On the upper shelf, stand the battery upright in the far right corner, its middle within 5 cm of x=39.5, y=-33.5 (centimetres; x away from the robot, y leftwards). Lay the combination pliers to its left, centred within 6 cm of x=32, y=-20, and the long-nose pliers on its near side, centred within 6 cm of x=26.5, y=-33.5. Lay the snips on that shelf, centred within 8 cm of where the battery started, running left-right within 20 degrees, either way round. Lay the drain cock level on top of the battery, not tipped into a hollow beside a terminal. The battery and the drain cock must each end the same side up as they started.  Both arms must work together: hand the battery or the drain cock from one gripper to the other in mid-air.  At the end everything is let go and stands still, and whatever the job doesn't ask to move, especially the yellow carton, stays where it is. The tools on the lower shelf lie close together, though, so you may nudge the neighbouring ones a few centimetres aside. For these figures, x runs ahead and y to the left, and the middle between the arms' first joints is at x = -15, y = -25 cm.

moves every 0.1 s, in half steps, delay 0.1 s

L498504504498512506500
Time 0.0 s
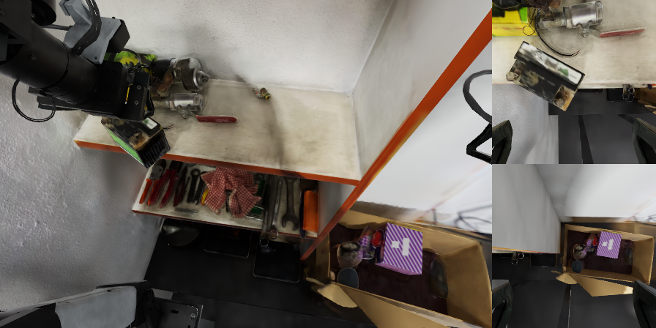C558 R595576305505588547599500489098 L448576325504588548599502487098

L495508507495522511500
L493514512490540520500
L491516516488554525500
L489514517486562529500
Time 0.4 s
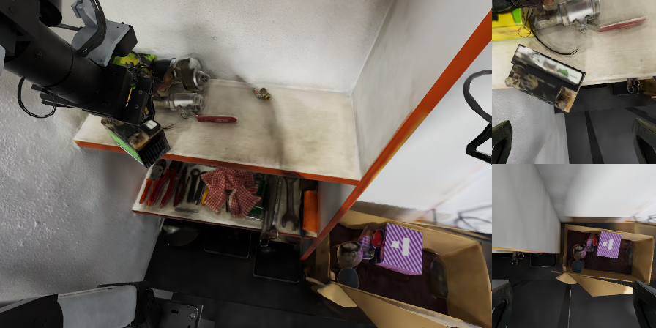C558 R595576305505588547599500489098 L448579327505590543596508473098

L488512513487568531500
L489512511487570531500
L488514508486570533500
L484514508484570534500
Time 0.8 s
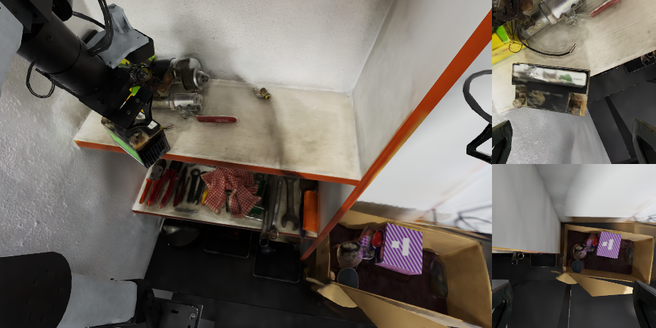C558 R595576305505588547599500489098 L446582331505593535580518443098

L483516510484570534500
L483516510484570534500
L484518507484570534500
L484516507484570534500
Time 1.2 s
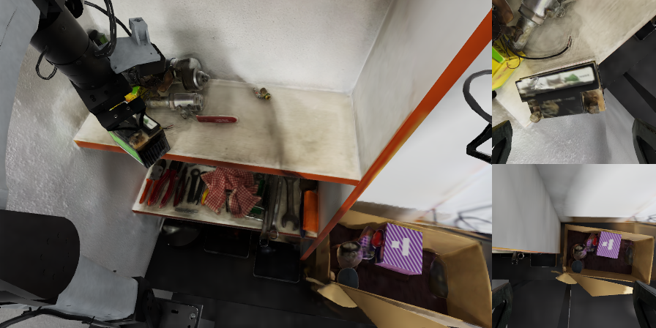C558 R595576305505588547599500489098 L444585334500596528554523419098

L484516508483572536500
L485516511481572535500
L485516511481572535500
L485516511481572535500
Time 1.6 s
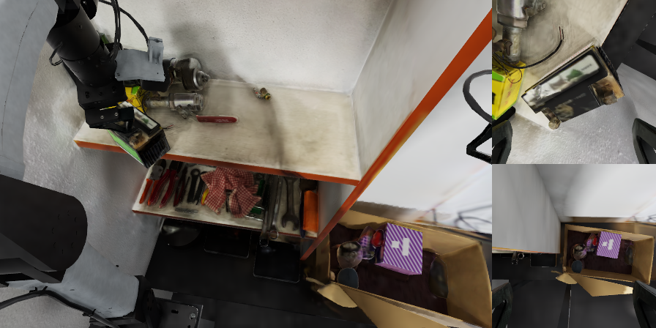C558 R595576305505588547599500489098 L441588337493597522521523405098

L485516509481572535500
L485516511481570535500
L484516513481570535500
L485514515483562530500
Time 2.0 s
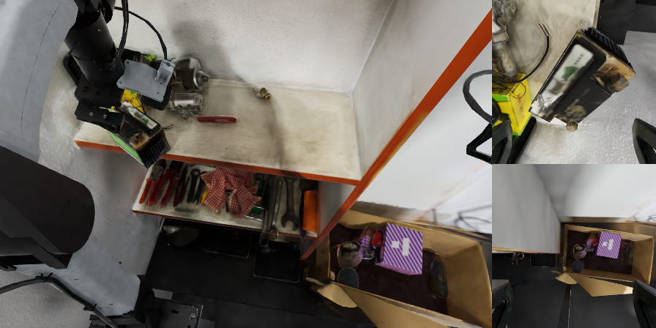C558 R595576305505588547599500489098 L440591339484597518485515402098

L486512514485556526500
L490510509488538519500
L494506504493524512500
L498506499492512508500
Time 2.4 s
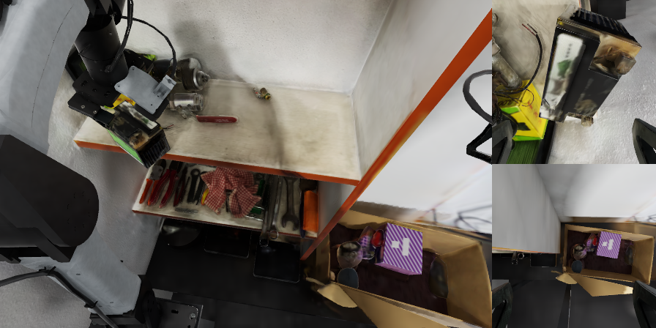C558 R595576305505588547599500489098 L438592341479596518463509407098

L499506497494508504500
L500508496494504504500
L500508496495504502500
L500508496495502502500
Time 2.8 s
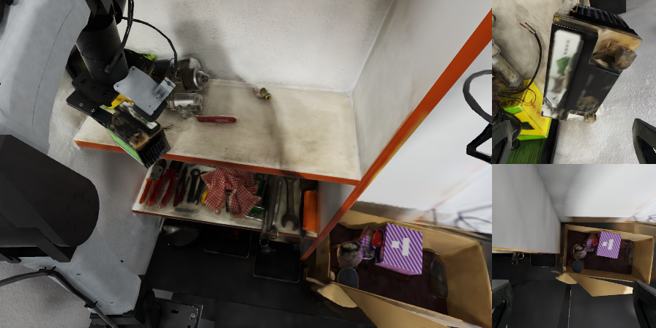C558 R595576305505588547599500489098 L438592341477596518461508408098

L500506496
L502504496
L502502496
hold
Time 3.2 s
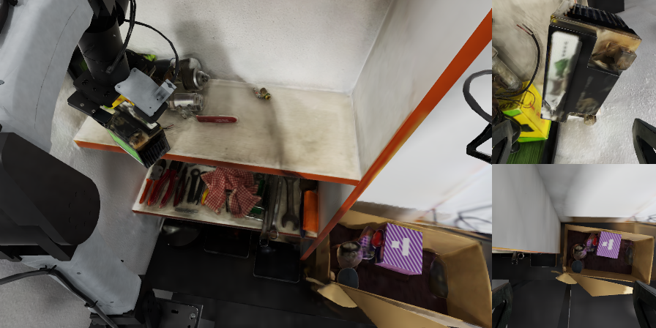C558 R595576305505588547599500489098 L438592341477596517460507409098

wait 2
L507508488496502498500
L516516476496506498500
L519536475490506498500
L518542482491506496500
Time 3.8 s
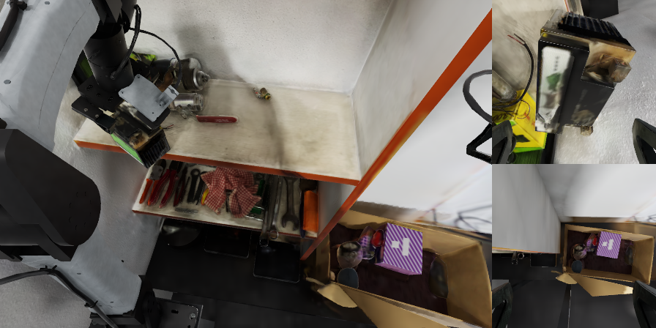C558 R595576305505588547599500489098 L440598338477597510458500409098

L511538494497504497500
L509536499
L507520503507502499500
L508510508512502498500
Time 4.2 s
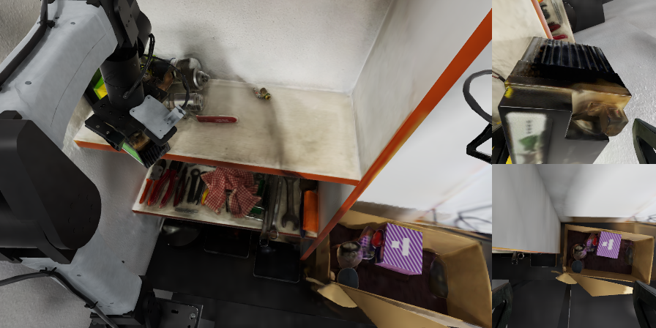C558 R595576305505588547599500489098 L441607336477597503457493410098

L505502509514502497500
L504504506512502496500
L504502506512502498500
L503496508512500498500
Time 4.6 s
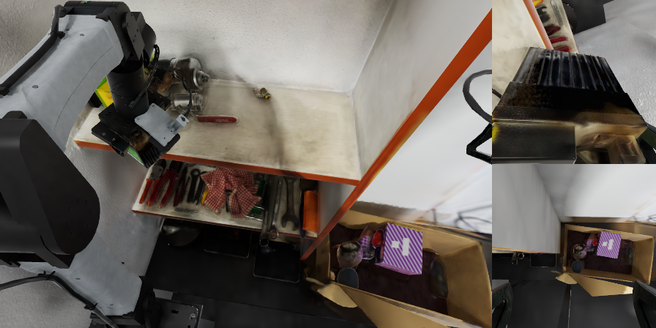C558 R595576305505588547599500489098 L441611336477597505456494410098

L504494506512500498500
L505496504510500497500
L506498502510500497500
L505496504510500497500
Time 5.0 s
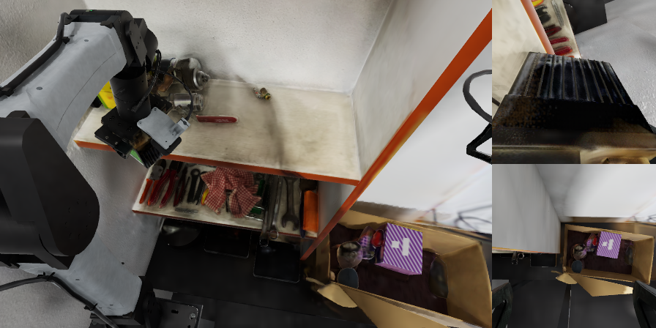C558 R595576305505588547599500489098 L441613336477597505456494410098

L505490504510500496500
L504484506512500496500
L503482503510500497500
L504482502510500497500
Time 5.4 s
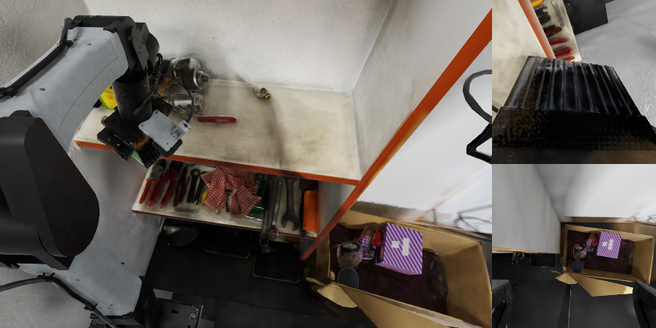C558 R595576305505588547599500489098 L441614336477597506456495410098

L502482501510500497500
L504482502510500497500
L502484501507500499500
L502492501
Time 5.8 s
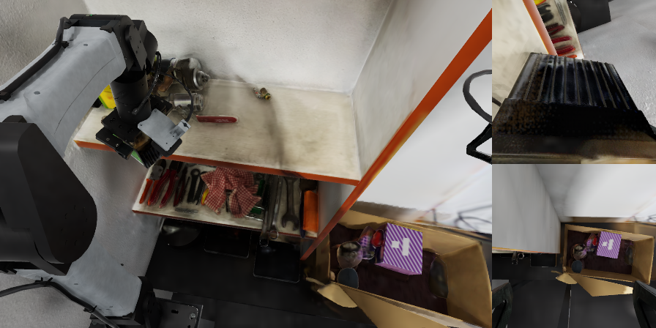C558 R595576305505588547599500489098 L441612336477597509456498410098

hold
hold
hold
L502502501501500498460
L502500501501500498460
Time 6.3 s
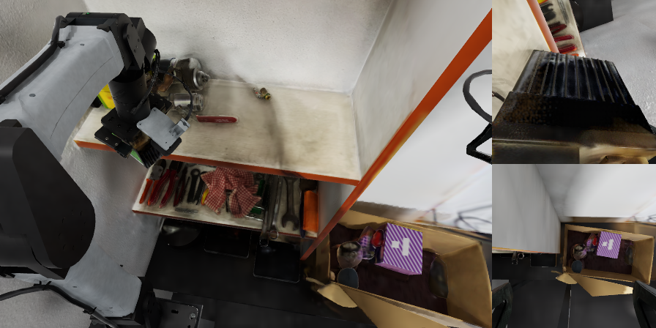C558 R595576305505588547599500489098 L441612336478597510456499410081

L500500500500500500460
L497500497497498501460
L495500496497498501460
L495500496497498501460
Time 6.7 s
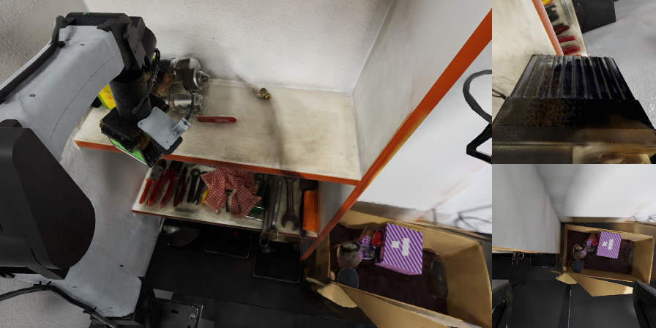C558 R595576305505588547599500489098 L442612337479597511455500410073

L497500497
L500500496
L503488493
L505478489
L508458480498490499490
L512440470500480500490
R488504493502498501500 L509442467504466500490
R476508486504498500500 L501446472510456502490
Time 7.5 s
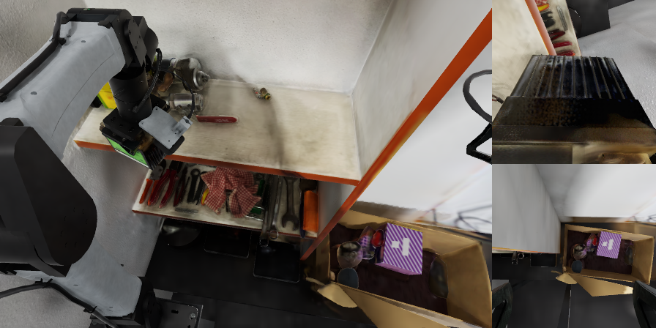C558 R595577305505588547599500489098 L444611333481598503462496408073

R457514474506496500500 L491450485517446505490
R445512465512494498500 L485452489521442507490
R442510461513496499500 L482452491522440509490
R444512462516498498500 L480454490524440510490
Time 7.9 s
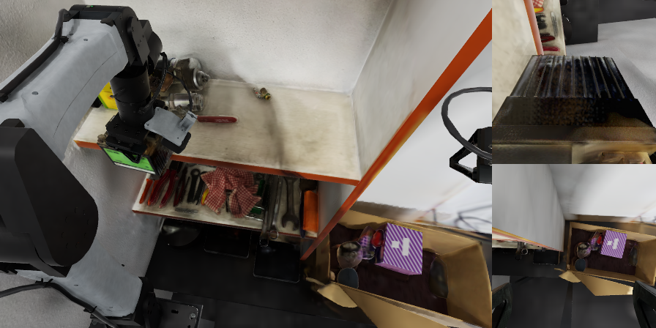C558 R586580300502587549600501494098 L445611329482598498486495401072

R446514467515498500500 L483456489524440510490
R448516468513500499500 L484456487524440510490
R449514471513500499500 L491460481522440509490
R449516471515502500500 L497462475522440509490
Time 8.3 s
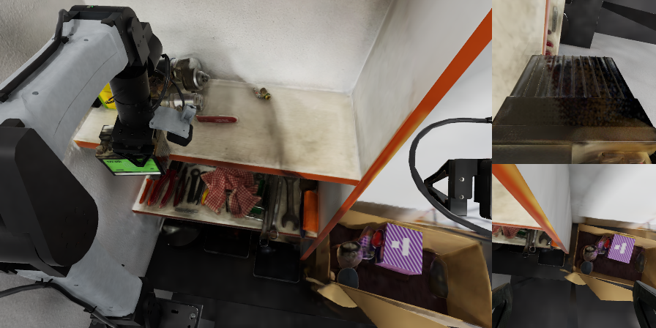C558 R575583293499584554600500500098 L445611328482598495515498401072

R452516469514504502500 L511464468520440508490
R454516470514506502500 L523462464521442507490
R454516475514508502500 L540466456518442503490
R455518477515508500500 L551472450517440501490
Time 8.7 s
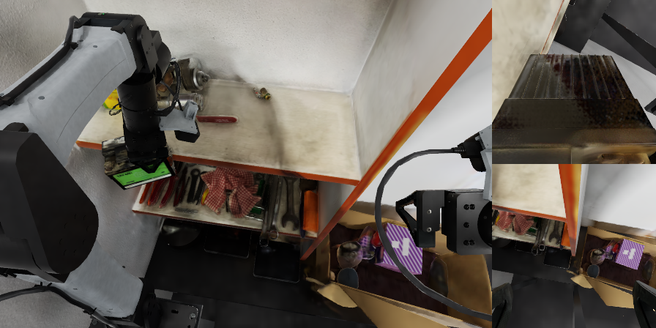C558 R564587287495581558600500508098 L450612324482598493541501409072

R460518481515512500500 L561476447516442498490
R467514486516514502500 L566482445515442495490
R482510497514516502500 L551480456514454497490
R480510496514516502500 L552480459513452495490
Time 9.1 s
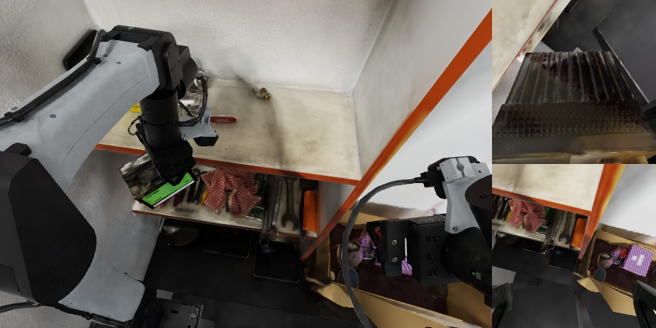C558 R555590282493578562599499513098 L462615316487599490562500421072

R472510495516512502500 L554480464515450495490
R474510496514510502500 L542476472516458498490
R470514499514510502500 L552478467512454496490
R465516501514510502500 L560480464510448496490
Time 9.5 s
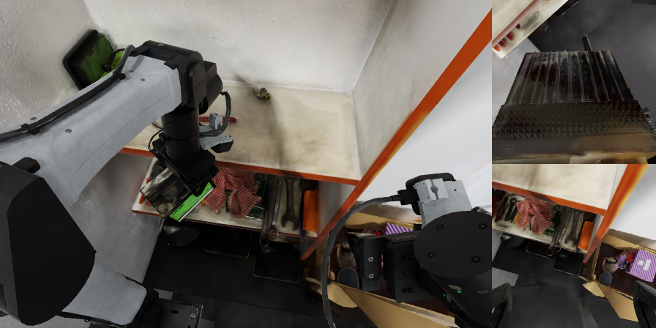C558 R549593280492575565599500513098 L471617312490599489576500435072

R450520497516506502500 L565484462508442497490
R445522497518506503500 L571486460504438495490
R445520501517506505500 L570488462500436496490
R445518503519504506500 L568492465497436497490
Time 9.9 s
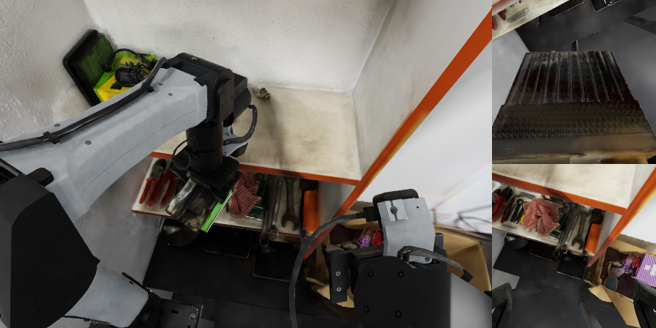C558 R538598277489573568598498518098 L483619307493599488589501455072

R444516505519502506500 L565496468492434499490
R440518504521500507500 L566498471490434498490
R439518505521500507500 L570494472490436498490
R441516506519500506500 L572488473491438496490
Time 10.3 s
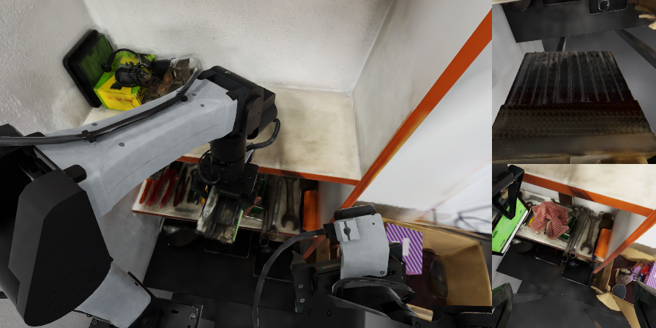C558 R528602276486569571598498521098 L492623303494598483598503482072

R458508509517502507500 L557480478494452493490
R465504507515500506500 L553474481495458491490
R471504508516500504500 L546470482493462491490
R472506506514500502500 L544470481492466492490
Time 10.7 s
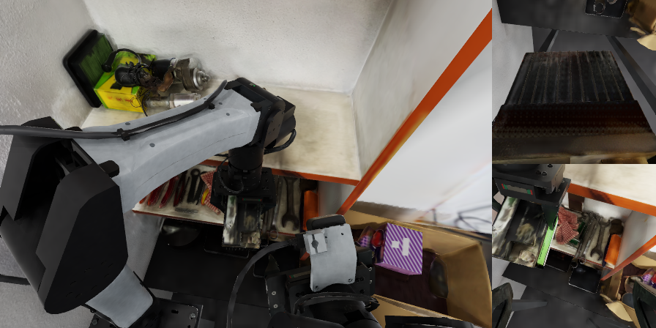C558 R521605276483565574597500523098 L498626301496598481600505503072

R476508505513500501500 L544470481491470490490
R485504505511502500500 L537468483493478491490
R489500506511502500500 L535466482494480489490
R491502505511502500500 L535464484494482489490
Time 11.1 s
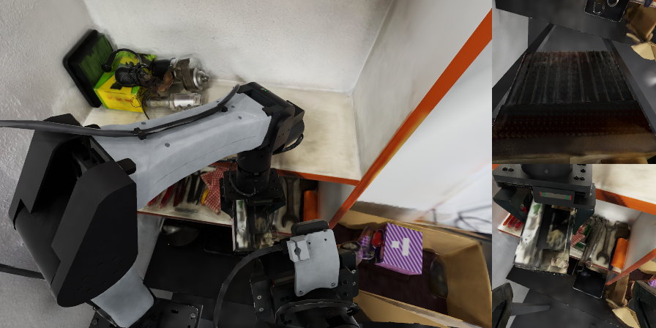C558 R516606276481564575597500525098 L502627300497598479599506514072

R491502505511500500500 L535464482492482488490
R490504504510500497500 L538466481490484487490
R491504505510500497500 L538466481491484485490
R496504505509502495500 L533464483493488486490
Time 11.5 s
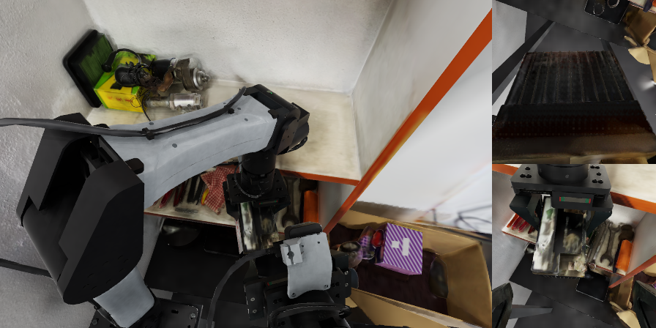C558 R514607276480562575597501526098 L504628300498598478597507521072

R500498506510502497500 L528462485493492486490
R506498507508502497500 L523460486493496486490
R506496507508502497500 L521460485493498486490
R508496506508502497500 L521458485493498486490
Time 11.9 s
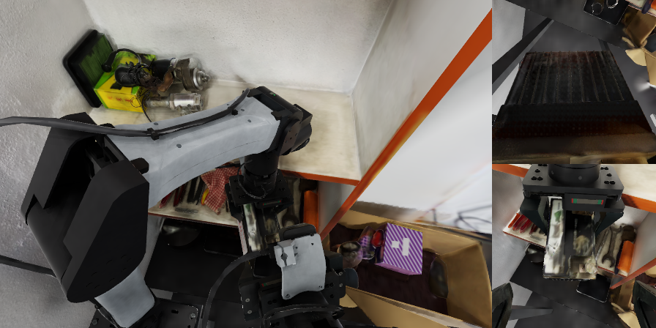C558 R513608276479562576597501526098 L505628300498598478597507524072

R508498506509502495500 L521458485493498486490
R508498506506502496500 L519462484495498487490
R506498502 L509474482493498491490
R504500502 L501484481493500495490
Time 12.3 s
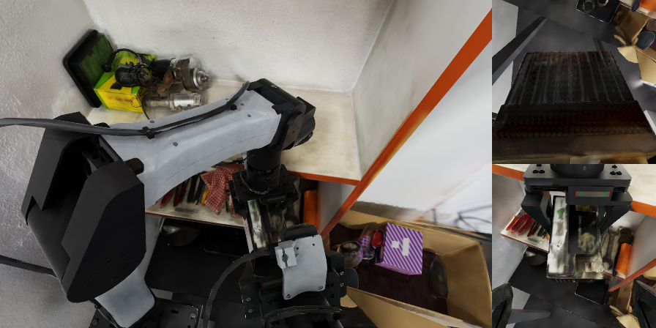C558 R513607276480560578597500525098 L508625300503597477597502524072

L497486486
L497488492
L501490498
L504492502
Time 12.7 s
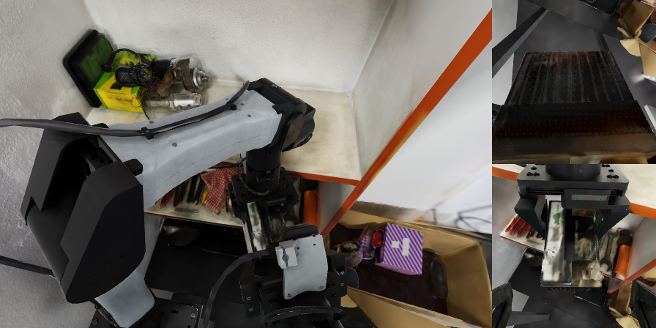C558 R514607276481559578597499525098 L507624298503597475597503525072

L503496503
hold
hold
hold
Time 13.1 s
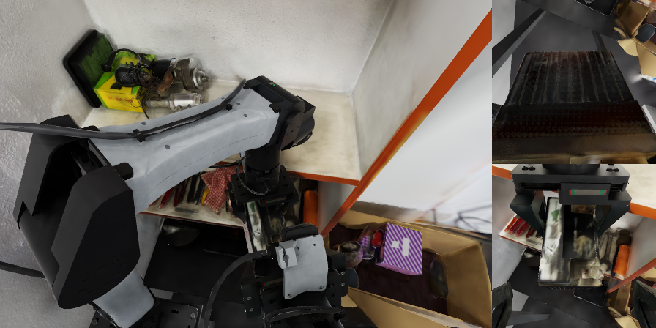C558 R514607276481560578597499525098 L507623297504597475597502525072

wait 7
R496510509
R494518519498500504500
R488532534499500508500
R482538544497500512500
R472536547497498514500
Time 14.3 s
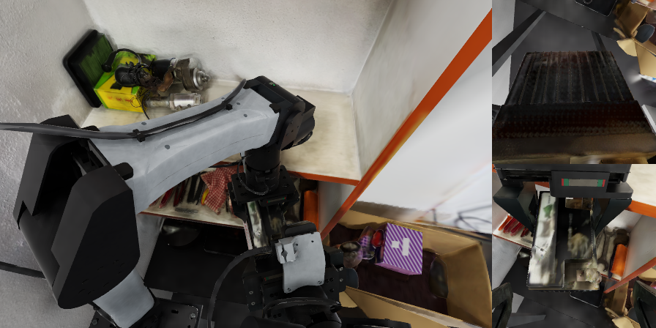C558 R516613280484560578597497523098 L508623298505597476597502524072

R465526542498496516500
R464516530498494516500
R465510527498494514500
R469506524499494513500
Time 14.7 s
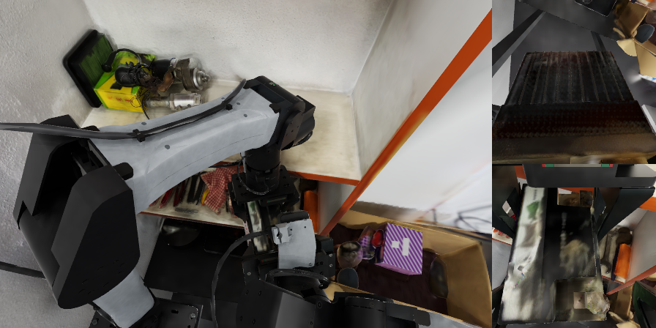C558 R514618286482561578598500522098 L508623298505597476597501524072

R473506524500496511500
R476506521501496509500
R479500515499496508500
R481500516499496508500
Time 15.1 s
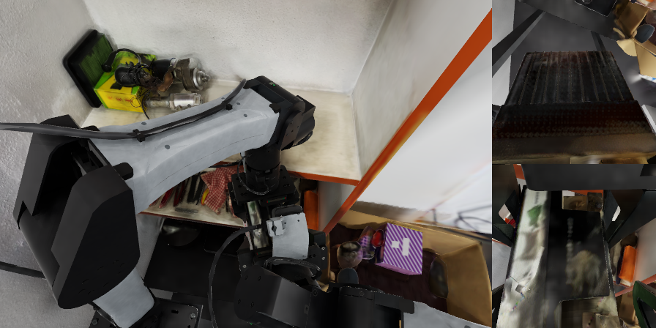C558 R512620289482560578597501523098 L508623298505597476597501524072

R482502517499496508500
R482504518499498508500
R483504515499498508500
R483500510499496508500
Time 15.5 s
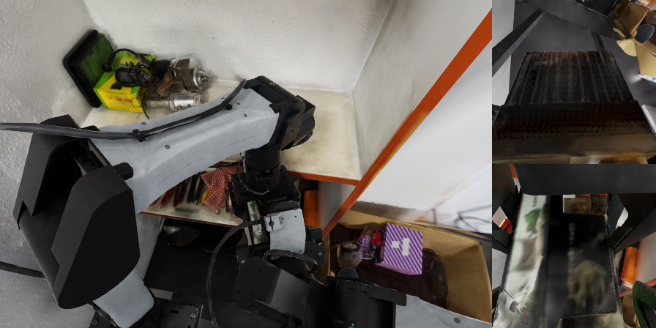C558 R511622291482561577597501523098 L508623298505597476597501524072

R486494507501496509500
R487494505501498509500
R487492505499498508500
R487492505499498508500
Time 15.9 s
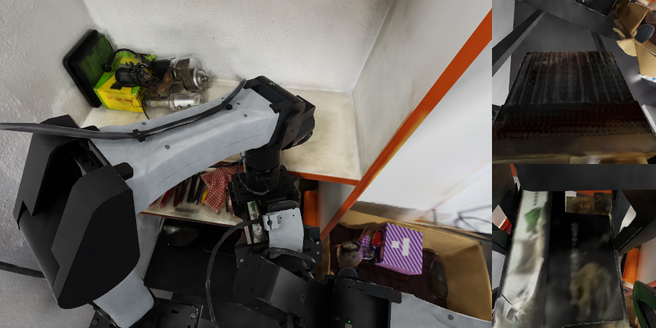C558 R511622291480560577597502523098 L508623298505597476597501524072

R490492504500498506500
R490492503
R493494501
R497496501
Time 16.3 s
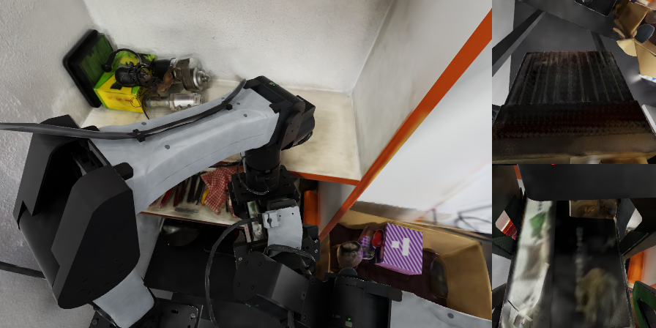C558 R510622291479560577597504524098 L508623298505597476597501524072

R497496501
R499496502
hold
hold
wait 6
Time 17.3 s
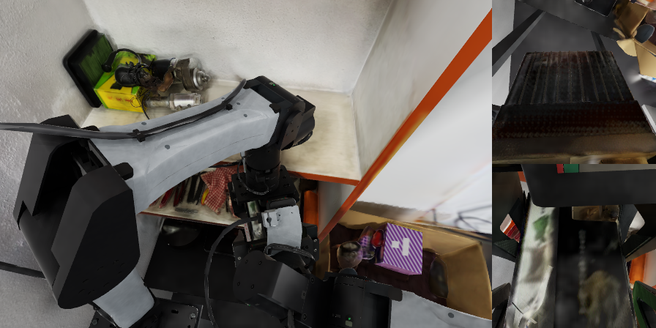C558 R509621291478560577597504524098 L508623298505597476597502524072

hold
hold
R500500500500500500460
R500500500500500500460
R502500501500500500460
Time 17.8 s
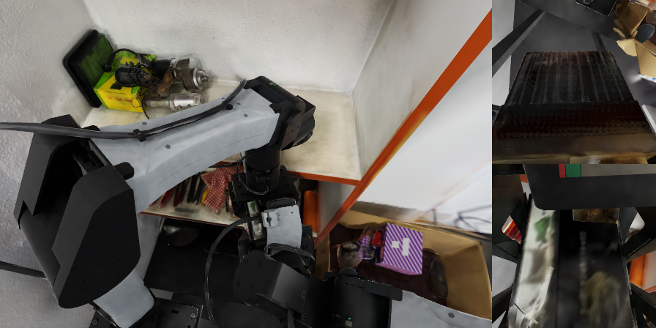C558 R510621292479560577597504524071 L508623298504597475597502524072

R498500499500500500460
R498500499500500500460
R498500499500500500460
hold
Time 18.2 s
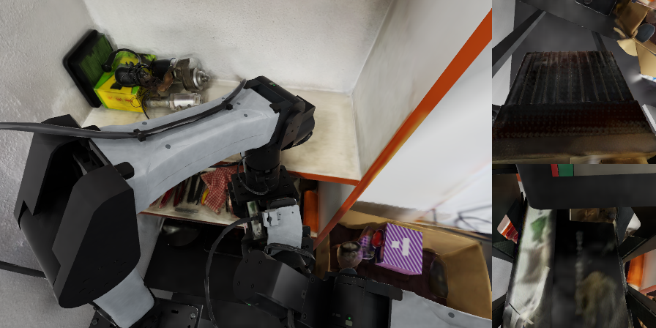C558 R510621292479560577597504524071 L508623298504597475597502524072

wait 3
R498496499
R498494499502500501490
R500490500
R499488502504500502490
R499486502 L500500500502498501507
R499486502
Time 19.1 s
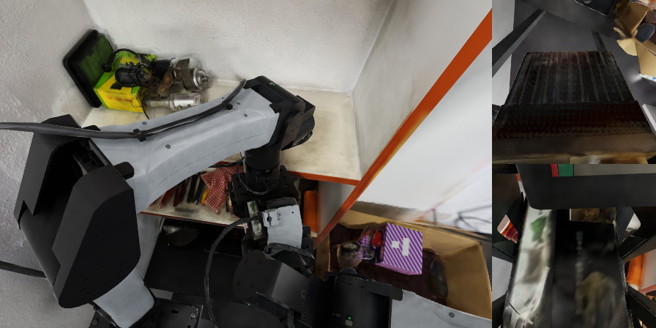C558 R510621292479560577597504524071 L508623298505597475597502524072

R499486502 L500500500500498500521
R499486502 L500500500502498501520
R497476507510504508490 L495508502503500503513
R483440525523510523490 L484524502503502510500
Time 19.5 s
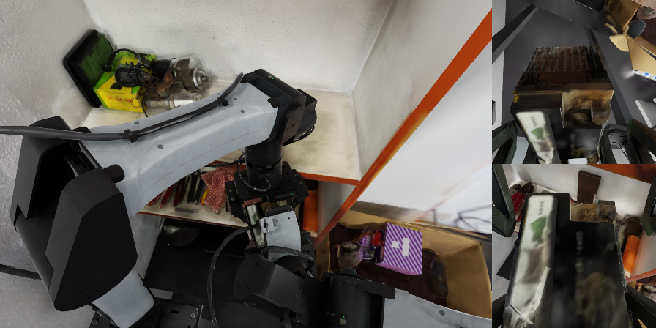C558 R514631287484572567596494529071 L510619297510596475597496526090

R469414539532512533490 L484530502501502513500
R465410542533512535490 L486526503502502512500
R469414539532512533490 L488504514507502509500
R474424537530512527490 L490482524512502507500
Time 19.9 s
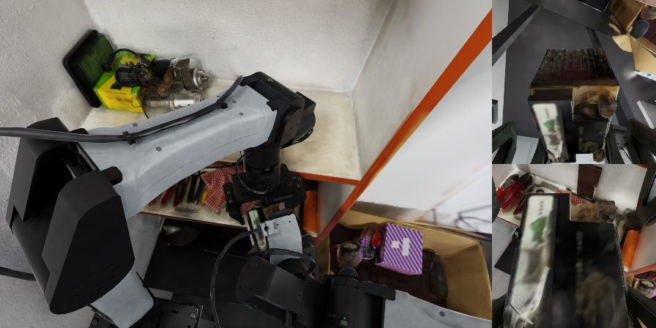C558 R513628287481570569596498529071 L508621297507597475597500525090

R479438535526512521490 L489454537517502505500
R486452529522512515490 L488428545523502503500
R489466521515510511490 L487438536518502503500
R494478515511506509490 L468442536523504507500
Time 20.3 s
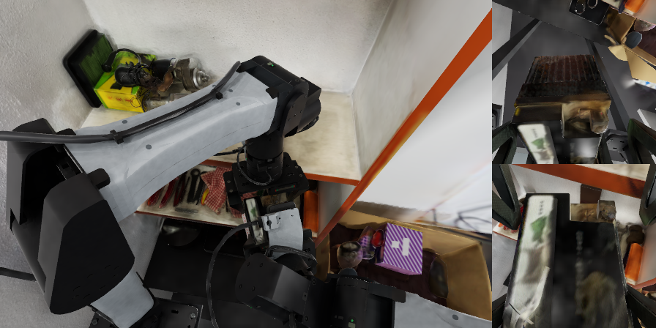C558 R511622290479562576597502525071 L509613302507599485597497525090

R494488508506504507490 L452442539529508510500
R496496505 L452444539529510508500
L441440545536516506500
L429446546543520507500
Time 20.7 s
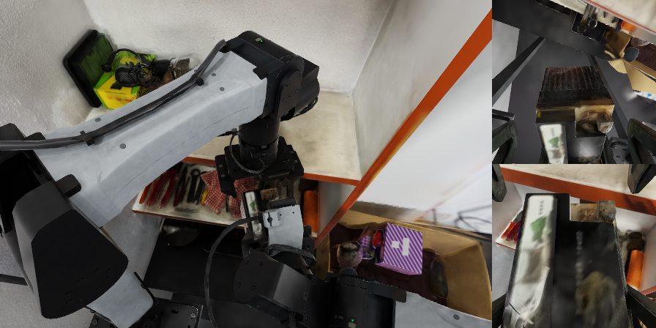C558 R510620291479559578597504524071 L503607307503600496598498522090

L441460538534518507500
R513484505498506499490 L438466541537520509500
R526466511495512496490 L438470550542524509500
R541442517494518493490 L437474558544526507496
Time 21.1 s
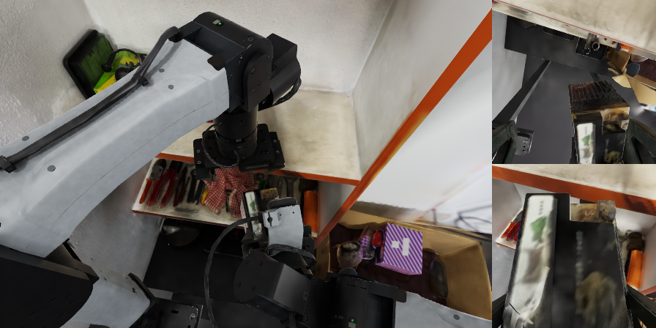C558 R510619292479560577597503524071 L494602310500599511599498514090

R553426524492522492490 L445466566548528505500
R559434520492522492490 L461468564544526503500
R569446526491524490490 L473472567542526504500
R577460529489524485490 L477476571542526502500
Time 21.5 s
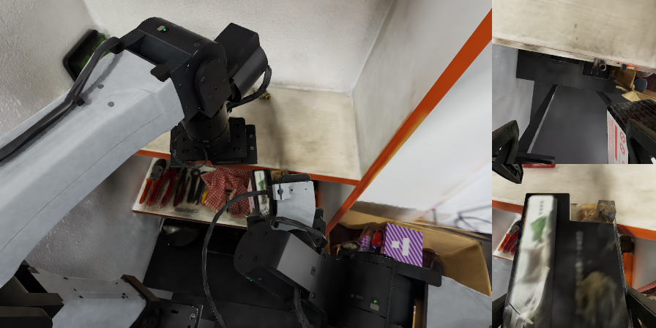C558 R514606297486559579599506513071 L485599316501596528600498503088

R574472530486522481490 L480474570540526502500
R570482540485522483490 L484472571541526500500
R562490549486520486490 L490468576545528497500
R553500554486518488490 L495470576543528496500
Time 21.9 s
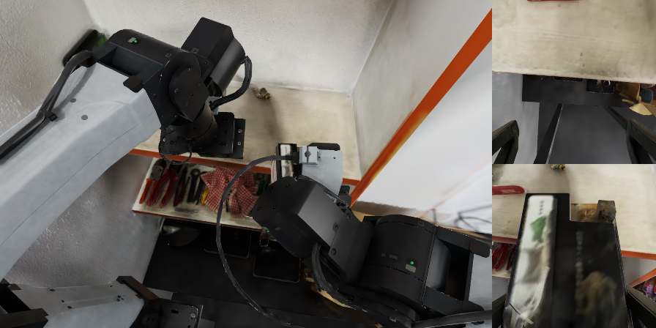C558 R525598305499560580600504498071 L481598323504591540600499492088

R544516561484516487490 L499468577544528494494
R534528564482512486490 L506466580544530492494
R527534565482510491490 L510464580544530492500
R524532568483508493490 L513464574541528491500
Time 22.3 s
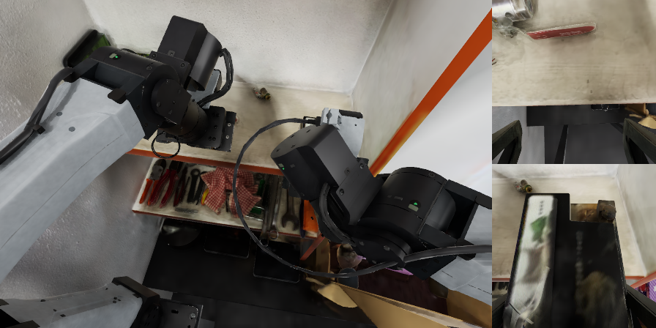C558 R534597317514561578599499483071 L479599332510585551598500482082

R520526573486508498490 L513460568538526492500
R514518577490506503490 L512460561536524491500
R510512580491506505490 L513462547531520493500
R510512582492506508490 L513466536526514494500
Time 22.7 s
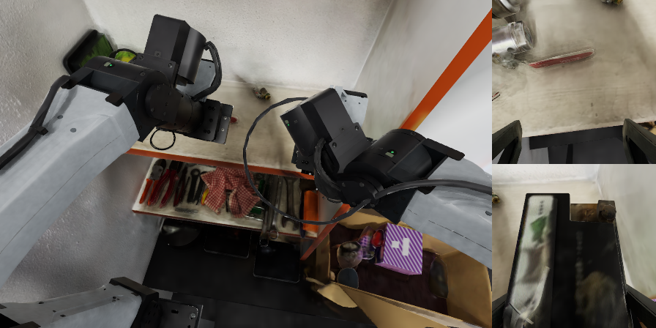C558 R540598329524562574596496472071 L479598338516580558597500474082

R510514580492506508490 L513464527522510494500
R510518582492502508490 L508466523519508495500
R511520583492500508490 L507468520517506496500
R507520577491498507490 L505470519517506496500
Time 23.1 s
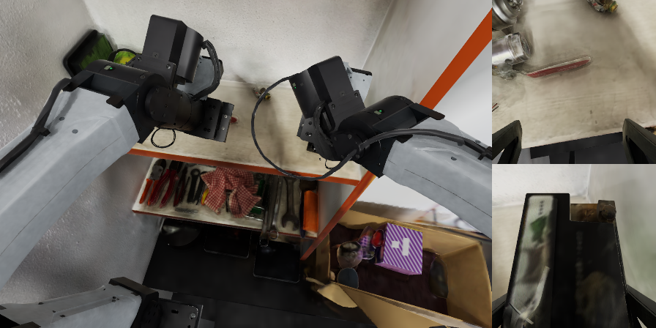C558 R546599342531562572593496464071 L480597339518578560596500471082

R504518580492494508490 L504472517515504495500
R503516583494492508490 L504480512510502496500
R497514576495488511490 L503490508
R496518574495488511490 L503498503
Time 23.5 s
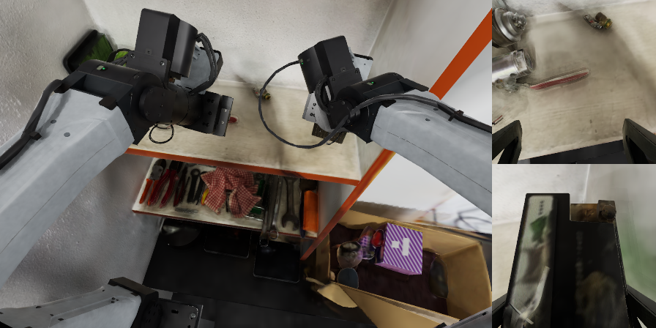C558 R550601355534563569592494460071 L480594341521573565595500469082

R494518567495486511490
R490516561497486512490
R485514552497484512490
R481516542499484513490
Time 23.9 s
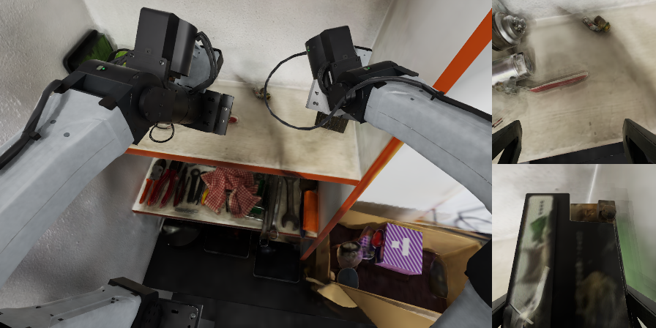C558 R554604363535564568591492460071 L480594341521573565595500469082

R476516531499484513490
R474516526501486513490
R473516524501486513490
R476516522503486514490
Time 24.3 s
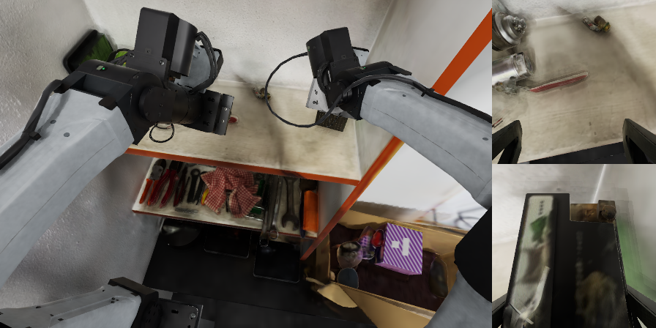C558 R554607365535564568592492461071 L480594341521573565595500469082

R476518521503486514490
R478522517500488515490
R479526513498488514490
R479530509497488514490
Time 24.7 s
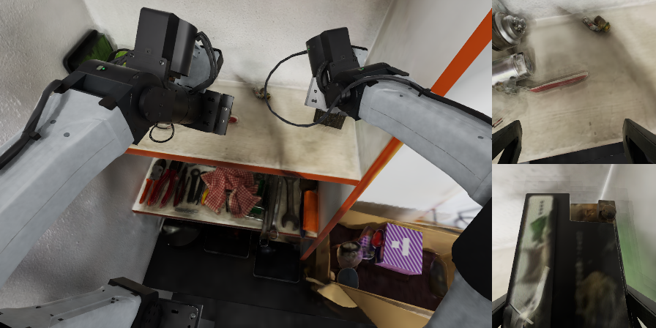C558 R553606367534563570592493461071 L480594341521573565595500469082

R480530507495488513490
R478528506495488513490
R478526506497488514490
R478526506497488514490
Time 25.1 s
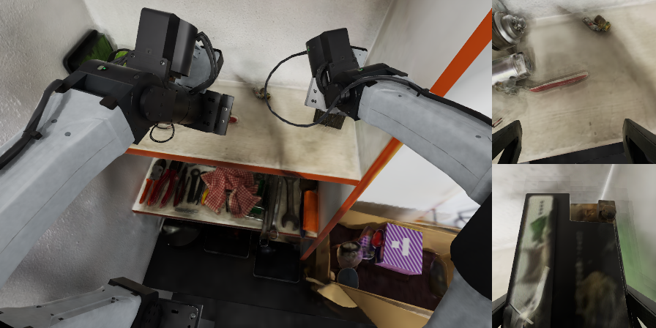C558 R553607367534563569592493461071 L480594342521573565595500469082

R480524507497488512490
R481518505498490510490
R481514503499490508490
R482514501498492506490
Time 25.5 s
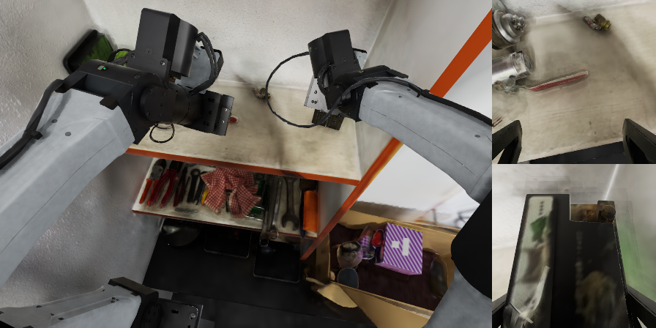C558 R553608368531564570593496462071 L480594341521573565595500469082

R483512499496492505490
R488512497495494502490
R493510497495496502490
R495510496
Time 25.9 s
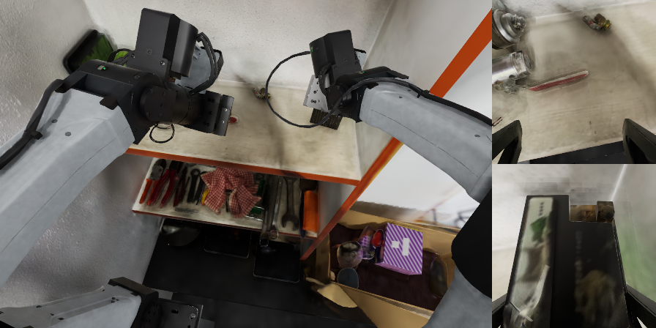C558 R552609369528565571593499464071 L480594341521574565595500469082

R496510494
R498508495
R498508495
R498508495
R498508495
R498508495
R498508495
R498508495
R498508495
R498508495
R500508496
R499504497498500499490
R500500500500500500490
R500500500500500500518
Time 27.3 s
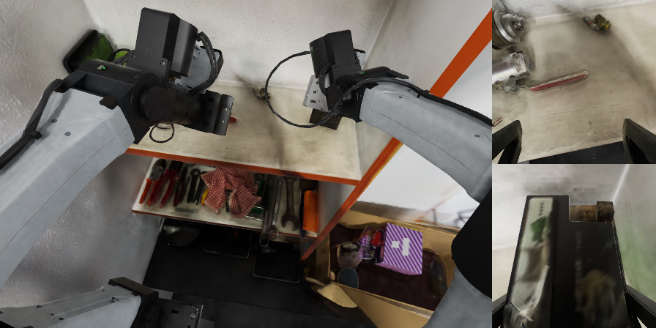C558 R552609369528565571593499464071 L480594341521573565595500469082

R500500500500500500518
R500500500500500500517
R505522487489500495500
R507548479481498494500
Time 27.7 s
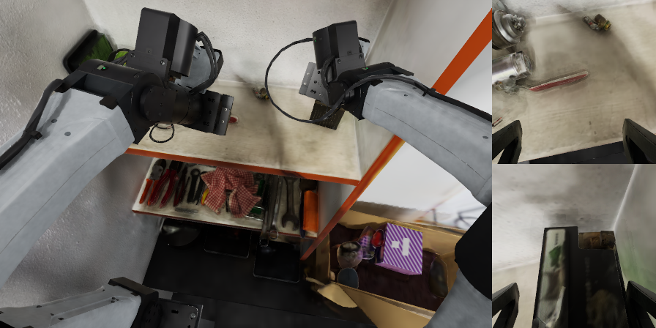C558 R551601372526558577593505464088 L480594341521573565595500469082

R507556479479498493500
R508556480479498493500
R501542466479500493500
R494524456481500494500
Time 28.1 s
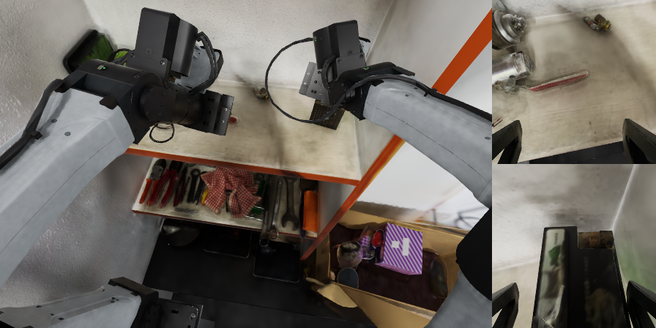C558 R551603370527560575593503464088 L480594341521573565595500469082

R481492440486500497500 L512508522500508500500
R474464427494500500500 L523516544503516499500
R478438407500500500500 L542526578505528498500
R479426394 L554530600510538496500
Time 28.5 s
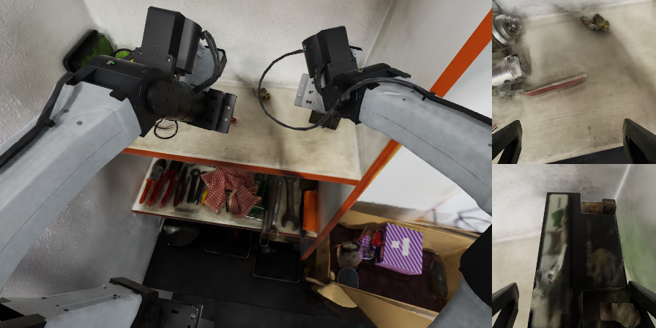C558 R546602361526564572594498467088 L483598346523575562594499466082

R484432375506496500500 L566524618515546495500
R495444364505496498500 L571518622518552492500
R506458353505492493500 L573512621521554491500
R509456357507492494500 L572512618521554491500
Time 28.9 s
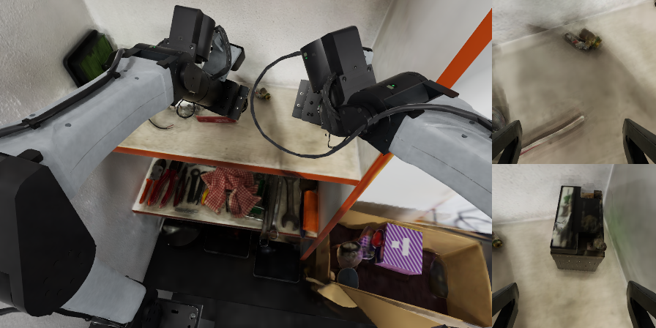C558 R542590340520561577597500474088 L492605365537574557585497448082

R518460356509488495500 L566510598518548492495
R526464357509488495500 L557510582516544493495
R541472357507484494500 L538502544511532494500
R550474358505482493500 L522496520509522495500
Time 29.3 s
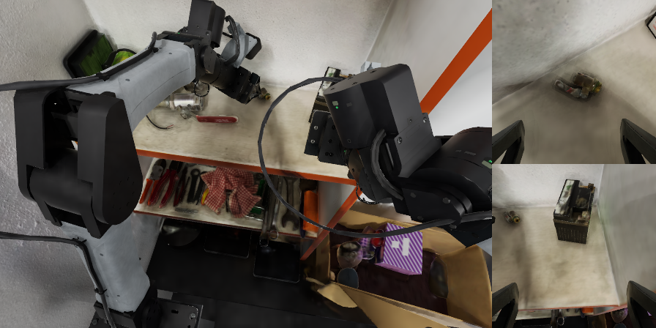C558 R543582317511555583599502486088 L500609380550569552574498433078

R560482360503480493500 L510496502505514498500
R563486364504478491500 L506494500505510498500
R558498381501480487500 L504496502505506498500
R552504400499484487500 L502498501503506499500
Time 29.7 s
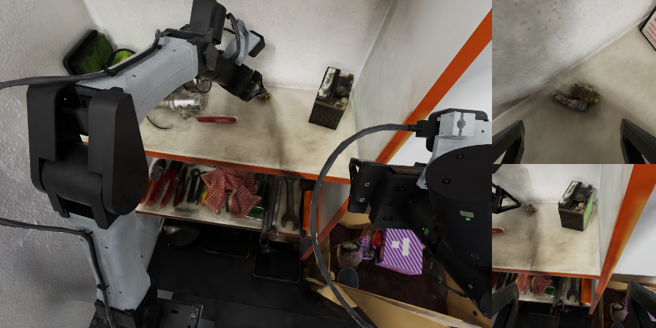C558 R550574294495549587600506502088 L501608380552568551571498430078

R539514442495496485500
R527520476493504484500
R521514496496510490500
R514506502498508495500
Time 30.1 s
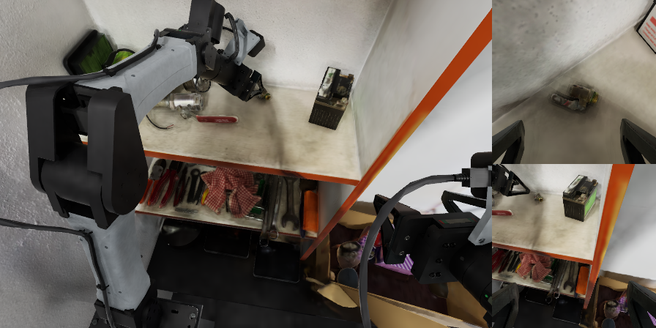C558 R553576286493550586600501508088 L501608380553568551570499428078

R510504502500508496500
R507502503499506497500
R507502503
R506500502
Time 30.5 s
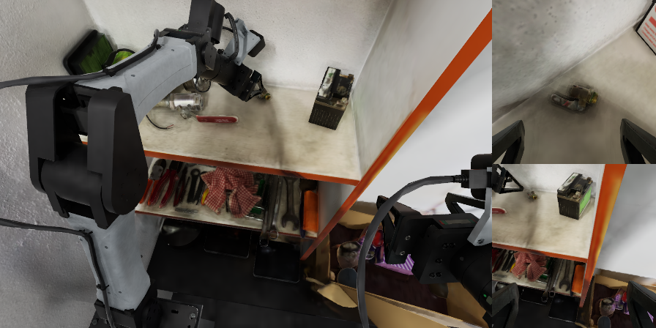C558 R554576286495551586600499506088 L501608380554568551570499428078

R504498502
hold
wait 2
L510512508499506502500
L519526517498512504500
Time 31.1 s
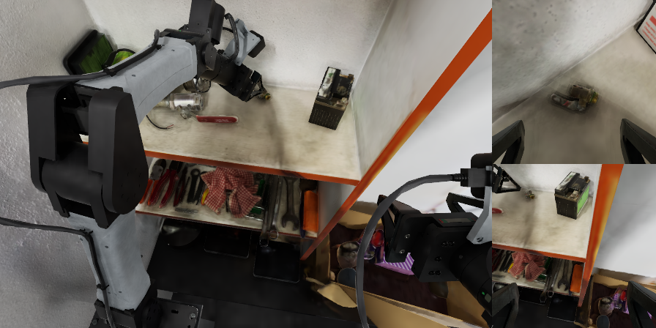C558 R555576286496551586600499505088 L501608380554567551570499428078

L528542522496518505500
L531552515493522506500
L529550508491522507500
L521534496491518505500
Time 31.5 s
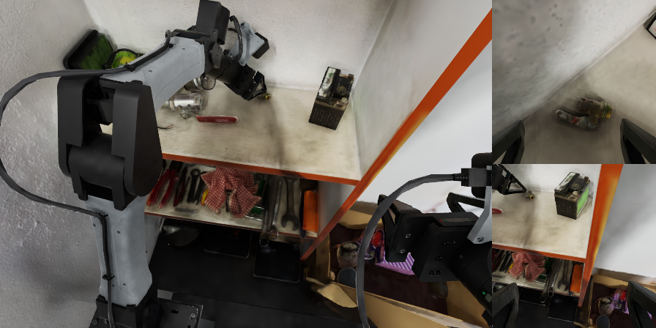C558 R555576286496551586600499505088 L504614387556569547564500423078

L519528491492514503500
L518524488495510502500
L519526491495508502500
L518528494497508503500
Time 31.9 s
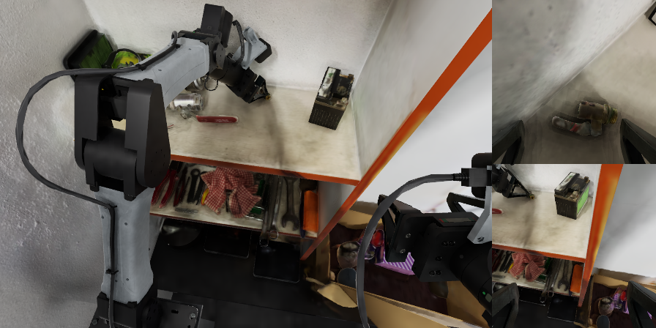C558 R555576286496551586600499505088 L506618387557570543561499421078

L518522494497506501500
L517518496
L516516498
L517520501
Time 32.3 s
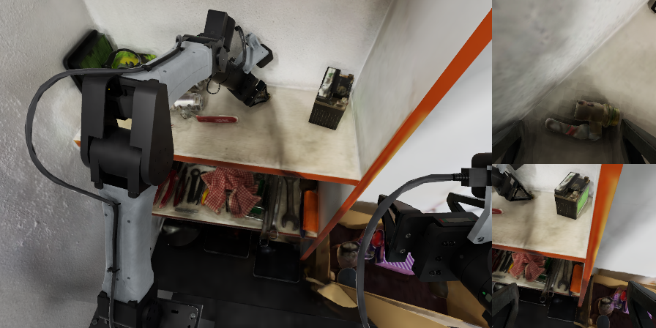C558 R555576286496551586600499505088 L506620387557571541560498420078

L517518501
L515516500
L511510500
L510508502
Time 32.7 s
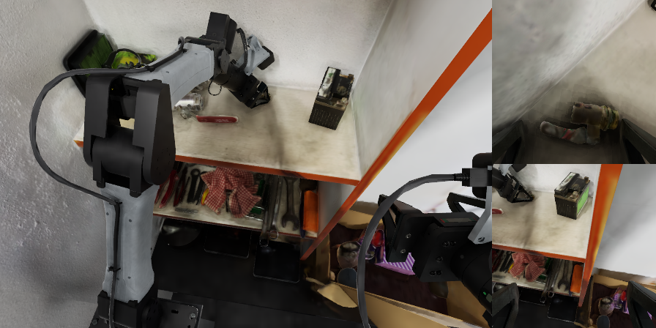C558 R555576286496551586600499505088 L507621387558571540559498420078

L511508500
L511508500
L510508502
L511508500
L508508501
L508508501
L508508501
L508508501
L508508501
L508506501
L508502501
L508502501502502501495
L508502501502502501495
L506502500502502501492
L503502499500500500492
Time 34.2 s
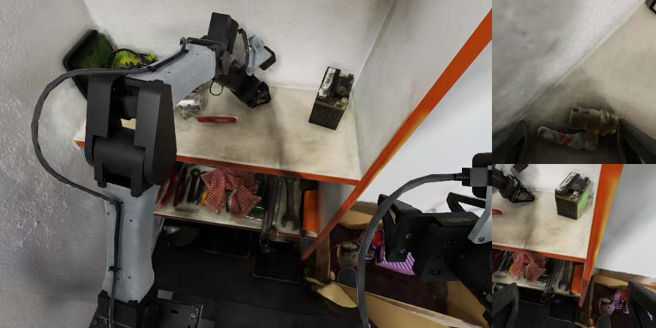C558 R555576286496551586600500505088 L509622387558571541559498419072

L499502497499500502492
L498502495497500501492
L496504494497500501492
L496504494497500501492
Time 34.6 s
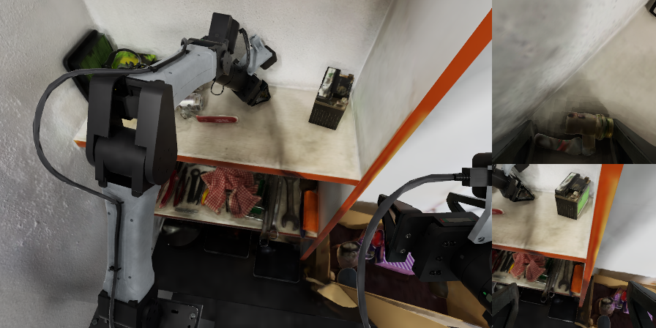C558 R555576286496551586600500505088 L509621387558570541558499419060

L496504494497500501492
L496504494497500501495
L496504494497500501495
L497486492497500501506
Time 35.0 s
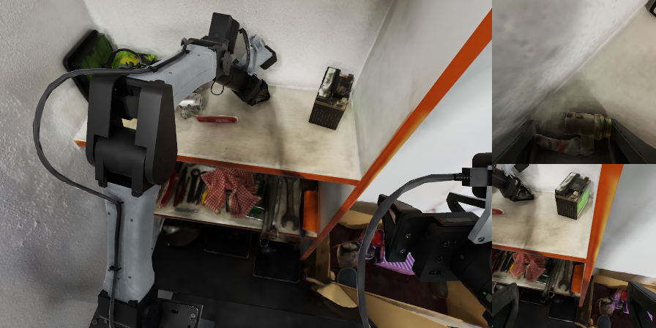C558 R555576286496551586600500505088 L509621387558570541558499419059

L497468490
L497438486
L500408485
L515384480503492499500
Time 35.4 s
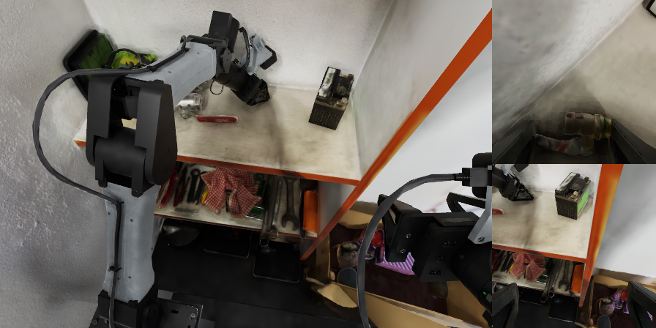C558 R555576286496551586600500505088 L509619386558572539558497419059

L527376472505488498500
L544392455503480499500
L557394450504474495500
L546402463507474494500
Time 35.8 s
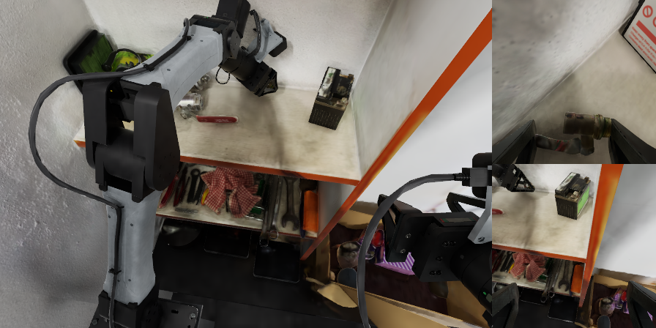C558 R555576286496551586600500505088 L516608381555573541561498421059

L543410464509468493500
L542424467507464494500
L534436475507464494500
L540432477509466493500
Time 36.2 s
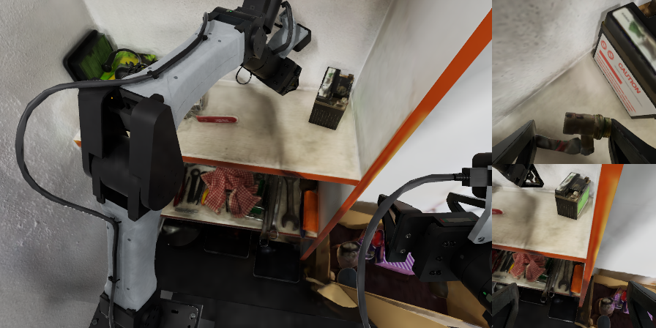C558 R555576286496551586600500505088 L525602374550573547569499428059

L533430479512468492500
L526426485513468490500
L521424487513472490500
L510428496513476490500
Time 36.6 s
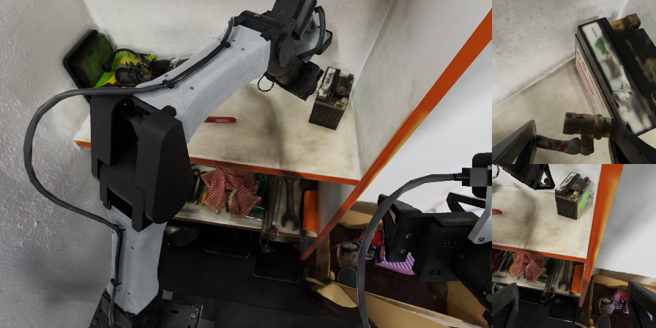C558 R555576286496551586600500505088 L533600369545574551576499435059

L507428499515478491500
L504426500515480489500
L509426495513484488500
L512424492513486488500
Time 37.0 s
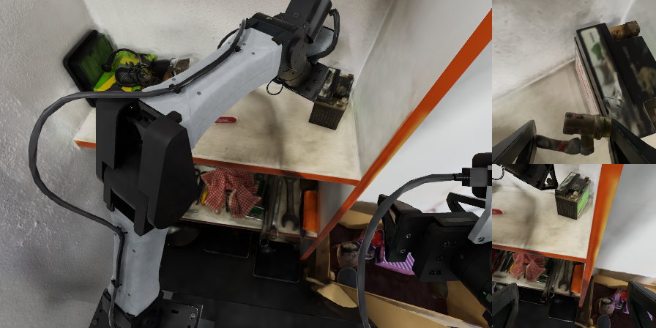C558 R555576286496551586600500505088 L534600369539573555581502441059

L517422490513488488500
L521422487512490487500
L518428488512490487500
L504440495511490489500
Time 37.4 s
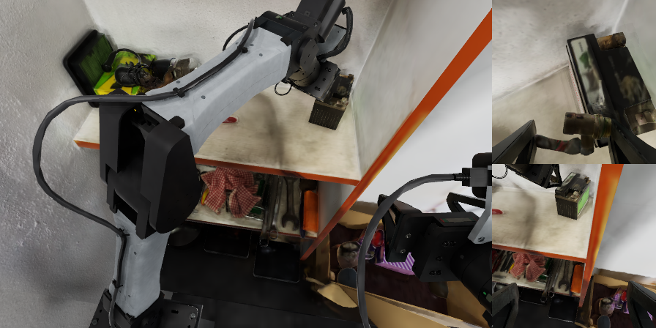C558 R555576286496551586600500505088 L538596367540572557581501442059

L493448501510490491500
L490448504509490493500
L492448503509492493500
L492448503508492492500
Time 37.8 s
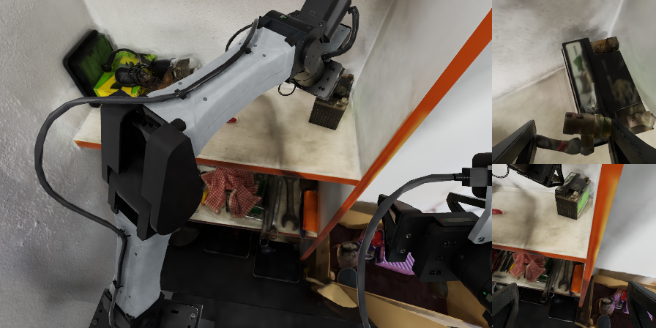C558 R555576286496551586600500505088 L538596367539572558582501443059

L492448503510492491500
L494452504510494491500
L495462502507496494500
L499474502506498496500
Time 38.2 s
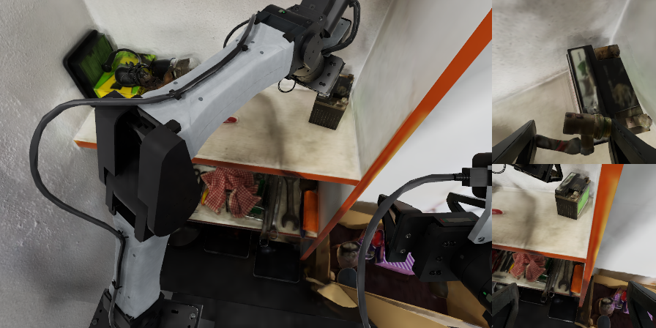C558 R555576286496551586600500505088 L537591367539569561584500445059

L501486503
hold
hold
hold
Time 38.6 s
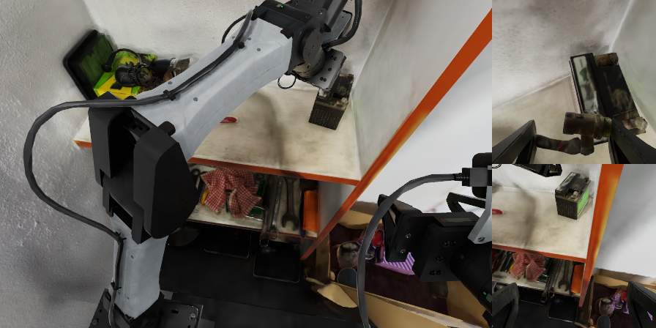C558 R555576286496551586600500505088 L537590367539568562584500446059

L520504504498504499500
L537508509497508501500
L555516514495510502500
L562548512488512508500
L555584508481512514500
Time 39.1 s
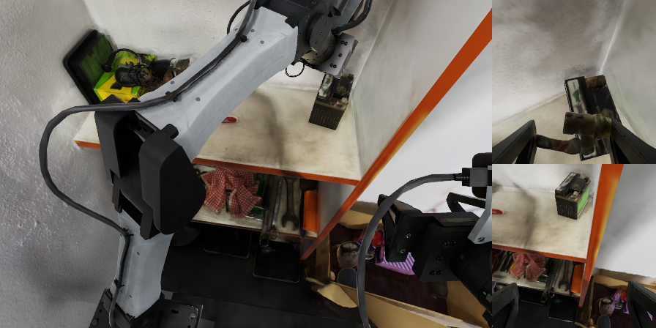C558 R555576286496551586600500505088 L543581370544562565583500444059

L536594502478510517500
L524590499481508516500
L518576499485506511500
L518570499487506510500
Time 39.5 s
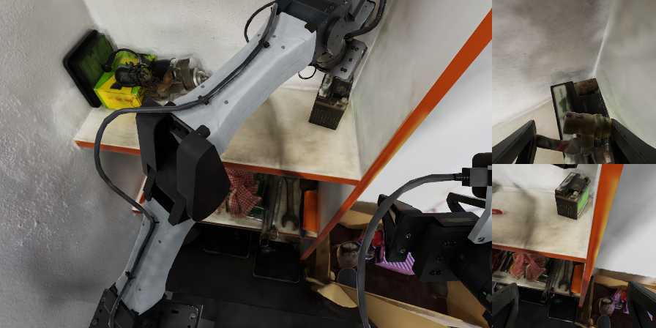C558 R555576286496551586600500505088 L547587371543566562582500443059

L520570499488506508500
L521572502488506508500
L520576504488506508500
L519578506490506509500
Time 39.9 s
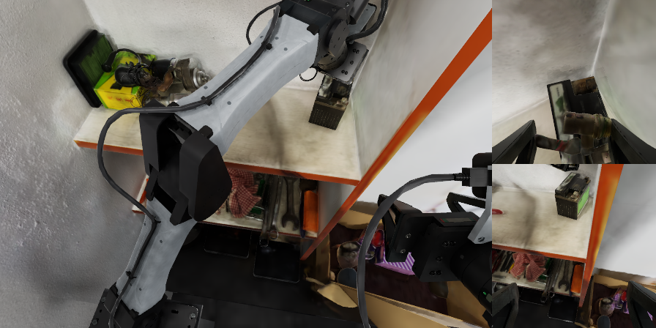C558 R555576286496551586600500505088 L548589371543567561582500443059

L519576506490506509500
L518574503491506507500
L516570502491506507500
L514566502490506509500
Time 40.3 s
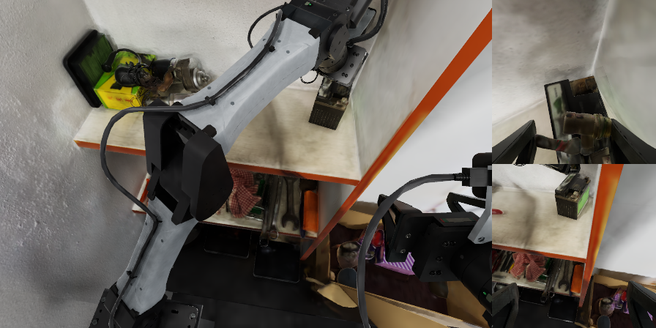C558 R555576286496551586600500505088 L549592371542567561582500442059

L514554502491506507500
L514550502491506505500
L514550502491506505500
L511548500491504505500
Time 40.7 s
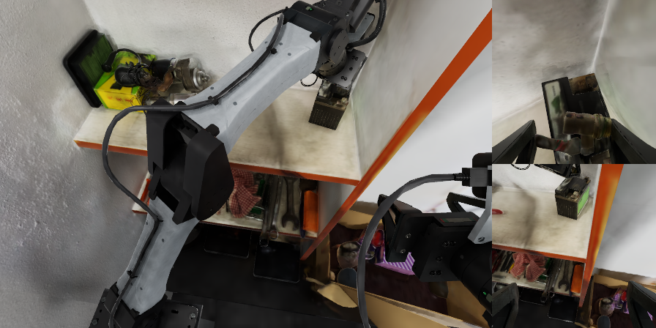C558 R555576286496551586600500505088 L549594371542568559581500442059

L509534499494504504500
L503516499
hold
hold
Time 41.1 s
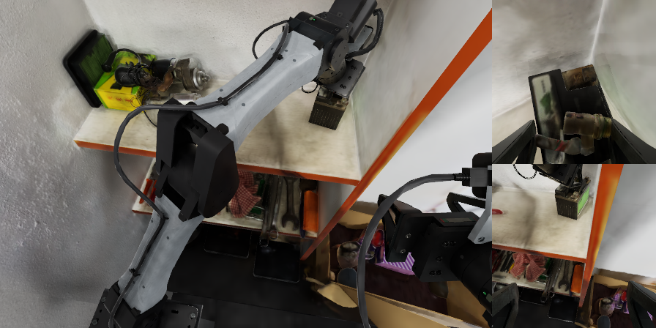C558 R555576286496551586600500505088 L551599371542571557580500440059

L498496499
L498496499
L498498499
L498498499
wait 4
L498498499500500500518
L498498499500500500518
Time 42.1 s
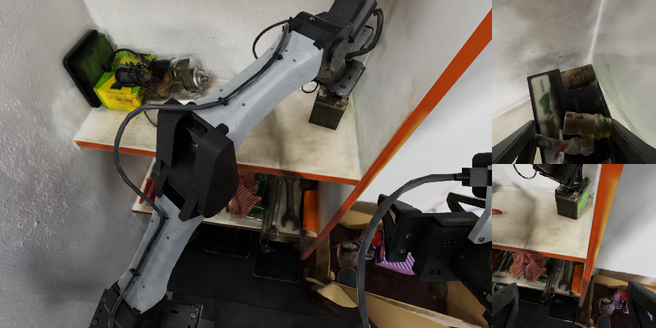C558 R555576286496551586600500505088 L551599371542571557580500440064

L498498499500500500512
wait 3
L492484492
L486470486
L478448474
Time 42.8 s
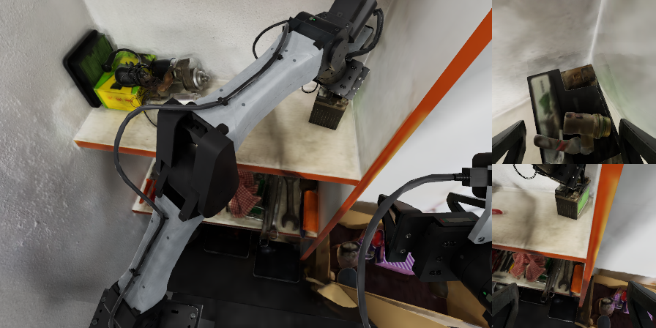C558 R555576286496551586600500505088 L551599371542571556580500440076

L470424462
L443420440500498500500
L421426420500496500500
L391466397497492503506
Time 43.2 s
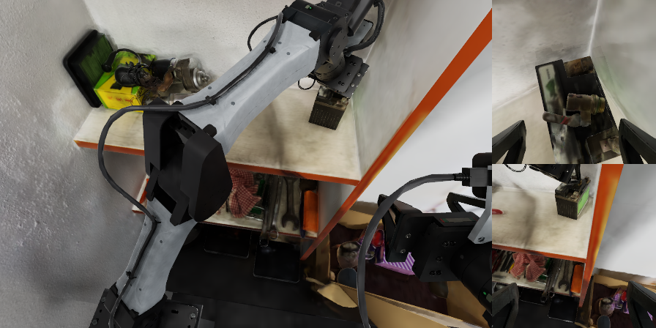C558 R555576286496551586600500505088 L544592363540574554580500440076

L382496397497490501506
L379524405497488501507
L382532415498486499500
L379532422499484497506
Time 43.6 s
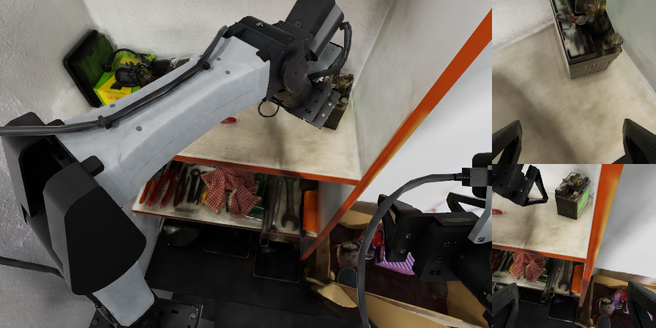C558 R555576286496551586600500505088 L524596342536579550581500441084

L377530421501482498500
L377534419500484500500
L379544422498486499500
L377564432497488501500
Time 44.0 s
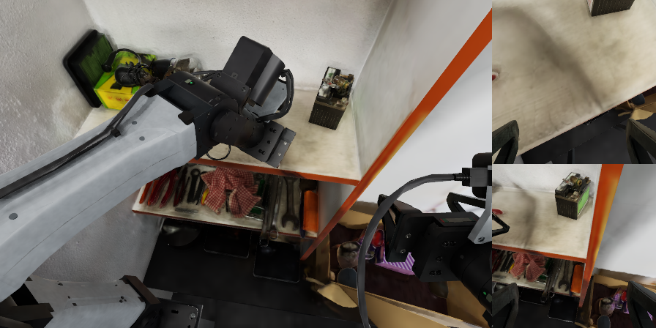C558 R555576286496551586600500505088 L503603327531580551585500447088

L378582439497492501500
L385600453497498501506
L395608466500502500506
L404614480503506499500
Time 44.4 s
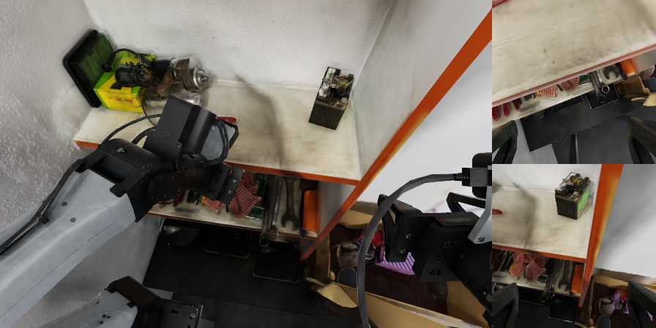C558 R555576286496551586600500505088 L480620317525583551590500455093

L412616488505512498500
L416616494508514497500
L418612499510518496500
L423610509513518495500
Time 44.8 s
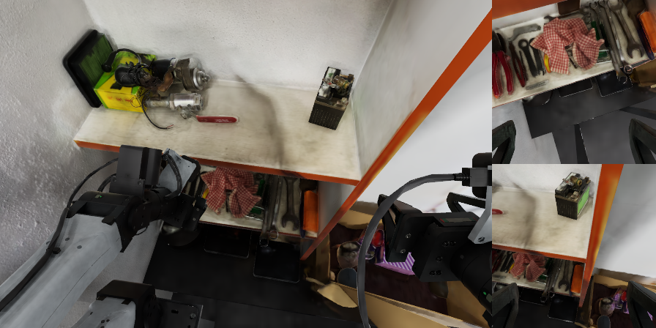C558 R555576286496551586600500505088 L461642312523585548591498459093

L424608521517518496500
L428606544520516498500
L427600563526510500500
L427588593532504502500
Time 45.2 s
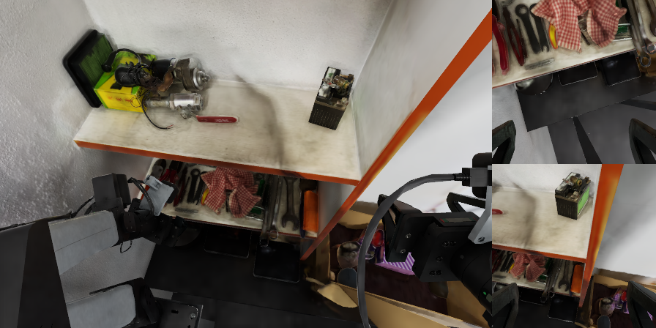C558 R555576286496551586600500505088 L448665310527587542592491461093

L422580611534496506500
L420572631536490508500
L418570637536484508500
L422574628528478505500
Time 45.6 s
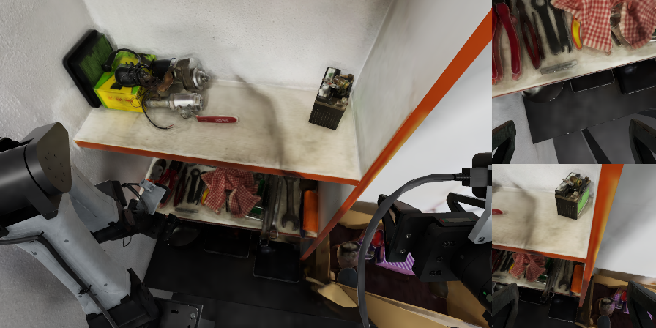C558 R555576286496551586600500505088 L437682324523583550593496464093

L425582614522474500500
L433574594516474498500
L442566573510474497500
L462540539505480498500
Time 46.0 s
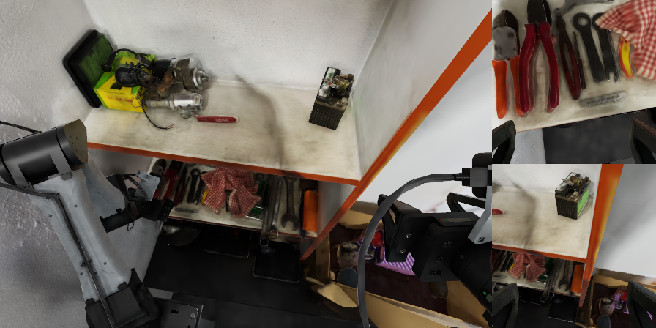C558 R555576286496551586600500505088 L427695341516578560596500474093

L479524513502486496500
L493514495497492497500
L497516490495494496500
L498516488495494496500
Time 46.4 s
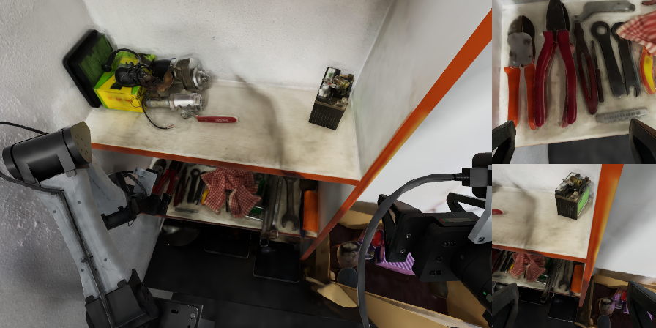C558 R555576286496551586600500505088 L425696344514577563597501477093

L498516488495494496500
L497514490495496496500
L499510493
L499504497
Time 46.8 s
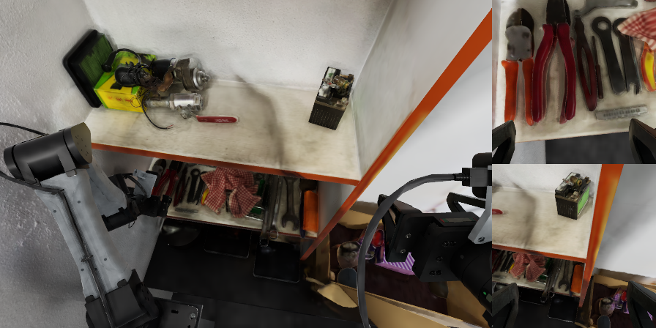C558 R555576286496551586600500505088 L425697342514578562598499479093

hold
L503504497
L503504497
L503504497
L501502498
hold
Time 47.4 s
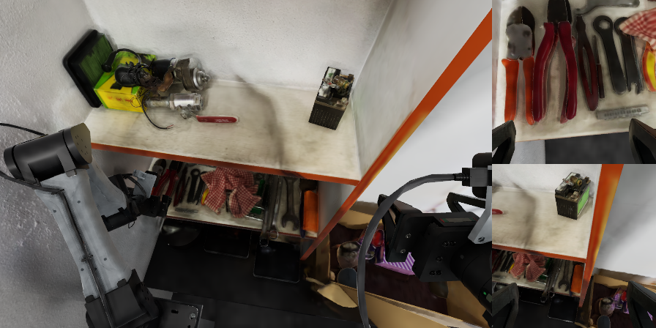C558 R555576286496551586600500505088 L425698342514578561598499479093

hold
hold
hold
L498508514
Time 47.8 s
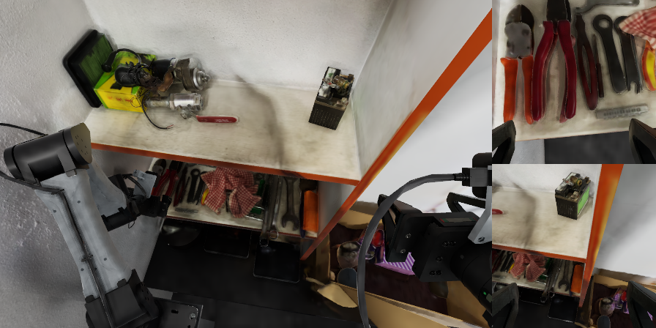C558 R555576286496551586600500505088 L425698342514578561598499479093

L496518531502500501500
L494534552
L494542558503498499500
L501534544
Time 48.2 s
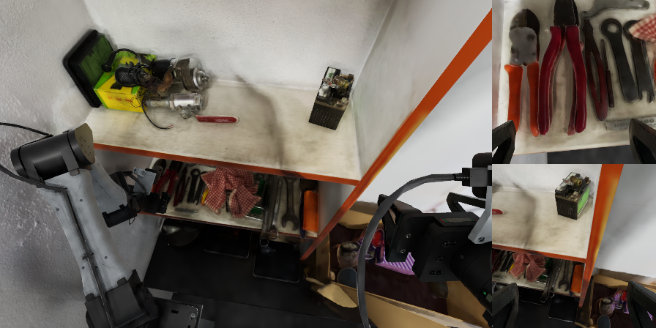C558 R555576286496551586600500505088 L422702349513577563598500480093

L503532536
L503530529
L502532533
L504522521
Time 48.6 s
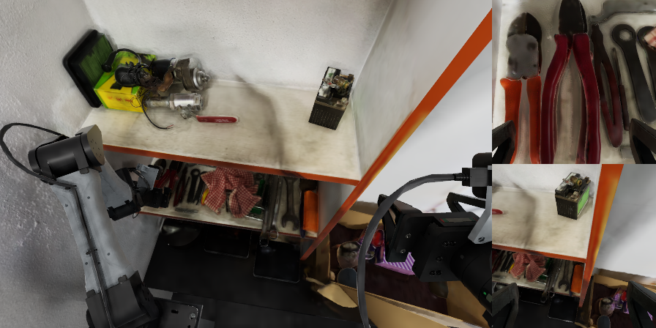C558 R555576286496551586600500505088 L421707355513576563598499480093

L507520514
L507520509
L508522512
L509522510
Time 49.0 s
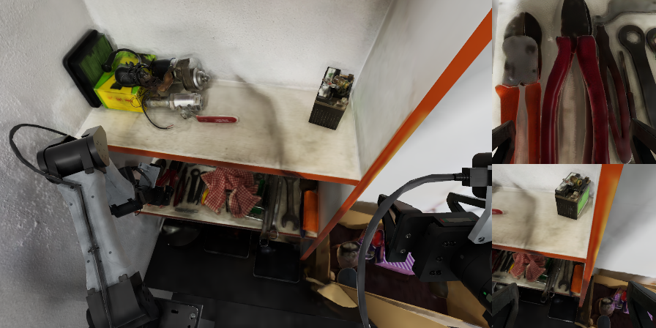C558 R555576286496551586600500505088 L421710357513577563598499480093

L508516508
L507514509
L504514510
L506516511
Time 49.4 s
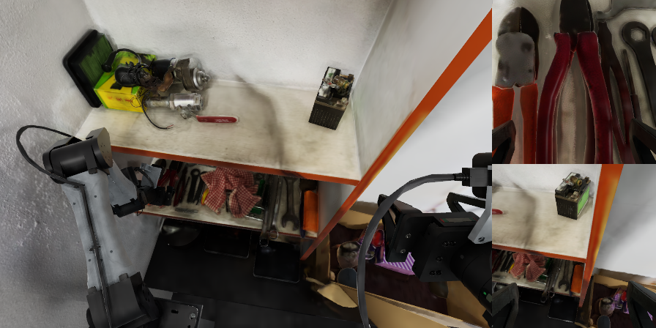C558 R555576286496551586600500505088 L422713359514577563598499481093

L508512508
L507508503
L508504501
L506502502
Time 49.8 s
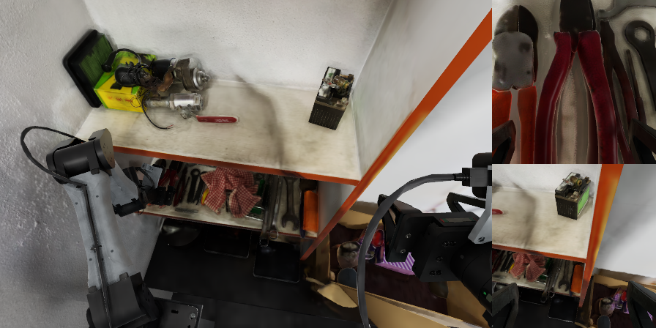C558 R555576286496551586600500505088 L422714359514577563598499481093

L506502502
L506502502
L506502502
L504502502
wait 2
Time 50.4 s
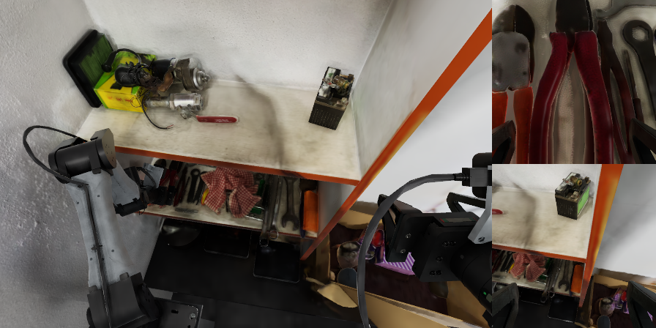C558 R555576286496551586600500505088 L423714359514577562598499480093

hold
hold
L499498502502498501460
L499498502502498501460
L499498502502498501460
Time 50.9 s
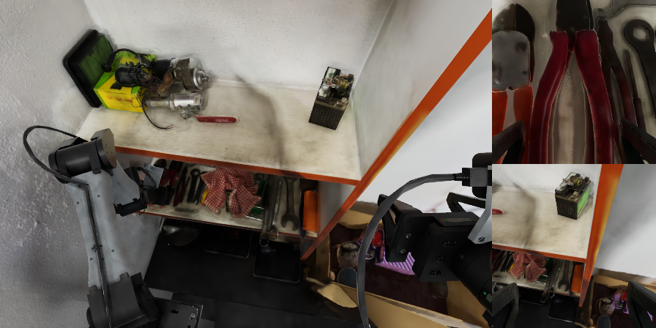C558 R555576286496551586600500505088 L423715359513577562598498481064

L499498502502500501460
L499498502502500501460
L499498502502500501460
L499484497
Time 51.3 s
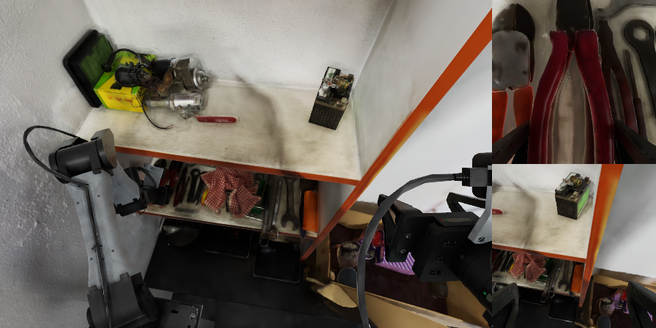C558 R555576286496551586600500505088 L423715359513577562598498481064

L500470494
L504450474
L506430459500506500490
L504422458504510502490
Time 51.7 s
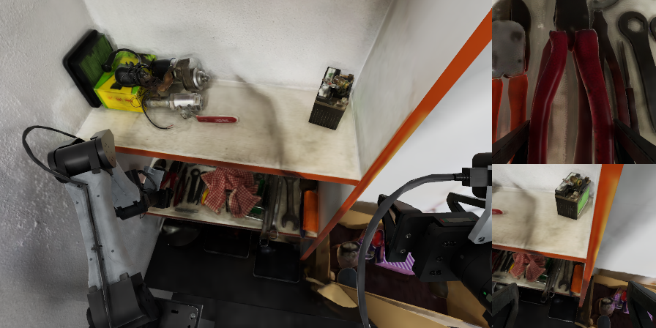C558 R555576286496551586600500505088 L425714351514580558598496482064

L498420478512512503490
L489420500520514504490
L489422515524514504490
L492426531526514504490
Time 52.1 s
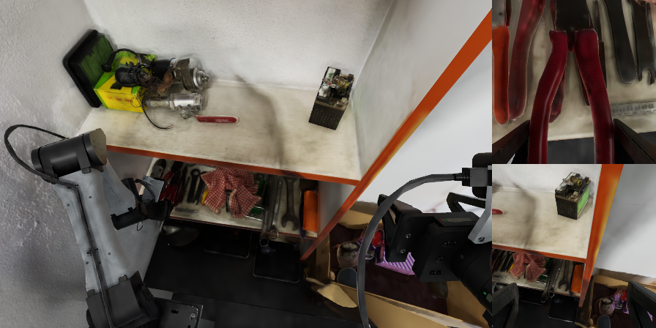C558 R555576286496551586600500505088 L427710340515584552598494481064

L494428534529514503490
L496430537529514503490
L494432536527514502490
L492432536527514502490
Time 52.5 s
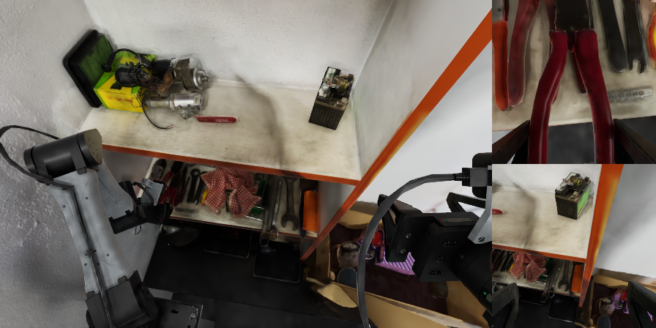C558 R555576286496551586600500505088 L428708337515584552598495479064

L491432537527514502490
L492434536528512501490
L494436536526512500490
L494440541526512500490
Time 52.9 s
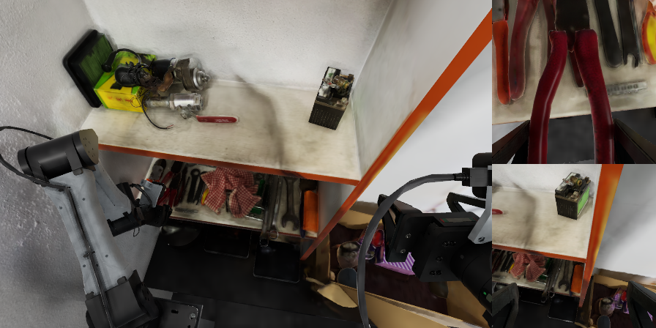C558 R555576286496551586600500505088 L428707335516583553597495478064

L493442544525512502490
L493444549525510502490
L494444547526510500490
L492444546526510500490
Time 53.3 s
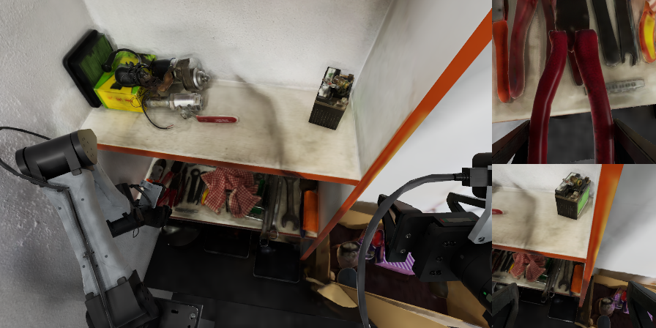C558 R555576286496551586600500505088 L428706335516583553597496477064

L494446547526510500490
L493450544523508501490
L495464533517506501490
L499482517509504499490
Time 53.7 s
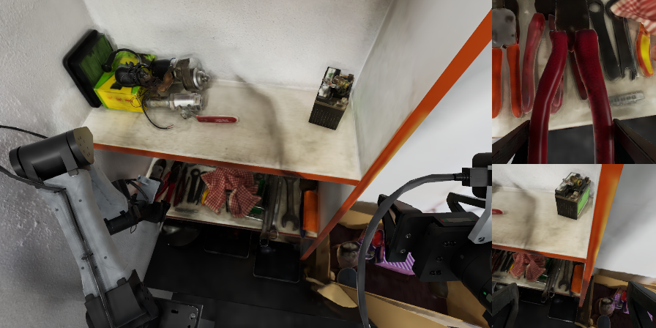C558 R555576286496551586600500505088 L426700341517578561597499474064

L504496502
L503504497
L502504496
L502504496
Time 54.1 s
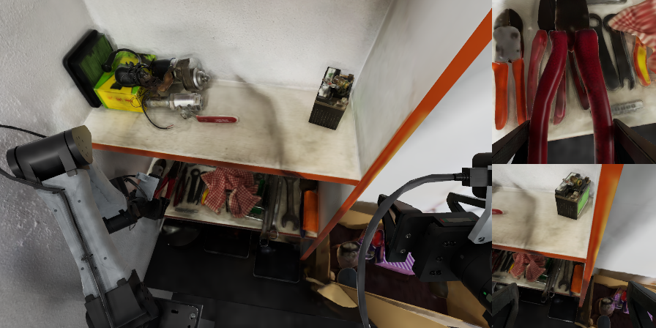C558 R555576286496551586600500505088 L427699341518577562596499473064

L502504496
L502504496
L500504496
L500504496
L502504496
L502504496
L515488485498510499490
L528470473498520499490
L552442457498536499490
L568420450500548500490
L579408444503556499490
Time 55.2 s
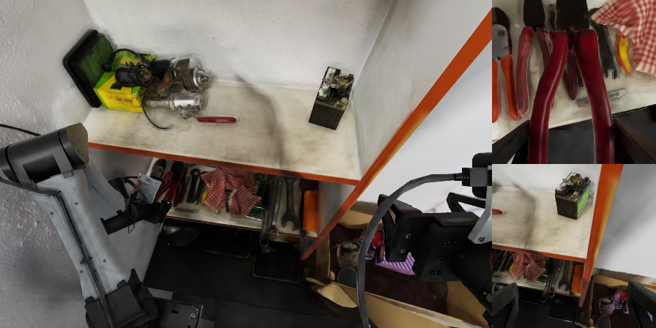C558 R555576286496551586600500505088 L431692336524578558593499463064

L588410433501560498490
L598418419498562495490
L608422406492564492490
L609426398491562490490
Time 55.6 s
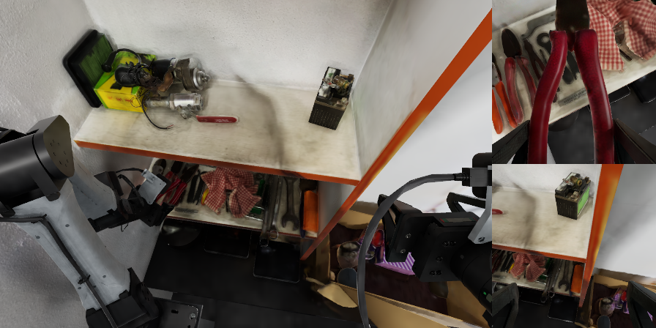C558 R555576286496551586600500505088 L441676328536577553580505440064

L610426390489558489490
L611428383488554487490
L609428376486552486490
L609426378485548483490
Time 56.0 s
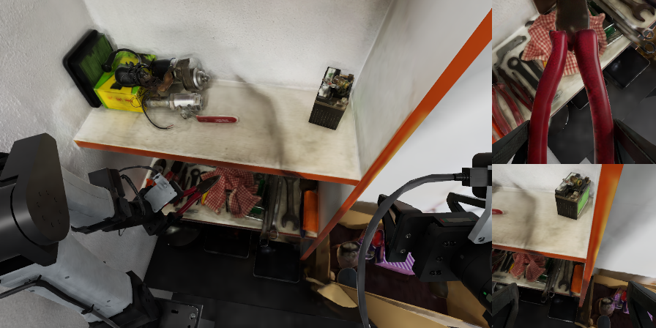C558 R555576286496551586600500505088 L454662316546577544561509421064

L607422377483544482490
L605414386481536479490
L601406392479530476490
L594398409476520473490
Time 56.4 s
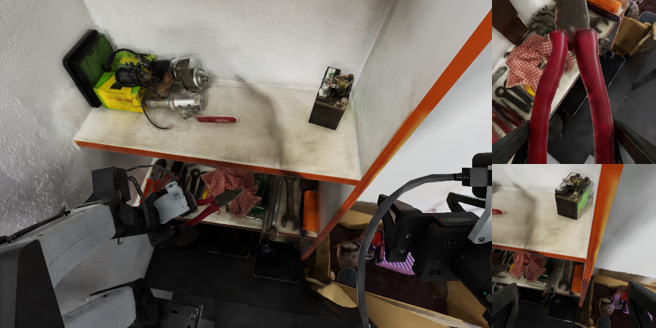C558 R555576286496551586600500505088 L466647305554576537543513411064

L586386427477510471490
L576370458480500470490
L569362474482492469490
L564366496481484468490
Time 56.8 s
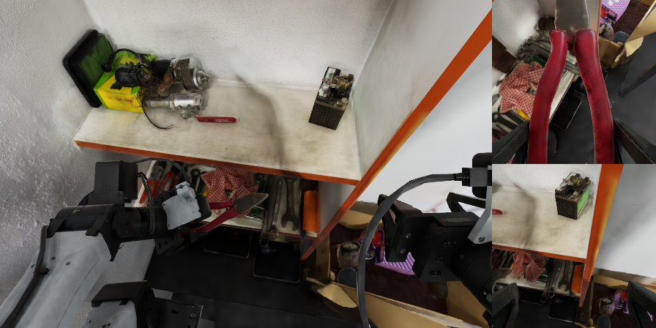C558 R555576286496551586600500505088 L477628299562571534538511408064

L563372511482480471490
L564386539482470475490
L561398568485462483490
L549426591489456491490
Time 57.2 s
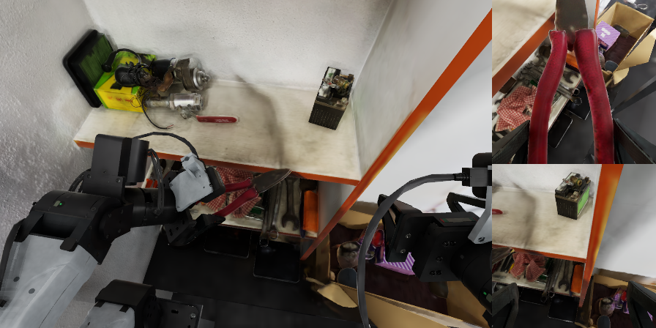C558 R555576286496551586600500505088 L488611301568566534544501410064

L539444611493452497490
L528458615497452501490
L526462616503452503490
L528460622509454504490
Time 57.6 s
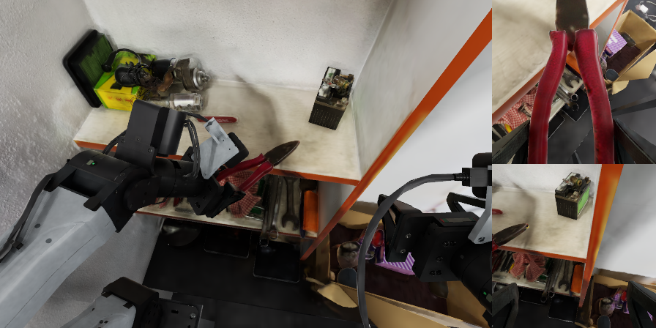C558 R555576286496551586600500505088 L494609312559572537559493419064

L528462622512458503490
L529464624513458505490
L528464626513458505490
L530462622513460505490
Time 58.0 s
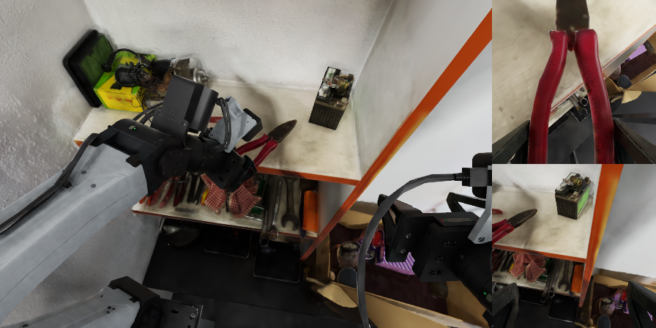C558 R555576286496551586600500505088 L499610325549577542571493430064

L530468622514460503490
L530476622513460505490
L526480606516466504490
L522494593516472504490
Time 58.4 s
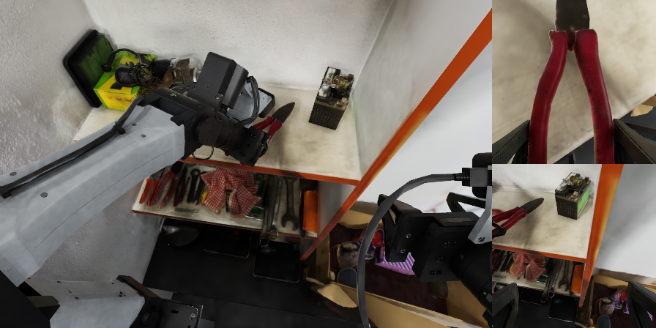C558 R555576286496551586600500505088 L504612338539580546580495440064

L517500580516478502490
L514498571517482501490
L515496564518486499490
L514490560520488499490
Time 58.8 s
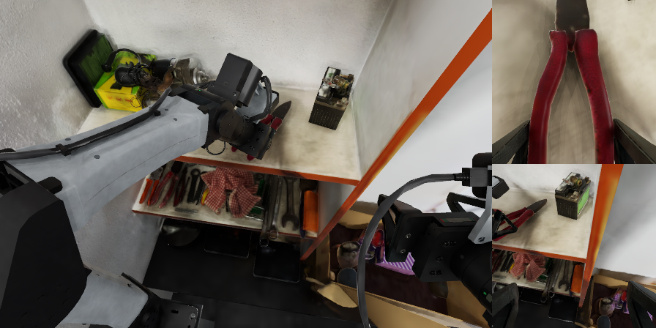C558 R555576286496551586600500505088 L505618343535582546583496445064

L514488555520490498490
L513492553520492499490
L511490546517492501490
L509492542517492501490
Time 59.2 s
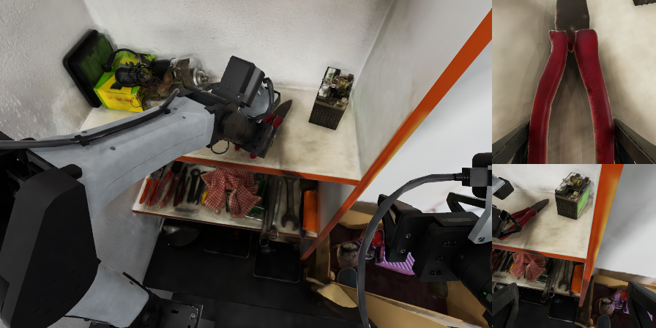C558 R555576286496551586600500505088 L507620345536580548583496445064

L507496540514492502490
L507500540514492502490
L507504540514492502490
L504502536514492502490
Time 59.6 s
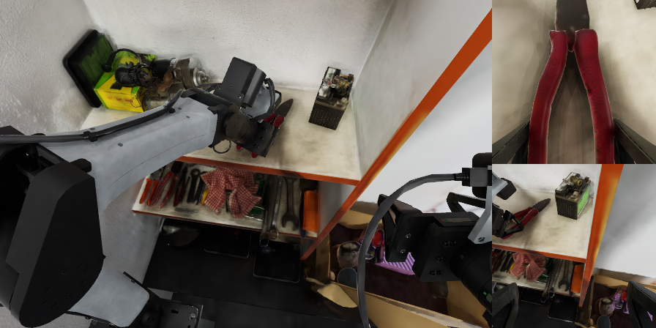C558 R555576286496551586600500505088 L508621347536580549583496445064

L502500531512492503490
L501498529511492505490
L499498528511492505490
L499498528511492505490
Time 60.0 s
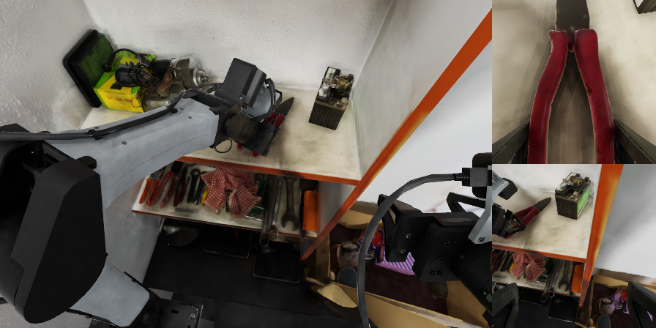C558 R555576286496551586600500505088 L508621348536579549583496445064

L500498526511492505490
L499498523509494504490
L499496517506494502490
L497496512504496502490
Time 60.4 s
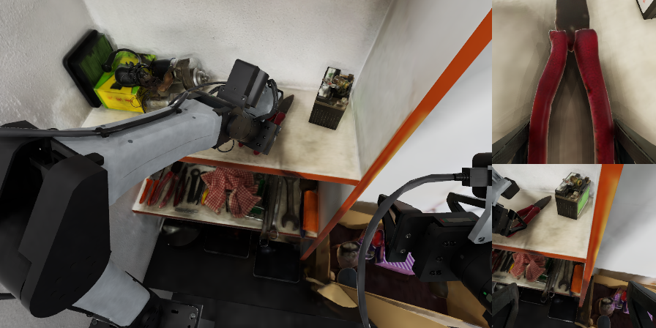C558 R555576286496551586600500505088 L508621350535578553584499446064

L497494507
L498496506
L500496506
L500496504
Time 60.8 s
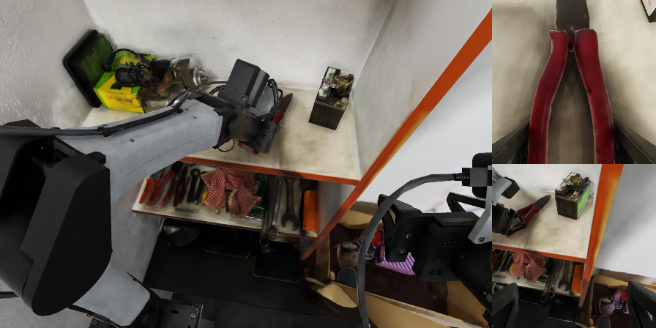C558 R555576286496551586600500505088 L508621351533578553585499448064

L501496503
L500496500
L500496500
L500496500
L501496498
L503496499
L503496499
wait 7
L498500499500500500516
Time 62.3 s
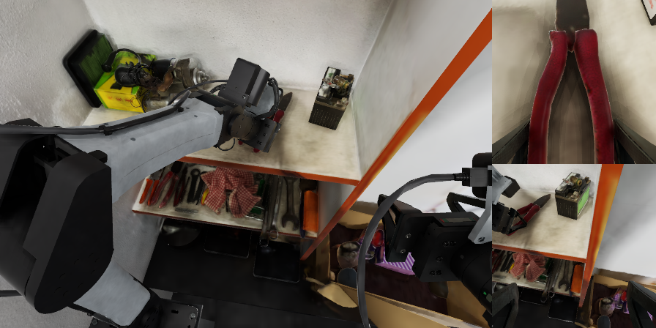C558 R555576286496551586600500505088 L508621351533578554585500448064

L498498499500500500516
L500498500500500500515
L496514490
L489528480491500505500
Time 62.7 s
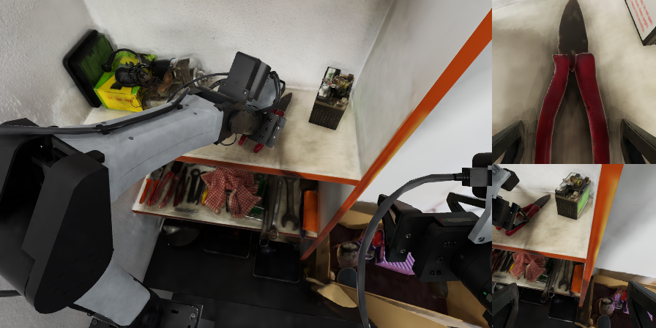C558 R555576286496551586600500505088 L510617354535574557585500448078

L487528479490500504500
L486510477490500504500
L485488474491500505500
L470456457494500504495
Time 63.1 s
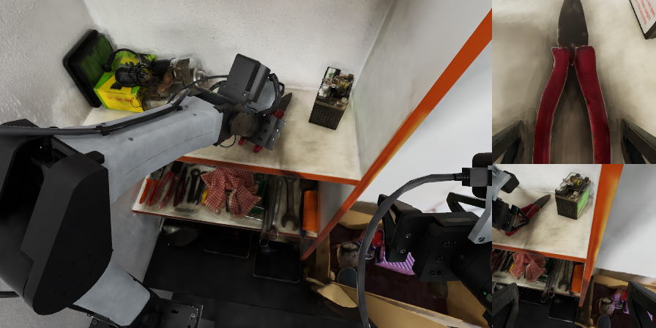C558 R555576286496551586600500505088 L508618352534576555585500448078

L456432443497498501495
L427438416500498500484
L397462393497496501486
L375514379491496505484
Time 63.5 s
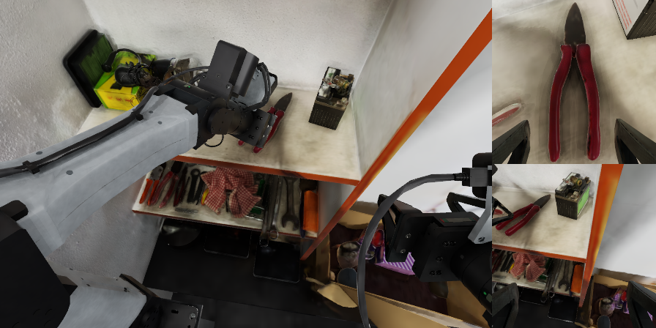C558 R555576286496551586600500505088 L499605342535572560586501449062

L373544378487498505491
L381584399485500505487
L391608418486504503491
L406634440486508503494
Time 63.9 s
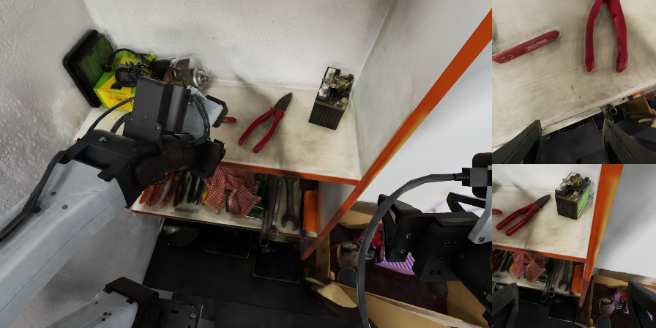C558 R555576286496551586600500505088 L476612325530574560589501455046

L416640457490512503500
L428634470498516499500
L429626479503516497500
L432622492508518497500
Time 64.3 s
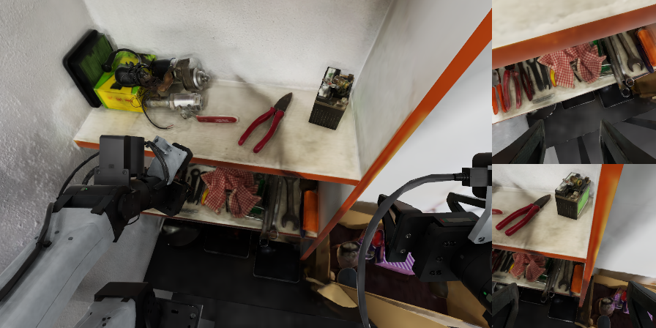C558 R555576286496551586600500505088 L459637317527580554591498458045

L435624501510518497500
L440624521513516499500
L441624538520514499500
L445620566523510501500
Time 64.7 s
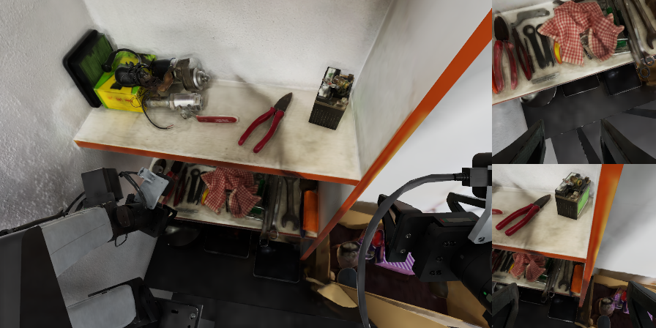C558 R555576286496551586600500505088 L447661314530583548590492458045

L445618586527506502500
L447612603533502505500
L441608616539496505500
L448610604543490500494
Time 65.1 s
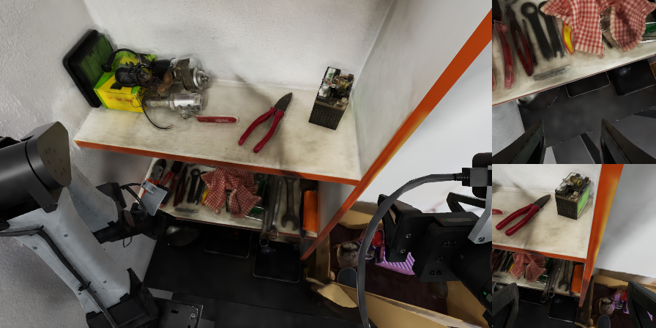C558 R555576286496551586600500505088 L440685323530581551590494458045

L460612587544486494494
L473608576547484487492
L481602572550484484495
L492576577548488483494
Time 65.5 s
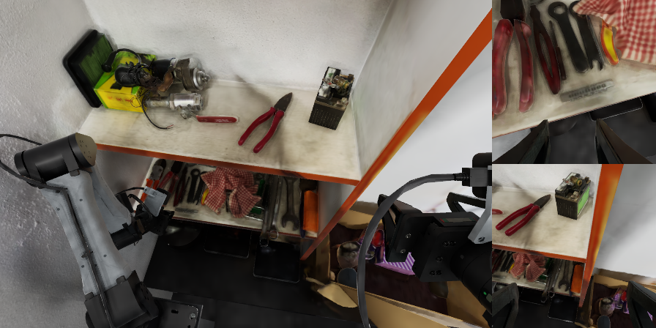C558 R555576286496551586600500505088 L433707335526570567593499464036

L505554578546494482500
L513524568537500483500
L525514549527504483500
L531510515513504484500
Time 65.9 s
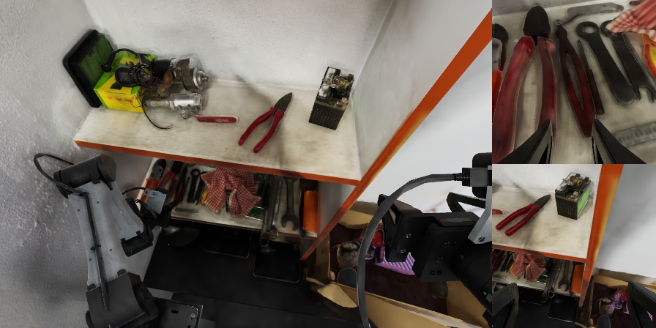C558 R555576286496551586600500505088 L430715349525553581595504468033

L528512494503504486500
L526514478497504486500
L525516476496504488500
L525518476496504490500
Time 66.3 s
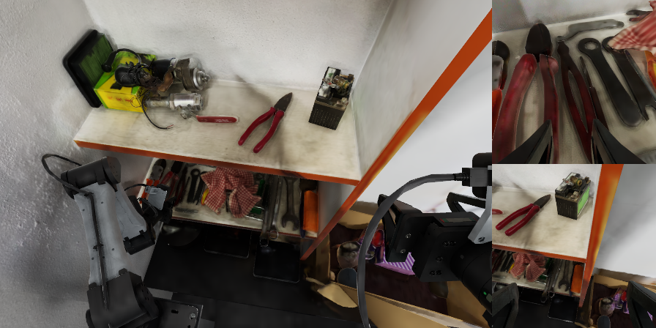C558 R555576286496551586600500505088 L431714351526549583595504468033

L523518475496502490500
L520518478495502491500
L514510486496502494500
L511510489495502496500
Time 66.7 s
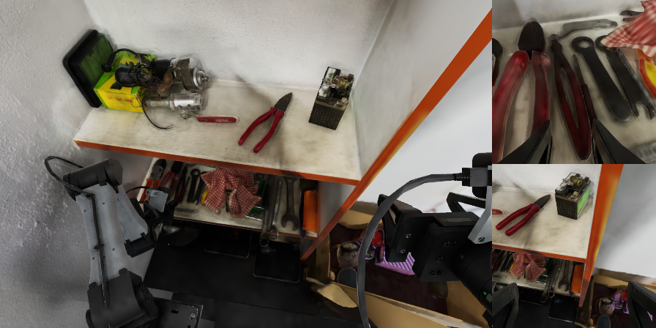C558 R555576286496551586600500505088 L433715349529548583594501467033

L508510490494500498500
L506510492494500498500
L502508494
L498504499
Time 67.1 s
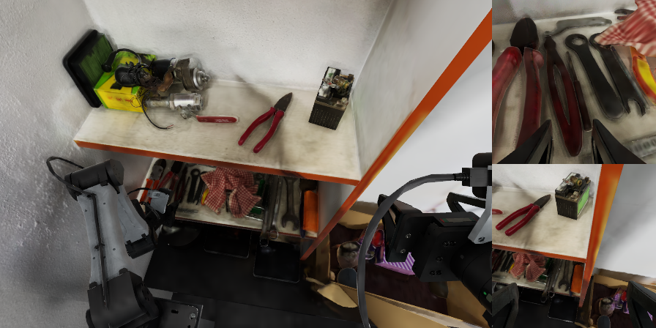C558 R555576286496551586600500505088 L434716348530549582594499466033

L495500502
L495498502
L497498503
L496498505
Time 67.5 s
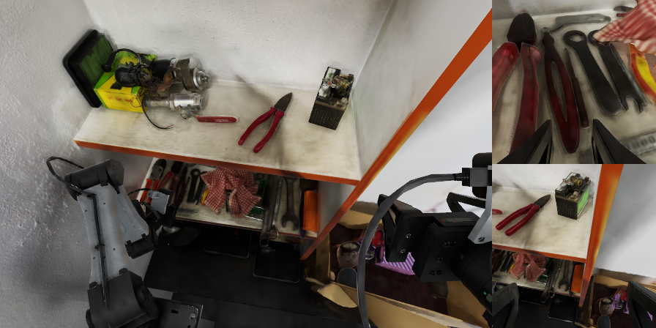C558 R555576286496551586600500505088 L434716348530550581594498466033

L494498504
L494498504
L497498503
L497496503
L497496503
L498496504
L498496504
L500502504
L505506504
L507512505503502499500
L509518504
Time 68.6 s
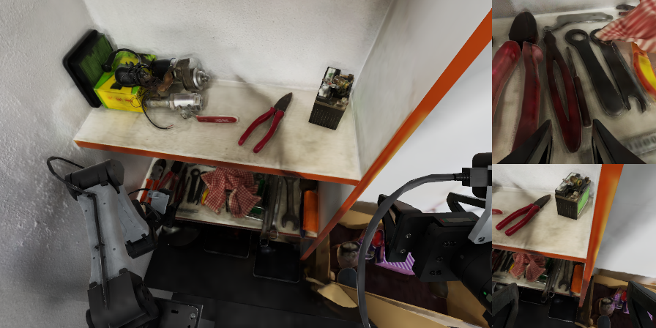C558 R555576286496551586600500505088 L434717348530550581594499467033

L508518501
L507518499
L505518498
L505516498
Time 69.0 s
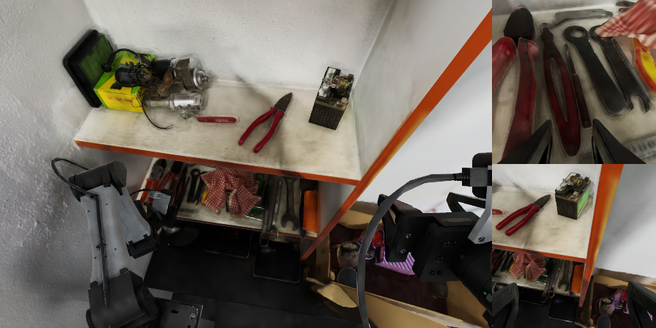C558 R555576286496551586600500505088 L435719348530550581594499466033

L505516498
L505514498
L505512498
L505508498
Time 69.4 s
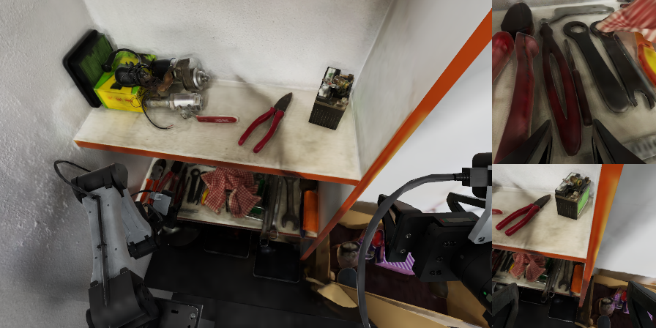C558 R555576286496551586600500505088 L435721348530550582594499466033

L505508498
L505508498
L505508498
L506508496
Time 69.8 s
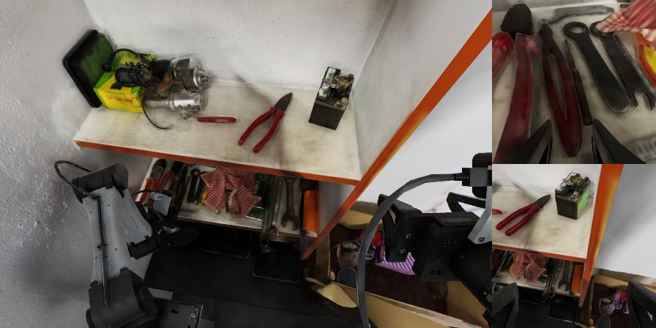C558 R555576286496551586600500505088 L435721349530549582594499466033

L504506495
L504506495
L505506493
L505506493
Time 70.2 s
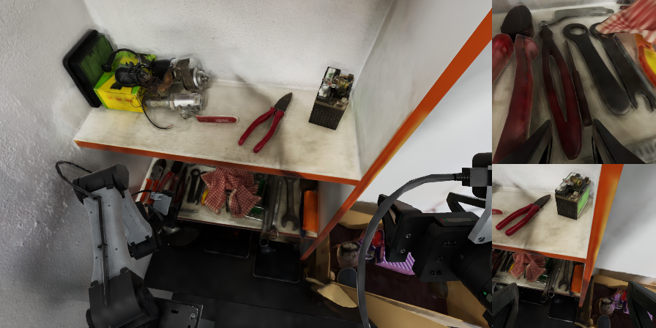C558 R555576286496551586600500505089 L435721349530548582594499466033

L503506493
L502506494
L502506496
L502506496
L502506494498500499467
L502506494498502499467
L502506494498502499479
L502504496498500499479
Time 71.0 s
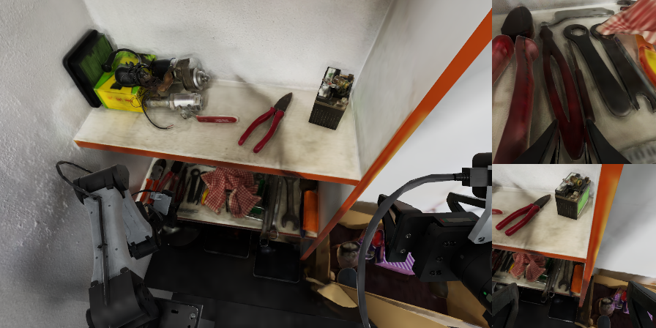C558 R555576286496551586600500505088 L435721349530548583594500466022

L502504496498500499479
L502492494
L501476492500502500490
L500452478498504499490
L498426469496506500490
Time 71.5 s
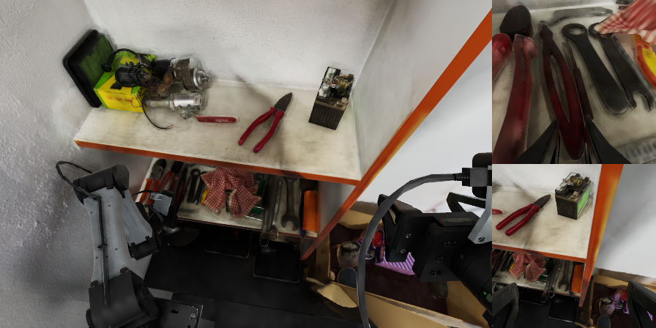C558 R555576286496551586600500505088 L436720347531550581594498466022

L493404460493510506490
L483388463497512512490
L479388476504514517490
L478394491512514518490
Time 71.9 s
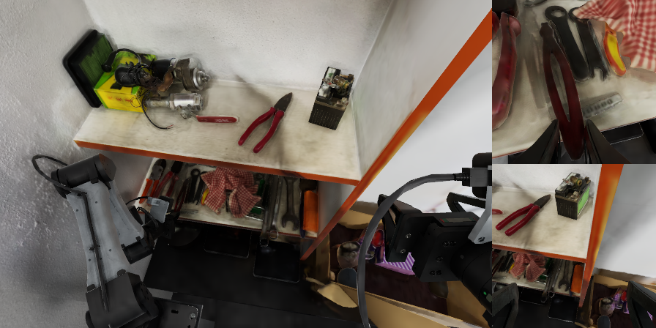C558 R555576286496551586600500505088 L437711333533562571593490466022

L482420512517514516490
L485440522521512513490
L485454531521510511490
L486454535524508510490
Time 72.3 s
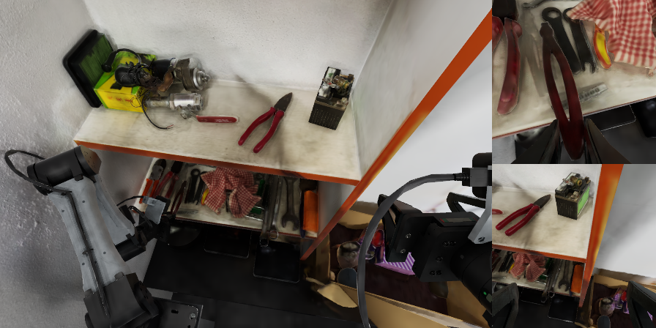C558 R555576286496551586600500505089 L437707330534565568592491463022

L482452538525506508490
L481450540525506508490
L482452538525506508490
L484460533520504508490
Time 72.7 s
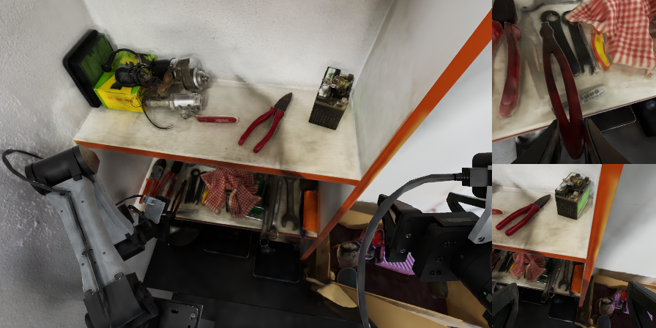C558 R555576286496551586600500505089 L436704332534562571592494461022

L492476520515502506490
L500492506506500502490
L500498500
hold
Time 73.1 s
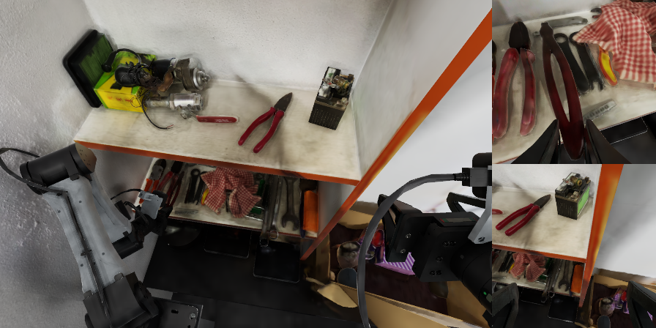C558 R555576286496551586600500505089 L435701335533558574592499460022

L501504498
L501504498
L501504498
L501504498
L501504498
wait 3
L509488489494508504490
L520472478489514506490
L538446461482526512490
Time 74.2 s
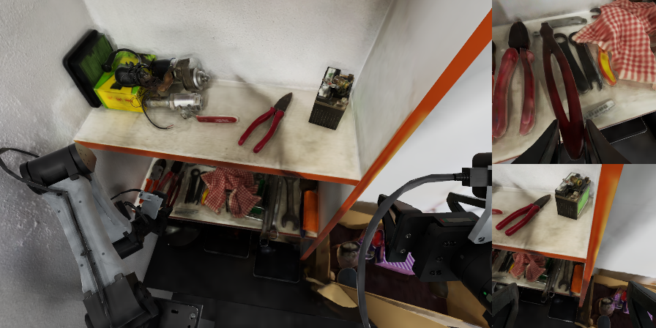C558 R555576286496551586600500505089 L436699333535560572591498458022

L547430454478536517490
L561424441475544520490
L569430427471548518490
L579438407469550513490
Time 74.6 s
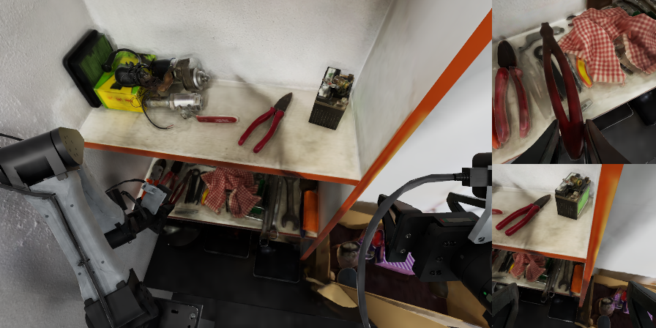C558 R555576286496551586600500505089 L443683330541566563582505442022

L586444395468550510490
L592446386470550505490
L595444385476550501490
L595444385481548494490
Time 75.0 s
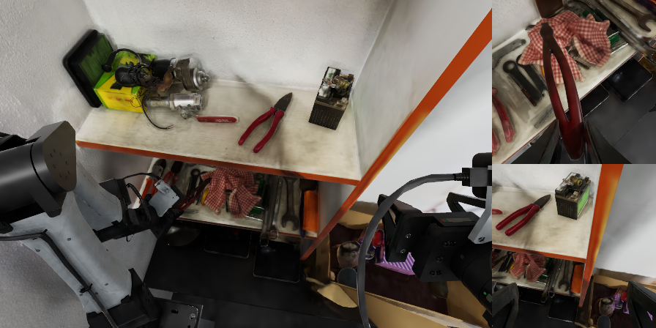C558 R555576286496551586600500505089 L455670319550572548565505424022

L597442384484546491490
L601434392487544484490
L605424398489542478490
L604414411489538474490
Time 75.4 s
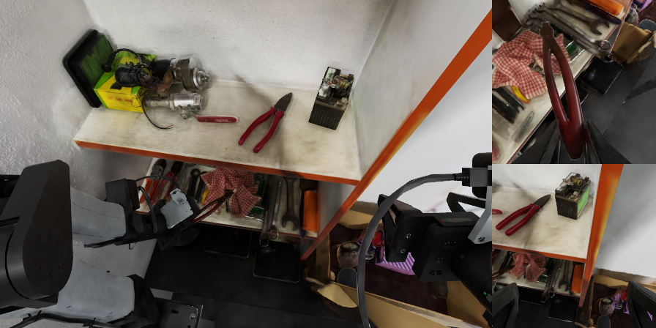C558 R555576286496551586600500505089 L468659307559572537546507412022

L603410417488536471490
L601404429485530468490
L594398439481524466490
L588388460482520465490
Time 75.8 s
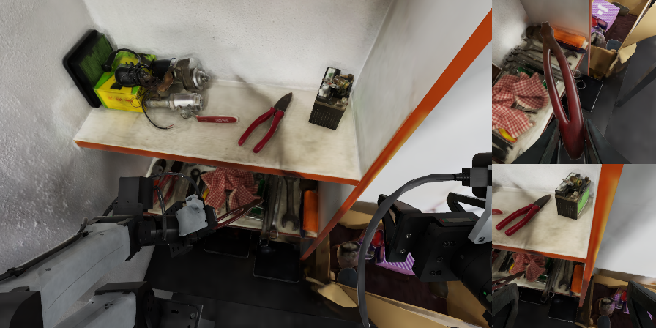C558 R555576286496551586600500505089 L483644298572564526528507404022

L583376476487516464490
L582374484487514464490
L581372488488514467490
L583376504491510470490
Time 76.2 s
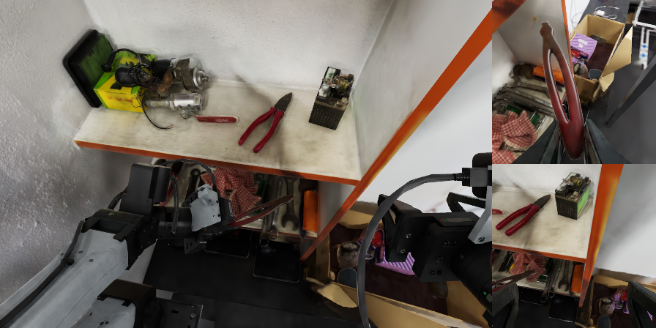C558 R555576286496551586600500505089 L496627296583552518519503402022

L585380520494506474490
L580400542497500481490
L573420560497492490490
L560440570502486496490
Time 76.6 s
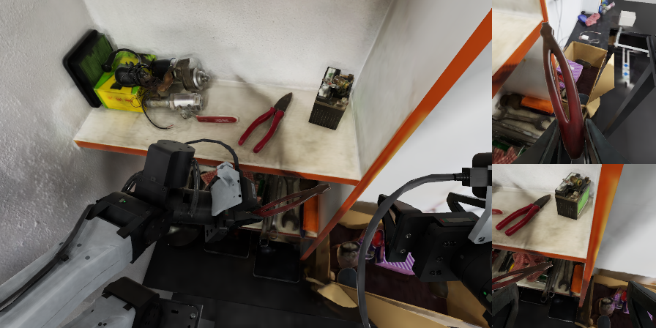C558 R555576286496551586600500505089 L509614298589545510514496401022

L555454581504480502490
L553464591507478505490
L549468591508478508490
L550474594510478508490
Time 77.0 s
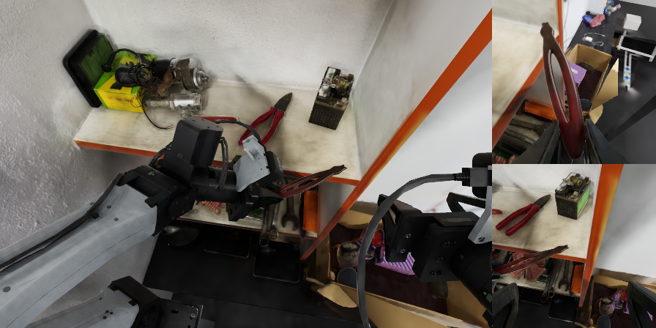C558 R555576286496551586600500505089 L517612308586549514520493402022

L550480594510478508490
L544484583510480508490
L539496574510482506490
L534500564512484503490
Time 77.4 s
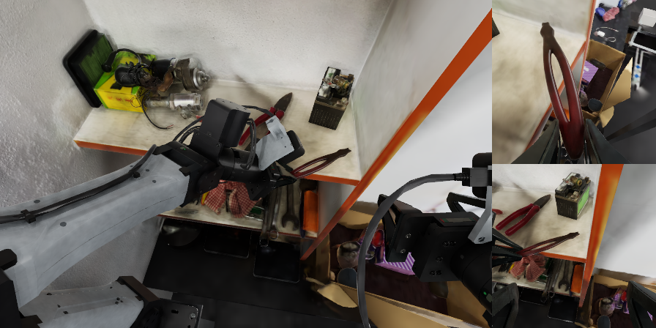C558 R555576286496551586600500505089 L524614317582554519527493404022

L531500556513486501490
L530500549512488498490
L527492546514490497490
L524490542515490495490
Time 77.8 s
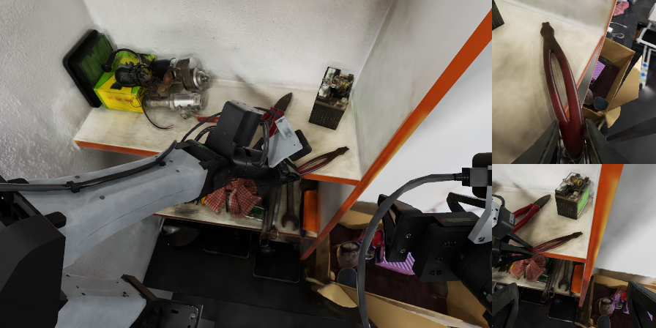C558 R555576286496551586600500505089 L527619321580556522530494405022

L520492536512492496490
L515492532512492498490
L514496529509492499490
L513500527509492499490
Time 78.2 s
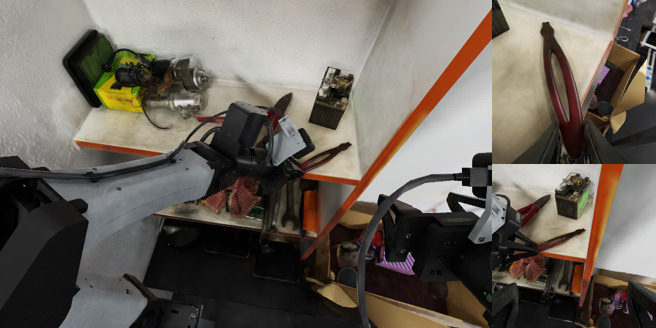C558 R555576286496551586600500505089 L529620324581554524531496405022

L513504527508492501490
L512506524506492500490
L509504521506494502490
L505502519504494502490
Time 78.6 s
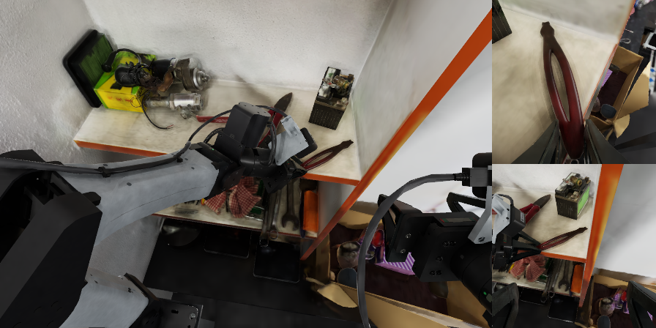C558 R555576286496551586600500505089 L531620325581553525532497405022

L504502517503494503490
L502502516503494503490
L503502514503494503490
L503500514503494503490
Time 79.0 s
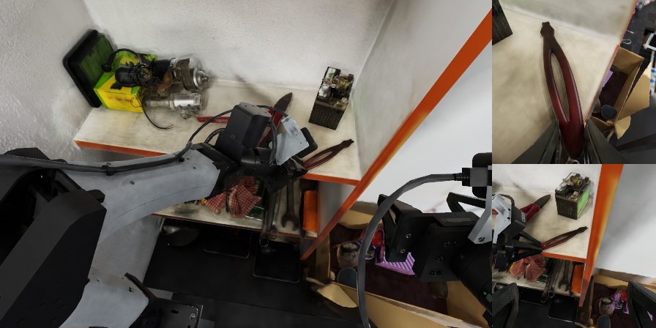C558 R555576286496551586600500505089 L531620325581552526532497405022

L501500513503494503490
L500500511501494503490
L499500508
L498500504
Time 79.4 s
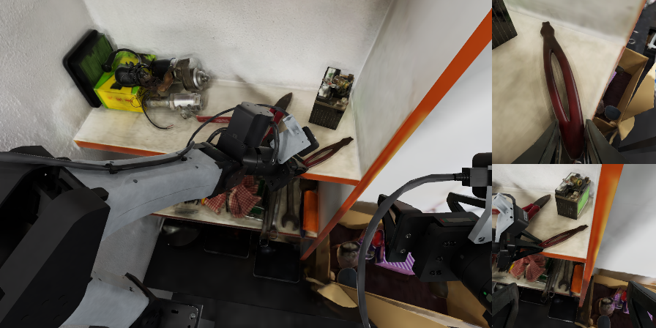C558 R555576286496551586600500505089 L531621327580553528534499406022

hold
hold
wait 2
L499502497500502500519
L499500497500502500519
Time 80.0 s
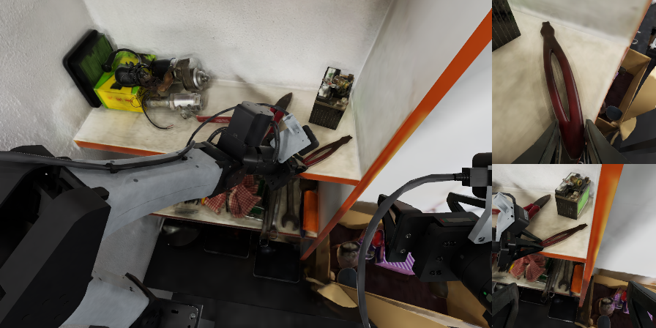C558 R555576286496551586600500505089 L531620327580553529535499406022

L499500497500502500517
hold
hold
hold
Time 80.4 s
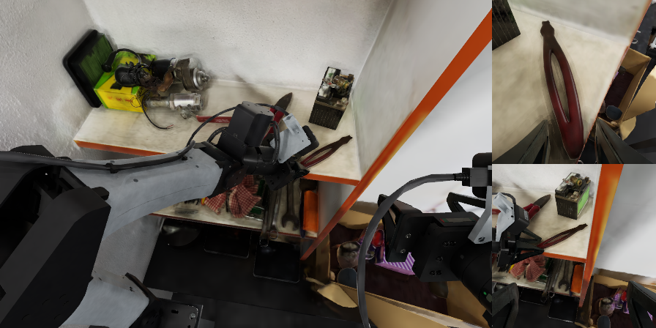C558 R555576286496551586600500505089 L531621327580553529535499406039

L490486494
L480470490
L455450477499498502500
L433430468499494502500
L409446452494482508494
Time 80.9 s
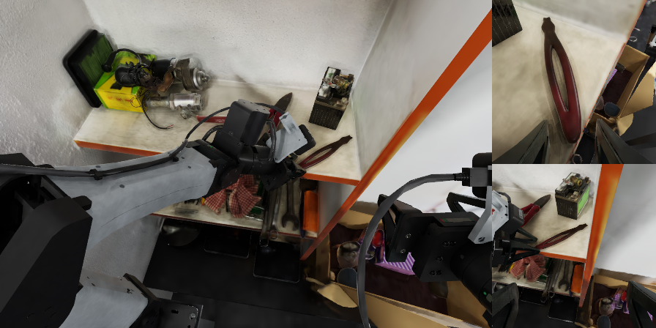C558 R555576286496551586600500505089 L526615326578554530537498407039

L394484437487472516494
L377540430477464523492
L364584436469456528495
L358616457469456528495
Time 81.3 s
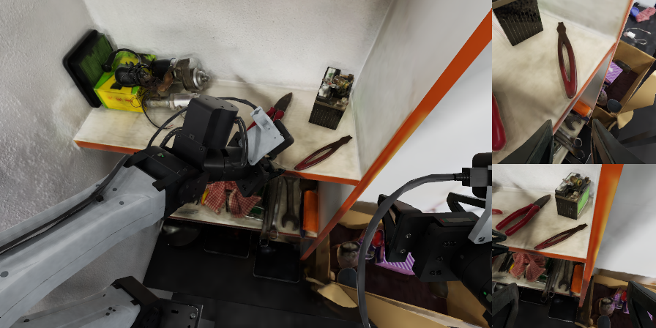C558 R555576286496551586600500505089 L510610317571558539550498413030

L358630472474458526500
L362640482478462521500
L368636485483468519500
L377628488489472517500
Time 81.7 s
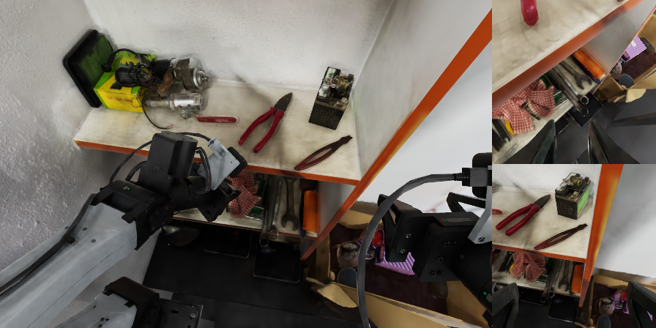C558 R555576286496551586600500505089 L487631313553572544570493429028

L386616494496478516500
L391612496498480514500
L392612499499482513500
L394608510504482512500
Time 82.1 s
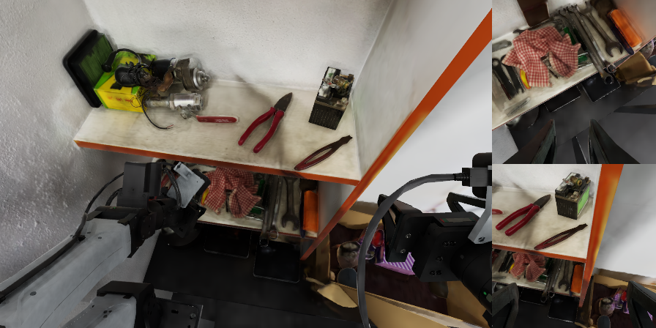C558 R555576286496551586600500505089 L466651311537581546583493444028

L393602523508482512500
L395596545514480512500
L392588564520476515500
L392580583525474517500
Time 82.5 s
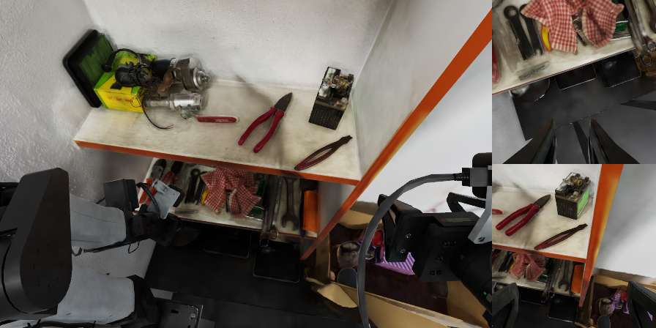C558 R555576286496551586600500505089 L450672311527586543591491460028

L383572605532468522500
L380570613533466524500
L382574603529464523500
L388578588527464520500
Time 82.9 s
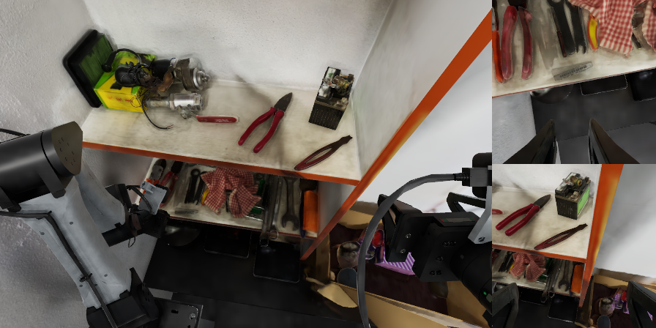C558 R555576286496551586600500505089 L434688325513583553597501474028

L395580576525464519500
L404584564523466518494
L409586558521468517494
L420574547518472514495
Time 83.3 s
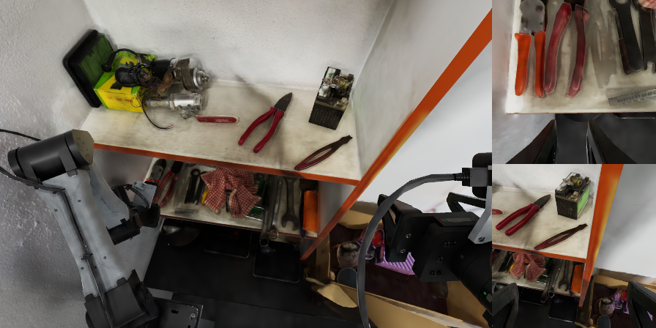C558 R555576286496551586600500505089 L419705337498578563599511490023

L431562536514474512500
L456532517508482508500
L478514500505488504500
L494504489500492500500
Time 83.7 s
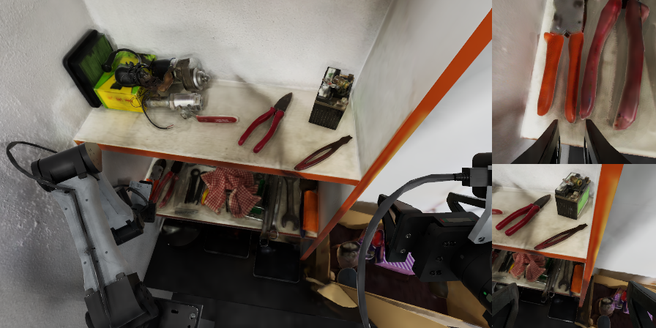C558 R555576286496551586600500505089 L411712344489573567599516499022

L498504484500494500500
L499506482498494499500
L499506482
L501508483
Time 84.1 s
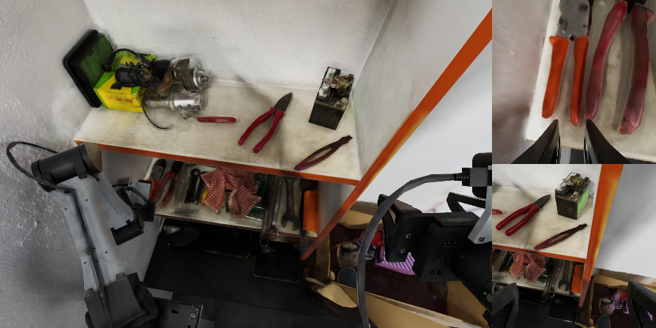C558 R555576286496551586600500505089 L410712344487573568599517501022

L503508486
L504506491
L502502496
hold
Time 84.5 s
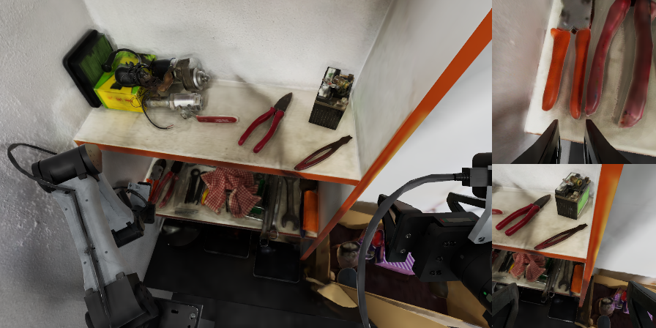C558 R555576286496551586600500505089 L410713342487573567599516502022

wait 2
L497510501501500503500
L495520502500498504500
L493536506502496505500
L489542515505496509500
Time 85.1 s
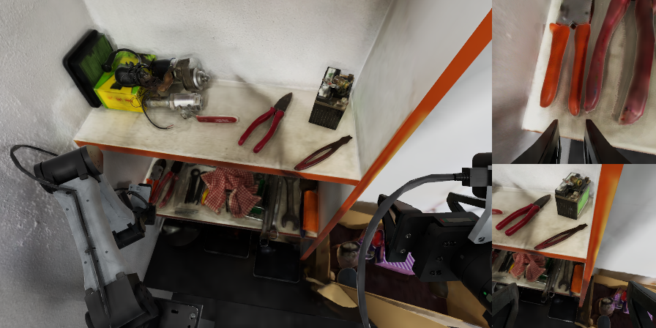C558 R555576286496551586600500505089 L410716341485574566598517503022

L493528532508500506500
L498512542511502505500
L505498552513506501500
L508494555513506499500
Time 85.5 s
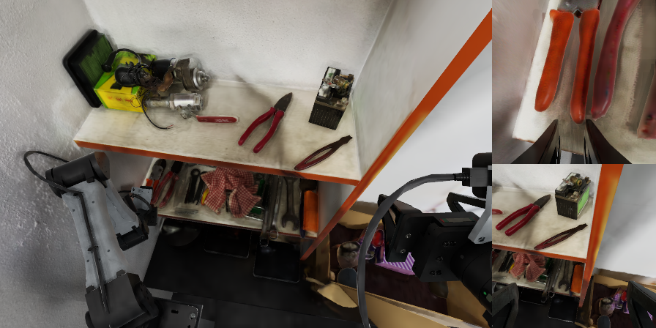C558 R555576286496551586600500505089 L408720345483571568598519505022

L512496544512508498500
L514496538510508497500
L518500531506508496500
L518500531506508496500
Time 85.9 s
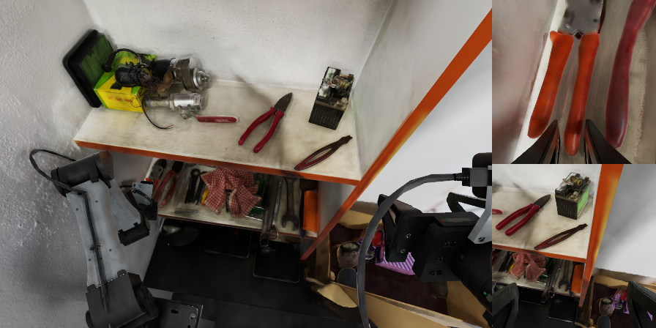C558 R555576286496551586600500505089 L408720350483568571598520505022

L519500532506508496500
L519502523504508495500
L518504518502508494500
L519504521504508495500
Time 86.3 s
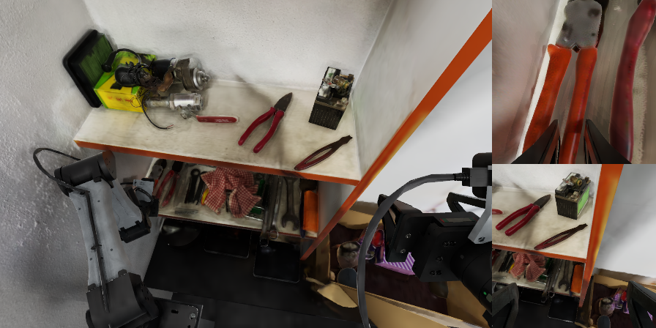C558 R555576286496551586600500505089 L408720353483566573598520504022

L520504525505510493500
L521504524504508495500
L521502517502508494500
L521502513500508494500
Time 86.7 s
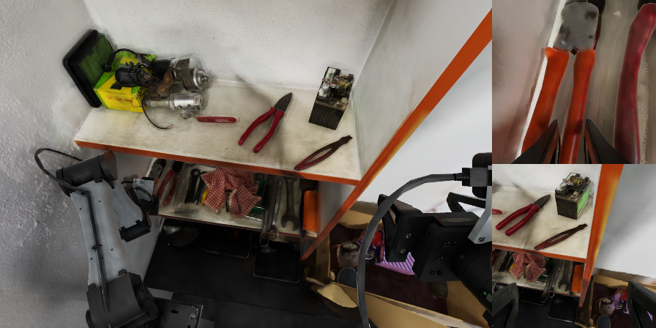C558 R555576286496551586600500505089 L408720355484565574598519504022

L520502510500508496500
L520502510500508496500
L520502510500508496500
L518502509500508496500
L517502507500506496500
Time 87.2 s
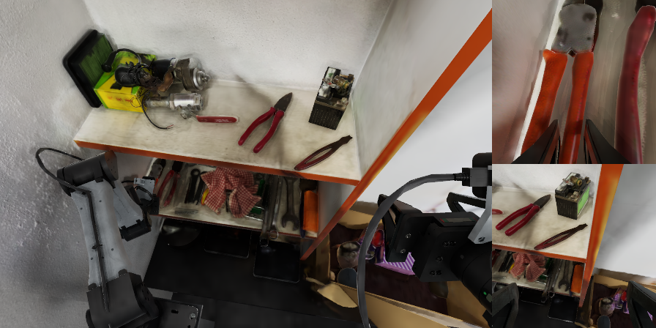C558 R555576286496551586600500505089 L409720356485565575598519503022

L510502502
L506500500
hold
hold
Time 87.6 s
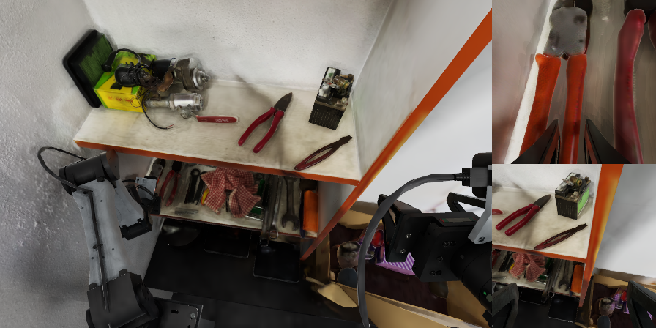C558 R555576286496551586600500505089 L410720356488565575599517501022

hold
hold
L498500499500500500478
L498500499500500500478
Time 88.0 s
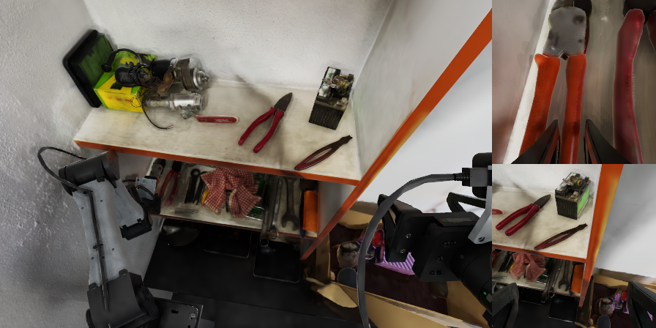C558 R555576286496551586600500505089 L411720356489565575599516500018

L494500498499498502482
L494498500501498503483
L494500498501498503483
L493490491
L492482484
L489466474
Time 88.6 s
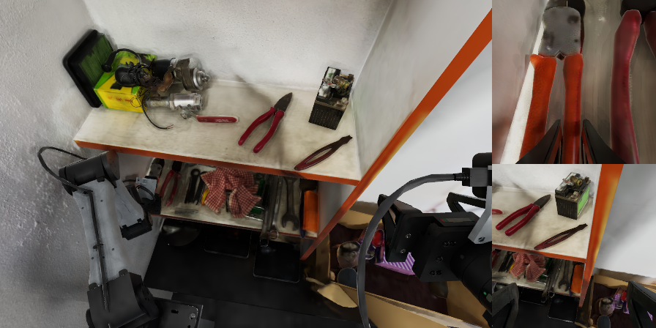C558 R555576286496551586600500505089 L411720356489565575599516500018

L486448471
L479424476505500504490
L474404489510500508490
L486392492511500509490
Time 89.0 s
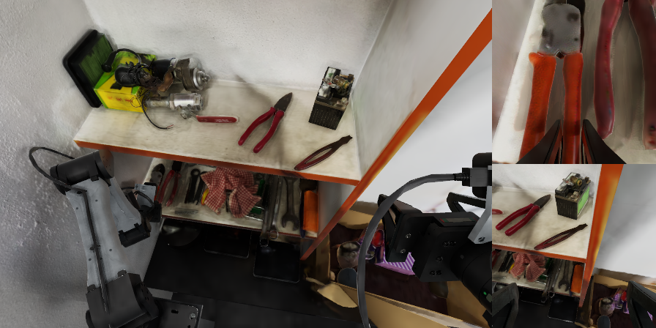C558 R555576286496551586600500505089 L414718344492573568599511501018

L498384499517500511490
L497398512519502512490
L488416525523500514490
L482432534523500514490
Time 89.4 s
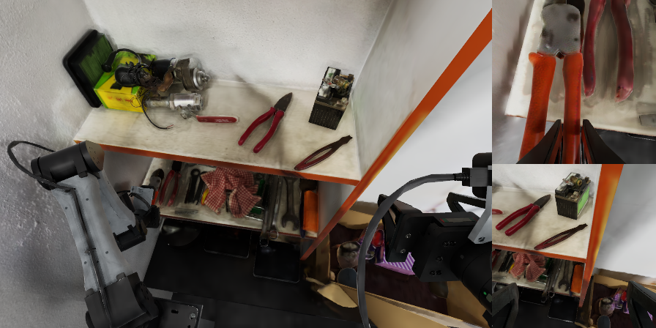C558 R555576286496551586600500505089 L417710336493576565600509501018

L479434541524500514490
L478430543526500515490
L478430543526498515490
L475434546526498515490
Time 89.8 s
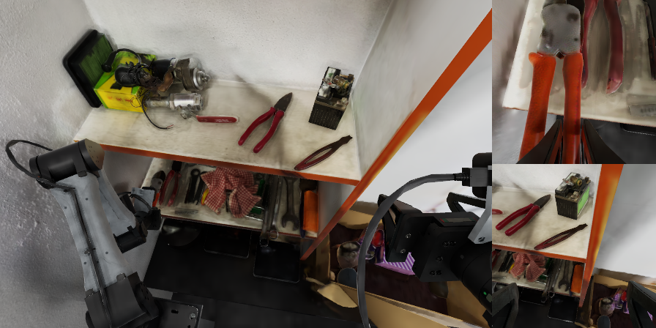C558 R555576286496551586600500505089 L419708335494576565600509500018

L471438549526498515490
L468438552526498515490
L465440553526498515490
L465440553526498515490
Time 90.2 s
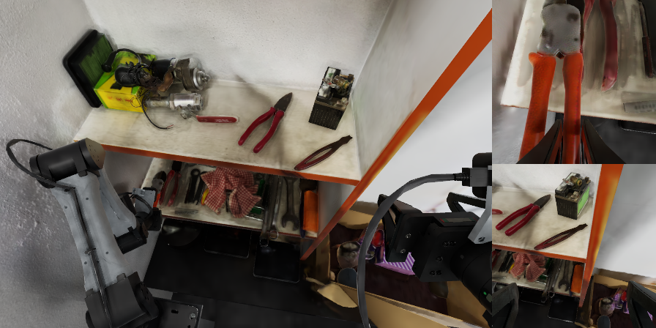C558 R555576286496551586600500505089 L419708335494576565600508500018

L466442551526498515490
L470446546524498514490
L477458536521498511490
L485474522514498508490
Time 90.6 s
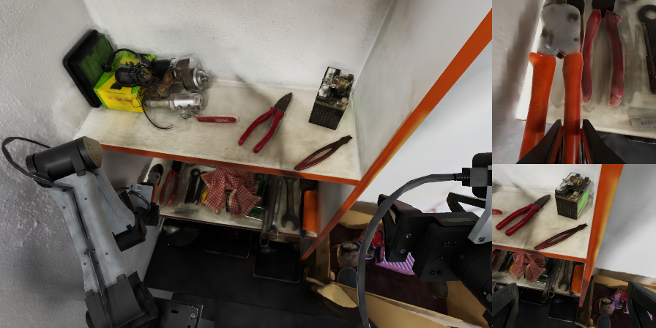C558 R555576286496551586600500505089 L417702340490570570599513501018

L491488511507498505490
L497496503
hold
hold
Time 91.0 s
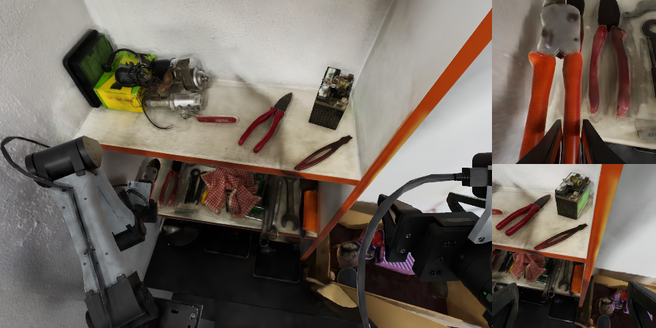C558 R555576286496551586600500505089 L416701340489568572599515502018

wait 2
L512486481494494498490
L524472462488488497490
L543448438480480496490
L555438423473476493490
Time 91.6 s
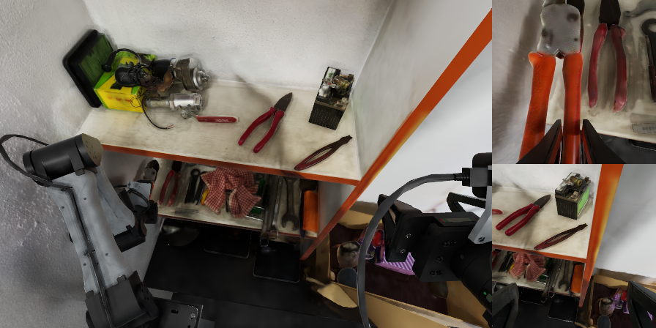C558 R555576286496551586600500505089 L419696336486571569599514505018

L557434413468468493490
L552438405466460493490
L547442396467452495490
L541444389469444496490
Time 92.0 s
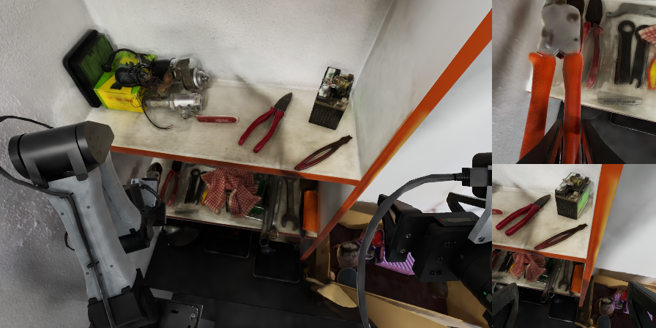C558 R555576286496551586600500505089 L430679326481577561598512515018

L530444389472436499490
L518444388474430505490
L504448389478428511490
L490454381479424515490
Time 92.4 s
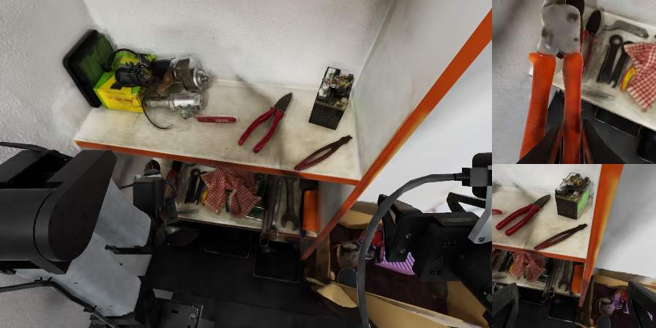C558 R555576286496551586600500505089 L441662321472575559593506536018

L476458384478424521490
L465450395482424527490
L459434410490424535490
L454422416495426539490
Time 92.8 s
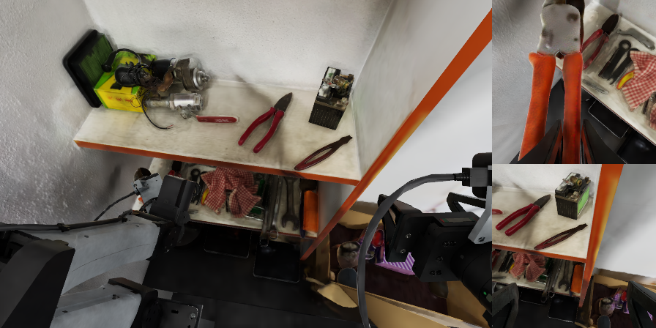C558 R555576286496551586600500505089 L446654312459577549579505561018

L451402424501428546490
L448386431503432551490
L444368451504444560490
L441352469503454566490
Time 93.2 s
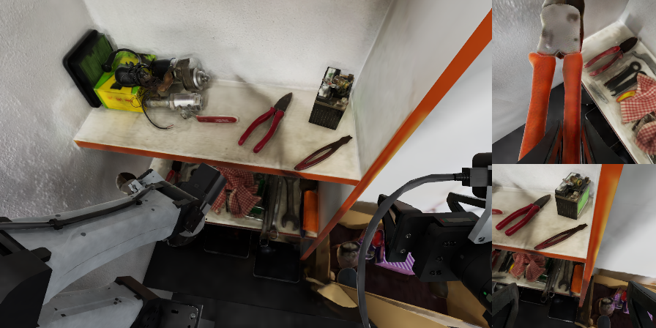C558 R555576286496551586600500505089 L449642310444573539557500582017

L439346496500474569490
L441346517497490570490
L447358539489496565490
L453370556482496560490
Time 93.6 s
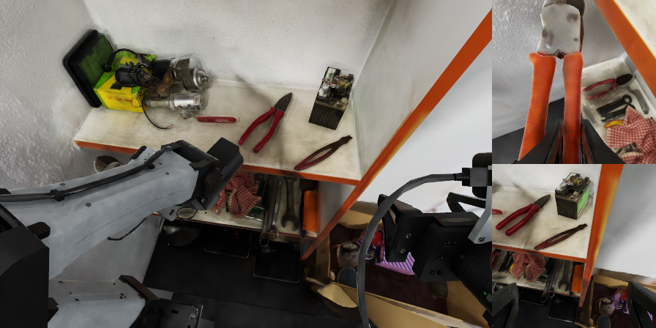C558 R555576286496551586600500505089 L449624317432563538545495589017

L456396564474492552490
L460418559469490544490
L462438545462490539490
L465452542459486531490
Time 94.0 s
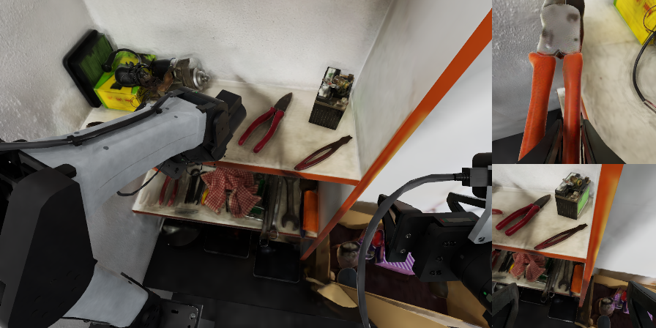C558 R555576286496551586600500505089 L450613334428561533536494593017

L467464543457484526490
L471474534457484521490
L469500518456484517490
L468516500455488516490
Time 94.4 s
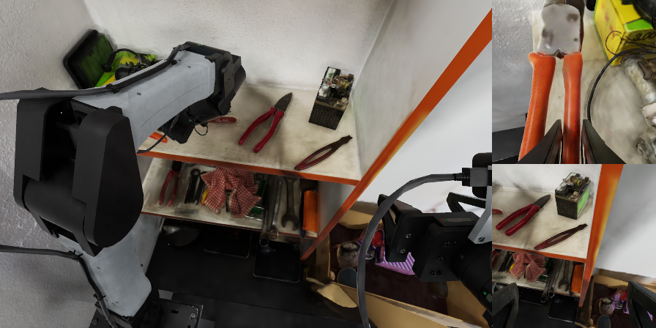C558 R555576286496551586600500505089 L450610348427564524528495596017

L466522488456490517490
L464524477460494518490
L465522468462498519490
L467518465466500520490
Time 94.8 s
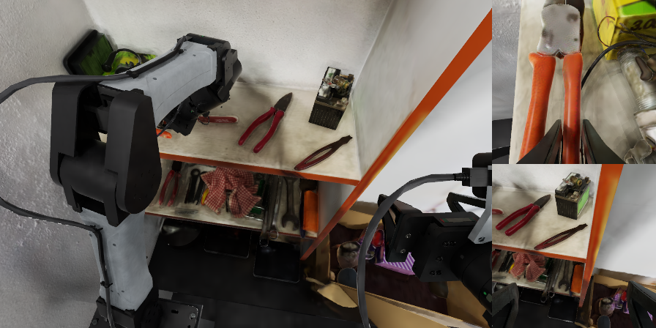C558 R555576286496551586600500505089 L450615351429569517523499597017

L466518467465500522490
L467520465465502522490
L467522465464502524490
L466520462464502524490
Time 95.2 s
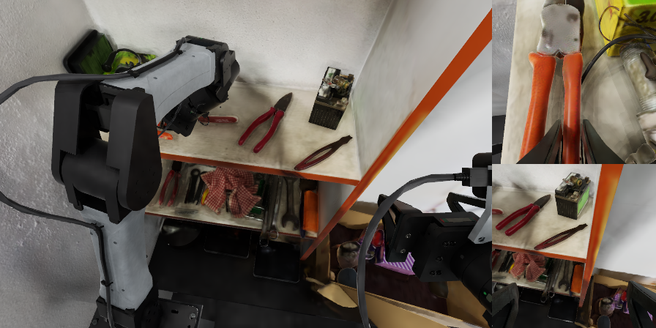C558 R555576286496551586600500505089 L449618352430570517522498598017

L465520464464502524490
L465522464464502524490
L466516462464502524490
L467510460464504524490
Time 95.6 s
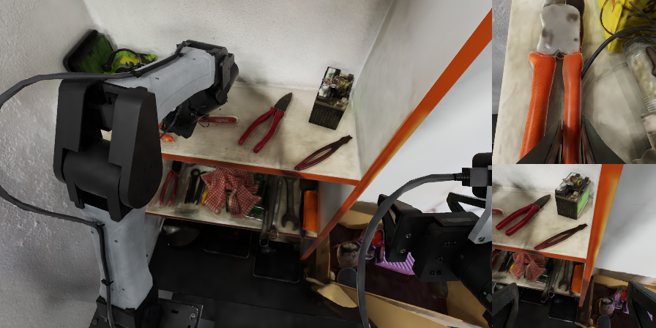C558 R555576286496551586600500505089 L449620352431570516521498598017

L467510460464504524490
L467510460464504524490
L467510460464502524490
L467510460464502524490
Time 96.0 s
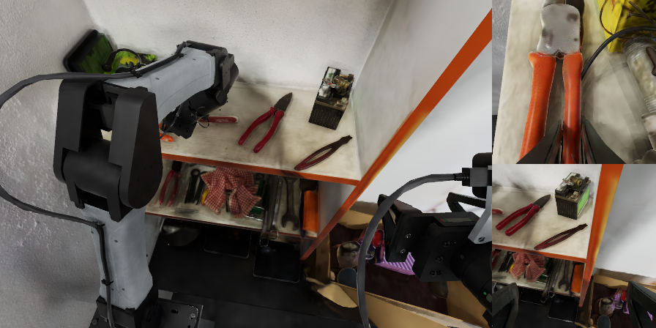C558 R555576286496551586600500505089 L449620353430570516522499598017

L469508459465502522490
L476502460469502518490
L479500461473500513490
L484500465477500510490
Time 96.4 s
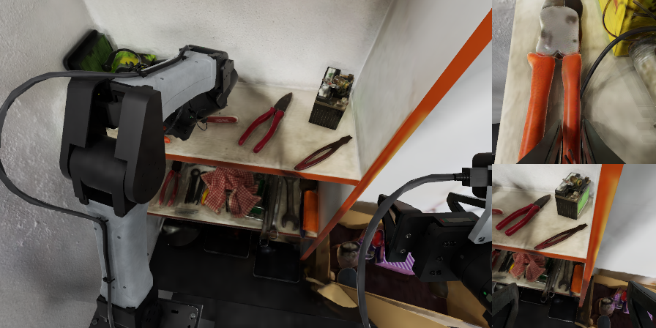C558 R555576286496551586600500505089 L447621352426566513522506597017

L488500467480500507490
L492500471482500506490
L497500477486500503490
L499500482489500500490
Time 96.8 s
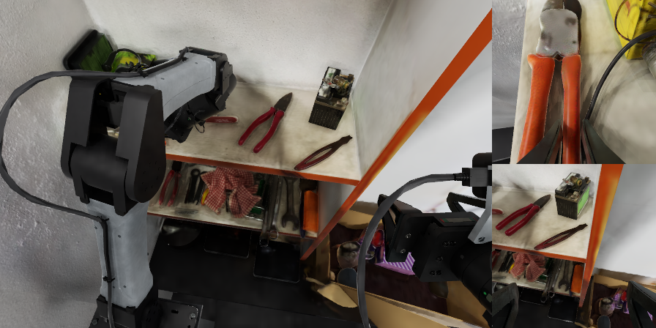C558 R555576286496551586600500505089 L445621349423563509522513597017

L502500490494500498490
L504500495
L506500500
L506500500
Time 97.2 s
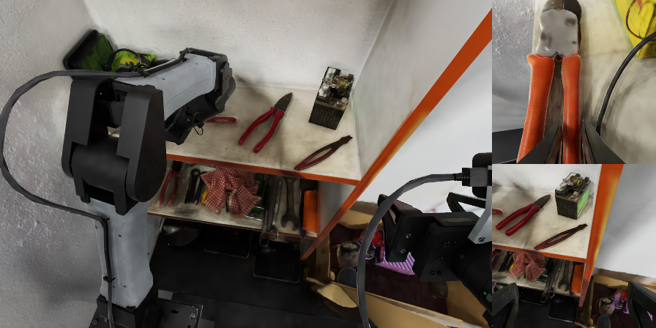C558 R555576286496551586600500505089 L444621347422563507522517596017

L506500502
L506500502
L506500502
L506500502
L506500502
L506500502
L506500502
L506500502502500496514
L506500502502500496510
L504500502502500496508
L502500505
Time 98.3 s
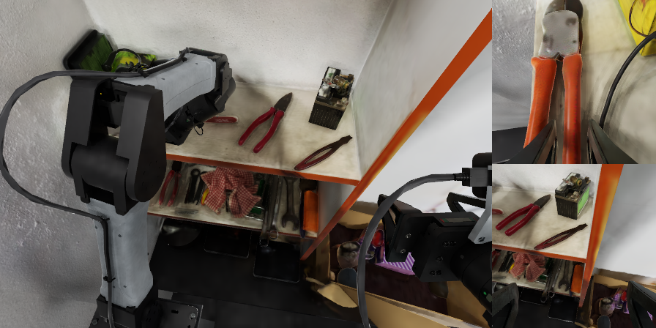C558 R555576286496551586600500505089 L444621347423563506522517596027

L502500505
L504500506
L508486506506502500500
L513474505507506503500
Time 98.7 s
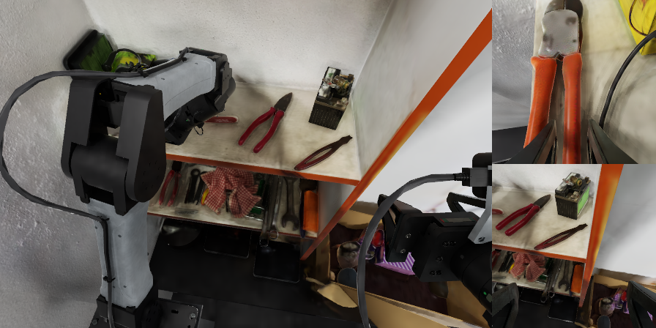C558 R555576286496551586600500505089 L445621347423564506522517596027

L520452504510510506500
L527430502513514512500
L522410498514520514500
L513400490515524517500
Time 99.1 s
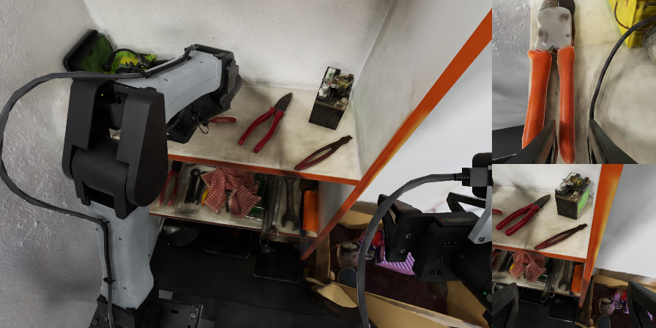C558 R555576286496551586600500505089 L450617347425565512528513595027

L496396479511530520500
L485396472510536523500
L482412475508534523500
L485426485508532523500
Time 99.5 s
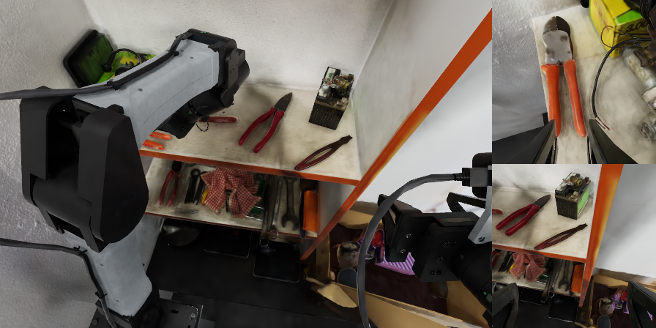C558 R555576286496551586600500505089 L451603342428564527542509590027

L487450499508522523500
L489470506506512522500
L489480511505506519500
L488484508506502518500
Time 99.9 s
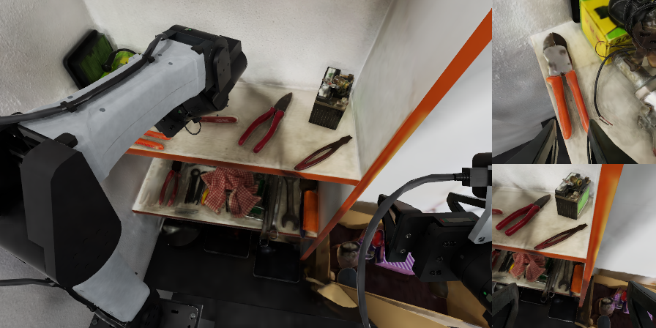C558 R555576286496551586600500505089 L451599341430563534549509587027

L488484508506500518500
L487484505507500516500
L489486506507500516500
L490490504505500513500
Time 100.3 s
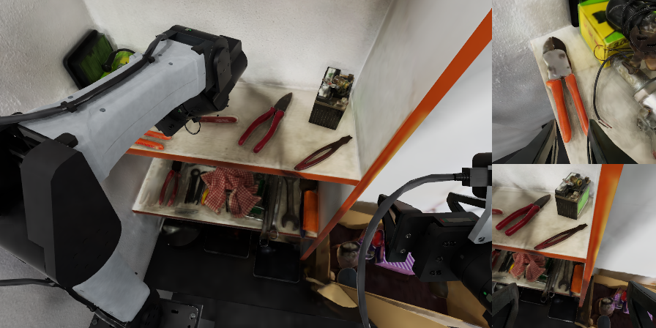C558 R555576286496551586600500505089 L451598342428560535550510586027

L492490503503500508500
L495494502
L497496501
hold
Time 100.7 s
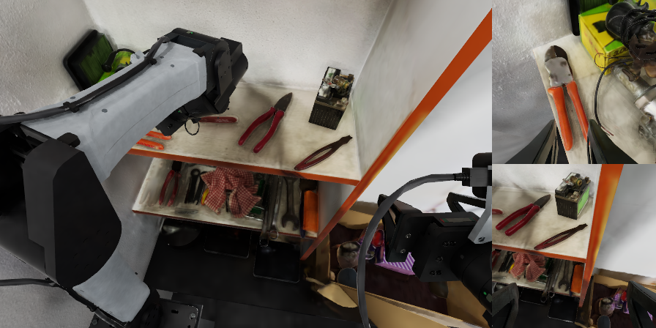C558 R555576286496551586600500505089 L450597342426557536549510586027

hold
hold
hold
hold
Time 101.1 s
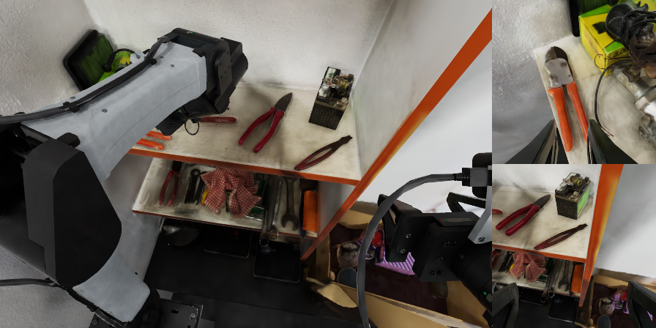C558 R555576286496551586600500505089 L450597342426556536549510586027

hold
hold
hold
hold
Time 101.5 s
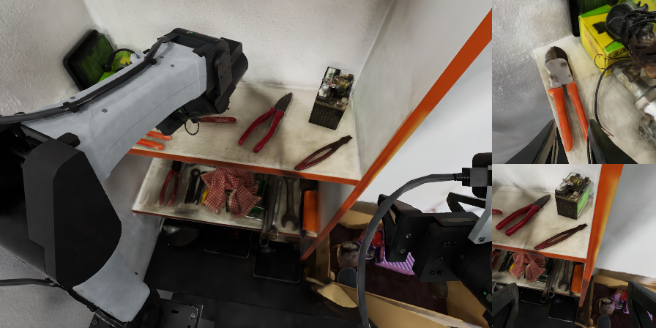C558 R555576286496551586600500505089 L450597342426556536549510586027

hold
hold
hold
hold
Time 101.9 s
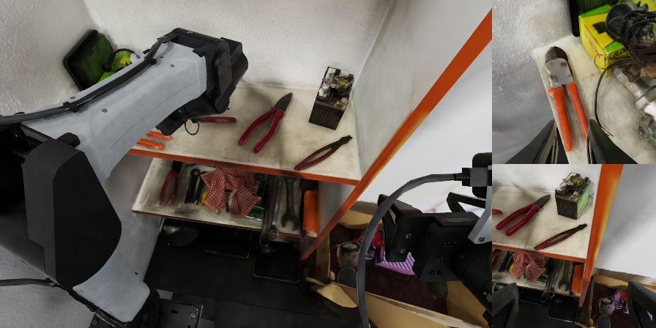C558 R555576286496551586600500505089 L450597342426556536549510586027

done
